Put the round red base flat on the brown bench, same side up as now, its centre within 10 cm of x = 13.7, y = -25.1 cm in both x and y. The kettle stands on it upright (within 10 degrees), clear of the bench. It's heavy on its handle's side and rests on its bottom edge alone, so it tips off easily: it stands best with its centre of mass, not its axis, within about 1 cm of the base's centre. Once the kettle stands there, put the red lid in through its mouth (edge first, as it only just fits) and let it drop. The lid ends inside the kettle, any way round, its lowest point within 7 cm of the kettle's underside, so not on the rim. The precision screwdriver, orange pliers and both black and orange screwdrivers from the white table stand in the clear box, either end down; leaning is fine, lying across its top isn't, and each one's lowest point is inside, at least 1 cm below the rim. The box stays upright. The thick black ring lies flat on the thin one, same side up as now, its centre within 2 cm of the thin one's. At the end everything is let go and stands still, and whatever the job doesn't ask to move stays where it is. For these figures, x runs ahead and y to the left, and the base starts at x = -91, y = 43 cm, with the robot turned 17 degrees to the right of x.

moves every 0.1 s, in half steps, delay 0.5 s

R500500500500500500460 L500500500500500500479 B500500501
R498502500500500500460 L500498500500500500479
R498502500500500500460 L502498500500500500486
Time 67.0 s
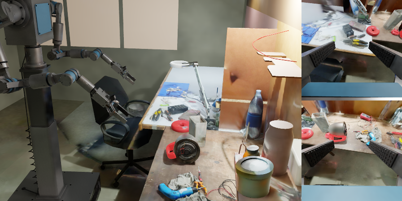C521 R470665609575566495496497400093e325619613 L469676807575566495495497400093e323621823 E500545

R500502500500500500466
R500500500500500500483
R498500502500500500494
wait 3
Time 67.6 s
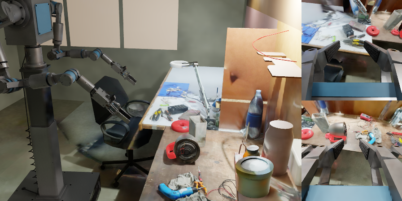C521 R470665609575566495496497400034e325619613 L469676807575566495495497400070e323621823 E500545

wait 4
L496502496498500502500e500500500
L483508487496496508500e502500502
L469516478495490514500e508500502
L457520474495486520500e512500499
L443520475497482524500e514500497
L433514480497476524500e516500499
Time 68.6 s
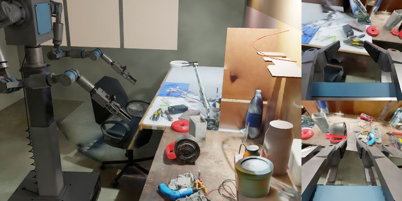C521 R470665609575566495496497400028e325619613 L468676807575566495495497400070e324621823 E500545

L427510486499472522500e516500499
L426500496503470520500e516500497
L428492506503468516500e516500497
L432486510505468512500e514500497
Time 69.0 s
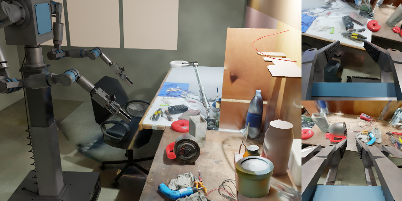C521 R470665609575566495496497400028e325619613 L459680801564576499507492401070e326621822 E500545

L443482513505472510500e514500497
L457484510504480506500e510500499
L474490509504488502500e504500500
L490496503e500500500
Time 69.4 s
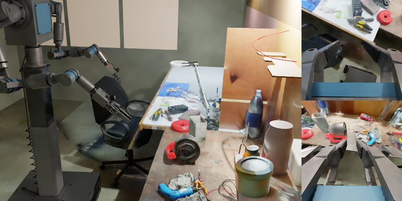C521 R470665609575566495496497400028e325619613 L443681800551585513532495405070e329621822 E500545

hold
hold
hold
hold
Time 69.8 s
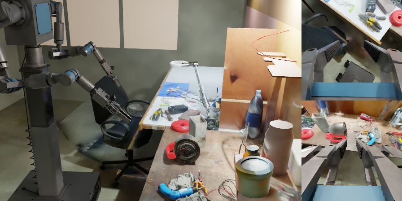C521 R470665609575566495496497400028e325619613 L433678802544587523547500412070e331621822 E500545

R498502508498496502500e506498500
R496504530494486508500e514496493
R485508559489472515500e523494487
R472512580481458521500e531490478
R457518589477448525500e537486474
R437520590474438530500e542484470
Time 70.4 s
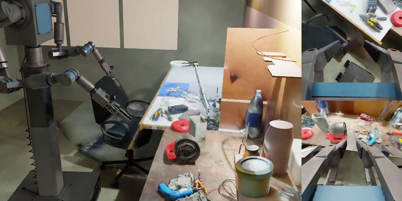C521 R470666609574567495496496400028e326619613 L433678802544587523547500412070e331621821 E500545

R416524579470432532500e544480467
R395526560468428534500e544478463
R382522537466426536500e544474461
R377518513468430538500e542474466
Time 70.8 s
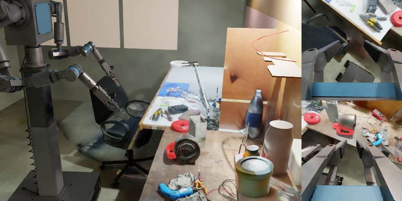C521 R463669625563577506528485405028e331617609 L433678802544587523547500412070e331621821 E500545

R379510491472436536500e536474468
R386504474476444533500e528476468
R406498469482454529500e525478475
R430494472487466523500e517484481
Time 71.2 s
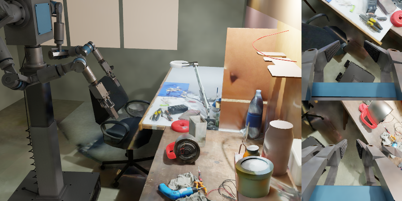C521 R441675639535593513577479440028e340612602 L433678802544587523547500412070e331621821 E500545

R459496480493480512500e509490489
R486498493496494504500e502496496
hold
hold
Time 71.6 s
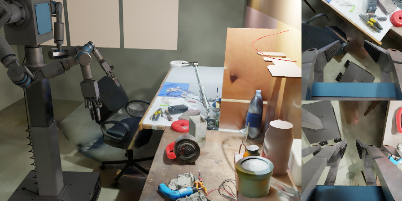C521 R417676636506600504598495482028e346608596 L433678802544587523547500412070e331621821 E500545

hold
hold
B505498501
B509496501
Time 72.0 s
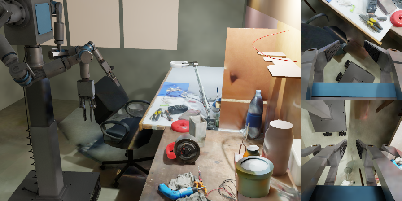C521 R412675633500600500600500491028e349606594 L433678802544587523547500412070e331621821 E500545

B514494500
B517492500
B518492501
B518492501
B518492501
B518492501
B518492500
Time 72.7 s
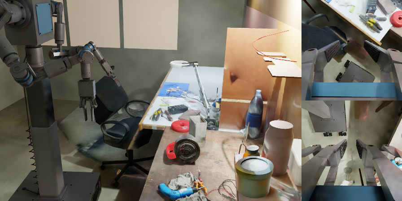C521 R414675632500600500600500491028e351606593 L435678801544587523547500412070e333621820 E500545

B518492500
B518492501
B518492501
B518492501
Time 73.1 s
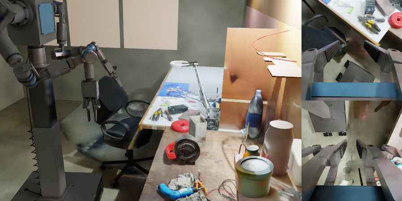C521 R419675630500600500600500491028e356606591 L440678799544587524547500412070e338621818 E500545

B518492501
B518491501
B519491501
B519491500
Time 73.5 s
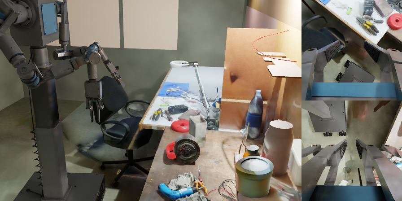C521 R423675628500600500600500491028e360606589 L444678797544587524547500412070e342621816 E500545

B519492500
B518492501
B518492501
B518492501
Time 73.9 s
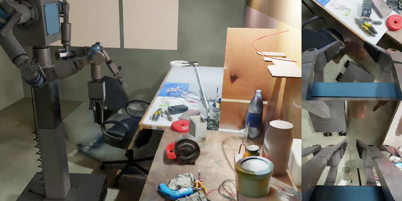C521 R428675626500600500600500492028e365606587 L449678795544587524547500412070e347621814 E500545

B518492501
B518492501
B518492500
B518492500
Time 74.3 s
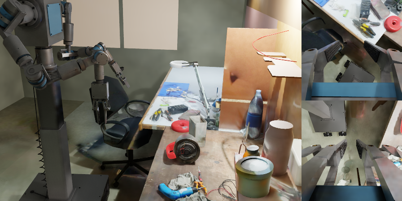C521 R433675624500600500600500492028e370606585 L453678793544587524547500412070e351621812 E500545

B518492501
B518492501
B518492501
B518492501
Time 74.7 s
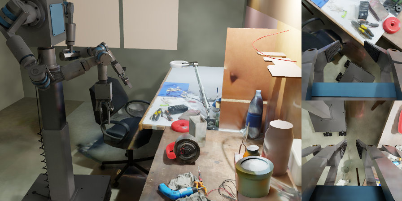C521 R438675622500600500600500492028e375606582 L458678791544587524548500412070e356621810 E500545

B518491500
B518491500
B518491501
B518492501
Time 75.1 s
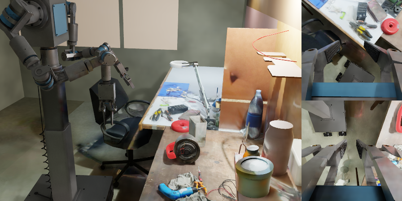C521 R442675620500600500600500492028e379606580 L462678789544587524548500412070e360621808 E500545

B518492501
B518492501
B518492501
B518492501
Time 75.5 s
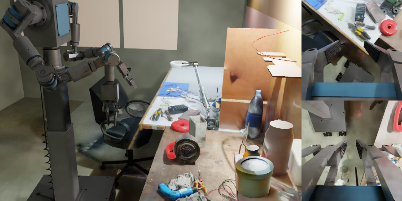C521 R447675618500600500600500492028e384606578 L467678787544587524548500412070e365621806 E500545

B518492500
B518492500
B518492501
B518492501
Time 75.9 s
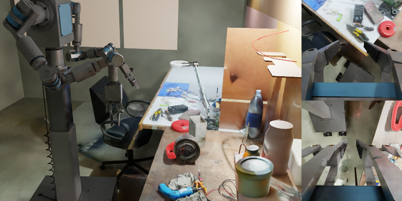C521 R452675616500600500600500492028e389606576 L471678785544587524548500412070e369621803 E500545

B518492501
B518492501
B518492500
B518492500
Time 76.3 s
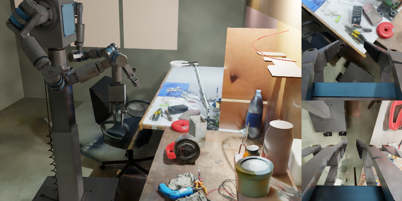C521 R456675614500600500600500492028e393606574 L476678783544587524548500412070e374621801 E500545

B518491501
B518491501
B518491501
B518492501
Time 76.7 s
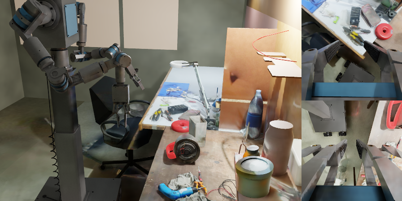C521 R461675612500600500600500492028e398606572 L480678781544587524548500412070e378621799 E500545

B518492501
B518492501
B518492501
B519492500
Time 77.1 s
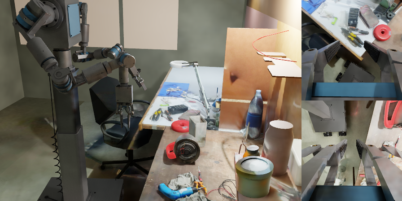C521 R465675610500600500600500492028e403606570 L485678779544587524548500412070e382621797 E500545

B519492500
B519492501
B518492501
B518492501
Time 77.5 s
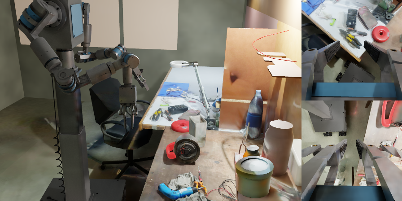C521 R470675608500600500600500493028e408606568 L489678777544587524548500412070e387621795 E500545

B518492501
B518492501
B518492501
B518491500
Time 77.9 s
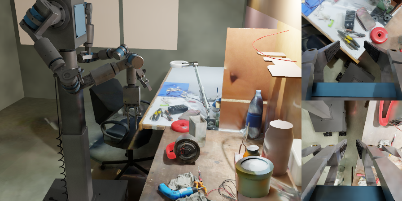C521 R475675606500600500600500493028e412606566 L494678775544587524548500412070e392621793 E500545

B518491500
B518491501
B518492501
B518492501
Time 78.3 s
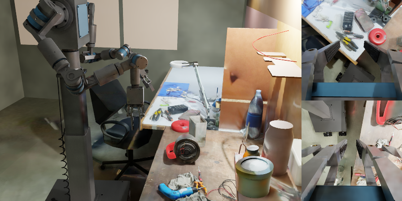C521 R480675604500600500600500493028e417606564 L498678774544587524549500413070e396621791 E500545

B518492501
B518492501
B518492500
B518492500
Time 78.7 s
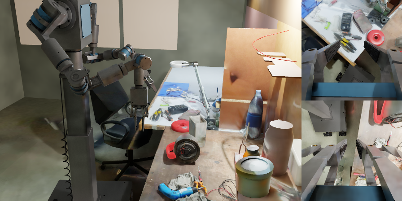C521 R484675602500600500600500493028e422606562 L503678771544587524549500413070e400621789 E500545

B518492501
B518492501
B518492501
B518492501
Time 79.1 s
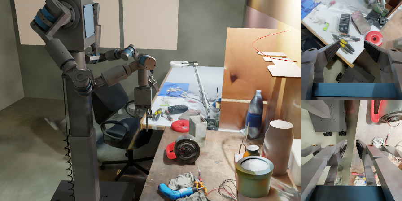C521 R489675600500600500600500493028e427606560 L507678769544587524549500413070e405621787 E500545

B518492500
B518492500
B518492501
B518491501
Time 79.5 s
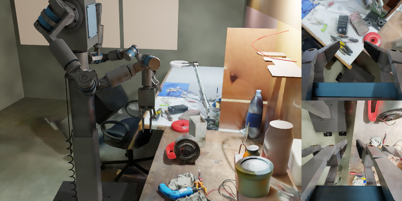C521 R494675598500600500600500493028e431606558 L512678768544587524549500413070e409621785 E500545

B518491501
B518491501
B518492501
B518492500
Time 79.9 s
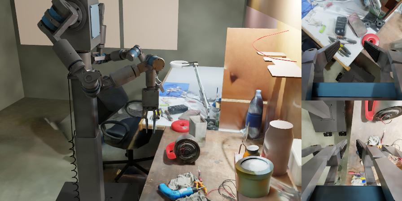C521 R498675596500600500600500493028e436606556 L516678766544587524549500413070e414621783 E500545

B518492500
B518492501
B518492501
B518492501
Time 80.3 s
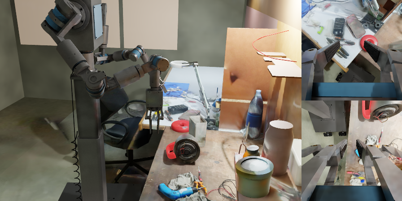C521 R503675594500600500600500493028e441606553 L521678764544587524549500413070e418621780 E500545

B518492501
B518492501
B518492501
B518492500
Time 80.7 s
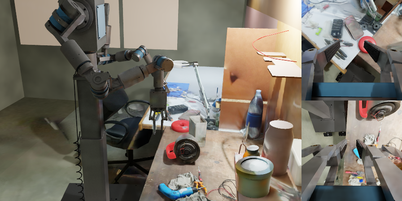C521 R508675592500600500600500494028e446606551 L525678762544587524549500413070e423621778 E500545

B518492501
B518491501
B518491501
B518491500
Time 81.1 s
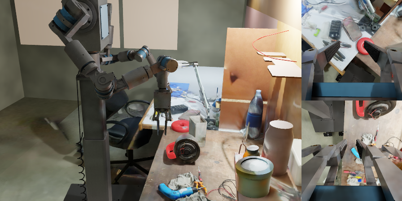C521 R513675590500600500600500494028e450606550 L530678760544587525549500413070e427621776 E500545

B518492501
B518492501
B518492501
B518492501
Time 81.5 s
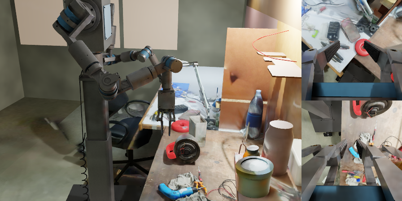C521 R517675588500600500600500494028e455606547 L534678758544587525549500413070e432621774 E500545

B518492500
B518492500
B518492501
B518492501
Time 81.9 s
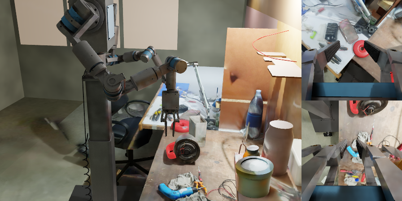C521 R522675586500600500600500494028e460606545 L539678756544587525549500413070e436621772 E500545

B519492501
B519492501
B519492500
B518491500
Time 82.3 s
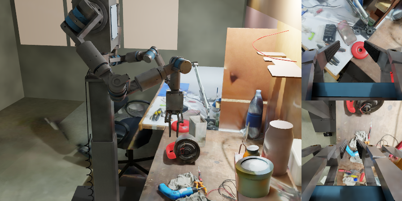C521 R527675584500600500600500494028e465606543 L543678754544587525550500413070e441621770 E500545

B518491501
B518491501
B518492501
B518492501
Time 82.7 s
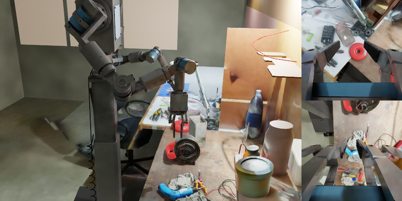C521 R532675582500600500600500494028e470606541 L548678752543587525550500413070e445621768 E500545

B518492501
B518492501
B518492501
B518492500
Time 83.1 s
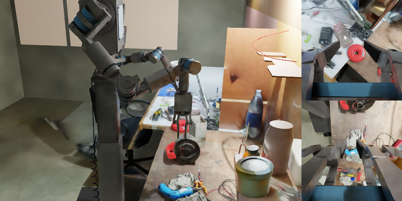C521 R536675580500600500600500494028e474606539 L553678750543587525550500413070e450621766 E500545

B518492500
B518492501
B518492501
B518492501
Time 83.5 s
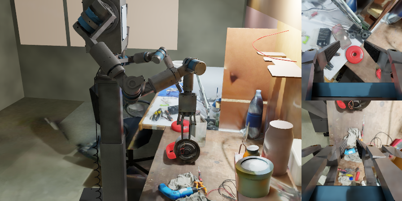C521 R541675578500600500600500494028e479606537 L557678748543587525550500413070e454621764 E500545

B518491501
B518491500
B518491501
B518492501
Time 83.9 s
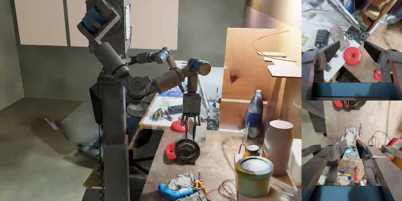C521 R546675577500600500600500494028e484606535 L562678747543587525550500413070e459621762 E500545

B518492501
B518492500
B518492500
B518492501
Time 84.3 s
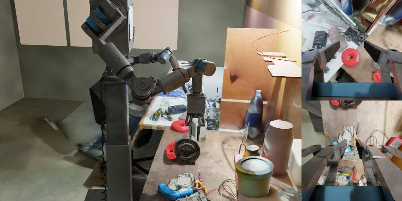C521 R550675575500600500600500495028e489606533 L566678744543587525550500413070e463621760 E500545

B518492501
B518492501
B518492501
B518492501
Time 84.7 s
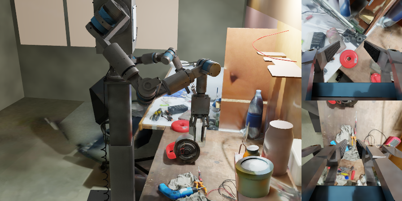C521 R555675573500600500600500495028e493606532 L571678743543587525550500413070e468621758 E500545

B518492500
B518492500
B514493500
B509495500
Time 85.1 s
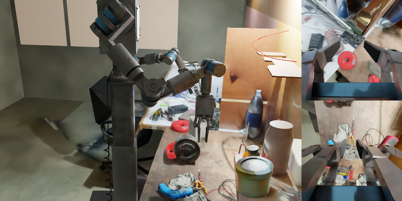C521 R560675571500600500600500495028e498606530 L575678741543587525550500414070e472621756 E500545

B505497500
hold
hold
hold
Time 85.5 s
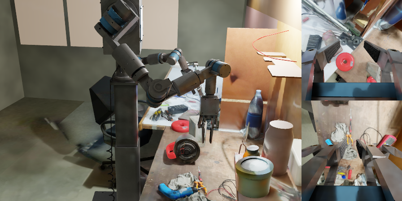C521 R565675569500600500600500495028e502606528 L580678739543587525550500414070e476621755 E500545

L504506498e504500502
L516522492e510498502
L530544485500502498500e518496502
L538562479502504498500e524496504
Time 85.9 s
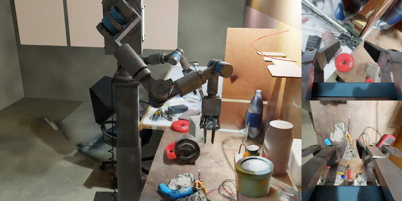C521 R566675568500600500600500495028e504606527 L581678738543587525550500414070e478621754 E500545

L540580479e532494503
L540592485502502498500e534492505
L536598493e534492505
L528600503e536490505
L520596512498500502500e534490505
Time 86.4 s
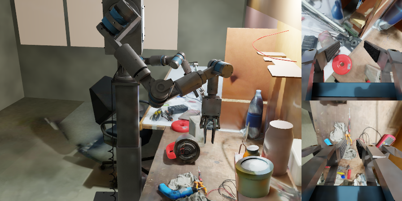C521 R566675569500600500600500495028e504606527 L586686736544586525550500413070e482621754 E500545

L512588520e530490505
L508572524500498502500e528490503
L504552522e522492502
L504528512e512496502
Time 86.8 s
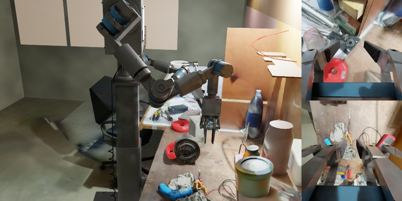C521 R566675569500600500600500495028e504606527 L593707734545585526549500413070e489619755 E500545

L502512506e504498500
hold
hold
hold
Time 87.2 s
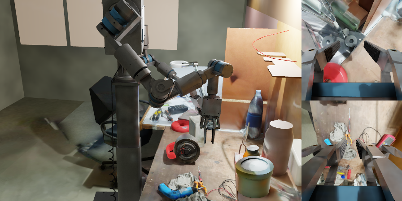C521 R566675569500600500600500495028e504606527 L595723738544586525550500413070e494617756 E500545

hold
L500502500
L502504500
L504504502
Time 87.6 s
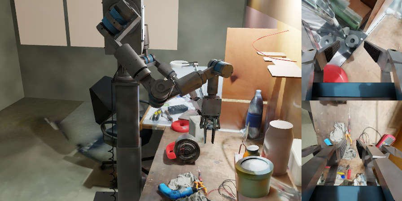C521 R566675569500600500600500495028e504606527 L595725739544586525550500413070e496617756 E500545

L504504502
L504506502
L504506502
L504504502
L504504500
L502504500
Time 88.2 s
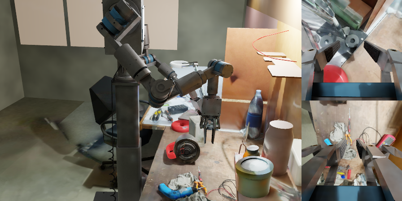C521 R566675569500600500600500495028e504606527 L596726739544586525550500413070e496617756 E500545

L502506502
L504506502
L504504500
L504504502
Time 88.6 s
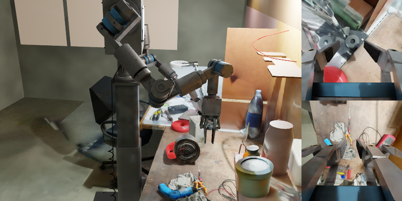C521 R566675569500600500600500495028e504606527 L596727739544586525550500413070e497616755 E500545

L504506502
L504506502
L504504500
L504504500
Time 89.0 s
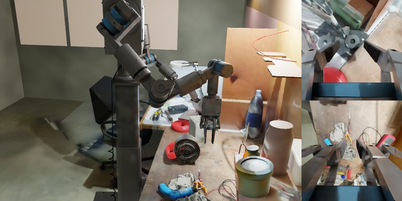C521 R566675569500600500600500495028e504606527 L597728740544586525550500413070e498616755 E500545

L502504502
L502504502
L504506502
L504506500
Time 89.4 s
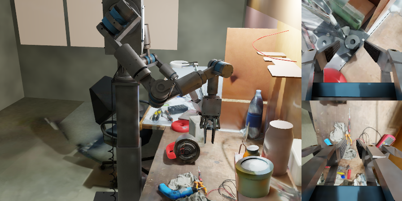C521 R566675569500600500600500495028e504606527 L598729740544586525550500413070e499616754 E500545

L504504500
L504506502
L504504502
L504504500
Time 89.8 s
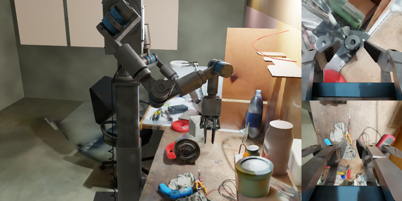C521 R566675569500600500600500495028e504606527 L598731741544586525550500413070e500616754 E500545

L504506500
L504504502
L504504502
L504506502
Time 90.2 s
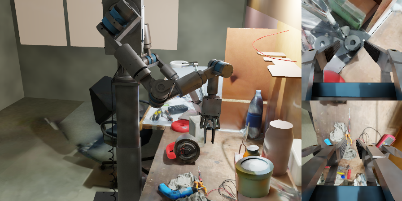C521 R566675569500600500600500495028e504606527 L599732741544586525550500413070e501615753 E500545

L504506500
L504504500
L502504500
L502504502
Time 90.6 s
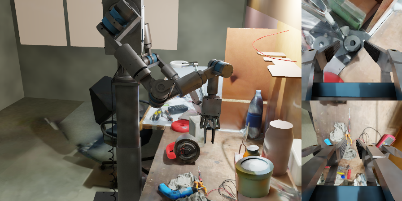C521 R566675569500600500600500495028e504606527 L600733741544586525550500413070e502615752 E500545

L502506502
L502506500
L502504500
L502504500
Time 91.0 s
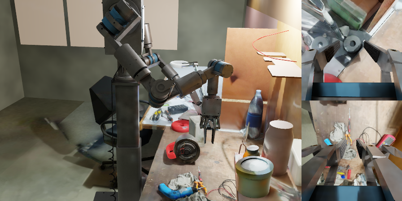C521 R566675569500600500600500495028e504606527 L600734742544586525550500413070e503614751 E500545

L502504500
L500504500
L500506500
L500506498
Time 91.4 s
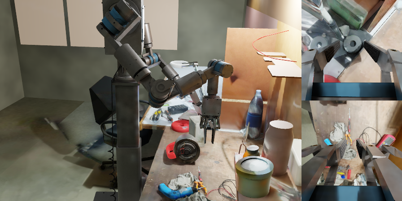C521 R566675569500600500600500495028e504606527 L601735742544586525550500413070e504614751 E500545

L502504498
L500500500
L500500500
hold
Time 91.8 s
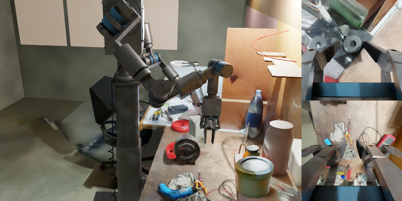C521 R566675569500600500600500495028e504606527 L601736742544586525550500413070e505614750 E500545

hold
hold
hold
L500494500
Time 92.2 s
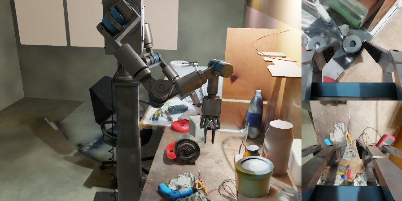C521 R566675569500600500600500495028e504606527 L601736742544586525550500413073e505614750 E500545

L500490500
L498494502500500500460
L498498502500500500460
L500500500500500500460
L500500500500500500460
L500500500500500500460
L500500500500500500460
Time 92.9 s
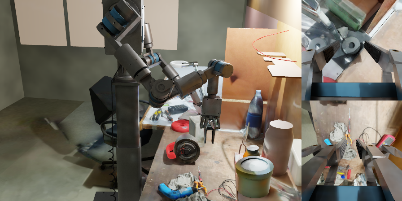C521 R566675569500600500600500495028e504606527 L602735742544586525550500413060e505614750 E500545

L500478500
L500456500
L496430500
L498408500
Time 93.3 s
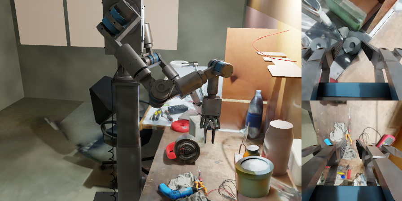C521 R566675569500600500600500495028e504606527 L602735742544586525550500413056e504614751 E500545

L498402500
L498402500
L496426502
L498446500
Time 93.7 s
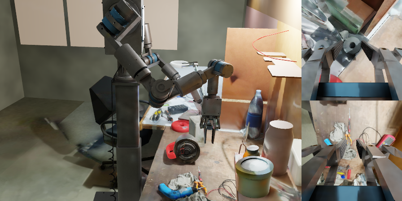C521 R566675569500600500600500495028e504606527 L602726741544586525549500413056e501615755 E500545

L500472500
L500494500
hold
hold
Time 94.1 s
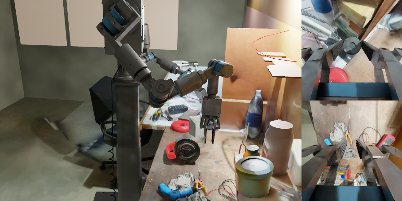C521 R566675569500600500600500495028e504606527 L602705741545586525550499413056e498615761 E500545

hold
L498502502500502502490e502500500
L492512502500506504490e498500504
L486524502500512508490e494500510
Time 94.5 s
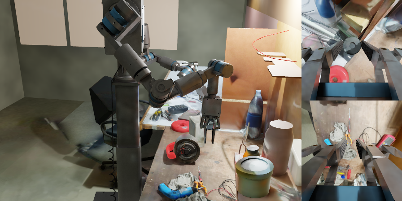C521 R566675569500600500600500495028e504606527 L601703741544586525550499413055e497615762 E500545

L480536504498518510490e490500516
L474544506496522512490e484498524
L468548509496526514490e484498528
L466548511494528512490e481498530
L466548513492530510490e477496534
L464546513492532510490e479494536
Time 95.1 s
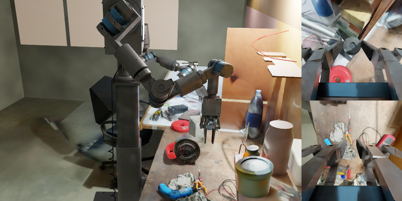C521 R566675569500600500600500495028e504606527 L599707742542588521541502409055e496615765 E500545

L468540515492534506490e477492536
L472534518492532502490e475492536
L476526520492530500490e477490536
L482518524494530496490e479488536
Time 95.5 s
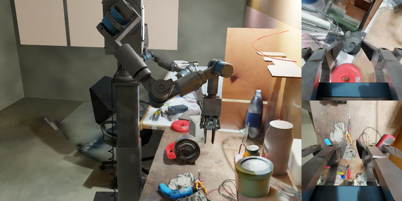C521 R566675569500600500600500495028e504606527 L592717744537593509519501402055e492615771 E500545

L490510528494528494490e479488536
L495504532496524492490e479486534
L501500532498520488490e479486532
L503496534498520488490e480486528
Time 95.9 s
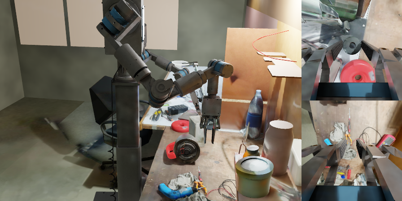C521 R566675569500600500600500495028e504606527 L586725748535594494493497400055e486613779 E500545

L505492534500516488490e482488526
L509490532502512488490e486488522
L508490528502510490490e490490516
L506492522500506494490e492492512
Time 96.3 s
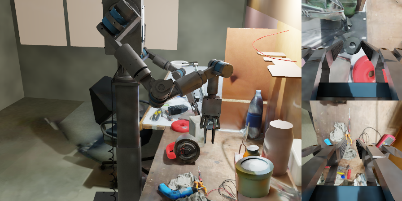C521 R566675569500600500600500495028e504606527 L585726754539591485472496404055e482610786 E500545

L502496512500504496490e496496506
L502498504e498498502
hold
hold
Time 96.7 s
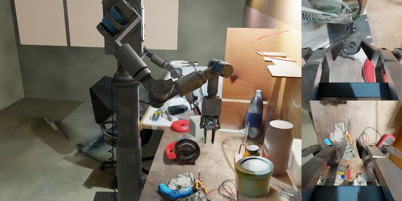C521 R566675569500600500600500495028e504606527 L587724761545587481462499408055e479608791 E500545

hold
hold
L500512500
L500524500
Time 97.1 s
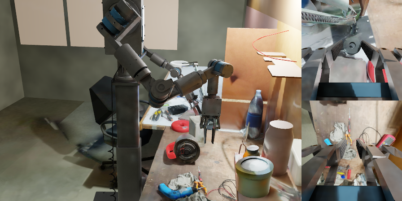C521 R566675569500600500600500495028e504606527 L587724763546586480460500408055e478607792 E500545

L500526500
L500524500
L502524498
L502524498
L500518500
L500514500
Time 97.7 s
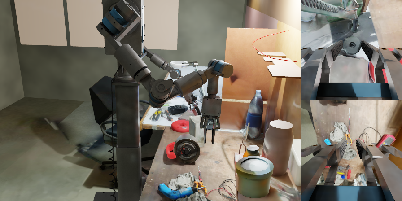C521 R566675569500600500600500495028e504606527 L587728763546587480460500408055e479608791 E500545

L502506500500500500515
L502502500500500500515
L500500500500500500513
hold
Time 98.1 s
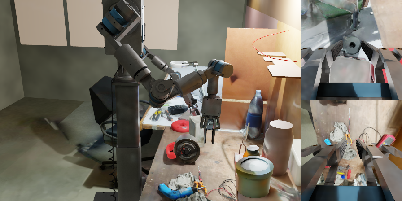C521 R566675569500600500600500495028e504606527 L587733763546587480460500408055e482609789 E500545

hold
hold
hold
L496482502
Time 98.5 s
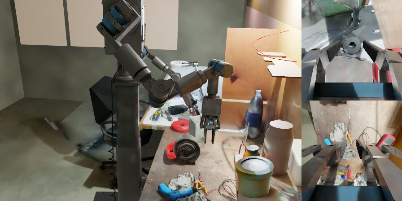C521 R566675569500600500600500495028e504606527 L587734763546587480460500408068e482609789 E500545

L490464502
L492456504500500500487
L492456504500500500487
L494466502500500500481
L496478502500500500489
L498484502500500500489
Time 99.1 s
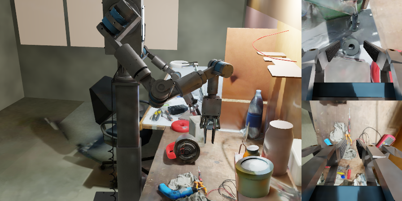C521 R566675569500600500600500495028e504606527 L587730762546586480460500408068e480608790 E500545

L500488502500500500495
L500496502
hold
hold
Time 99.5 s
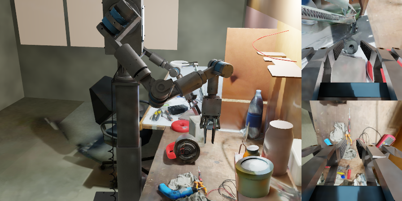C521 R566675569500600500600500495028e504606527 L586722763546586479461499408045e476607793 E500545

hold
L492496500504502502500e496500502
L472486506510510506500e488494510
L448474517516522510500e478484524
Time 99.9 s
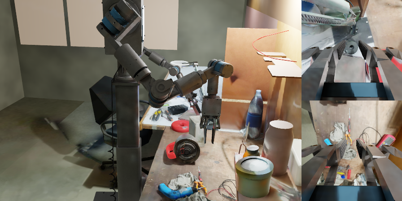C521 R566675569500600500600500495028e504606527 L586721763547586480460500408040e475606795 E500545

L429464529524528514500e473476534
L419456535528530515500e471472537
L419448537528532515500e471470537
L427446537526528514500e475470532
L441452533522522510500e480476526
L464472523514514506500e488484516
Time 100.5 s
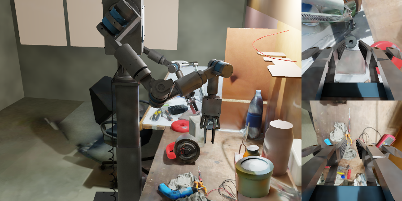C521 R566675568500600500600500495028e504606527 L576716766538591484448507415040e471603798 E500545

L488490508506504502500e496494506
L496498502
L500500500
hold
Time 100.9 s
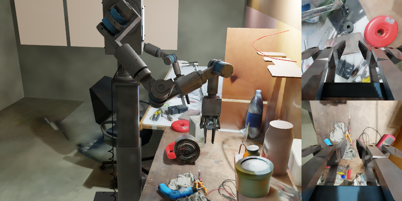C521 R566675568500600500600500495028e504606527 L560705774527596496430517430040e467598805 E500545

hold
L482520494502506508500e506506494
L440564481512520524500e527528472
L401594468525534538500e547548447
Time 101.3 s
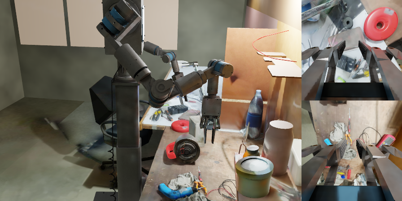C521 R566675569500600500600500495028e504606527 L559703775526597498429518432040e466597805 E500545

L393588460529546544500e563552433
L423556467527548538500e567542435
L460526481520532524500e549526453
L488508494508512510500e522510480
hold
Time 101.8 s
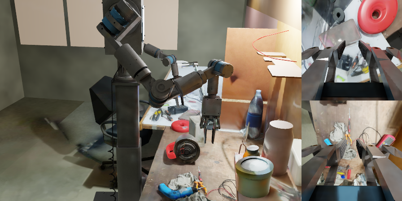C521 R566675569500600500600500495028e504606527 L545716772509599505417511445040e471601801 E500545

hold
hold
hold
L502508504
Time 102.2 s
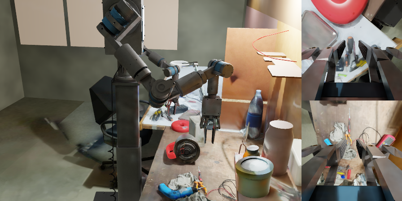C521 R566675569500600500600500495028e504606527 L534724766493598519405500468040e480608791 E500545

L502518508
L502520506
L502522506
L502522504
L500522502
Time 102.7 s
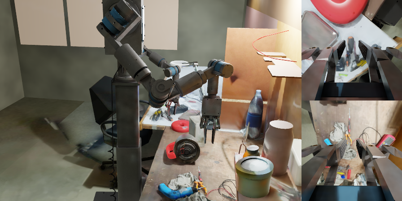C521 R566675569500600500600500495028e504606527 L534724768493598520405500468040e481608790 E500545

L500522502
L500522502
L500518500
L500512500
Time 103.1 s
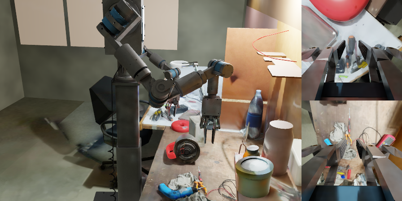C521 R566675569500600500600500495028e504606527 L535729769493598520405499468040e481609789 E500545

L500506500500500498460
L500502500500502500460
L500500500500500500474
L502500500500500500474
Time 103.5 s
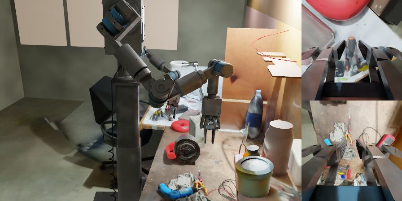C521 R566675569500600500600500495028e504606527 L535734769493598519405499468040e482610788 E500545

L498500500500500500474
L500478498
L500456502
L500428502
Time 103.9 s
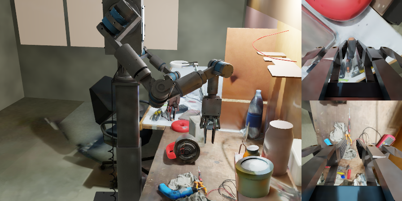C521 R566675569500600500600500495028e504606527 L535734770494598520405500468027e482610788 E500545

L498406502
L500400500
L500400502
L500422502
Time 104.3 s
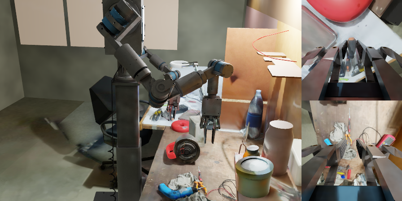C521 R566675569500600500600500495028e504606527 L536729769494598519405501469027e481609790 E500545

L500446502
L500474498
L500494500
hold
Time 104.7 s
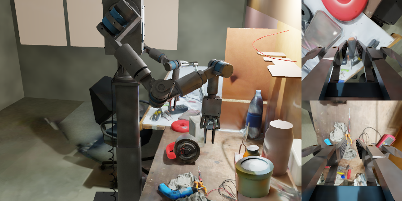C521 R566675569500600500600500495028e504606527 L536708769494598519405501468027e480605796 E500545

hold
L496504486496500502490e498502496
L485510450482500504490e486510490
L478512402464500507490e470518481
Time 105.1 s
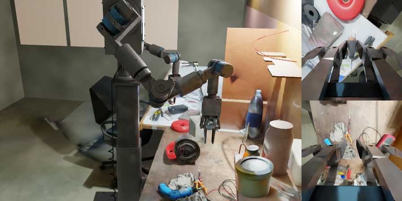C521 R566675569500600500600500495028e504606527 L535702769494598519405501469027e480603799 E500545

L475508360450498505490e457526471
L479492330438496501490e445528465
L493470322430492497490e437528457
L513446332430488491490e431528451
L531426349434484483490e429524449
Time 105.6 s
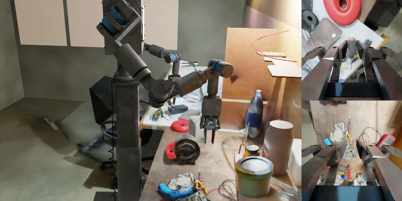C521 R566675568500600500600500495028e504606527 L533703759491599506405493469027e477605796 E500545

L550410381438478479490e429518449
L556408419448476479490e435512453
L555418451460476479490e445506459
L546438481472480483490e455502469
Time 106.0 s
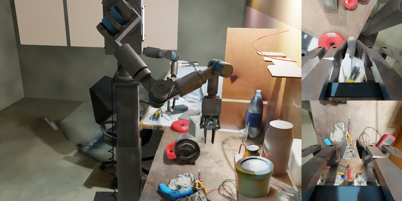C521 R566675568500600500600500495028e504606527 L532697722495590457406482472027e465610788 E500545

L526462494484488490490e476500480
L510486498496494496490e490500492
hold
hold
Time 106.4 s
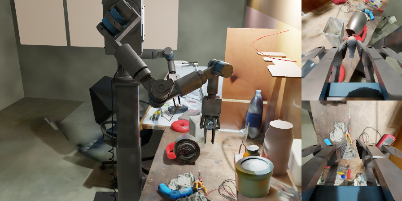C521 R566675568500600500600500495028e504606527 L544679703518566427408485464027e452613779 E500545

hold
hold
L500496494498500498490e500500500
L502486476490500496490e498500496
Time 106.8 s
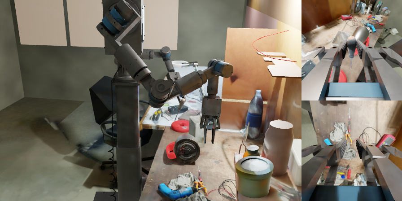C521 R566675568500600500600500495028e504606527 L548674703525560424409487460027e448614776 E500545

L501472456482500492490e494502490
L505458440476498488490e488502486
L513446432470496487490e486502482
L519436434466490485490e484502478
L527428441462484485490e478502476
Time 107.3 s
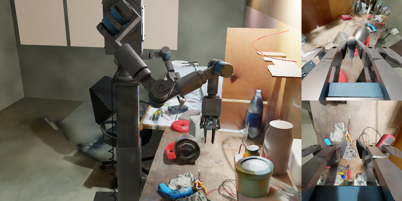C521 R566675568500600500600500495028e504606527 L548672700526557422409488460027e447614775 E500545

L535430453462478487490e478502474
L543434469466472489490e475500472
L548444489468468491490e473500471
L550458505472466495490e475498472
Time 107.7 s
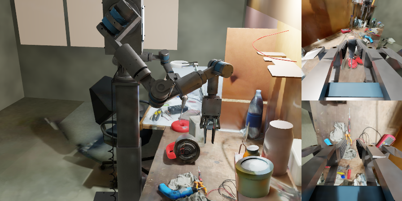C521 R566675568500600500600500495028e504606527 L551661687534536413409489460027e444614771 E500545

L550476519478464500490e478498474
L545494527482464504490e478496474
L537508531486468506490e480498476
L529518531490472508490e484498478
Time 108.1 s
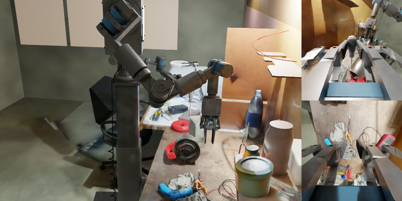C521 R566675568500600500600500495028e504606527 L560647680553508416417486446027e439614766 E500545

L523522528492476508490e486498482
L514520522494484508490e490498488
L506512512496492506490e494498494
L502504504e498498498
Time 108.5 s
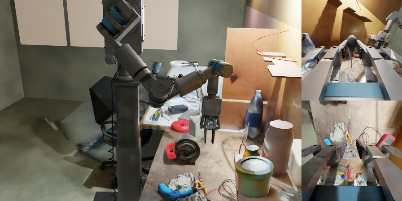C521 R566675568500600500600500495028e504606527 L569644685573498432434477429027e434614761 E500545

hold
hold
hold
hold
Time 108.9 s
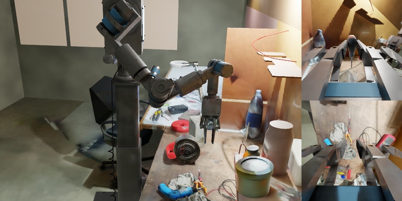C521 R566675568500600500600500495028e504606527 L573648690581500442445470422027e432613758 E500545

L496512500
L494522498
L496518498
L498520498
L498524500
L500526500
L502526500
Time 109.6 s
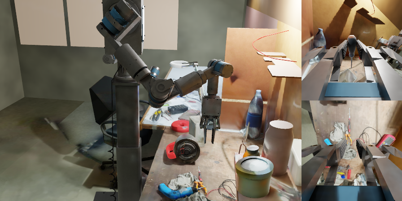C521 R566675568500600500600500495028e504606527 L572651689582500442445470422027e432614756 E500545

L500516500
L500516500
L500524500
L500526500
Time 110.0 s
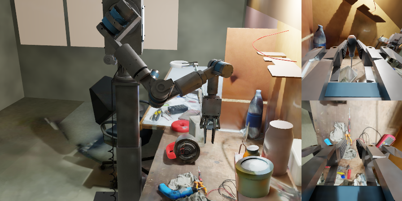C521 R566675568500600500600500495028e504606527 L571657689582501442445470422027e433614754 E500545

L502526500
L502516500
L502516500
L500524500
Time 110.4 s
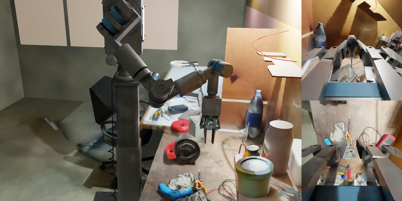C521 R566675568500600500600500495028e504606527 L571661689582501442445470422027e435615751 E500545

L500528500
L502526500
L500516500
L500516500
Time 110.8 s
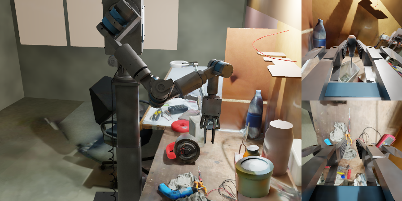C521 R566675568500600500600500495028e504606527 L571666689581500442445470422027e438617749 E500545

L500524500
L500526500
L502524500e524506508
L502524500e526506508
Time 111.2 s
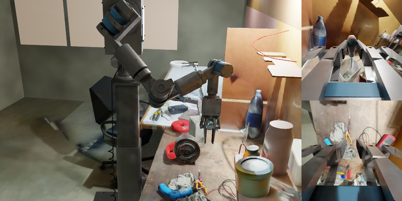C521 R566675568500600500600500495028e504606527 L571672689581501442445469422027e442618748 E500545

L502526500
L500526500
L502524500
L502526500
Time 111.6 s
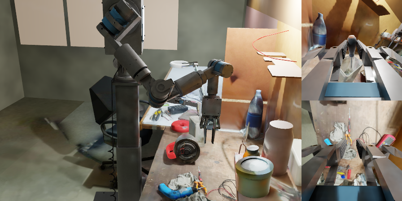C521 R566675568500600500600500495028e504606527 L571677689582500442445470422027e446619747 E500545

L500522500
L502518500
L502508500500500498514
L502500500500500498514
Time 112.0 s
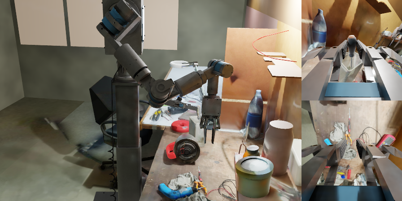C521 R566675568500600500600500495028e504606527 L571683689581501442445470422027e452620747 E500545

L500498500500500500513
hold
hold
hold
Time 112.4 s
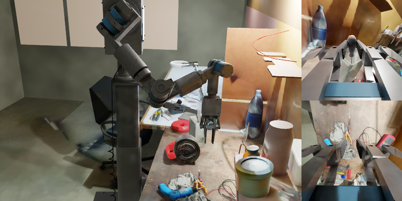C521 R566675568500600500600500495028e504606527 L571687689581500442445470422027e457621747 E500545

hold
L494476504
L490452508
L484440508500500500490
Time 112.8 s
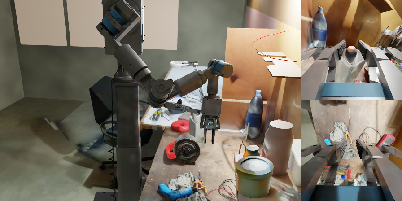C521 R566675568500600500600500495028e504606527 L572686689582500442445470422039e457621747 E500545

L486432506500500500490e427480531
L490450504502500500484e449484529
L494472502502500502491
L498488500500500502495
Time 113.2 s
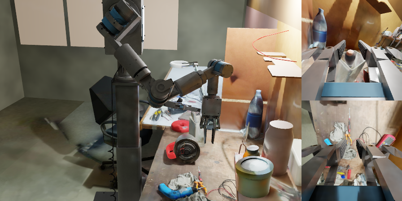C521 R566675568500600500600500495028e504606527 L572681690582499443445470422039e452620748 E500545

hold
hold
hold
hold
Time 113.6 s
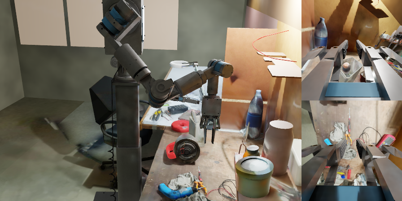C521 R566675568500600500600500495028e504606527 L570670691582500443445470422020e441617752 E500545

L498496496500502498500e502500500
L496490484500508498500e506502508
L489480468502518496500e512502520
L481474454504530494500e521502530
L469474447506538494500e529502539
L457480447510542496500e533500547
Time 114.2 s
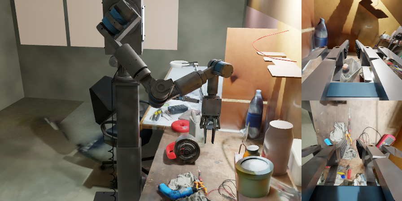C521 R566675568500600500600500495028e504606527 L569669691581499442445470422020e440617753 E500545

L445492451514548498500e537498553
L435508461522550500500e543496557
L430526477528550503500e543492559
L426544499534550507500e549488561
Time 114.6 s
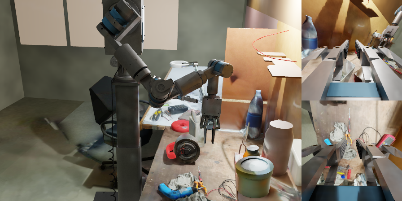C521 R566675568500600500600500495028e504606527 L565665682568499427429473435020e444617759 E500545

L432556525540546509500e551484563
L441566553548540509500e551478565
L455574579552534509500e549474561
L474572601554526509500e549472557
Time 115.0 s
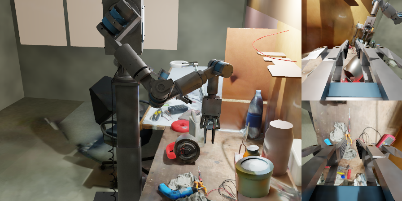C521 R566675568500600500600500495028e504606527 L551666673537512408410478462020e452616771 E500545

L494564616556518505500e545470553
L510552626554512503500e541468551
L522540628550508499500e539468545
L532528621546502497500e533470539
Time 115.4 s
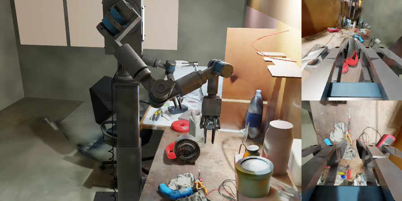C521 R566675568500600500600500495028e504606527 L538680683505545411404478483020e463612784 E500545

L534516605540498495500e527472534
L534506589532498493500e521476528
L527502566522498496500e516482518
L517498538512500498500e510490510
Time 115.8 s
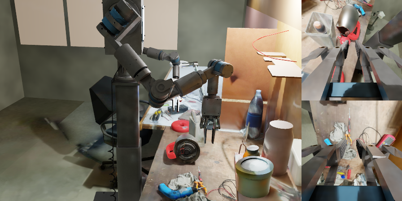C521 R566675568500600500600500495028e504606527 L539692708496576435403481484020e472606794 E500545

L506498514e504496504
hold
hold
hold
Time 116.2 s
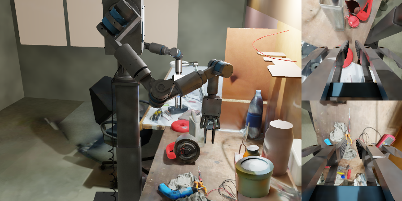C521 R566675568500600500600500495028e504606527 L545694727499589455403488479020e476601800 E500545

hold
L496512510504498502500e500502498
L489544540516494506500e504506494
L481580576530492509500e512510488
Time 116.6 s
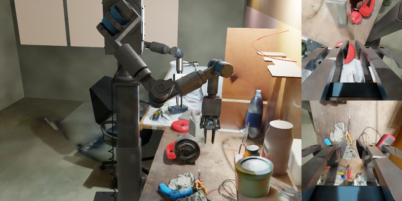C521 R566675568500600500600500495028e504606527 L546694729499590457403489479020e478601801 E500545

L474600609542492513500e518512482
L468604635550492513500e522514478
L471592643554494509500e522514478
L479570640554498505500e520514478
L486548624548500503500e520512480
L496528598538502499500e514508484
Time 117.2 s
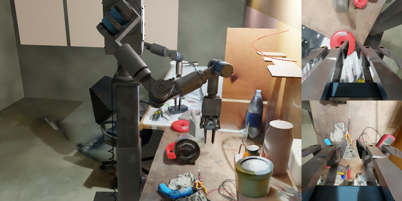C521 R566675568500600500600500495028e504606527 L542709745494597477405487471020e479602799 E500545

L501512556522502498500e508506490
L500504520508502500500e502502496
hold
hold
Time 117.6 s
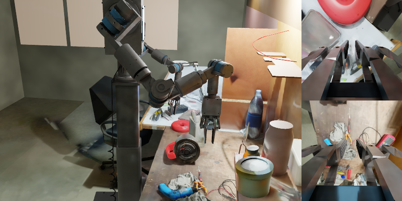C521 R566675569500600500600500495028e504606527 L536725774489598516407496464020e483605795 E500545

hold
hold
L502502500
L500504500
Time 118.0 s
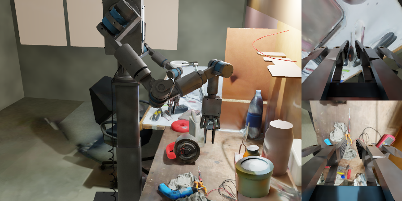C521 R566675569500600500600500495028e504606527 L536727782490596525406500465020e485606793 E500545

L500506500
L500508500
L500508500
L500506502
L500506502500502500500
L500506500
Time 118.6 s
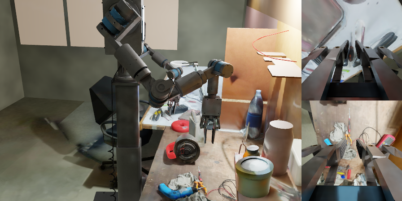C521 R566675569500600500600500495028e504606527 L536728782490596526406500465020e485606793 E500545

L500508500
L500508500
L500506500
L500506500
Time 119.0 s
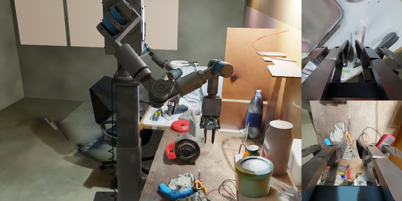C521 R566675569500600500600500495028e504606527 L536729782490596526406500465020e485606792 E500545

L500506500
L500508502
L500508502
L500506500
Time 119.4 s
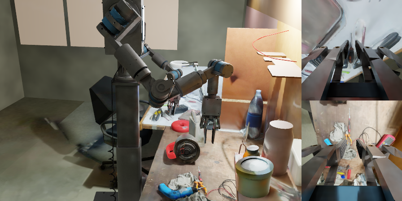C521 R566675569500600500600500495028e504606527 L536730782490596526406500465020e485607792 E500545

L500506500
L500506500
L500506500
L500508502
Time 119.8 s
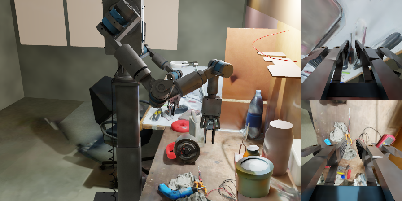C521 R566675569500600500600500495028e504606527 L536732783490596526406500465020e485607791 E500545

L500506500
L500506500
L500506500
L500506500
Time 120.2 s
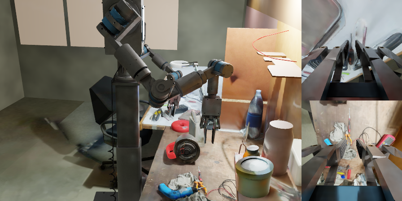C521 R566675569500600500600500495028e504606527 L536733783490596526406500465020e485607790 E500545

L500506500
L500506498
L500506498
L500506500
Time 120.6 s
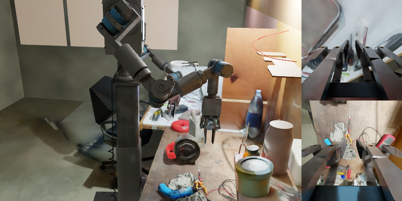C521 R566675569500600500600500495028e504606527 L536735783490596526406500465020e486608790 E500545

L500500500
L500500500
L498500500
L498498500
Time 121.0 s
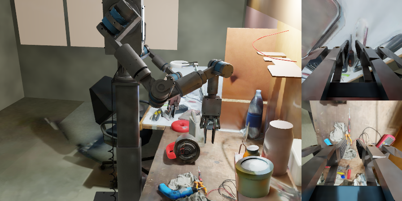C521 R566675569500600500600500495028e504606527 L536736783490596526406500465020e486608789 E500545

hold
hold
hold
L500498500
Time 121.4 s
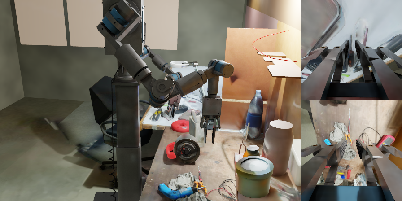C521 R566675569500600500600500495028e505606527 L536736783490596526406500465019e485608789 E500545

hold
L500498500500500500480
L500498500500500500480
L500500500500500500492
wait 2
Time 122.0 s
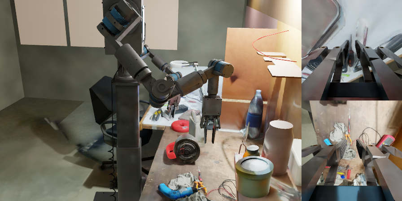C521 R566675569500600500600500495028e505606527 L536735783491596526406500466019e485608790 E500545

hold
L502478500
L502456500
L500426502
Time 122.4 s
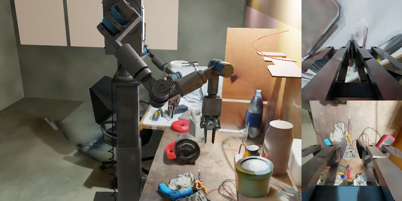C521 R566675569500600500600500495028e505606527 L536735783491596526406500465003e485607791 E500545

L498404502
L500400500
L500402504
L500424500
L500446502
L500474500
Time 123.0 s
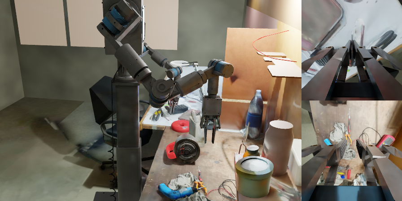C521 R566675569500600500600500495028e505606527 L537720783491596526406500466003e483604796 E500545

L500494500
hold
hold
L498504490496500502497e500502498
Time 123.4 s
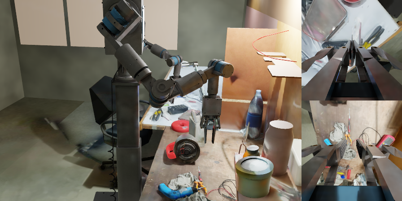C521 R566675569500600500600500495028e505606527 L536704783491596526406500466003e483599802 E500545

L487512460486502504497e496506494
L479520420474504506497e488512488
L470522382462506509497e480518482
L468514348450508509497e474522478
L471502322440506505497e468524474
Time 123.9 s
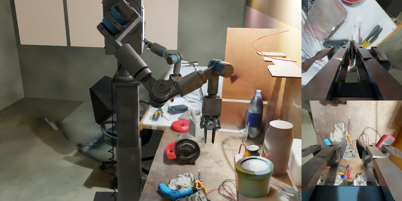C521 R566675569500600500600500495028e505606527 L536703782490596525406499466003e482599802 E500545

L479482304434504501497e462526473
L491456298430502495497e460526469
L509430302428498489497e456526467
L529406316430494483497e455524463
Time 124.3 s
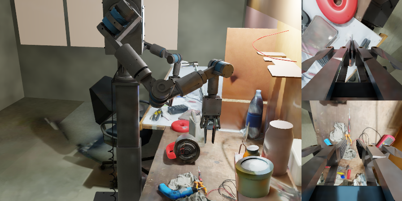C521 R566675569500600500600500495028e505606527 L530707759485599499405485474003e478602799 E500545

L546388341434490479497e455522463
L558380373440484477497e455518463
L567376403446480477497e455516465
L571382435454478477497e460512469
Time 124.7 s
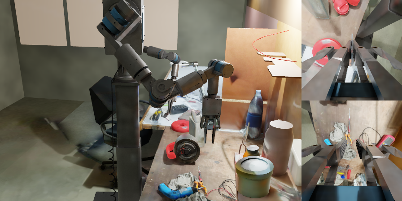C521 R566675569500600500600500495028e504606527 L529698716488586450403479487003e470608793 E500545

L567396463462478479497e464508473
L556414481472480482497e470506476
L544436493480482486497e476504482
L526466500488490492497e486502490
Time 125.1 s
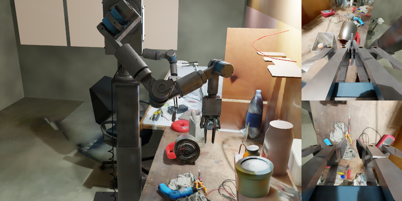C521 R566675569500600500600500495028e504606527 L541673687508554416402491484003e461612785 E500545

L508488500e496502496
hold
hold
hold
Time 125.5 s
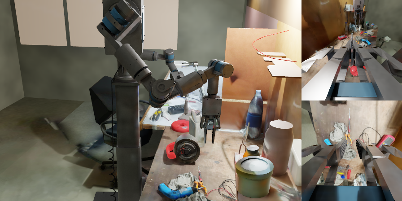C521 R566675569500600500600500495028e504606527 L554654682528532409404500471003e455613780 E500545

hold
L506496494496496500497e494502492
L518490484482486496497e478508472
L534486479470472494497e459510451
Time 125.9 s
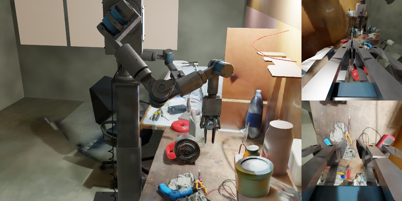C521 R566675569500600500600500495028e504606527 L555653682529530409405500470003e452614778 E500545

L548496491468458498497e449510439
L550514509472452502497e447506435
L540528521480456504497e455502443
L524526520488472504497e473500460
L508512510494488504497e490500484
hold
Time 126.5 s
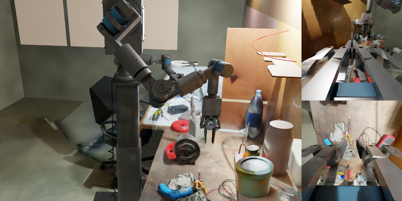C521 R566675569500600500600500495028e504606527 L562650679548512413412497452003e447615771 E500545

hold
hold
hold
L500502498502494502497
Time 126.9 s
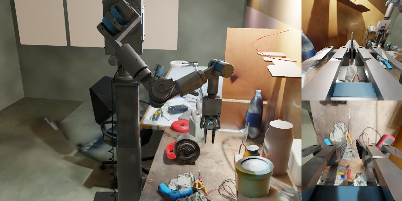C521 R566675569500600500600500495028e504606527 L567656683565506425425489434003e440616762 E500545

L502506494504486502497
L502512492504476504497
L500516490506470506497
L498518490506464508497
L500518490506462508497
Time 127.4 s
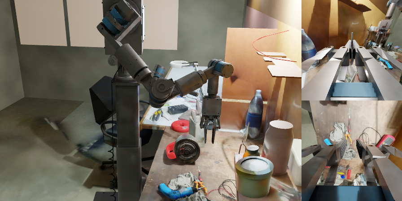C521 R566675569500600500600500495028e504606527 L568655683567506426427489433003e437615759 E500545

L500524492504472506497
L500526494502480504497e487486440
L500522494502484502497e495490464
L500522498500494502497
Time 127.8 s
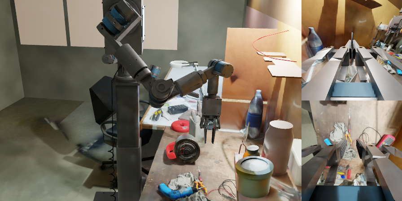C521 R566675569500600500600500495028e504606527 L569658681581512442443491418003e429612747 E500545

L502524500
L500528500
L500526500
L502518500e510510518
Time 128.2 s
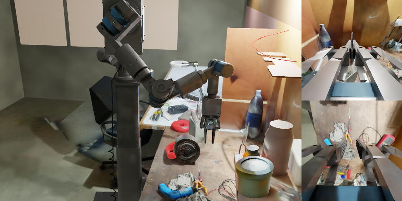C521 R566675569500600500600500495028e504606527 L569663679589516458458493409003e423609731 E500545

L502518500e510512524
L500524502
L500526500
L502526500
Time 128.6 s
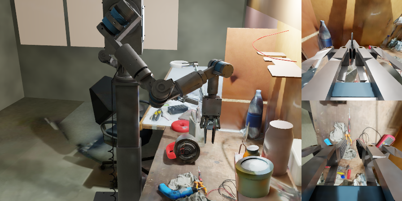C521 R566675569500600500600500495028e504606527 L568669679589517458458492409003e425609729 E500545

L502516500e510508508
L500518500e510508512
L500526500
L500524500
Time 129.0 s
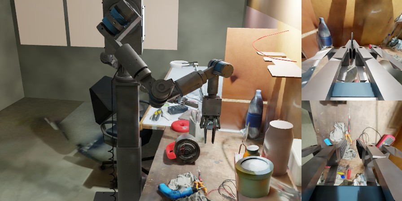C521 R566675569500600500600500495028e504606527 L568674679589517458458492409003e428611730 E500545

L500524500
L502526500
L502526500
L502524500
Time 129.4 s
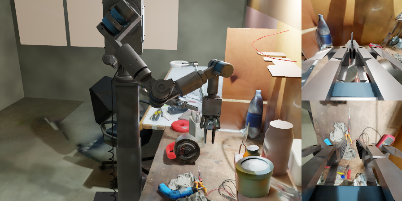C521 R566675569500600500600500495028e504606527 L568679679589517457458492409003e431612730 E500545

L500526500
L502524500
L502524500
L502520500
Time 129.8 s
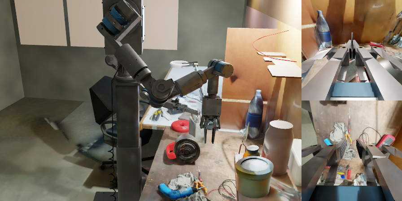C521 R566675569500600500600500495028e504606527 L568685679589517457458492410003e435614728 E500545

L502510500500498500517
L500500500500498500517
L500500500500500500514
hold
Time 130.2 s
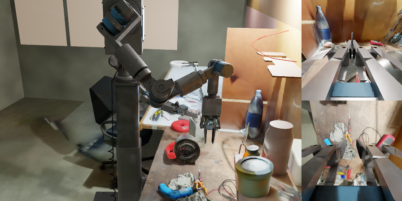C521 R566675569500600500600500495028e504606527 L568691679589517457458492410003e439615727 E500545

hold
hold
hold
L494476502
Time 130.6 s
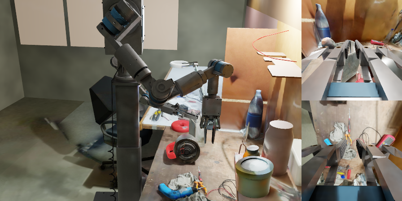C521 R566675569500600500600500495028e504606527 L568692679589517458459492409018e441616727 E500545

L488454506
L486438506500500500514
L482432506500500500514
L488436502500500500530
L494446502500500500523e463488535
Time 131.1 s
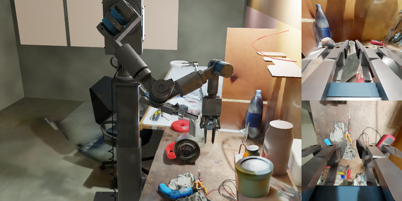C521 R566675569500600500600500495028e504606527 L569689679590516458459492409019e438615727 E500545

L498450502502500500531e473492538
L500454502502500500520
L498468500500500500519
L498480500500500500509
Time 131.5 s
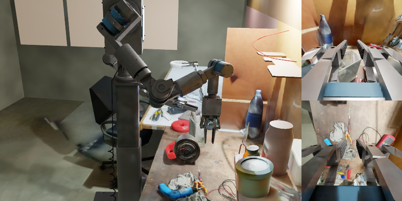C521 R566675569500600500600500495028e504606527 L566675680590516459459491409040e428611731 E500545

L500490500500500500505
hold
hold
hold
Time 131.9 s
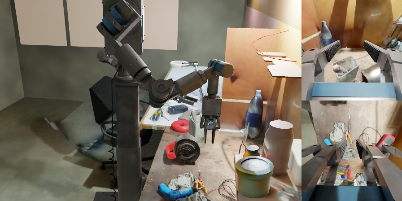C521 R566675569500600500600500495028e504606527 L566666681590515459459492409073e423610736 E500545

L496502502500502500500e500502514
L488504508500508498500e503504532
L480508518502514496500e505506554
L471510530504522494500e509504576
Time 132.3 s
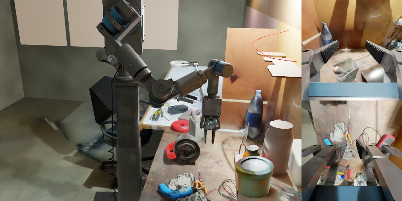C521 R566675569500600500600500495028e504606527 L566665680590516459459492409077e422609739 E500545

L461512545504528492500e516502598
L455512559506532490500e524496616
L455506575506536492500e534488629
L455500589508540496500e542476635
L456492601510542498500e550464635
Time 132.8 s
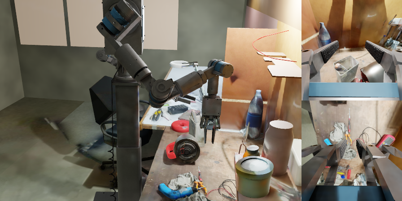C521 R566675569500600500600500495028e504606527 L561666684585514450450493414077e423609750 E500545

L458482613512542498500e560450637
L464472619514542500500e566438631
L470460621514540504500e570428619
L476448620516538506500e570422605
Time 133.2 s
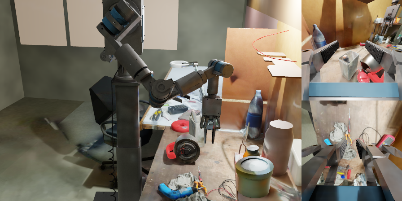C521 R566675569500600500600500495028e504606527 L551668699570512429429499430077e430606774 E500545

L480440612516536506500e567418589
L484438602516532508500e565420573
L487440586514526508500e557426557
L491448568512522506500e547438541
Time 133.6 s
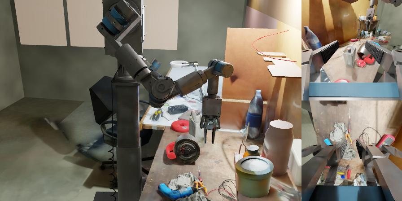C521 R566675569500600500600500495028e504606527 L543662724544520413411503455077e443595801 E500545

L495460550510516504500e534454527
L498474528506508502500e518472516
L500490510e506488506
hold
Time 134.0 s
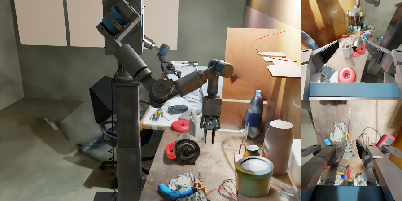C521 R566675569500600500600500495028e504606527 L539649745522532408403501478077e455580817 E500545

hold
hold
hold
R502512510e500502506
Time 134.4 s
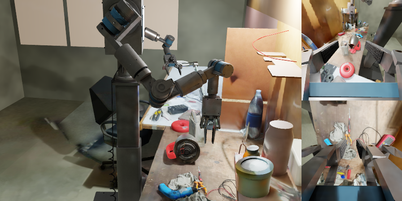C521 R566675569500600500600500495028e504606527 L539644752514536408401500485077e461572822 E500545

R509542538504502502500e502510526
R515580572506504502500e505518552
R510612596504504502500e503522574
R500632612e502522590
R490634612e500518596
R480628606498500500500e496514596
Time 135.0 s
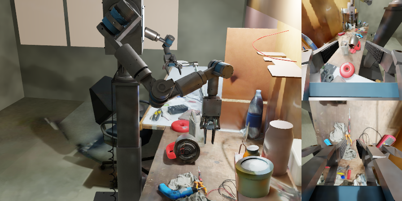C521 R567679572500600501600500494028e505607531 L539644752514536408401500485077e461572822 E500545

R473608586496498498500e493508584
R473580564496496498500e491506564
R485546538e495502540
R492518516e496500514
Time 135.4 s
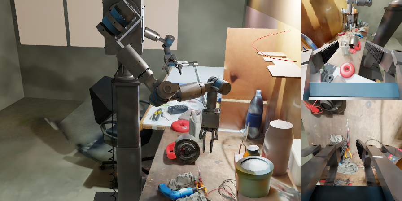C521 R568706593499600503600501492028e505611546 L539644752514536408401500485077e461572822 E500545

R500502504
hold
hold
hold
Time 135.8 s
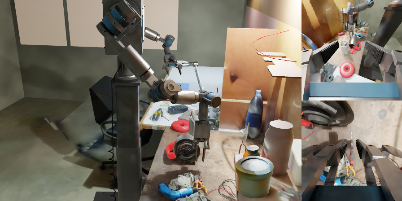C521 R562724608499600501600501493028e504613560 L539644752514536408401500485077e461572822 E500545

hold
R500502500
R500506498
R500508498
R502506500
R502506500
R502506498
R502506498
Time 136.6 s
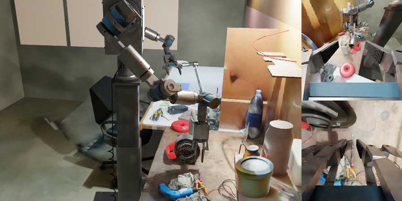C521 R563725607500600500600500493028e504613562 L539644752514536408401500485077e461572822 E500545

R502506500
R500506500500500498493
R500506500500500498493
R500506500
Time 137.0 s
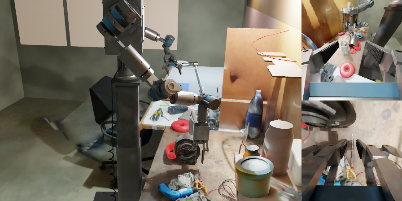C521 R563727607499600500600501493028e504612562 L539644752514536408401500485077e461572822 E500545

R500508498
R502508500
R502506500
R500506500
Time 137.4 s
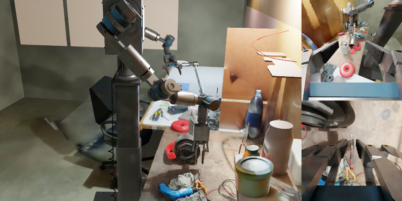C521 R563728607501600501600500493021e504612563 L539644752514536408401500485077e461572822 E500545

R502506498
R500506500
R500506500
R500506502
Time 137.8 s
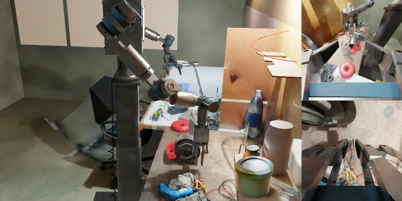C521 R563730607500600500600500493021e504612563 L539644752514536408401500485077e461572822 E500545

R500506500
R502506500
R500508500
R500508500
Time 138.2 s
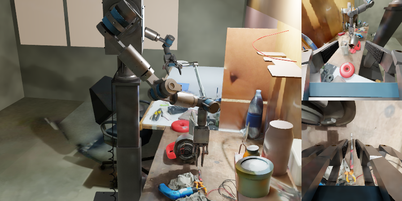C521 R563731607500600500600500493021e504612564 L539644752514536408401500485077e461572822 E500545

R500506500
R502504500
R500506500
R500508500
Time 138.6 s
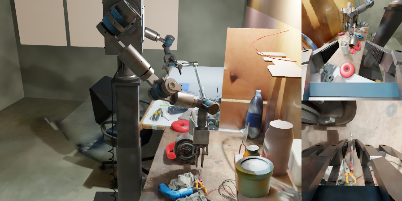C521 R563732607500600500600500493021e504612565 L539644752514536408401500485077e461572822 E500545

R500506500
R500504502
R500506500
R500506500
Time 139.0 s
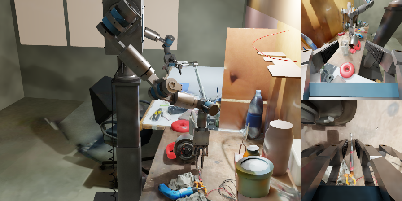C521 R563734607500600500600500493021e505612566 L539644752514536408401500485077e461572822 E500545

R500506500
R502506500
R502506500
R500504500
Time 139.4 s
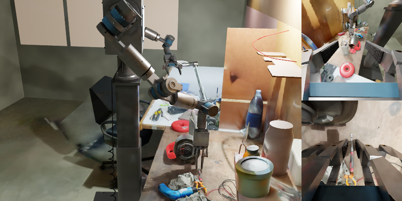C521 R563735607500600500600500493021e505612566 L539644752514536408401500485077e461572822 E500545

R500506500
R500506502
R500500500
R500500500
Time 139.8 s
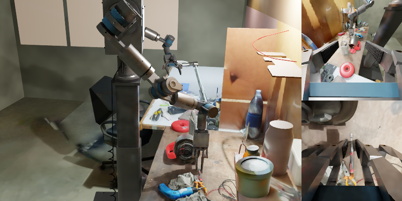C521 R563736607500600500600500493021e505611567 L539644752514536408401500485077e461572822 E500545

hold
R500498500
R500496498
hold
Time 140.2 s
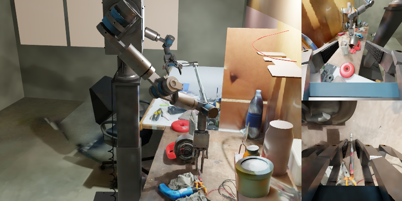C521 R563737607500600500600500493021e505611568 L539644752514536408401500485077e461572822 E500545

hold
hold
hold
hold
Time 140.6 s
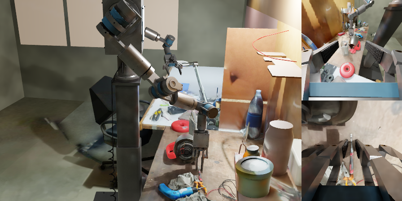C521 R564737607501600501600499493021e505611567 L539644752514536408401500485077e462572822 E500545

R500498500
R500498502500500500480
R500500500500500500480
R500500500500500500491
R500500500500500500494
R500498502500500500494
R500498502500500500494
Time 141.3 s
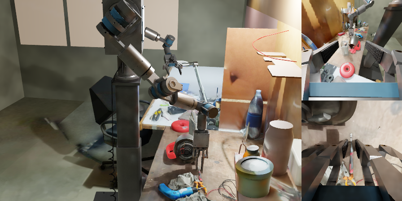C521 R564736607501600501600499493009e505611567 L539644752514536408401500485077e462572822 E500545

R500482500
R500462498
R500436500
R500418498
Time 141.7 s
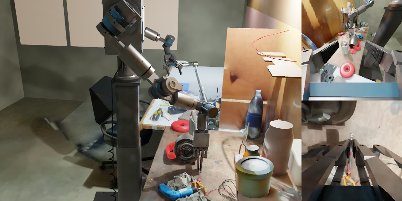C521 R564736606501600500600499493007e505612566 L539644752514536408401500485077e462572822 E500545

R500408496
R500402498
R502402500
R500402500
R500402498
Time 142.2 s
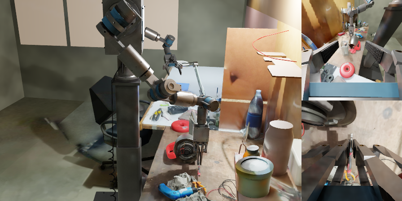C521 R563724607501600500600499494007e504613561 L539644752514536408401500485077e462572822 E500545

R502400500
R502402500
R502402500
R500404500
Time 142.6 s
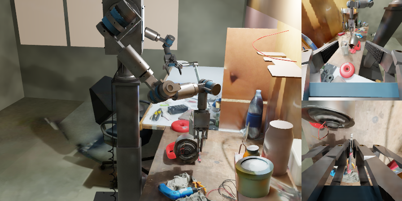C521 R562703607500600500600500494007e505612555 L539644752514536408401500485077e462572822 E500545

R500410500
R500432500
R502454500
R502476500
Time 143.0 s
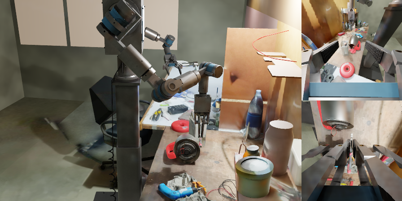C521 R562682606500600500600500494007e509609554 L539644752514536408401500485077e462572822 E500545

R500492500
R500498500
hold
hold
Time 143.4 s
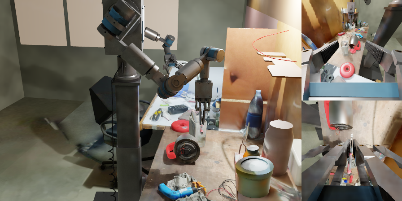C521 R562667606500600500600500494007e514606554 L539644752514536408401500485077e462572822 E500545

R496504510504498502494e500500504
R489512540512490508494e496502508
R480520578524482512494e492506514
R470524615538476513494e486510516
R465518643550472515494e482512518
R463506665562476515494e478514524
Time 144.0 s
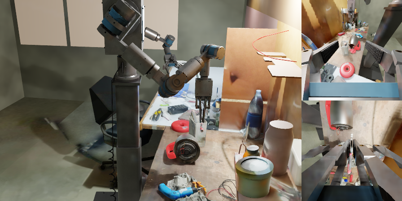C521 R562666607500600501600500494007e514606555 L539644752514536408401500485077e462572822 E500545

R471488673568482511494e474514524
R485470670570490509494e477514528
R509456662570502505494e475512530
R533450635566512501494e473512529
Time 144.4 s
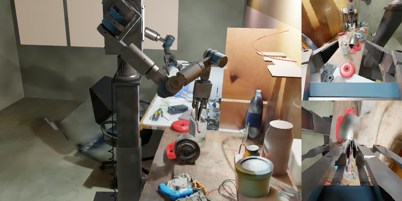C521 R557670630488596526599509514007e512607558 L539644752514536408401500485077e462572822 E500545

R552456607558522499494e473512527
R568466581548528499494e474510524
R573480551536530499494e480506522
R567496527526528502494e482506518
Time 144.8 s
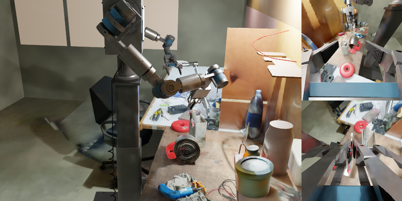C521 R554665666479569570597503526007e507610564 L539644752514536408401500485077e462572822 E500545

R550502513518522500494e486504514
R530502505508514500494e490504508
R510502502e496500502
hold
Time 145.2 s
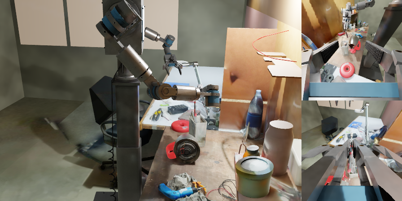C521 R568658684496539592600494507007e502612569 L539644752514536408401500485077e462572822 E500545

hold
hold
hold
R502512502
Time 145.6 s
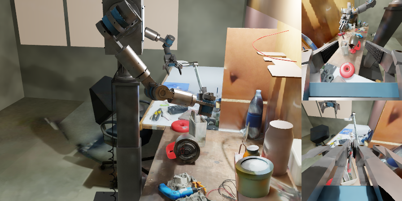C521 R575658686506531595600494495007e500613571 L539644752514536408401500485077e462572822 E500545

R504524502
R504518502
R502516502
R500522500
R500526500
R500526502
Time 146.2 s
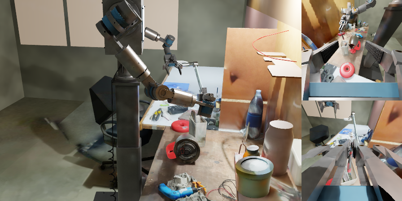C521 R575661686506531595600494495007e500612572 L539644752514536408401500485077e462572822 E500545

R500526500
R500526500
R500526502
R500526502
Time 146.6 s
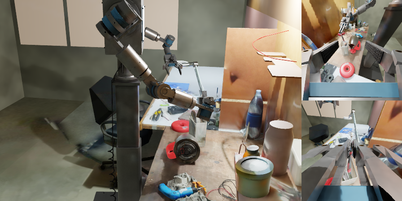C521 R575666686506531595600494495007e502611574 L539644752514536408401500485077e462572822 E500545

R500524500
R500526500
R500526502
R502522502
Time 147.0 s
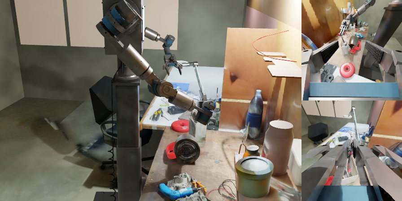C521 R576672686507531595600494495007e505609576 L539644752514536408401500485077e462572822 E500545

R500524500e538474525
R500526500e516508510
R502516502
R500518500
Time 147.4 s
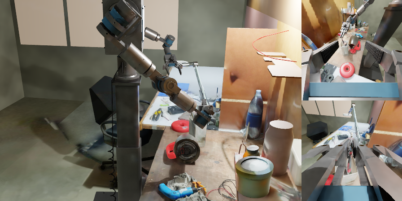C521 R576678686507532595600494495007e510605580 L539644752514536408401500485077e461572822 E500545

R498524500 L500494500
R500528500 L500496500
R500528500 L498496500
R500526500 L498494500
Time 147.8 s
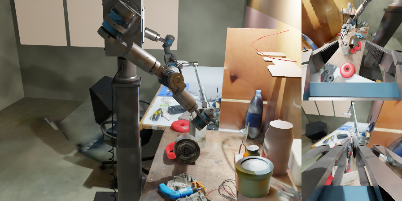C521 R576682686507531595600494495007e515602584 L539644752514536408401500485077e461573822 E500545

R500528500 L500492500
R500524500 L500492500
R500522500 L498490498
R500512500502500500514 L500488498
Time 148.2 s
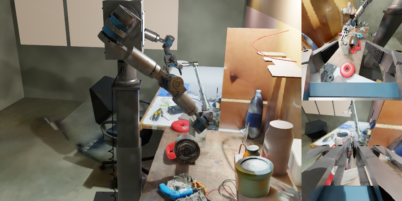C521 R576687686507531595600494495007e515607584 L539645752514536408401500485077e460576823 E500545

R498506500502500500514 L500494500
R500500500500500500512 L500488500
L500490500
L500494500
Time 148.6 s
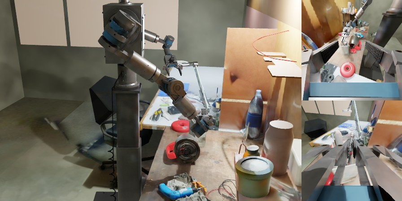C521 R576692686507531595600494495007e516610584 L539644752514536408401500485077e458579823 E500545

hold
hold
R500480496
R498458490
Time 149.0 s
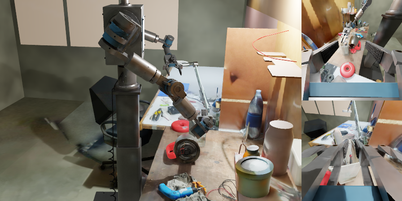C521 R576692686507531595600494494019e516611584 L539644752514536408401500485077e458579824 E500545

R498436486e399606428 L500496500e494508500
R492426484e417590435 Le494516500
R492418486e449552455 L500510500
R498408494
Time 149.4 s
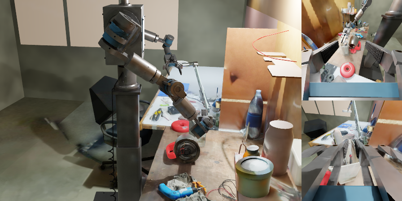C521 R576691686507530595600494495019e513614582 L538644752514536408401500485077e457579824 E500545

R498410498
R500412498
R500434500
R500454500
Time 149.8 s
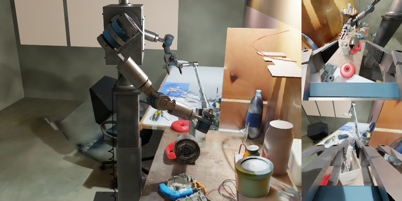C521 R576674684507530595600495494019e501624572 L539643752514536408401500485077e457579824 E500545

R500478500
hold
hold
hold
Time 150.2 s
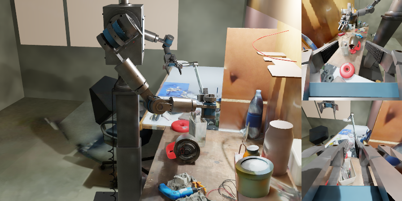C521 R576656684507530595600494494019e498627568 L539643752514536408401500485077e457579824 E500545

R500504498e502500500
R500508496498500504500e502500500
R502510494496502508500e502500502
R504514492496504510500e498500502
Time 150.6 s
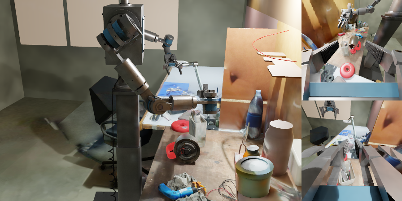C521 R576653684507530595600494494019e499627567 L539643752514536408401500485077e457579823 E500545

R504518488494506514500e496502500
R504522484492508518500e496502500
R506530482492510520500e494502502
R506534478490512522500e494502502
R506536474488514524500e494502500
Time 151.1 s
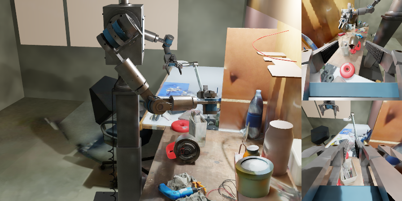C521 R576656682507533594600499493019e498627567 L539643752514536408401500485077e457579823 E500545

R509540468488516526500e494502502
R511544462486518528500e494502502
R509546460487520530500e492502502
R509550456487524532500e492504502
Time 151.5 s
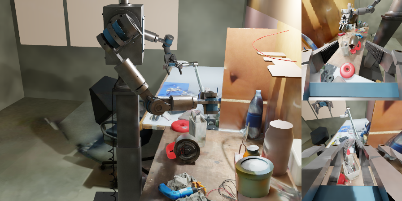C521 R577662678508540591598514485019e498627567 L539643752514536408401500485077e457579823 E500545

R511554450485526532500e490504502
R511554442485528534500e492502502
R511554438485532534500e492502502
R511558432483536534500e490504502
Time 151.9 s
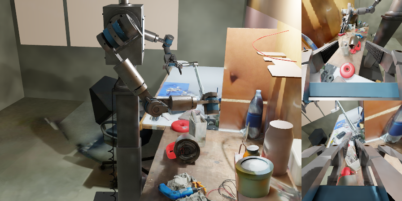C521 R579671670510551586589533470019e496627568 L539643752514536408401500485077e457579823 E500545

R509558426483538536500e492502502
R507558422483540534500e494502502
R505558418483542534500e492502502
R502556412485544534500e492502502
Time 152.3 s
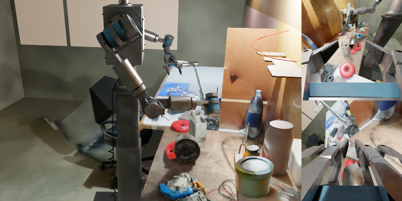C521 R582683658513563576568550446019e495628568 L539643752514536408401500485077e457579823 E500545

R500554408485546532500e492502502
R494552404483546530500e490502502
R490550402483548530500e492502502
R488548402482550528500e492502500
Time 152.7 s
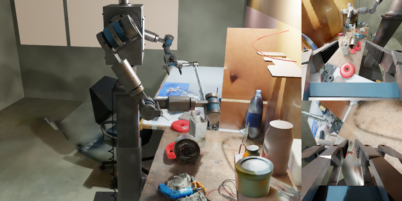C521 R583696641516577562532556423019e493628568 L539643752514536408401500485077e457579824 E500545

R484544402484550526500e492502500
R482540400484548524500e492502500
R478536400482548522500e492502500
R474532406484548520500e492502502
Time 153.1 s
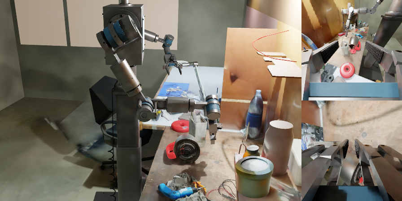C521 R582707620516587546488548413019e491629569 L539643752514536408401500485077e457579824 E500545

R472528408484546518500e492502502
R470526413484544516500e494502500
R471522419486542514500e494502500
R471518425486538514500e496502500
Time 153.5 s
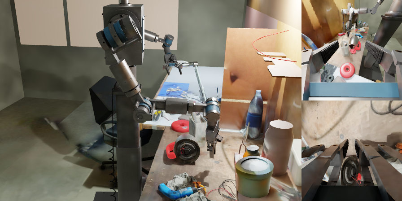C521 R579716599513595529447531421019e489629569 L539643752514536408401500485077e457579824 E500545

R471514433486534512500e496502500
R473512440488532508500e494502500
R475510448490528506500e494502500
R479506456492522506500e498500500
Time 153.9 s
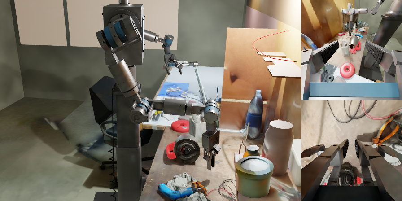C521 R573721579508599514420515442019e488629569 L539643752514536408401500485077e457579824 E500545

R483504466492516506500e500500500
R488504478494512504500e500500500
R494502488498508502500e498502500
R498502494e498502500
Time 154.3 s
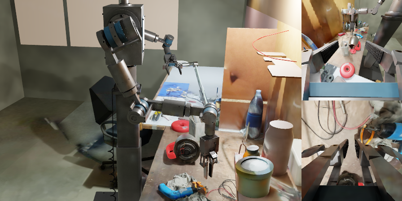C521 R567724566503600504407505463019e487630569 L539643752514536408401500485077e457579824 E500545

hold
hold
hold
hold
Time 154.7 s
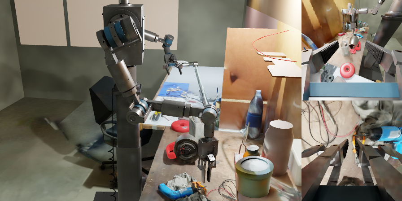C521 R564724561500600500404500472019e487630569 L539643752514536408401500485077e457579824 E500545

R496510502500500500506
R492518504500500500506
R492522502500502500505
R496524502
R498524502
R498524500
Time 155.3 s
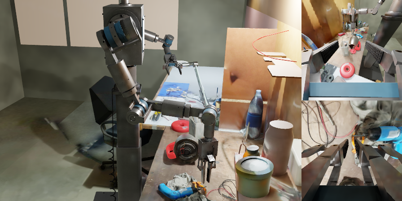C521 R564725561500600500404500472021e486630569 L539643752514536408401500485077e457579824 E500545

R500524500
R502524500
R502518500
R500514500
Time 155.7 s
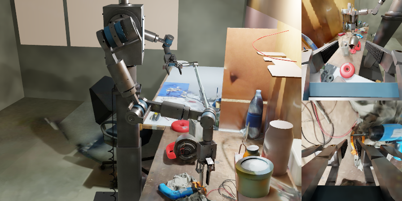C521 R562730561500600500404500473024e486630569 L539643752514536408401500485077e457579824 E500545

R500508500500500498476
R500502498500500500476
R500500500500500500488
R500500500500500500490
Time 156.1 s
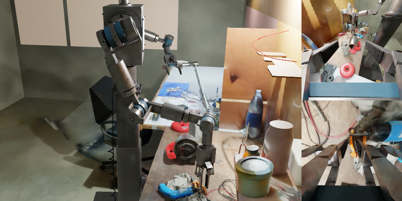C521 R562735561500600500404500473024e486630569 L539643752514536408401500485077e457579824 E500545

R500500500500500500490
R500500500500500500490
R500498512
R500494524
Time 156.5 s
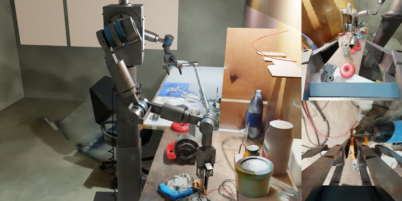C521 R562736561500600500404500473011e486630569 L539643752514536408401500485077e457579824 E500545

R500494528
R500496520
R500484516
R500474518
R500452512
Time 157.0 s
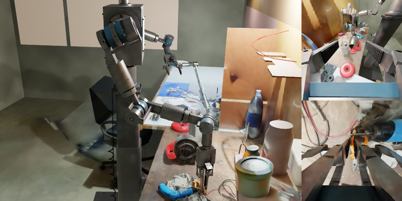C521 R562735563500600500403500474011e486630570 L539643752514536408401500485077e457579824 E500545

R500434504
R500426500
R500422502
R498440502
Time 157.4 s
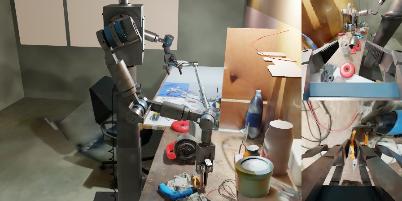C521 R563732567500600500403501474011e486629572 L539643752514536408401500485077e457579824 E500545

R500458500e502504488
R500480500e502504486
R500496498
hold
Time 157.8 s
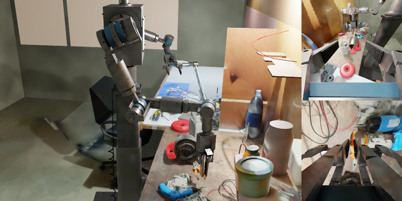C521 R562716568500600500403500474011e485629573 L539643752514536408401500485077e457579824 E500545

hold
R502498506502496500490e502500500
R508490526506488500490e508498500
R517478550512476498490e514496500
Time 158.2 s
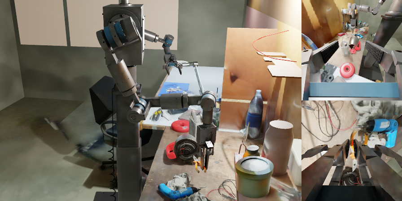C521 R562711568500600500404500474011e486629573 L539643752514536408401500485077e457579824 E500545

R523466570518464496490e520494500
R523456584524454494490e526492500
R524444596528446492490e532490497
R522434602528440490490e536488497
R518426604528436488490e538486497
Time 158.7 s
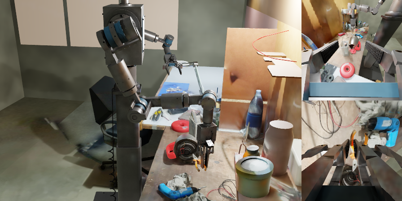C521 R564708574500600505407502464011e487629573 L539643752514536408401500485077e457579824 E500545

R512418602530436483490e538486497
R506414596530436481490e534486497
R497416584528438480490e534486499
R493420572526442480490e530486499
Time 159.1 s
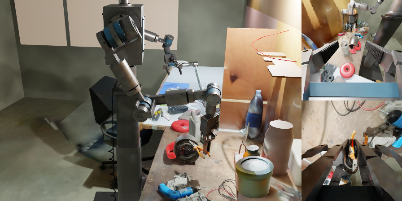C521 R569696594501597525429518431011e493627572 L539643752514536408401500485077e457579824 E500545

R489428560522450482490e528486498
R489438548520458484490e524488498
R491456532514468488490e516492500
R494474520508482492490e510494500
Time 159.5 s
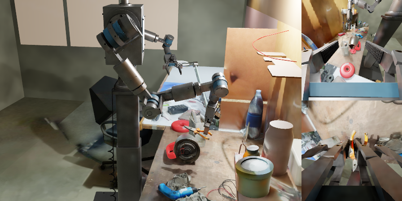C521 R570678615496589545474542413011e501624572 L539643752514536408401500485077e457579824 E500545

R498490508504494498490e502500500
hold
hold
hold
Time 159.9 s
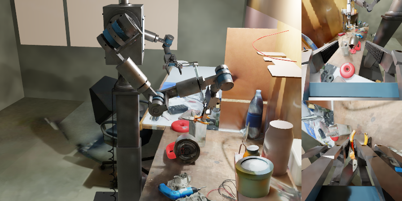C521 R567665625490583555509555417011e505621572 L539643752514536408401500485077e457579824 E500545

hold
R500500502e498502500
R498500512502494496490e500502500
R496498526506484492490e500502500
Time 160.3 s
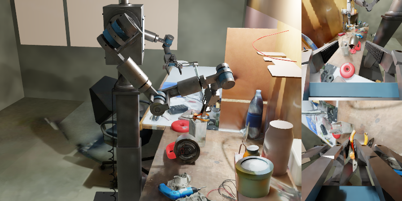C521 R567664626490582556511557418011e506621572 L539643752514536408401500485077e457579824 E500545

R493494540510478490490e502500500
R489492550514474488490e502500500
R485492558518468484490e502500498
R481490564520464482490e504500498
R475488568522462482490e506498498
R471488573526460480490e506498498
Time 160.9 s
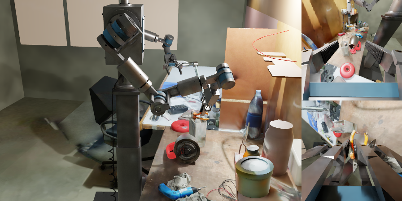C521 R566663631488581558523559423012e507621572 L539643752514536408401500485077e457579824 E500545

R469486575528460480490e508498496
R467484573530462479490e508498496
R465486571532462477490e508498496
R467486567534466477490e508498496
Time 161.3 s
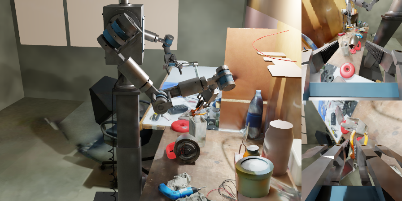C521 R562661645481573565550564442012e508620571 L539643752514536408401500485077e457579824 E500545

R469486563534470479490e508498496
R475486556534474479490e510496494
R483488550532478479490e510496494
R489492544530482479490e510496494
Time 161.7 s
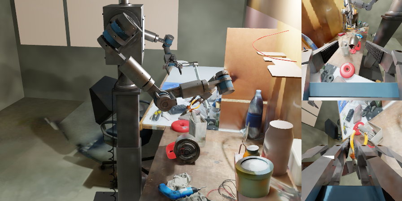C521 R555658661472561574575562477012e509620570 L539643752514536408401500485077e457579824 E500545

R497496538530486479490e510498494
R507498530530492479490e508498492
R514502524526496480490e508498492
R520506518522498480490e510496494
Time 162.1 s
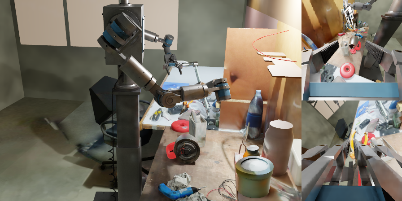C521 R549655673465547581586550509012e511620569 L539643752514536408401500485077e457579823 E500545

R528510514520502482490e510496494
R534514507516504482490e508496494
R538514501514506482490e508496494
R538514499512506484490e506498494
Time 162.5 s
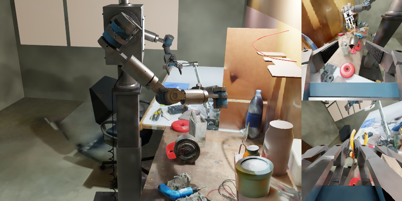C521 R550654680465534587592531525012e513619568 L539643752514536408401500485077e457579823 E500545

R536514497508506486490e506498496
R534514495506508488490e504500494
R528512496506506490490e502500494
R520508496504504492490e504498498
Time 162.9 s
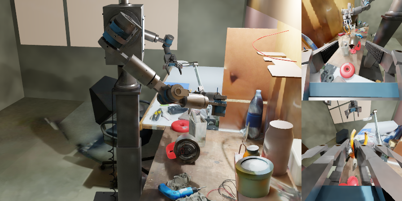C521 R557656682472527592596512526012e514618566 L539643752514536408401500485077e457579823 E500545

R514504496e502500498
R504502498e500500500
hold
hold
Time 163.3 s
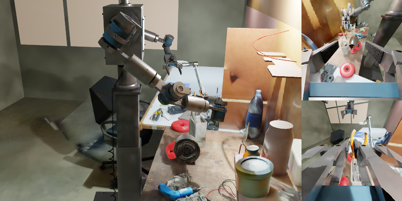C521 R565659681479524595598502521012e515617565 L539643752514536408401500485077e457579823 E500545

hold
hold
R504512502
R506524502
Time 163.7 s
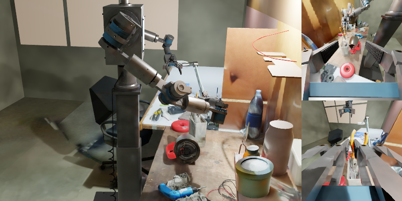C521 R566660681480525595598500520011e516617566 L539643752514536408401500485077e457579823 E500545

R504522502
R500522502
R500524500
R500526500
R500526502
R500518502
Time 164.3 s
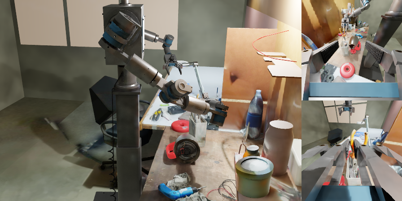C521 R567664681481524595598500520011e517616569 L539643752514536408401500485077e457579823 E500545

R498518502
R498524502
R500528502
R500528502
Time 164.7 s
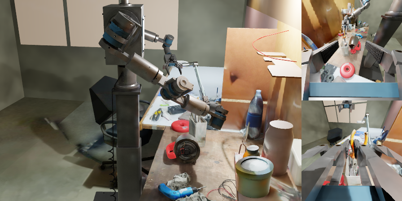C521 R567669681481524595598499520011e519613575 L539643752514536408401500485077e457579823 E500545

R500522500 L500504500
R500520500
R500524500 L500492500
R500530500 L500494500
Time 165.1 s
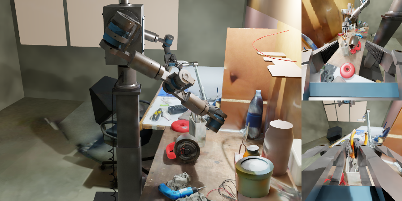C521 R567674681481525595598500520011e521610581 L539643752514536408401500485077e457580824 E500545

R500528500 L498492500
R498530500e504520496 L498492500e492518500
R500528502 L500488500
R500534500 L500494500
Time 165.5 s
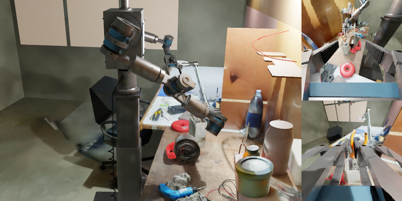C521 R567679681480525595598500520011e522614582 L539645753515536408401500485077e456584824 E500545

R500530500 L500490500
R500528500 L498490500
R500526500 L498490500
R500522500e504524494 L500486500e492524498
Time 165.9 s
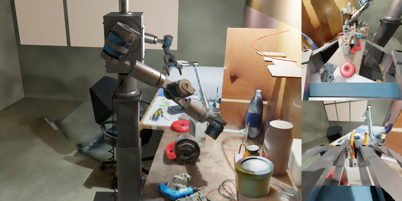C521 R567685681480525595598500520011e522619582 L539645753514536408401500485077e454588824 E500545

R500516500500500500515 L500492500
R500506500500500500515 L500490500
R500502502500500500513 L500490500
R500500500e500510494 L500492500
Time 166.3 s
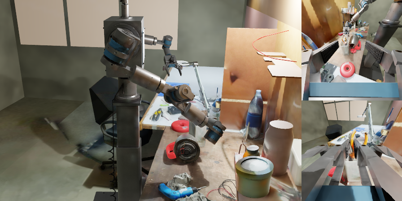C521 R567690681481525595598500520011e523623582 L539645753514536408401500485077e453593824 E500545

Re500510494 L500496500
hold
hold
R504482486
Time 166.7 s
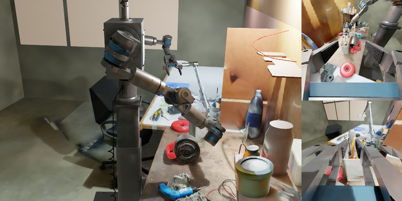C521 R567692681481525595598500520024e523624582 L539644753514536408401500485077e452595823 E500545

R507464470
R507452460e467556425
R507450454
R508446474
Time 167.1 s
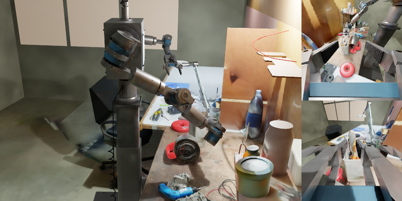C521 R567691681481525595598500520024e522627579 L539644753514536408401500485077e452594823 E500545

R504450490
R502474494
R502496494
hold
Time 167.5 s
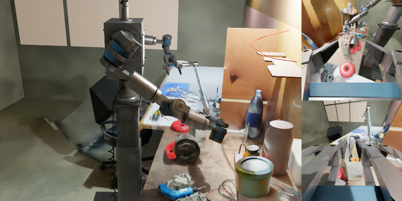C521 R569680675481524595598500520024e517634568 L539644753514536408401500484077e452594823 E500545

hold
R502504488502502502500e496504494
R507508454504508504500e484514472
R515516408506516508500e463526443
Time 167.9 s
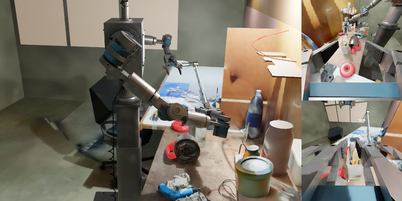C521 R568674673480524595598499521024e515636563 L539644753514536408401500485077e452594823 E500545

R516524362508522510500e443534415
R510530320508528510500e423534393
R497530284506532508500e400528375
R475526258502532506500e384512364
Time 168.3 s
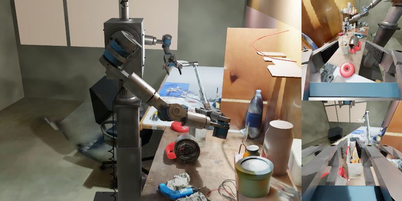C521 R569676669482523596598500518024e512638558 L539644753514536408401500484077e452594823 E500545

R453516243496528502500e374490360
R429498249490524500500e368468364
R417480263484518500500e370444368
R409462291482512498500e384424380
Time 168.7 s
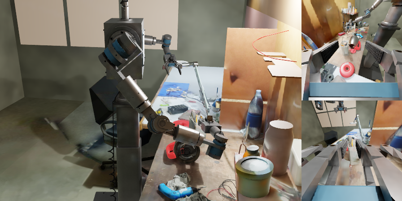C521 R571680633500516599600507499024e496643539 L538644753515536408401500484077e452595823 E500545

R408450327480506496500e397414397
R414444367480498496500e419410415
R431444405484494498500e445418435
R449456439488496500500e461436455
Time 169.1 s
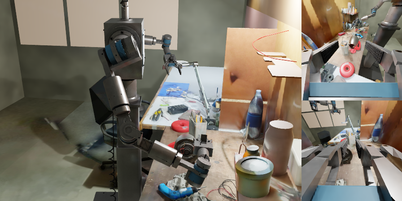C521 R557679580517522596598506481024e471638511 L539644753514536408401500484077e452595823 E500545

R469472467492496500500e476460474
R488490486e492486490
hold
hold
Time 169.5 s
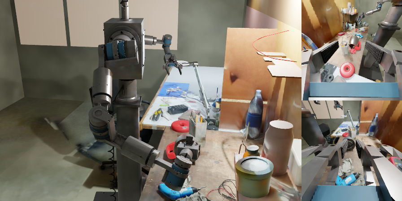C521 R540667551519533592598501480024e453622493 L539644752514536408401500485077e452595823 E500545

hold
hold
B500495495
B500490490
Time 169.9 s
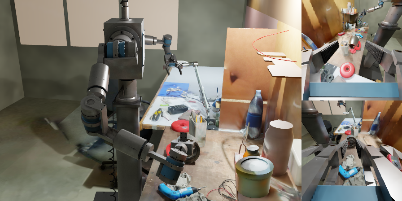C521 R535663546517536592598500481024e449615488 L539644752514536408401500485077e453595823 E500545

B500486485
B500483483
B500482481
B500482480
B500482480
B500482480
B500482480
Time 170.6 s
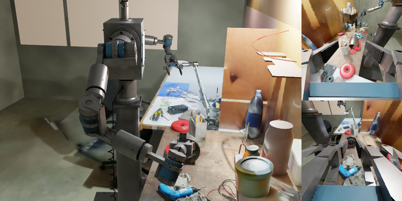C521 R534663543519536591598500480024e446615486 L541644749513536408401500486077e455595821 E500545

B500482480
B500482480
B500482479
B499482479
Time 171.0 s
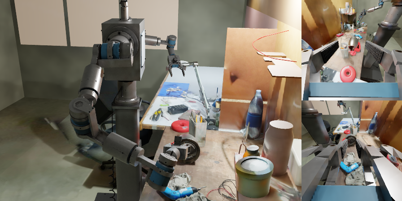C521 R529663536522536590597500476024e440615482 L544644741509536407400500490077e461595817 E500545

B499482480
B499482480
B499482480
B499482480
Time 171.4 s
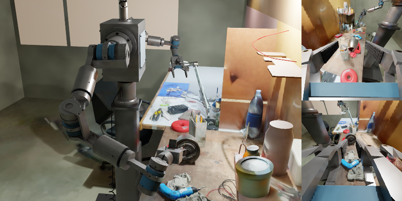C521 R525663529526536590596500473024e434615479 L547644734506536407400500494077e468595812 E500545

B499482480
B499487485
B499491490
hold
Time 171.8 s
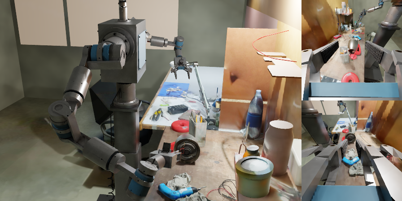C521 R520663522529536589595500469024e427615476 L550644726502536407400500498077e474595808 E500545

hold
hold
hold
hold
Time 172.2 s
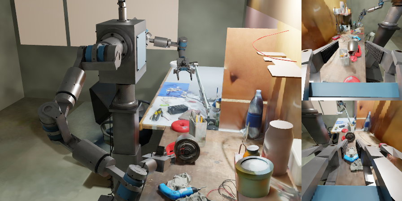C521 R516663517532536588594500466024e421615473 L553644719499536407400500501077e478595804 E500545

L498506500e502502500
L498524500505500505500e506502499
L496548499512502510500e514504499
L494570501519502513500e518506499
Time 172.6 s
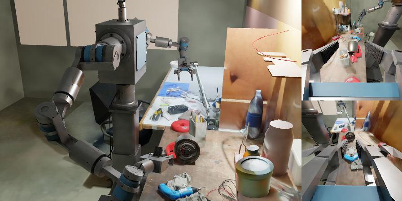C521 R515663516533536587594500465024e420615473 L553644718498536407400500502077e481595803 E500545

L491588504523502516500e522506498
L487602509527502515500e526506499
L484614513532502516500e530506498
L486618521536504516500e536508497
L487620527537506513500e540508496
L490616534540506509500e540506495
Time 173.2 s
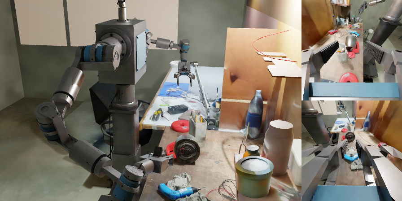C521 R515663516532536587594500465024e420616473 L551658719493547412401489502077e484596803 E500545

L493608540540506505500e540502495
L500602543539508501500e542502494
L507594546540510496500e544502494
L520580543537512491500e541500492
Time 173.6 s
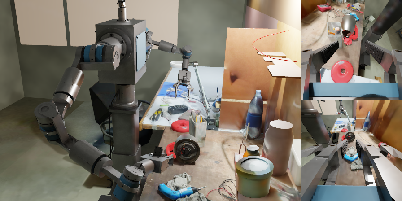C521 R515663516532536587594500465024e420616473 L548684723484567427403476500077e491597802 E500545

L524570540532512488500e539498493
L533556534530512484500e537496493
L538544527526514485500e537496493
L540532519521514484500e535496491
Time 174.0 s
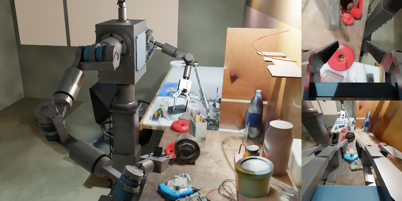C521 R515663516532536587594500465024e420616473 L547706732479585452403475497077e500598801 E500545

L537526511517512483500e528494495
L533520504513512483500e524494496
L533512500510510486500e521494494
L528506499508508488500e517496495
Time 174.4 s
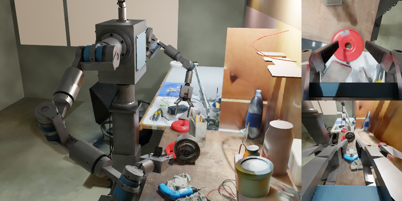C521 R515663516532536587594500465024e420616473 L553719739485595474401484501077e508597799 E500545

L520504498504506491500e511498496
L512502498501504496500e506498499
L504500499e504500499
hold
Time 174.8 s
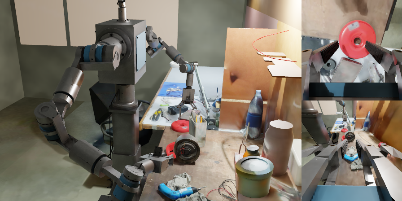C521 R515663516532536587594500465024e420616473 L560724740495599485400496508077e513596798 E500545

hold
hold
hold
L502512498
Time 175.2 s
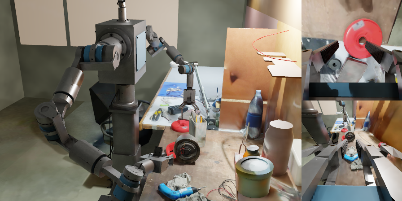C521 R515663516532536587594500465024e420616473 L563724740498599487401500511077e515595797 E500545

L501522496
L501526496
L502526498
L501524496
L501524496
L499526496
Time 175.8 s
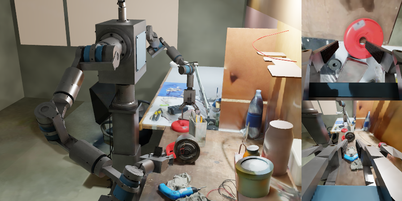C521 R515663516532536587594500465024e420616473 L563726740498599487401499511077e515597797 E500545

L499524496
L499518496
L500514498
L500508500500500500460
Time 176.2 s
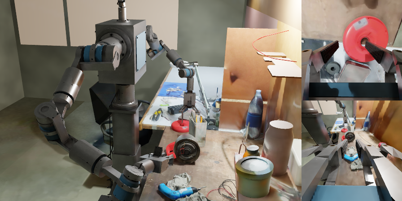C521 R515663516532536587594500465024e420616473 L563731739498599487401499511077e515602795 E500545

L500502500500500500460
L500500500500500500460
L502500500500500500460
L502500500500500500460
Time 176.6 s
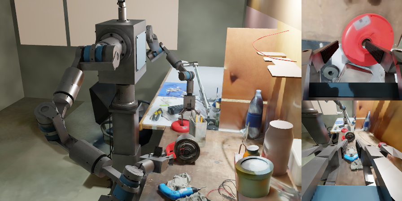C521 R515663516532536587594500465024e420616473 L563736739498599487401499511077e515605793 E500545

L500502500500500500460
L500478500
L500456500
L500428502
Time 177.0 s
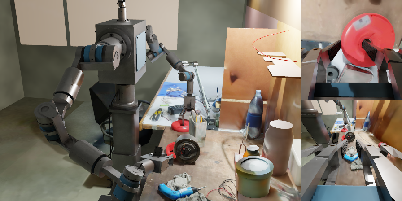C521 R515663516532536587594500465024e420616473 L563736738498599487401499511064e515605793 E500545

L500404502
L501396504
L500390502
L501396504
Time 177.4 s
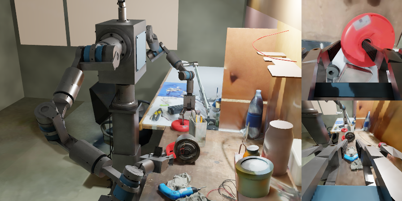C521 R515663516532536587594500465024e420616473 L563732738498599487401500511064e515600795 E500545

L503398504
L502422502
L502442502e506434501
L500472502e506460499
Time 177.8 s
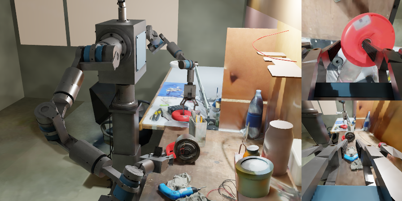C521 R515663516532536587594500465024e420616473 L563709738498599487401499511064e516585799 E500545

L506490501
hold
hold
hold
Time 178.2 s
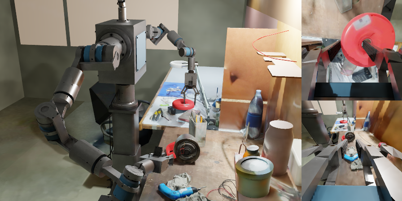C521 R515663516532536587594500465024e420616473 L563692739498599488401499511064e517571801 E500545

hold
L506498497500498498490e500504500
L518494488500490498490e504518499
L536486477500482498490e507542495
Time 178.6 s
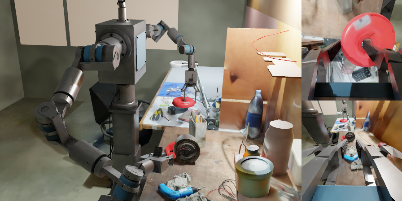C521 R515663516532536587594500465024e420616473 L564691739499599488401500511064e518568801 E500545

L552476464498474498490e512558490
L566466453495466497490e519570482
L572456442493462497490e527576472
L572446438494458499490e537578460
L570436430492458500490e548574450
L566428427492460500490e554568439
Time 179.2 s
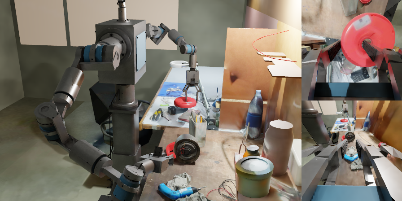C521 R515663516532536587594500465024e420616473 L570688734501599487400500497064e520575799 E500545

L555426427492462501490e558558432
L546426432493464503490e558544430
L533432437493470503490e552532431
L525442447494476503490e544522441
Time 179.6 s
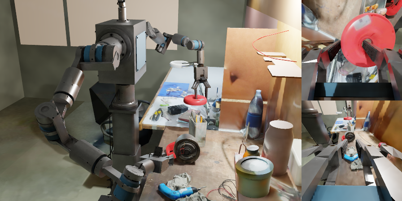C521 R515663516532536587594500465024e420616473 L585677721506598484406500465064e527590792 E500545

L515454463496484503490e532512453
L508470476496492501490e519508472
L504490491e506504491
hold
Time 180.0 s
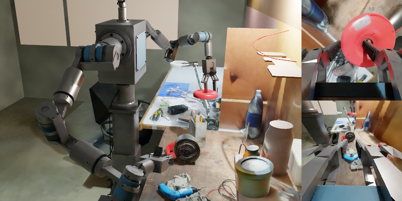C521 R515663516532536587594500465024e420616473 L595661708509598481420496440064e537600779 E500545

hold
hold
hold
L503506495500498500490e503504495
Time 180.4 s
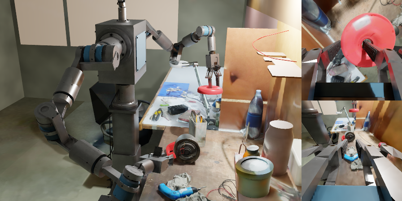C521 R515663516533536587594500465024e420616473 L597655702509597479425493434064e543603771 E500545

L515520481498490502490e507512482
L532540463495482505490e514524465
L543562445493476507490e516534446
L544582433494472509490e518542432
L544598420496470511490e517544417
L540612411500468510490e516544403
L531622405502468510490e511544394
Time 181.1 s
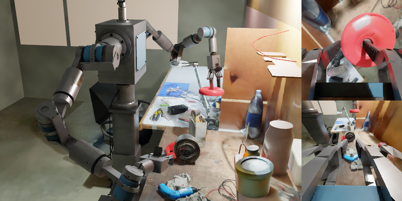C521 R515663516532536587594500465024e420616473 L601659699509597478430491429064e544605766 E500545

L518626401505470507490e505540387
L504628404509474506490e498534382
L489618400511480504490e494528379
L480606406513484502490e489518386
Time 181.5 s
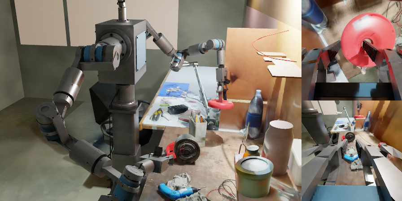C521 R515663516532536587594500465024e420616473 L611679683508597478450484415064e547614750 E500545

L476590407512488498490e486512391
L474572415511492496490e482506402
L472558426509496494490e480502414
L477542443507498495490e482500434
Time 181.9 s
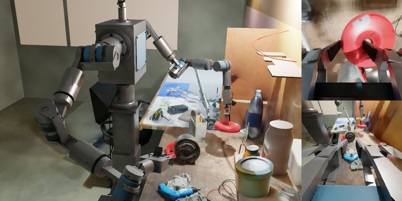C521 R515663516532536587594500465024e420616473 L613706662507599485470488405064e548621726 E500545

L482528457505500495490e486496448
L489514472e492498471
L496506491e497498486
hold
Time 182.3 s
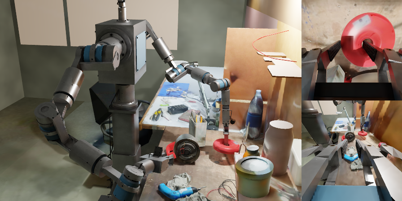C521 R515663516532536587594500465024e420616473 L607723644510599494477496403064e545623706 E500545

hold
hold
hold
L500510498
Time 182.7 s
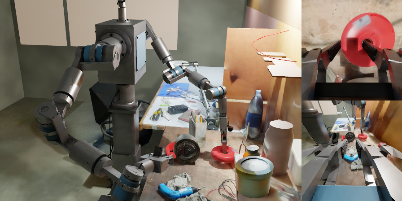C521 R515663516532536587594500465024e420616473 L605727638512599496477499403064e542623698 E500545

L500520500
L500522500
L500522498
L500520498e509488492
L500518498e509486494
L500514500
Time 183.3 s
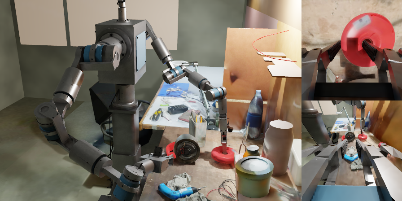C521 R515663516532536587594500465024e420616473 L605729638512599497477499403064e542622697 E500545

L502512500
L500506500500500500516
L500502500500500500516
L500500500500500500514
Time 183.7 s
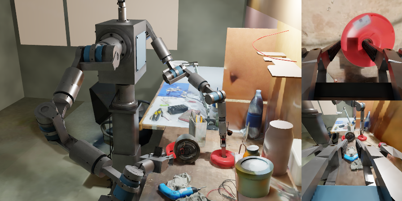C521 R515663516532536587594500465024e420616473 L604734638512599497477500403064e542621695 E500545

hold
hold
hold
hold
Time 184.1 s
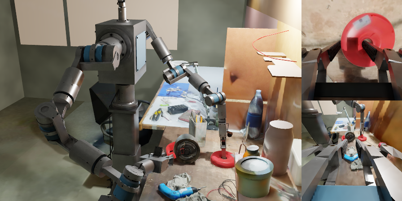C521 R515663516532536587594500465024e420616473 L605736639512599497477500403075e543621695 E500545

L500480500
L500458500
L500438502502500500493
L500424502502500500493
L500414500500500500482
L502408500498500500486
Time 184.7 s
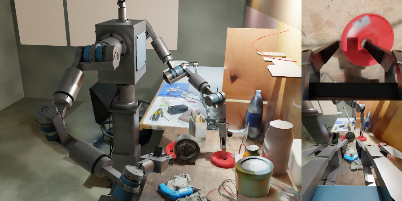C521 R515663516532536587594500465024e420616473 L604734638512599497477499403077e543621696 E500545

L502408502500500500479
L500408502500500500488
L500412500500500500482
L502418500500500500490
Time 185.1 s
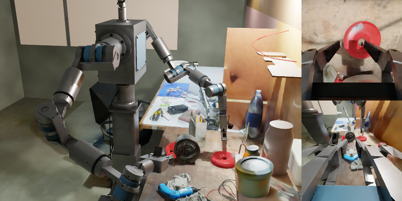C521 R515663516532536587594500465024e420616473 L604718638512599497477500403066e545621700 E500545

L502436500500500500489
L502458500500500500495
L502478500
L500494500e507492507
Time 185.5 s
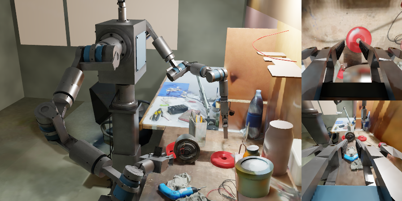C521 R515663516532536587594500465024e420616473 L604698638512599497477500403040e548618703 E500545

hold
hold
hold
hold
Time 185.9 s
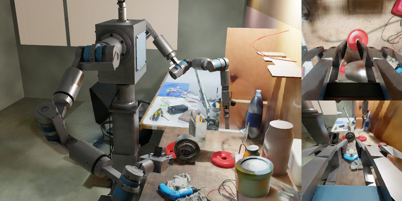C521 R515663516532536587594500465024e420616473 L605688638512599497477500403029e551614703 E500545

L487500498498494500500
L475500499494490501500
L480500500494492501500
L480502502494490503500
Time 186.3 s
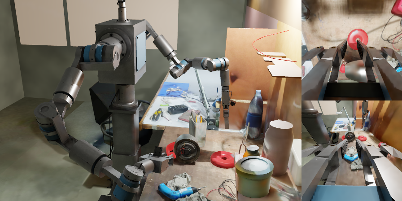C521 R515663516532536587594500465024e420616473 L604688639512599497477500403029e551614704 E500545

L474500501494488503500
L472502501494488503500
L472502501494488503500
L476502501494490501500
L476502501494490501500
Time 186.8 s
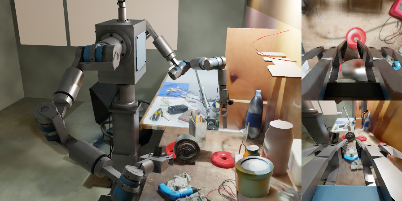C521 R515663516532536587594500465024e420616473 L600687638511599493485495401029e549617706 E500545

L474502501494488503500e490516520
L474500501493488503500e490516520
L472500501492488501500
L472502501494488501500
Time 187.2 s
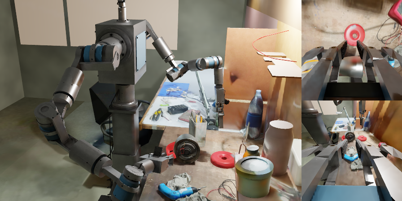C521 R515663516532536587594500465024e420616473 L594687638510599490494490401029e546622709 E500545

L472502501494488503500
L472500501493488503500
L472502501493488503500
L472502501494486503500
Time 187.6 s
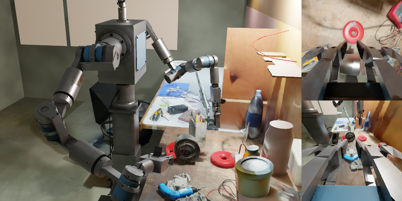C521 R515663516532536587594500465024e420616473 L589687638510598485504485401029e543626712 E500545

L474500501494488503500
L474502501494488501500
L472502501494488501500
L472502501493488503500
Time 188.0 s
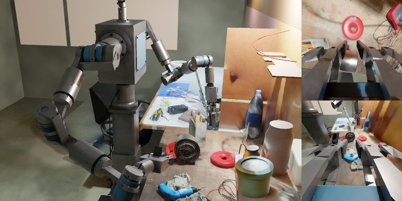C521 R515663516532536587594500465024e420616473 L583687638509598481513480403029e538631715 E500545

L471500499493488503500
L473500499494488503500
L474502501494488503500
L472502501492488501500
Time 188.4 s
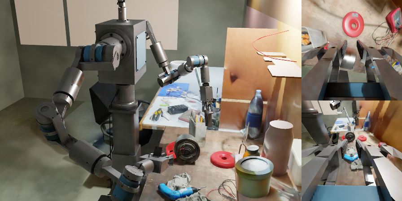C521 R515663516532536587594500465024e420616473 L577687638510597477523476406029e533636717 E500545

L471500499492488501500
L471502499494488503500
L472502501494488503500
L472500501493488503500
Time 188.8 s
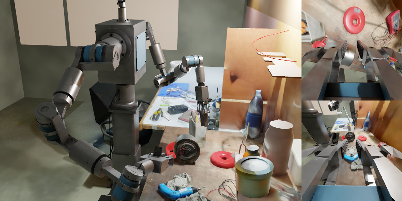C521 R515663516532536587594500465024e420616473 L572687638510596473533471410029e528640718 E500545

L471500499493488503500
L471502499494488501500
L471502499494486501500
L472500501493488503500
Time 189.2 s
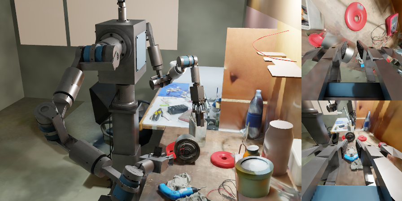C521 R515663516532536587594500465024e420616473 L566687638511594469542467415029e521644720 E500545

L472500501493488503500
L472502501494488503500
L471502499492488501500
R500496502 L469498500492486501500e364472448
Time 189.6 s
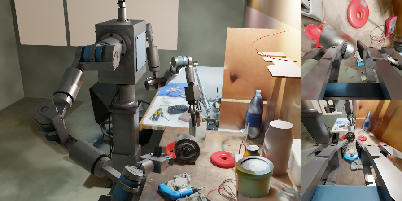C521 R515663516532536587594500465024e420615473 L560687638513593466551464422029e513647721 E500545

L466500502493486503500e359462445
R500506502 L465500500491484504500e398452491
R500510502 L467500500493488503500e433452535
R498516502 L468502504493488503500e452458550
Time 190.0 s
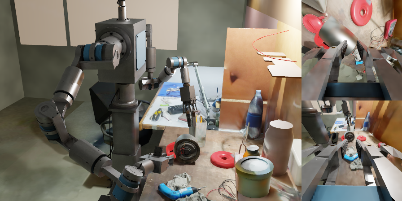C521 R515663515533536587594499465024e421613474 L554687638514592463558462428029e499647719 E500545

R498516502 L470502504494488501500
R500520502 L470504502494488501500
R500520502 L478502502496494503500e481482530
R498516502 L478504504496494503500e486482535
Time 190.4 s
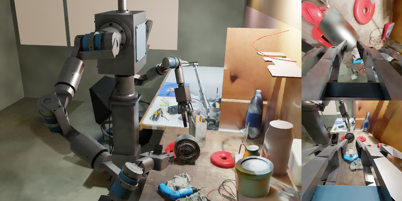C521 R516661515533536587593499464024e423608476 L549688639517590459566459437029e476640715 E500545

R498516500 L478506504494490501500
R500512500 L472506503494488501500
R500510500 L472508503494490503500
R500508500 L472508503493490503500e464478527
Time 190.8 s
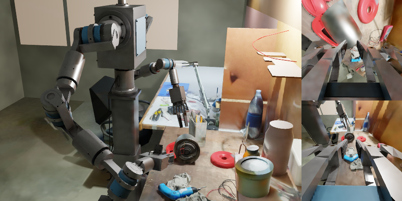C521 R516661515533536587594500465024e425604477 L543689640518589457572458444029e466633722 E500545

R500508500 L476506503494490501500e486486543
R500506500 L477508506496492501500
R500506500 L477514508496492503500
R500504500 L477514508496492501500e459486508
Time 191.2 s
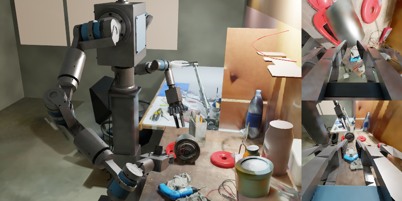C521 R516662515533536587593500465024e427603478 L538690640521587455576456452029e460629728 E500545

L474514505494490501500e447482502
L474514505494490503500
L475514507494492503500
L480510504496492501500
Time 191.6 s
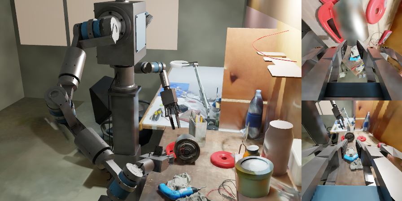C521 R516663515533536587594500465024e428603479 L534692641524585453580455460029e455626736 E500545

L481512506496492501500
L479516506494492503500
L477518508496492503500
L479516508496492501500
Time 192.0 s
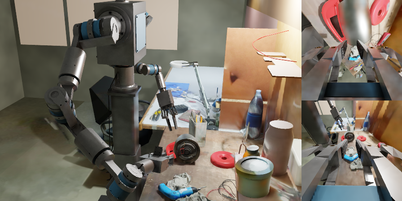C521 R515663515533536587593500464024e428603479 L529695642526583451583455468029e448623739 E500545

L479518506496492501500e479484518
L479518506496492503500e483486518
L479516508496494503500
L481514508494494501500
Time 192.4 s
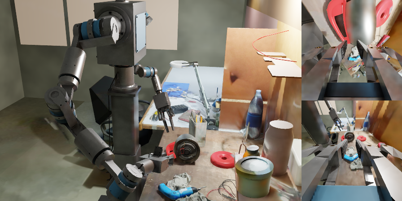C521 R515663515533536587593500464024e428603479 L525698644528582450585455474029e441619740 E500545

L483518507494492501500
L485522507496492503500
L487522507496492503500
L487522509494492501500
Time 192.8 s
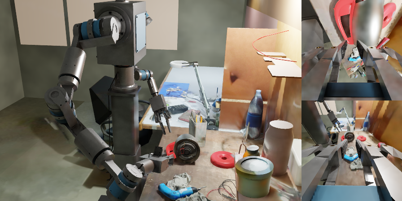C521 R515663515533536587593500465024e428603479 L521702645530581449587455480029e436616743 E500545

L487522509494492501500
L487522507496492501500
L491516504496494501500
L497516505496494503500
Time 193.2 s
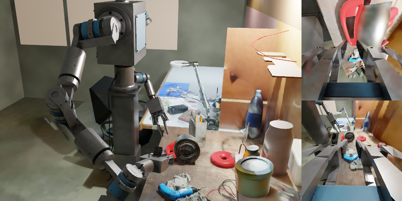C521 R515663515533536587593500465024e428603479 L518706647532580449589456487029e432613743 E500545

L501518504498494502500
L503518504498496500500
L505516503496496501500e507504507
L505514503
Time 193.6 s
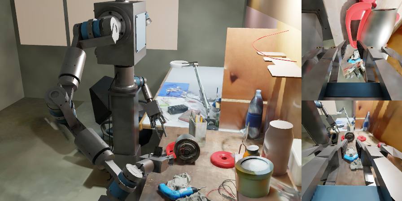C521 R515663515533536587593500465024e428603479 L515711649535578448590456493029e429611743 E500545

L503512504498496500500
L503512504
L502510502498496500500
L500506500
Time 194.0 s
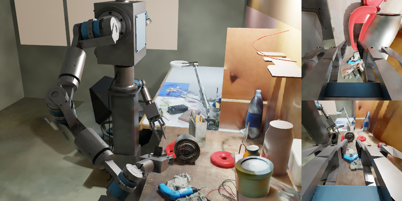C521 R515663515533536587593500465024e428603479 L515715650535578448590457498029e429611742 E500545

L502506500
L502508502
L502506502498498500500
L502506502
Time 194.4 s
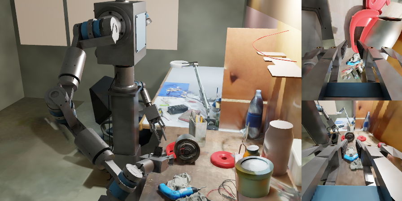C521 R515663515533536587593500465024e428603479 L516718651537577448590457500029e430611742 E500545

L502506502498498500500
L502506500
L502504500
L502504502500498500500
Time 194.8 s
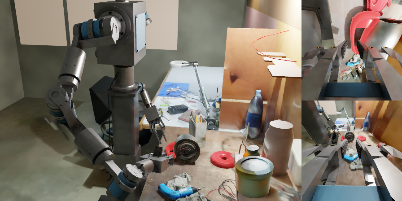C521 R515663515533536587593500465024e428603479 L516720651537577448591458502029e430611742 E500545

L500506502
L500506500498498500500
L502504500
L502504502498498500500
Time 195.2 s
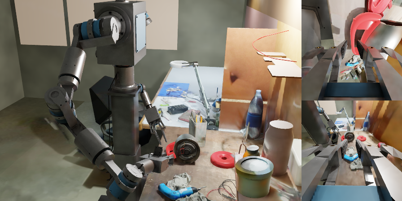C521 R515663515533536587593500465024e428603479 L517721651537576447591458503029e430612742 E500545

L502506502
L502504500
hold
hold
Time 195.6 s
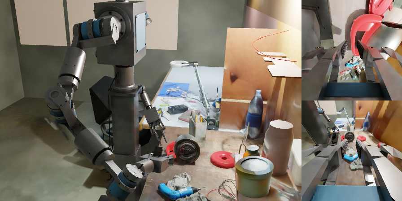C521 R515663515533536587593500465024e428603479 L517722652538576447591458504029e431612741 E500545

hold
hold
L505506493500498502500
L508512486
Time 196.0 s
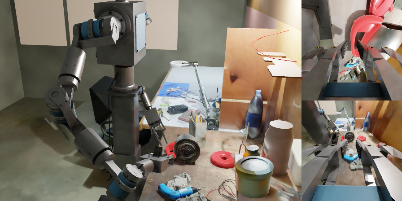C521 R515663515533536587593500465024e428603479 L517723652538576447591458505029e431613741 E500545

L511514484
L513514483
L511514484500498498500
L511514484e505508475
L511516484
L512518488
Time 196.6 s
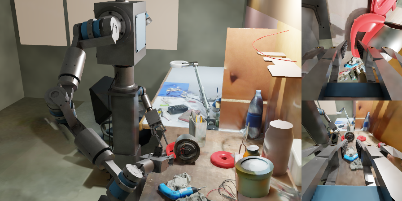C521 R515663515533536587593500465024e428603479 L518726650538576448591459506029e432614738 E500545

L510516488
L510514488
L508512490
L507510493
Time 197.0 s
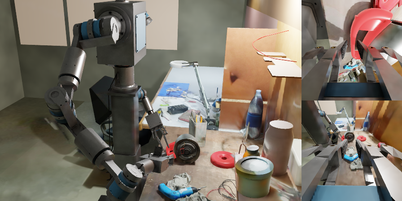C521 R515663515533536587594500465024e428603479 L521729646539576448591458507029e434616734 E500545

L503504495500500500471
L502500500500500500471
L500500500500500500484
L500500500500500500484
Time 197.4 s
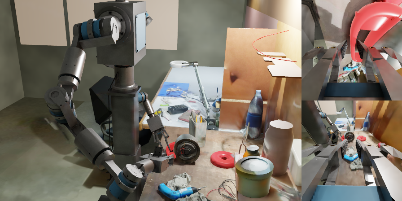C521 R515663515533536587594500465024e428603479 L522733644539576448591458507029e437618731 E500545

L500500500500500500484
L500476500
L500452500
L500446500
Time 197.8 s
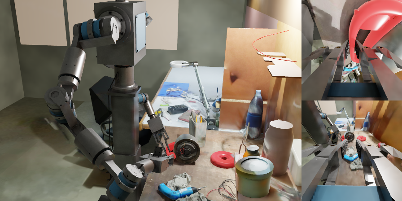C521 R515663515533536587594500465024e428603479 L523733643539576448591458507017e437618730 E500545

L498450500
L498472500
L498492498
hold
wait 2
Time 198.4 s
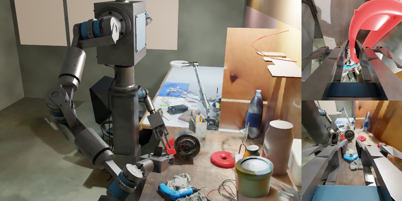C521 R515663515533536587594500465024e428603479 L522724644538577448591459507017e434616732 E500545

hold
L502498500e502502502
L506498497502504498490e507504503
L507500495502508498490e513506504
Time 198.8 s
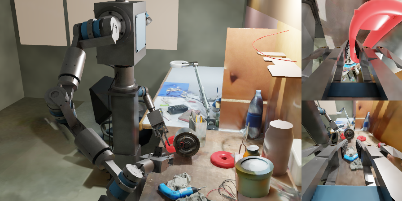C521 R515663515533536587594500465024e428603479 L522723644538577448591459507017e433616733 E500545

L511500492501512496490e518510507
L514498489503514493490e522512510
L516498489502518491490e527514513
L518496486502524489490e534516516
L517496484502524491490e538518517
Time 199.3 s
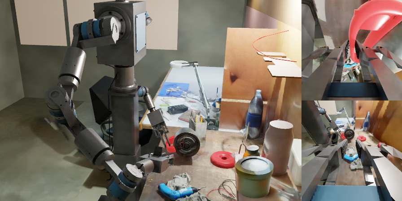C521 R515663515533536587594500465024e428603479 L523723643538576448591458504017e435616733 E500545

L519496484504526489490e544518518
L521492484503530485490e547518520
L521492484503532485490e551516521
L521492484505534485490e557516522
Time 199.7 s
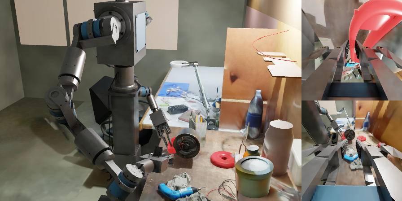C521 R515663515533536587594500465024e428603479 L526722641535575444587452490017e440619736 E500545

L521488482503536483490e559514521
L521486484503538481490e561512523
L519484484503538481490e563510523
L518482486503540481490e565506522
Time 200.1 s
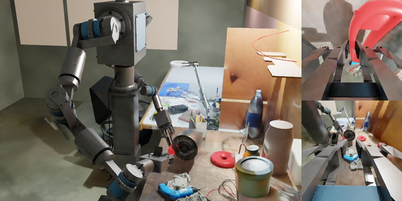C521 R515663515533536587594500465024e428603479 L530721637529574439576444468017e450623740 E500545

L518478488500540480490e566504524
L519476490500540480490e568500524
L515476495500538480490e566498524
L515472495498538478490e566494524
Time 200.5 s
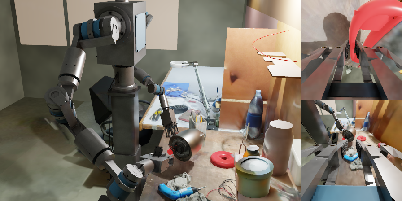C521 R515663515533536587594500465024e428603479 L535718633521572433554435447017e463626744 E500545

L514470497498538480490e565492522
L514468499498538480490e563490519
L512466500496536478490e559486519
L511466502494532481490e557484520
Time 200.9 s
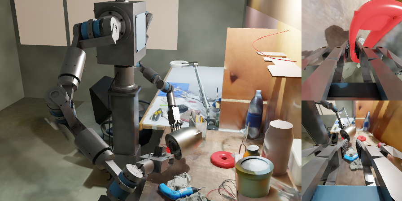C521 R515663515533536587594500465024e428603479 L538714631510569429523429434017e477626749 E500545

L511468504495530483490e554482518
L509466504495530483490e550482515
L507466507495528485490e545482514
L507470507495524487490e541482515
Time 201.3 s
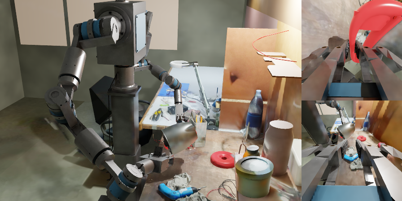C521 R515663515533536587594500465024e428603479 L541707630500567425490426434017e490624753 E500545

L507470507495520487490e537482513
L505472505496518489490e531484512
L505478505496514491490e526486507
L505482503497510494490e520488506
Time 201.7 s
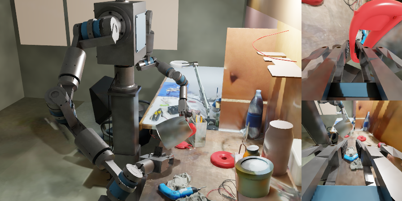C521 R515663515533536587594500465024e428603479 L542700631492564424464427443017e501621757 E500545

L503486504497508496490e515492505
L500490502e509494502
Le502498502
hold
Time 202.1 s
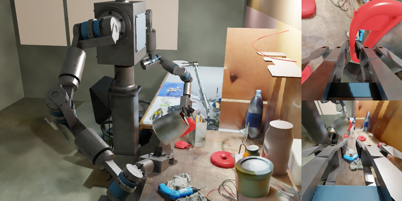C521 R515663515533536587594500465024e428603479 L544694632487562423449429452017e507618759 E500545

hold
hold
hold
L504502501e502500498
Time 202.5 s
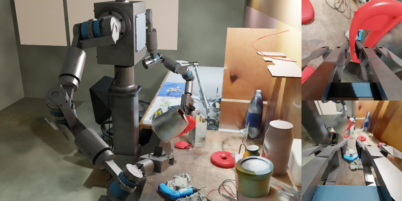C521 R515663515533536587594500465024e428603479 L544692632485561422445430455017e510617760 E500545

L517506505499500496490e504500497
L534508508500500492490e507500495
L553512512500500490490e510500490
L568516516499500486490e512502486
L579518520501498484490e511502484
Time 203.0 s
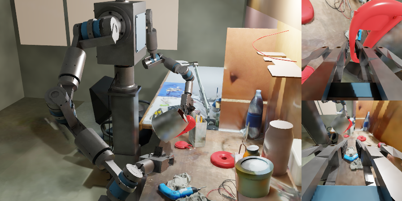C521 R515663515533536587594500465024e428603479 L544692632485561423446429455017e510617760 E500545

L588518524501498482490e515500483
L599516530501498482490e518500478
L604516531500498480490e520500476
L604514533500496478490e520500476
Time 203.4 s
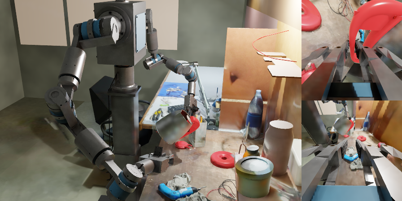C521 R515663515533536587594500465024e428603479 L555695635490562423439434455017e512617758 E500545

L605512537500496480490e519498474
L602510535500498480490e525498469
L596508535498496480490e523496469
L588506534496496480490e523496469
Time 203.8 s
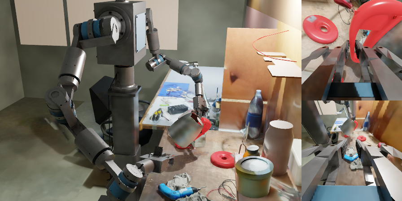C521 R515663515533536587594500465024e428603479 L575700641500564423430445455017e515617754 E500545

L583504529496496480490e524494467
L572502523496496480490e524494465
L562502517494498481490e524492465
L552502508493498483490e525490463
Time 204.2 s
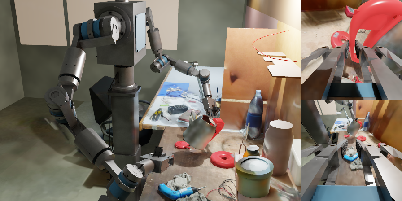C521 R515663515533536587594500465024e428603479 L597702649512562423422458454017e520617747 E500545

L545498500493496485490e523490463
L533498492493496485490e520490466
L525496483491498485490e522488465
L518494476491498487490e524486465
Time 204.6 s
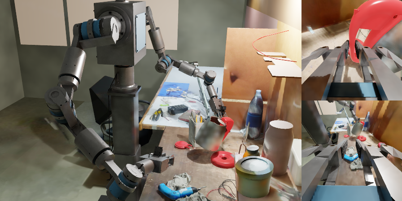C521 R515663515533536587594500465024e428603479 L613704655523557421416471454017e524616740 E500545

L512490469492498489490e518488468
L504492467492500489490e519488470
L501490463492500489490e519486472
L499490462493498493490e512492475
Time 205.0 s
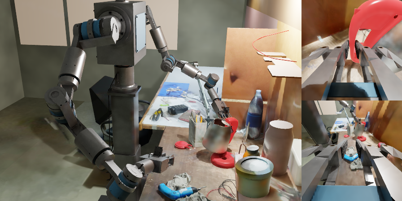C521 R515663515533536587594500465024e428603479 L620704654531550419413480454017e529614733 E500545

L497488462493498493490e508492478
L494490467495500493490e513488481
L495490472495500497490e510492486
L496492478e509492494
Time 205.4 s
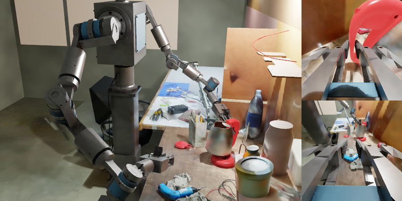C521 R515663515533536587594500465024e428603479 L622703647536542417412487455017e533611726 E500545

L497494486496500499490e509494502
L499496494e506498509
Le502502510
hold
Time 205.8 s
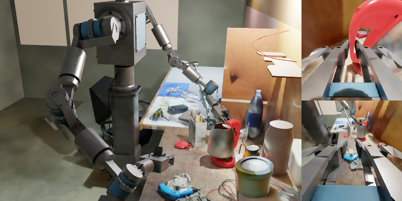C521 R515663515533536587594500465024e428603479 L621701640538537415411490455017e535610722 E500545

hold
hold
L500502498
L500504498
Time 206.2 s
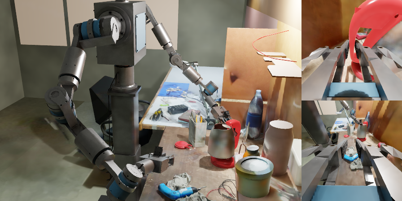C521 R515663515533536587594500465024e428603479 L621700639539536415411490455017e535609720 E500545

L502508500
L502506500
L502508500
L502508500
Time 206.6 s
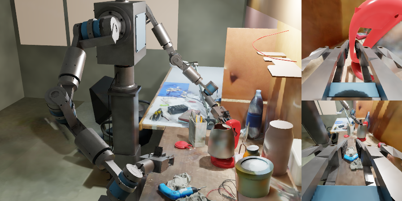C521 R515663516533536587594499465024e428603479 L621700638539535415411490455017e535609720 E500545

L502506500
L502508500
L500506500
L500506500
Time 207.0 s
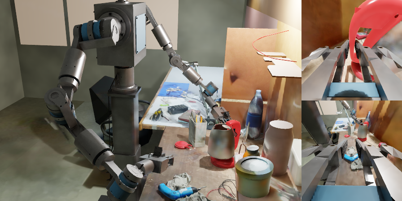C521 R515664516532536587594500465024e427604478 L621702638539536415411490455017e536611721 E500545

L502506500
L502508498
L502508498
L502506500
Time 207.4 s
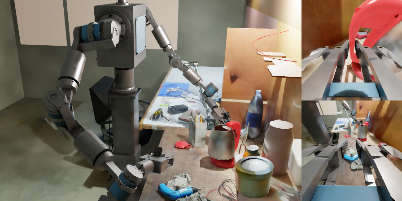C521 R515664516532536587594500465024e426605478 L621703638539535415411490455017e536612721 E500545

L502508500
L502510500
L502506500
L500506500
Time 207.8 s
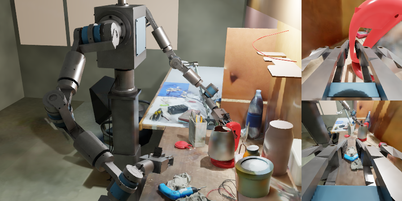C521 R515664516532536587594500465024e426606478 L622704638539536415411490455017e536614721 E500545

L500506500
L500508500
L502508500
L502508500
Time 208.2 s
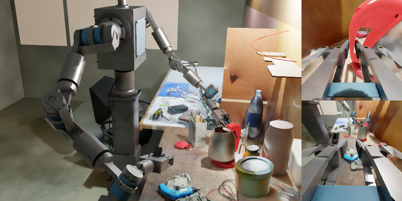C521 R515664516532536587594500465024e425607477 L622706638539535415411490455017e536615721 E500545

L500506500
L500506500
L500508500
L500508498
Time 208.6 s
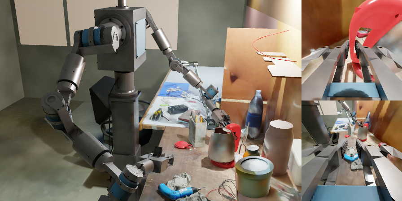C521 R515664516532536587594500465024e425607477 L622707638539536415411490455017e536616722 E500545

L500508498
L500508500
L502506500
L502508500
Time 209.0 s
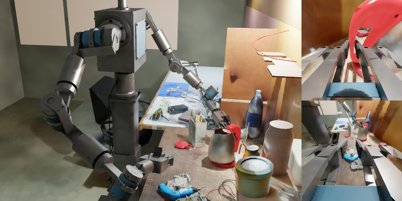C521 R515664516532536587594500465024e424608477 L622708638539536415411490455017e536618722 E500545

L500508500
L500508500
L500508500
L500510500
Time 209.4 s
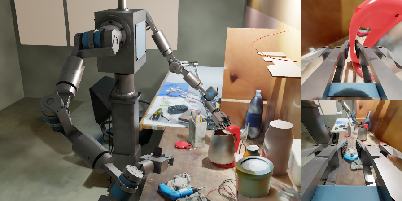C521 R515663516532536587594500465024e424609476 L622709638539535415411490455017e536619722 E500545

L500500500
L500500500
hold
hold
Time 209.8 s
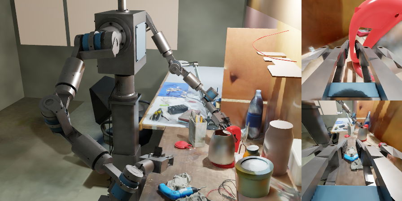C521 R515664516532536587594500465024e423610476 L622710638539535415411489455016e536620722 E500545

hold
hold
L500502500500500500518
L500502500500500500518
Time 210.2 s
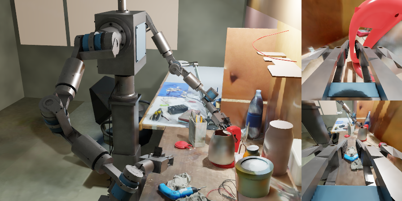C521 R515663516532536587594500465024e423610476 L622710638539535415411489455016e536620722 E500545

L500502500500500500516
hold
hold
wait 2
L496496509
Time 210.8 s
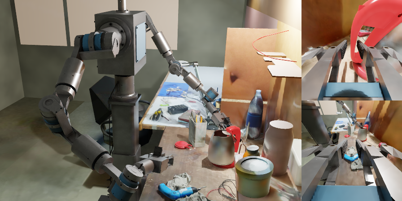C521 R515663516532536587594500465024e423610476 L622710638539535415411489455032e536620722 E500545

L492492520
L488488525
L488490523
L484474536
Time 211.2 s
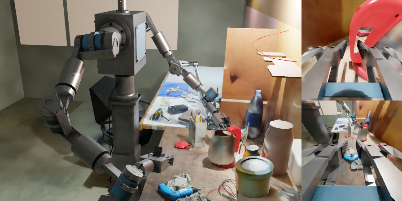C521 R515663516532536587594500465024e423609476 L622710638539535415411489455032e536620722 E500545

R500506500 L484472542
R500508500e510486510 L476470533e439508522
R500506500e510486510 L477454519e443498519
L495406505e432512529
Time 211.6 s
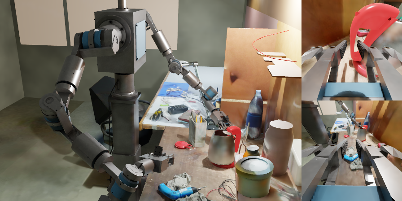C521 R515662515533536587593500465024e424608476 L621708642539534414411489455032e532621725 E500545

L494398501502502498494
R498508500 L494398501502500498494
R500508500 L496400501502500498492
R500504500 L498406500
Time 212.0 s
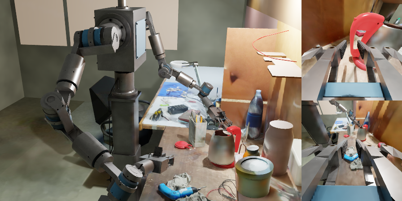C521 R515663516533536587594500465024e425607477 L618699649539534415412488454032e517627731 E500545

L500428502
L498450502
L498476500
L500496500
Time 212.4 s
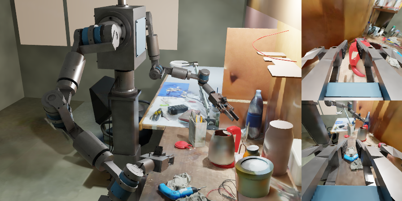C521 R516663515533536587594500465024e425606477 L619676649540534415412488454026e508629737 E500545

hold
hold
hold
hold
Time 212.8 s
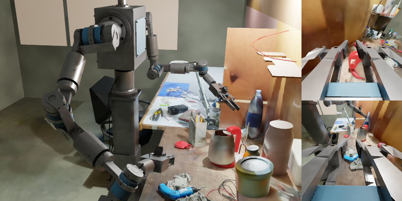C521 R516663515533536587594499465024e426606477 L618664649540534415412489454024e506630740 E500545

L487502498502498502500
L477506496505496503500
L473510495507498505500
L473510497507498505500
L481508497
L481508497505496503500
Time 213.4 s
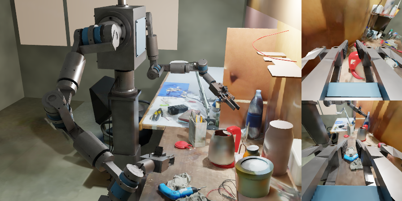C521 R516663515533536587594499465024e426606477 L617665649540535415412488454024e504630740 E500545

L477508496507496505500
L473508497507498503500
L473510497507496503500
L473510495507496505500
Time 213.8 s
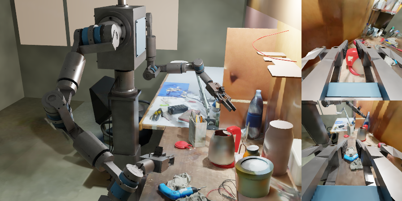C521 R516663515533536587594499465024e426606477 L612667648540540418413488452024e499631740 E500545

L473510495507496505500
L473508497505496503500
L477508496505498503500
L477508498505498505500
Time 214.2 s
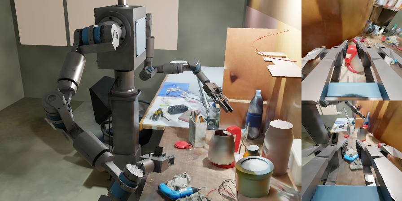C521 R516663515533536587594499465024e426606477 L607669648542545421415488448024e494633738 E500545

L475508497507496505500
L475510497507496503500
L475510497507496503500
L473508495507496505500
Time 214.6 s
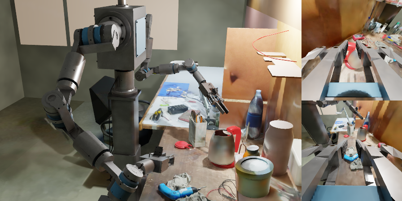C521 R516663515533536587594499465024e425606477 L602671647542549424417487445024e488634736 E500545

L473508497507496505500
L473510497505496505500
L475510497505498503500
L475508497507498503500
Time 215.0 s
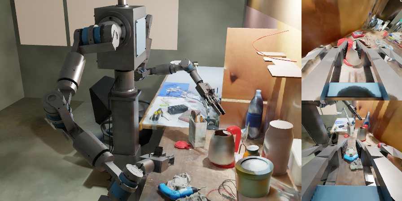C521 R516663515533536587594499465024e425606477 L596672646543554428419487442024e483635732 E500545

L473508497507496505500
L475510497505496505500
L475510497505496505500e484498499
L473510497507496505500e485498505
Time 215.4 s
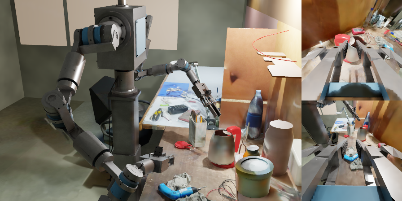C521 R516663515533536587594499465024e425606477 L591674645543559431421487440024e478635727 E500545

L473510499507496505500
L473510497507496505500
L475510497507496503500
L475510499507496503500e490498512
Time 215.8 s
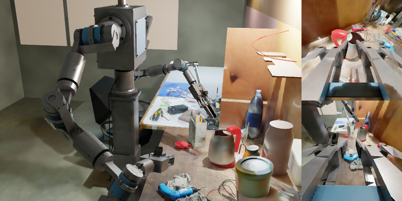C521 R516663515533536587594499465024e425606477 L585676644543563435424487437024e473635724 E500545

L476514501507496505500e496500521
L476516504507498505500
L476514503507496505500
L476514501507496505500
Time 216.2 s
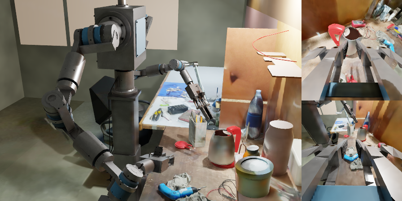C521 R516663515533536587594499465024e425606477 L580679644543568440426488434024e470635723 E500545

L476514501507496505500e498500513
L476514501507496505500e502500520
L480512504507498505500
L483514505507496505500
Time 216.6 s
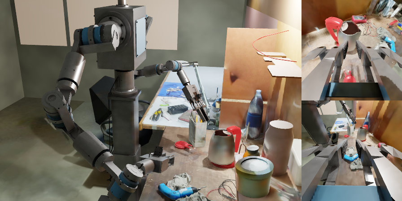C521 R516663515533536587594499465024e425606477 L574682644542572445428489431024e467635724 E500545

L481518506507496505500
L479520506507496505500e501500516
L481518508507496505500e506502523
L483520509507496505500
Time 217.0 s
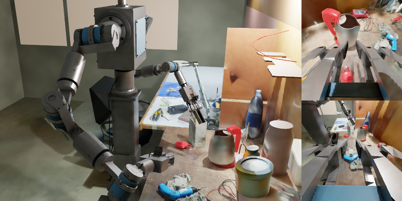C521 R516663515533536587594499465024e425606477 L569685644540577450431490429024e465635724 E500545

L481520506507496505500
L481518506507496505500
L485516505507496505500e509502515
L487518509507496503500e514502522
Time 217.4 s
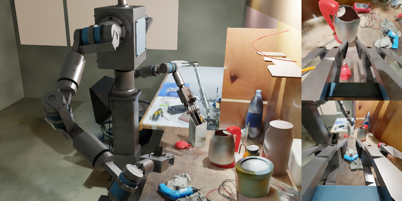C521 R516663515533536587594499465024e425606477 L565689646539581455434491426024e464635723 E500545

L486520513507498503500
L486522513507496505500
L488522510507496505500
L488522510505496505500e510502510
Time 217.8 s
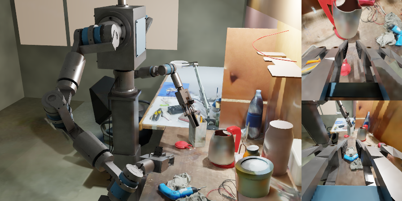C521 R516663515533536587594499465024e425606477 L561693647537584461437492423024e463634723 E500545

L488522510505496505500e513502514
L486522513507498505500
L490520510507496505500
L490522512507496503500
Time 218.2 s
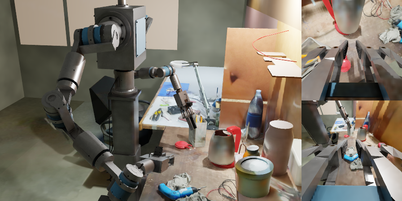C521 R516663515533536587594499465024e425606477 L559697650536587466439495421024e464635724 E500545

L490522512505498503500e508500511
L490522512505498505500e515502513
L490524514507496505500
L492522512507496503500
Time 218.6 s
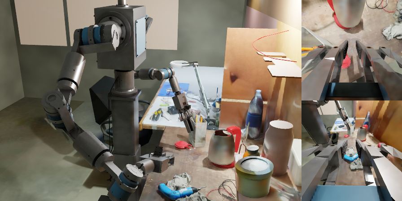C521 R516663515533536587594499465024e425606477 L556703652533590472442496419024e465635725 E500545

L492522512505498503500
L492524512505498503500
L495514507
L497514507502498502500e513502516
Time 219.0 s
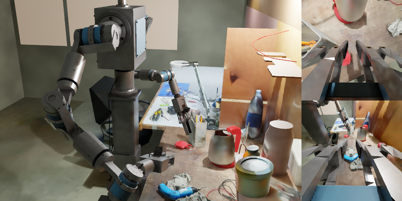C521 R516663515533536587594499465024e425606477 L554708655531592476444497417024e466635726 E500545

L500518508e516502519
L502518512
L501516508
L501516508
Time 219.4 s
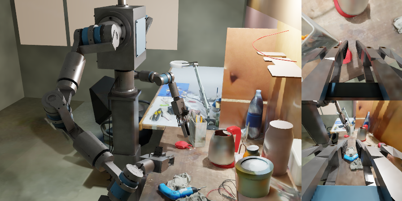C521 R516663515533536587594499465024e426606477 L552712657530593480445499417024e467635726 E500545

L501514508
L501512506500500502500
L501510504
L501508504
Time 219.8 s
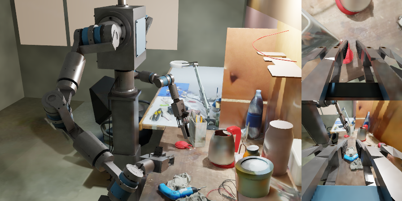C521 R516663515533536587594499465024e426606477 L552716659530594481446500416024e468635728 E500545

L501508504
L501508504
L501508504
L501506504
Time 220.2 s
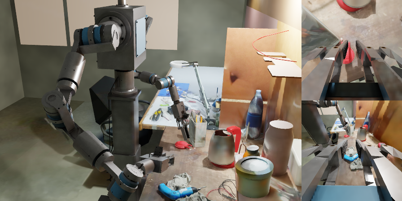C521 R516663515533536587594499465024e426606477 L552718660529594481446499416024e468635729 E500545

L500504502
L500506502
L503506504
L503506504
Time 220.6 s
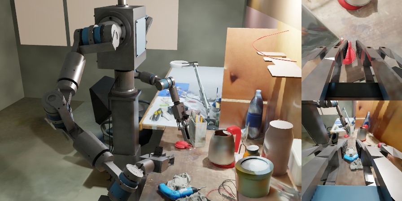C521 R516663515533536587594499465024e426606477 L553720661529594481446499416024e468635730 E500545

L500506502
L500504502
L500504502
L501506504
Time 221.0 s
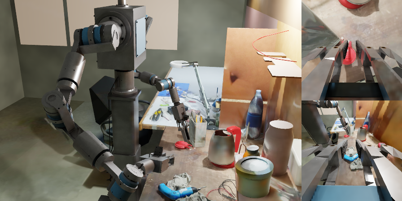C521 R516663515533536587594499465024e426606477 L553722661529594481446499416024e468635730 E500545

L501506504
L500504502
hold
hold
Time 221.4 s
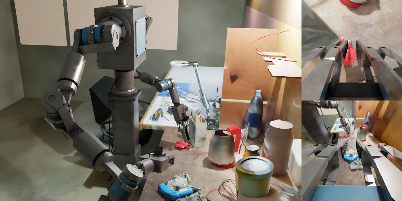C521 R516663515533536587594499465024e426606477 L553723662529594481446499416024e469635731 E500545

hold
hold
L504508499
L506516499
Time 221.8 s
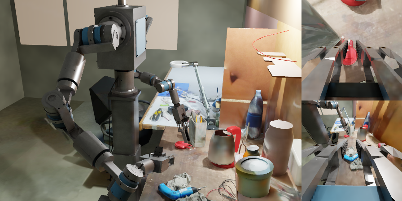C521 R516663515533536587594499465024e426606477 L553724662529594481446499416024e469635731 E500545

L504512499
L504512499
L504514497
L504512497
L502506500
L502506500
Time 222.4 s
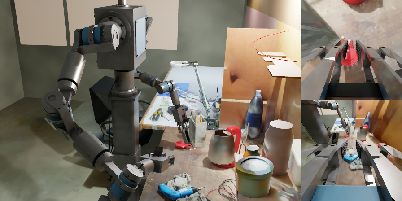C521 R516663515533536587594499465024e426606477 L554726663529594481445500416024e469635731 E500545

L502510498
L504510497
L502508498
L502504500
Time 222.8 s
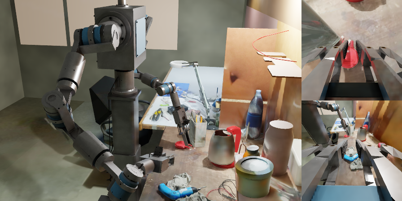C521 R516663515533536587594499465024e426606477 L554729662529594481445500416024e470635731 E500545

L502504500
L502506500
L502506500
L502506498
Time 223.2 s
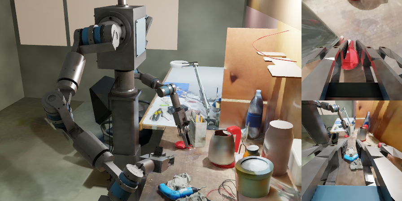C521 R516663515533536587594499465024e426606477 L555731662529594481445500416024e471635730 E500545

L500506498
L502506500
L502504500
L502504498
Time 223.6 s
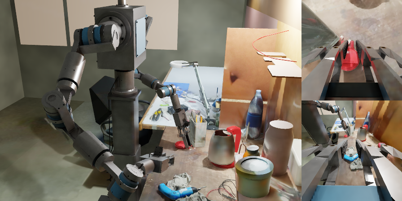C521 R516663515533536587594499465024e426606477 L555732662529594481445500416024e471635730 E500545

L502506498
L502506500
hold
L500500500502500500476
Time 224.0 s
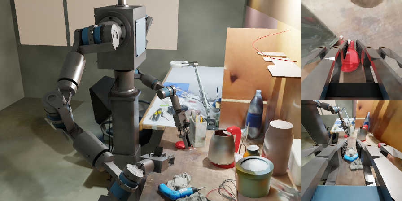C521 R516663515533536587594499465024e426606477 L555733662529594481445500416024e471635730 E500545

L500500500502500500476
L500500500500500500489
L500500500500500500491
L500500500500500500491
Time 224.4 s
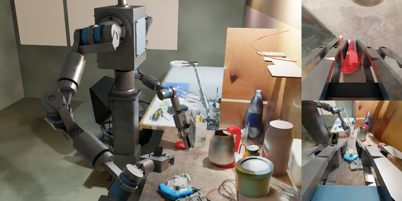C521 R516663515533536587594499465024e426606477 L555735662529594481445500416024e472635730 E500545

L500500500500500500491
L500498500
L500496500
hold
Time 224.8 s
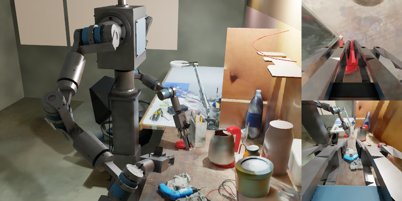C521 R516663515533536587594499465024e426606477 L555735662528594481446500416010e471635729 E500545

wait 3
L489498496
L478498490
L476500490
L476500492
L474500491
L474500491
L474500491
L474498491
L474498491
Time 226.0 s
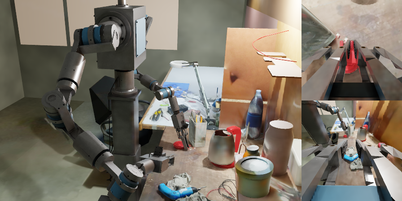C521 R516663515533536587594499465024e426606477 L551734660529594481446500416010e468635729 E500545

L485500495
L487500494
L482502493
L480502494
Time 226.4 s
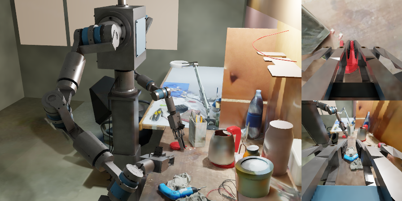C521 R516663515533536587594499465024e425606477 L545734658529594482446500416010e464635728 E500545

L489500496500500500514
L498500498500500500513e508500509
L500498500500500500511e510502508
hold
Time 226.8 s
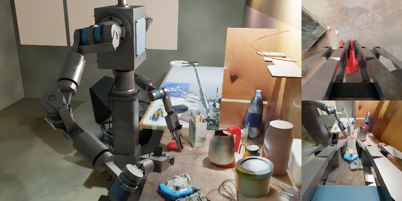C521 R516663515533536587594499465024e425606477 L542734657529594481446500416010e462634727 E500545

hold
hold
hold
L500482500500500502500
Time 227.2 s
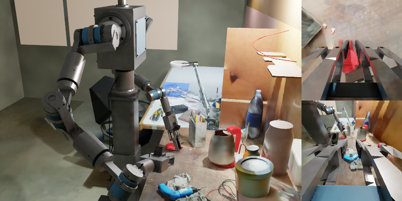C521 R516663515533536587594499465024e425606477 L540735656529594481446500416021e461634728 E500545

L502464500503500504500
L503474504509500515510
L505488505515500524510
L507490505517498527515
L509490504517498527510
L509490504517500527515e606498460
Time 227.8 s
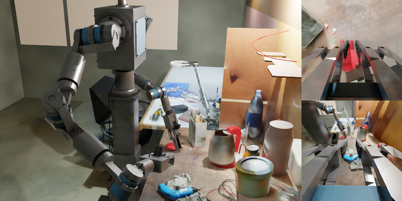C521 R516663515533536587594499465024e426606477 L540731657527595483446500416021e464634726 E500545

L509492504517500527510e616492466
L511492506517500523512
L511490502514500520508
L508494500509500515507e566484485
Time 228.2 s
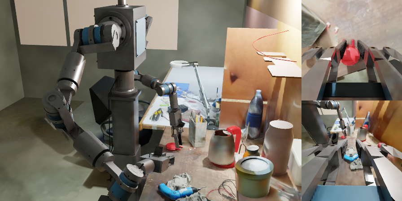C521 R516663515533536587594499465024e426606477 L540729658508600495446500416038e477635716 E500545

L506496501506500509500e557486501
L505496503
hold
hold
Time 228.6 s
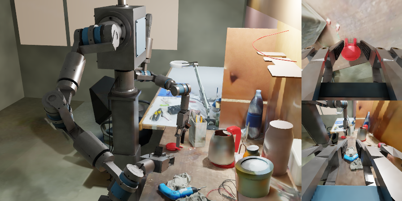C521 R516663515533536587594499465024e426606477 L541728659490599507446500416052e495634709 E500545

hold
hold
L499510504500498500500
L499520506500494500500
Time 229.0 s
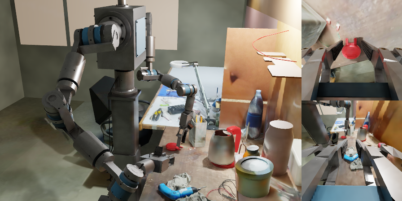C521 R516663515533536587594499465024e426606477 L542727659486599509446500416055e503632707 E500545

L499522504
L498522500e519498517
L498522500e524496520
L500522502
L500518502
L500512500
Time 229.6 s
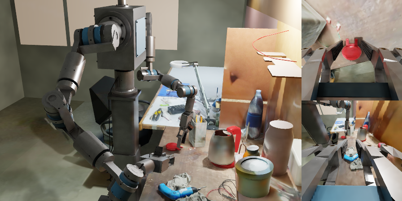C521 R516663515533536587594499465024e426606477 L542730660485599509448500415055e504632708 E500545

L500506500500500500460e512498508
L500502500500500500460e510498510
L500500502500500500460
L500500500500500500460
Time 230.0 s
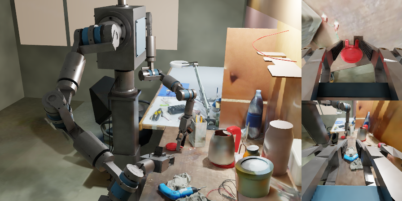C521 R516663515533536587594499465024e426606477 L542735660485598509448500414055e506631710 E500545

L500500500500500500460
L500498500500500500460
L500480500
L500462500
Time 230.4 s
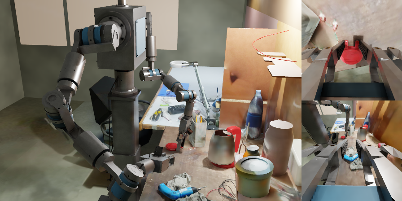C521 R516663515533536587594499465024e426606477 L541736660485598509449500414042e507631711 E500545

L500438500
L500422500
L500412500e515496515
L498406502e521494512
L498404502
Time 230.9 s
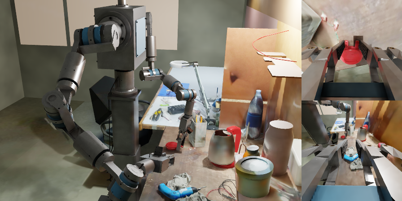C521 R516663515533536587594499465024e426606477 L542732660485599509448500414042e507631711 E500545

L500404500
L500404502
L502402500
L500410500
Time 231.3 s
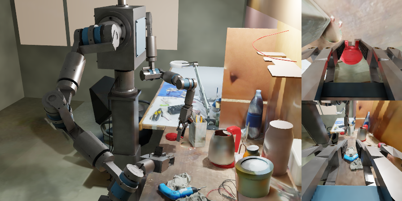C521 R516663515533536587594499465024e426606477 L541714660485598509449500414042e509631713 E500545

L500414500e532484488
L500436498e534484496
L502454498
L502476500
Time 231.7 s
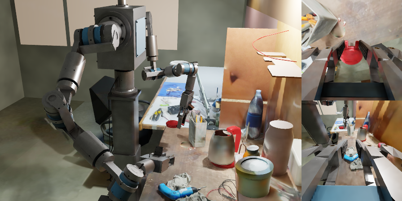C521 R516663515533536587594499465024e426606477 L542693661485598509449500414042e513629711 E500545

L502494500
hold
hold
L500500498e498500500
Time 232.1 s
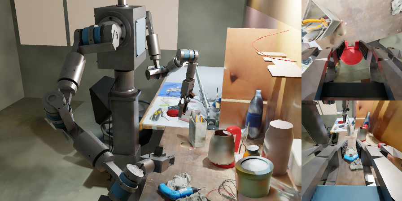C521 R516663515533536587594499465024e426606477 L542679660485598509449500414042e517626708 E500545

L496502489496504501490e498502500
L491506475490508502490e494502503
L489510461487510505490e493504503
L485514450483514505490e492504501
L480514439476516504490e489506504
L476512427472518505490e487506505
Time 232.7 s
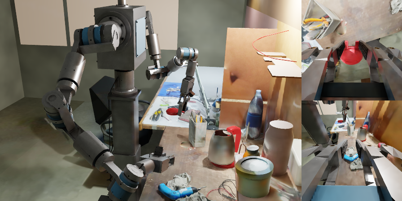C521 R516663515533536587594499465024e426606477 L542678659485599508448499415042e518626707 E500545

L470510418471520506490e486506503
L467506409466522504490e484508503
L465500399462522503490e483508505
L462492393458522504490e481508506
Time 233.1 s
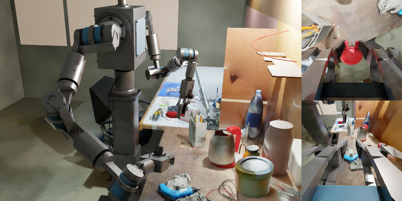C521 R516663515533536587594499465024e426606477 L539680648483598496439486422042e516627708 E500545

L459482390456522502490e478508504
L460472383453520501490e478508504
L462462383451518499490e477508506
L468450384449514497490e475508507
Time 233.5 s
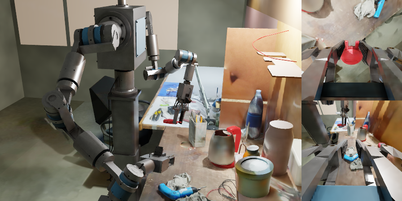C521 R516663515533536587594499465024e426606477 L532681628477594474428466439042e513629709 E500545

L473438387446510496490e473510507
L480426392446506494490e473508507
L491418400445502490490e473508507
L505410407445498488490e471508507
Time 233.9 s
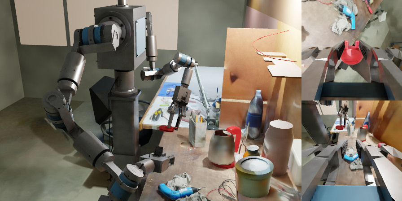C521 R516663515533536587594499465024e426606477 L523675603471580447420449468042e508631710 E500545

L515408418447492490490e471508507
L532406431451486489490e471506507
L547406446455480486490e469506508
L562410460457474486490e467506510
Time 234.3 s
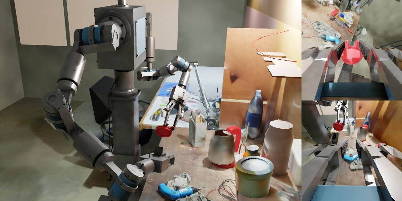C521 R516663515533536587594499465024e426606477 L519659579471553421415447496042e502633711 E500545

L575418476461468485490e467506510
L586432492467464486490e467504510
L595444507471460487490e469504508
L600458522477458488490e471504508
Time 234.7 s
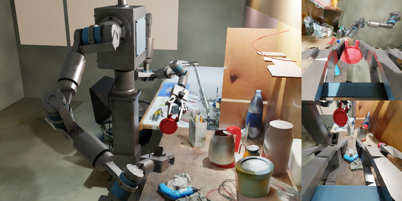C521 R516663515533536587594499465024e426606477 L526639564483522404410458506042e496634713 E500545

L606474535484454491490e471502508
L609492549490454492490e471502508
L605508560497454493490e473502507
L601524571499452496490e471500508
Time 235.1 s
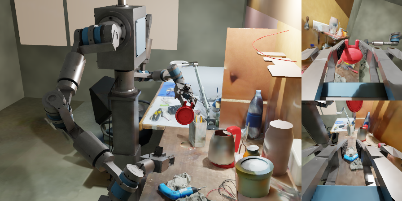C521 R516663515533536587594499465024e426606477 L544623562510496401405470491042e489635715 E500545

L590536577505454495490e473500507
L581548583512456498490e470500504
L571558586511458506490e472498503
L559566587513462506490e474498505
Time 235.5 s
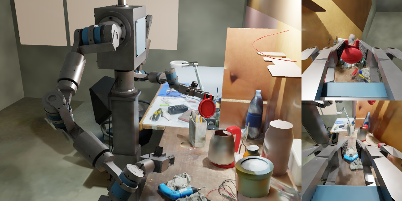C521 R516663515533536587594499465024e426606477 L568620572543486411412474461042e483636717 E500545

L547570587517464505490e478498504
L536570585520468507490e481498506
L527568580520472508490e481498506
L518566576520474508490e482498503
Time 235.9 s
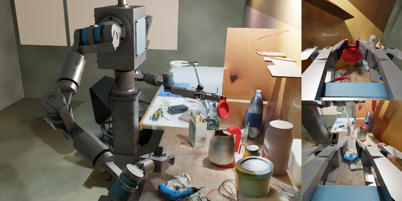C521 R516663515533536587594499465024e426606477 L585630590570491429429480432042e478636718 E500545

L513562569518478509490e486498503
L507554560516482507490e488498502
L501546551514484508490e490498502
L499536539511488506490e492498501
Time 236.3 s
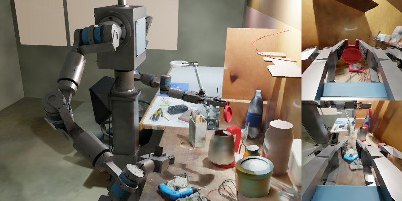C521 R516663515533536587594499465024e426606477 L594645608586503448449489415041e473636719 E500545

L499526529507492505490e494498501
L499514514505496503490e496500501
L499504504e500500500
hold
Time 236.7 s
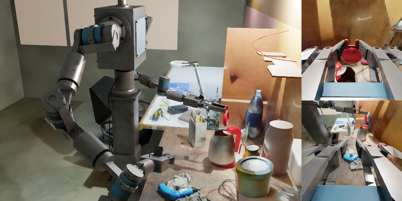C521 R516663515533536587594499465024e426606477 L597657622592513463463497407041e470636720 E500545

hold
hold
hold
L502512500
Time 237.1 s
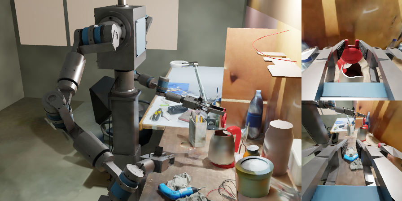C521 R516663515533536587594499465024e426606477 L596661625593517467466500406041e469636720 E500545

L502524498
L502526498
L502524498e524502508
L500524500e529502511
L500524502
L500514500
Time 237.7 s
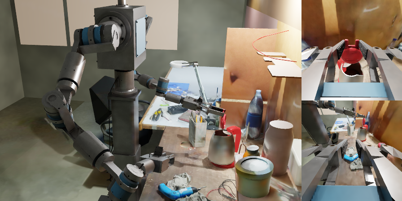C521 R516663515533536587594499465024e426606477 L595664625593518467466499406041e470636720 E500545

L500512500
L500518500
L502516500
L502514500e519500505
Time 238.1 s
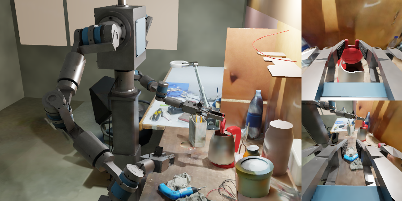C521 R516663515533536587594499465024e426606477 L596670625593518467467499406041e473636721 E500545

L500514500e519500505
L500514500
L500512500
L500510500
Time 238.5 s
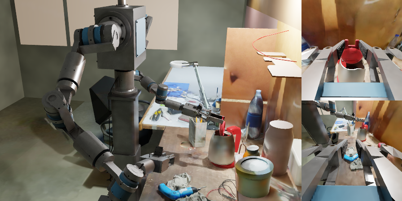C521 R516663515533536587594499465024e426606477 L596673625593518467466500406041e475636721 E500545

L500508500
L500508500
L500508500
L500506500
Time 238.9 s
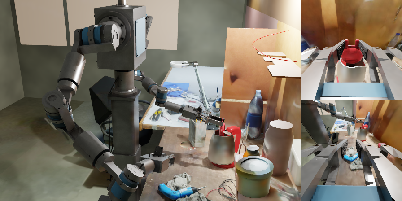C521 R516663515533536587594499465024e426606477 L596676625593518467466500406041e477636721 E500545

L502506500
L502506500
L500504500
L500504498
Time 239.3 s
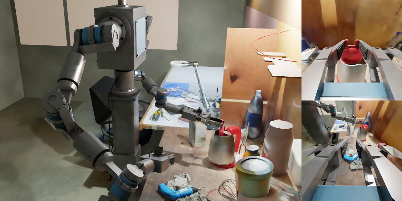C521 R516663515533536587594499465024e426606477 L596678626593518467466500406041e478636721 E500545

L500506500
L500506500
L500506500
L500506500
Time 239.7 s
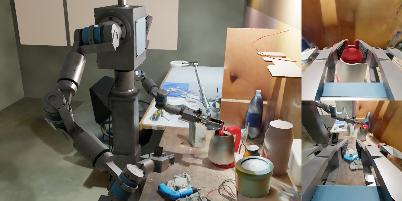C521 R516663515533536587594499465024e426606477 L596680626593518467466500406041e479636721 E500545

L500506500
L500506500
hold
hold
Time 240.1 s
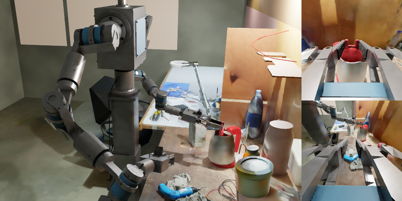C521 R516663515533536587594499465024e426606477 L596681626593518467466500406041e479636720 E500545

hold
hold
hold
L500500500500500500521
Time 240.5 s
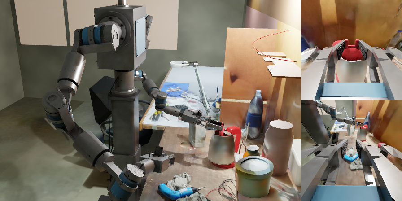C521 R516663515533536587594499465024e426606477 L596682626593518467466500406041e480636720 E500545

L500500498500500500521
L500500498500500500519
hold
hold
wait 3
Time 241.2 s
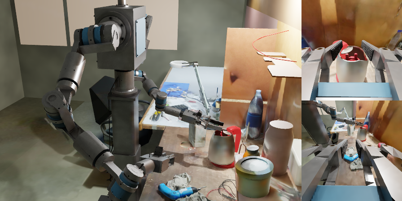C521 R516663515533536587594499465024e426606477 L596682625593518467466500406060e480636720 E500545

hold
L493480503
L487460507
L475444509
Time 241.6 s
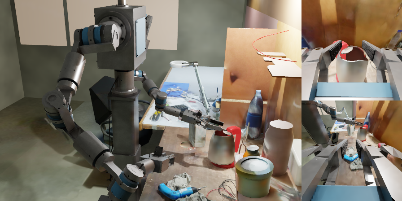C521 R516663515533536587594499465024e426606477 L596682625593518467466500406060e480636720 E500545

L465434511
L465430511
L468432512
L473450509
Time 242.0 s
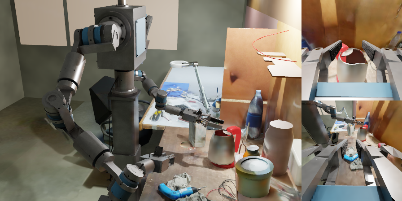C521 R516663515533536587594499465024e426606477 L595677626593517467467501406060e477636722 E500545

L481466506
L491484504
L498496502e485496497
Le489498494
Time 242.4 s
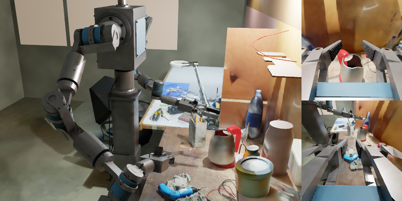C521 R516663515533536587594499465024e426606477 L588662628593517467466501406060e469636726 E500545

hold
hold
hold
hold
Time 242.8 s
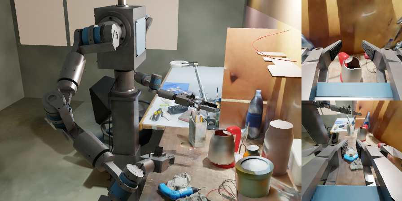C521 R516663515533536587594499465024e426606477 L586658629593517467466500406060e465635727 E500545

hold
hold
hold
hold
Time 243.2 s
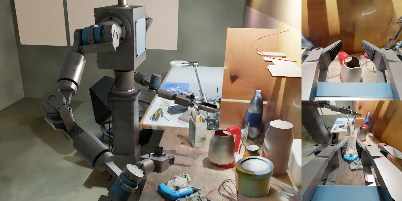C521 R516663515533536587594499465024e426606477 L586658629593518467466500406060e464635727 E500545

hold
hold
hold
hold
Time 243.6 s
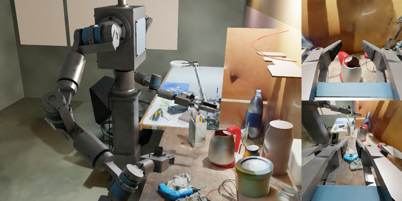C521 R516663515533536587594499465024e426606477 L586658629593518467466500406060e464635727 E500545

hold
hold
hold
hold
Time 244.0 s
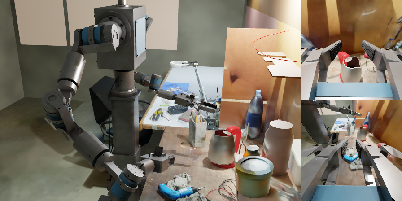C521 R516663515533536587594499465024e426606477 L586658629593518467466500406060e464635727 E500545

done
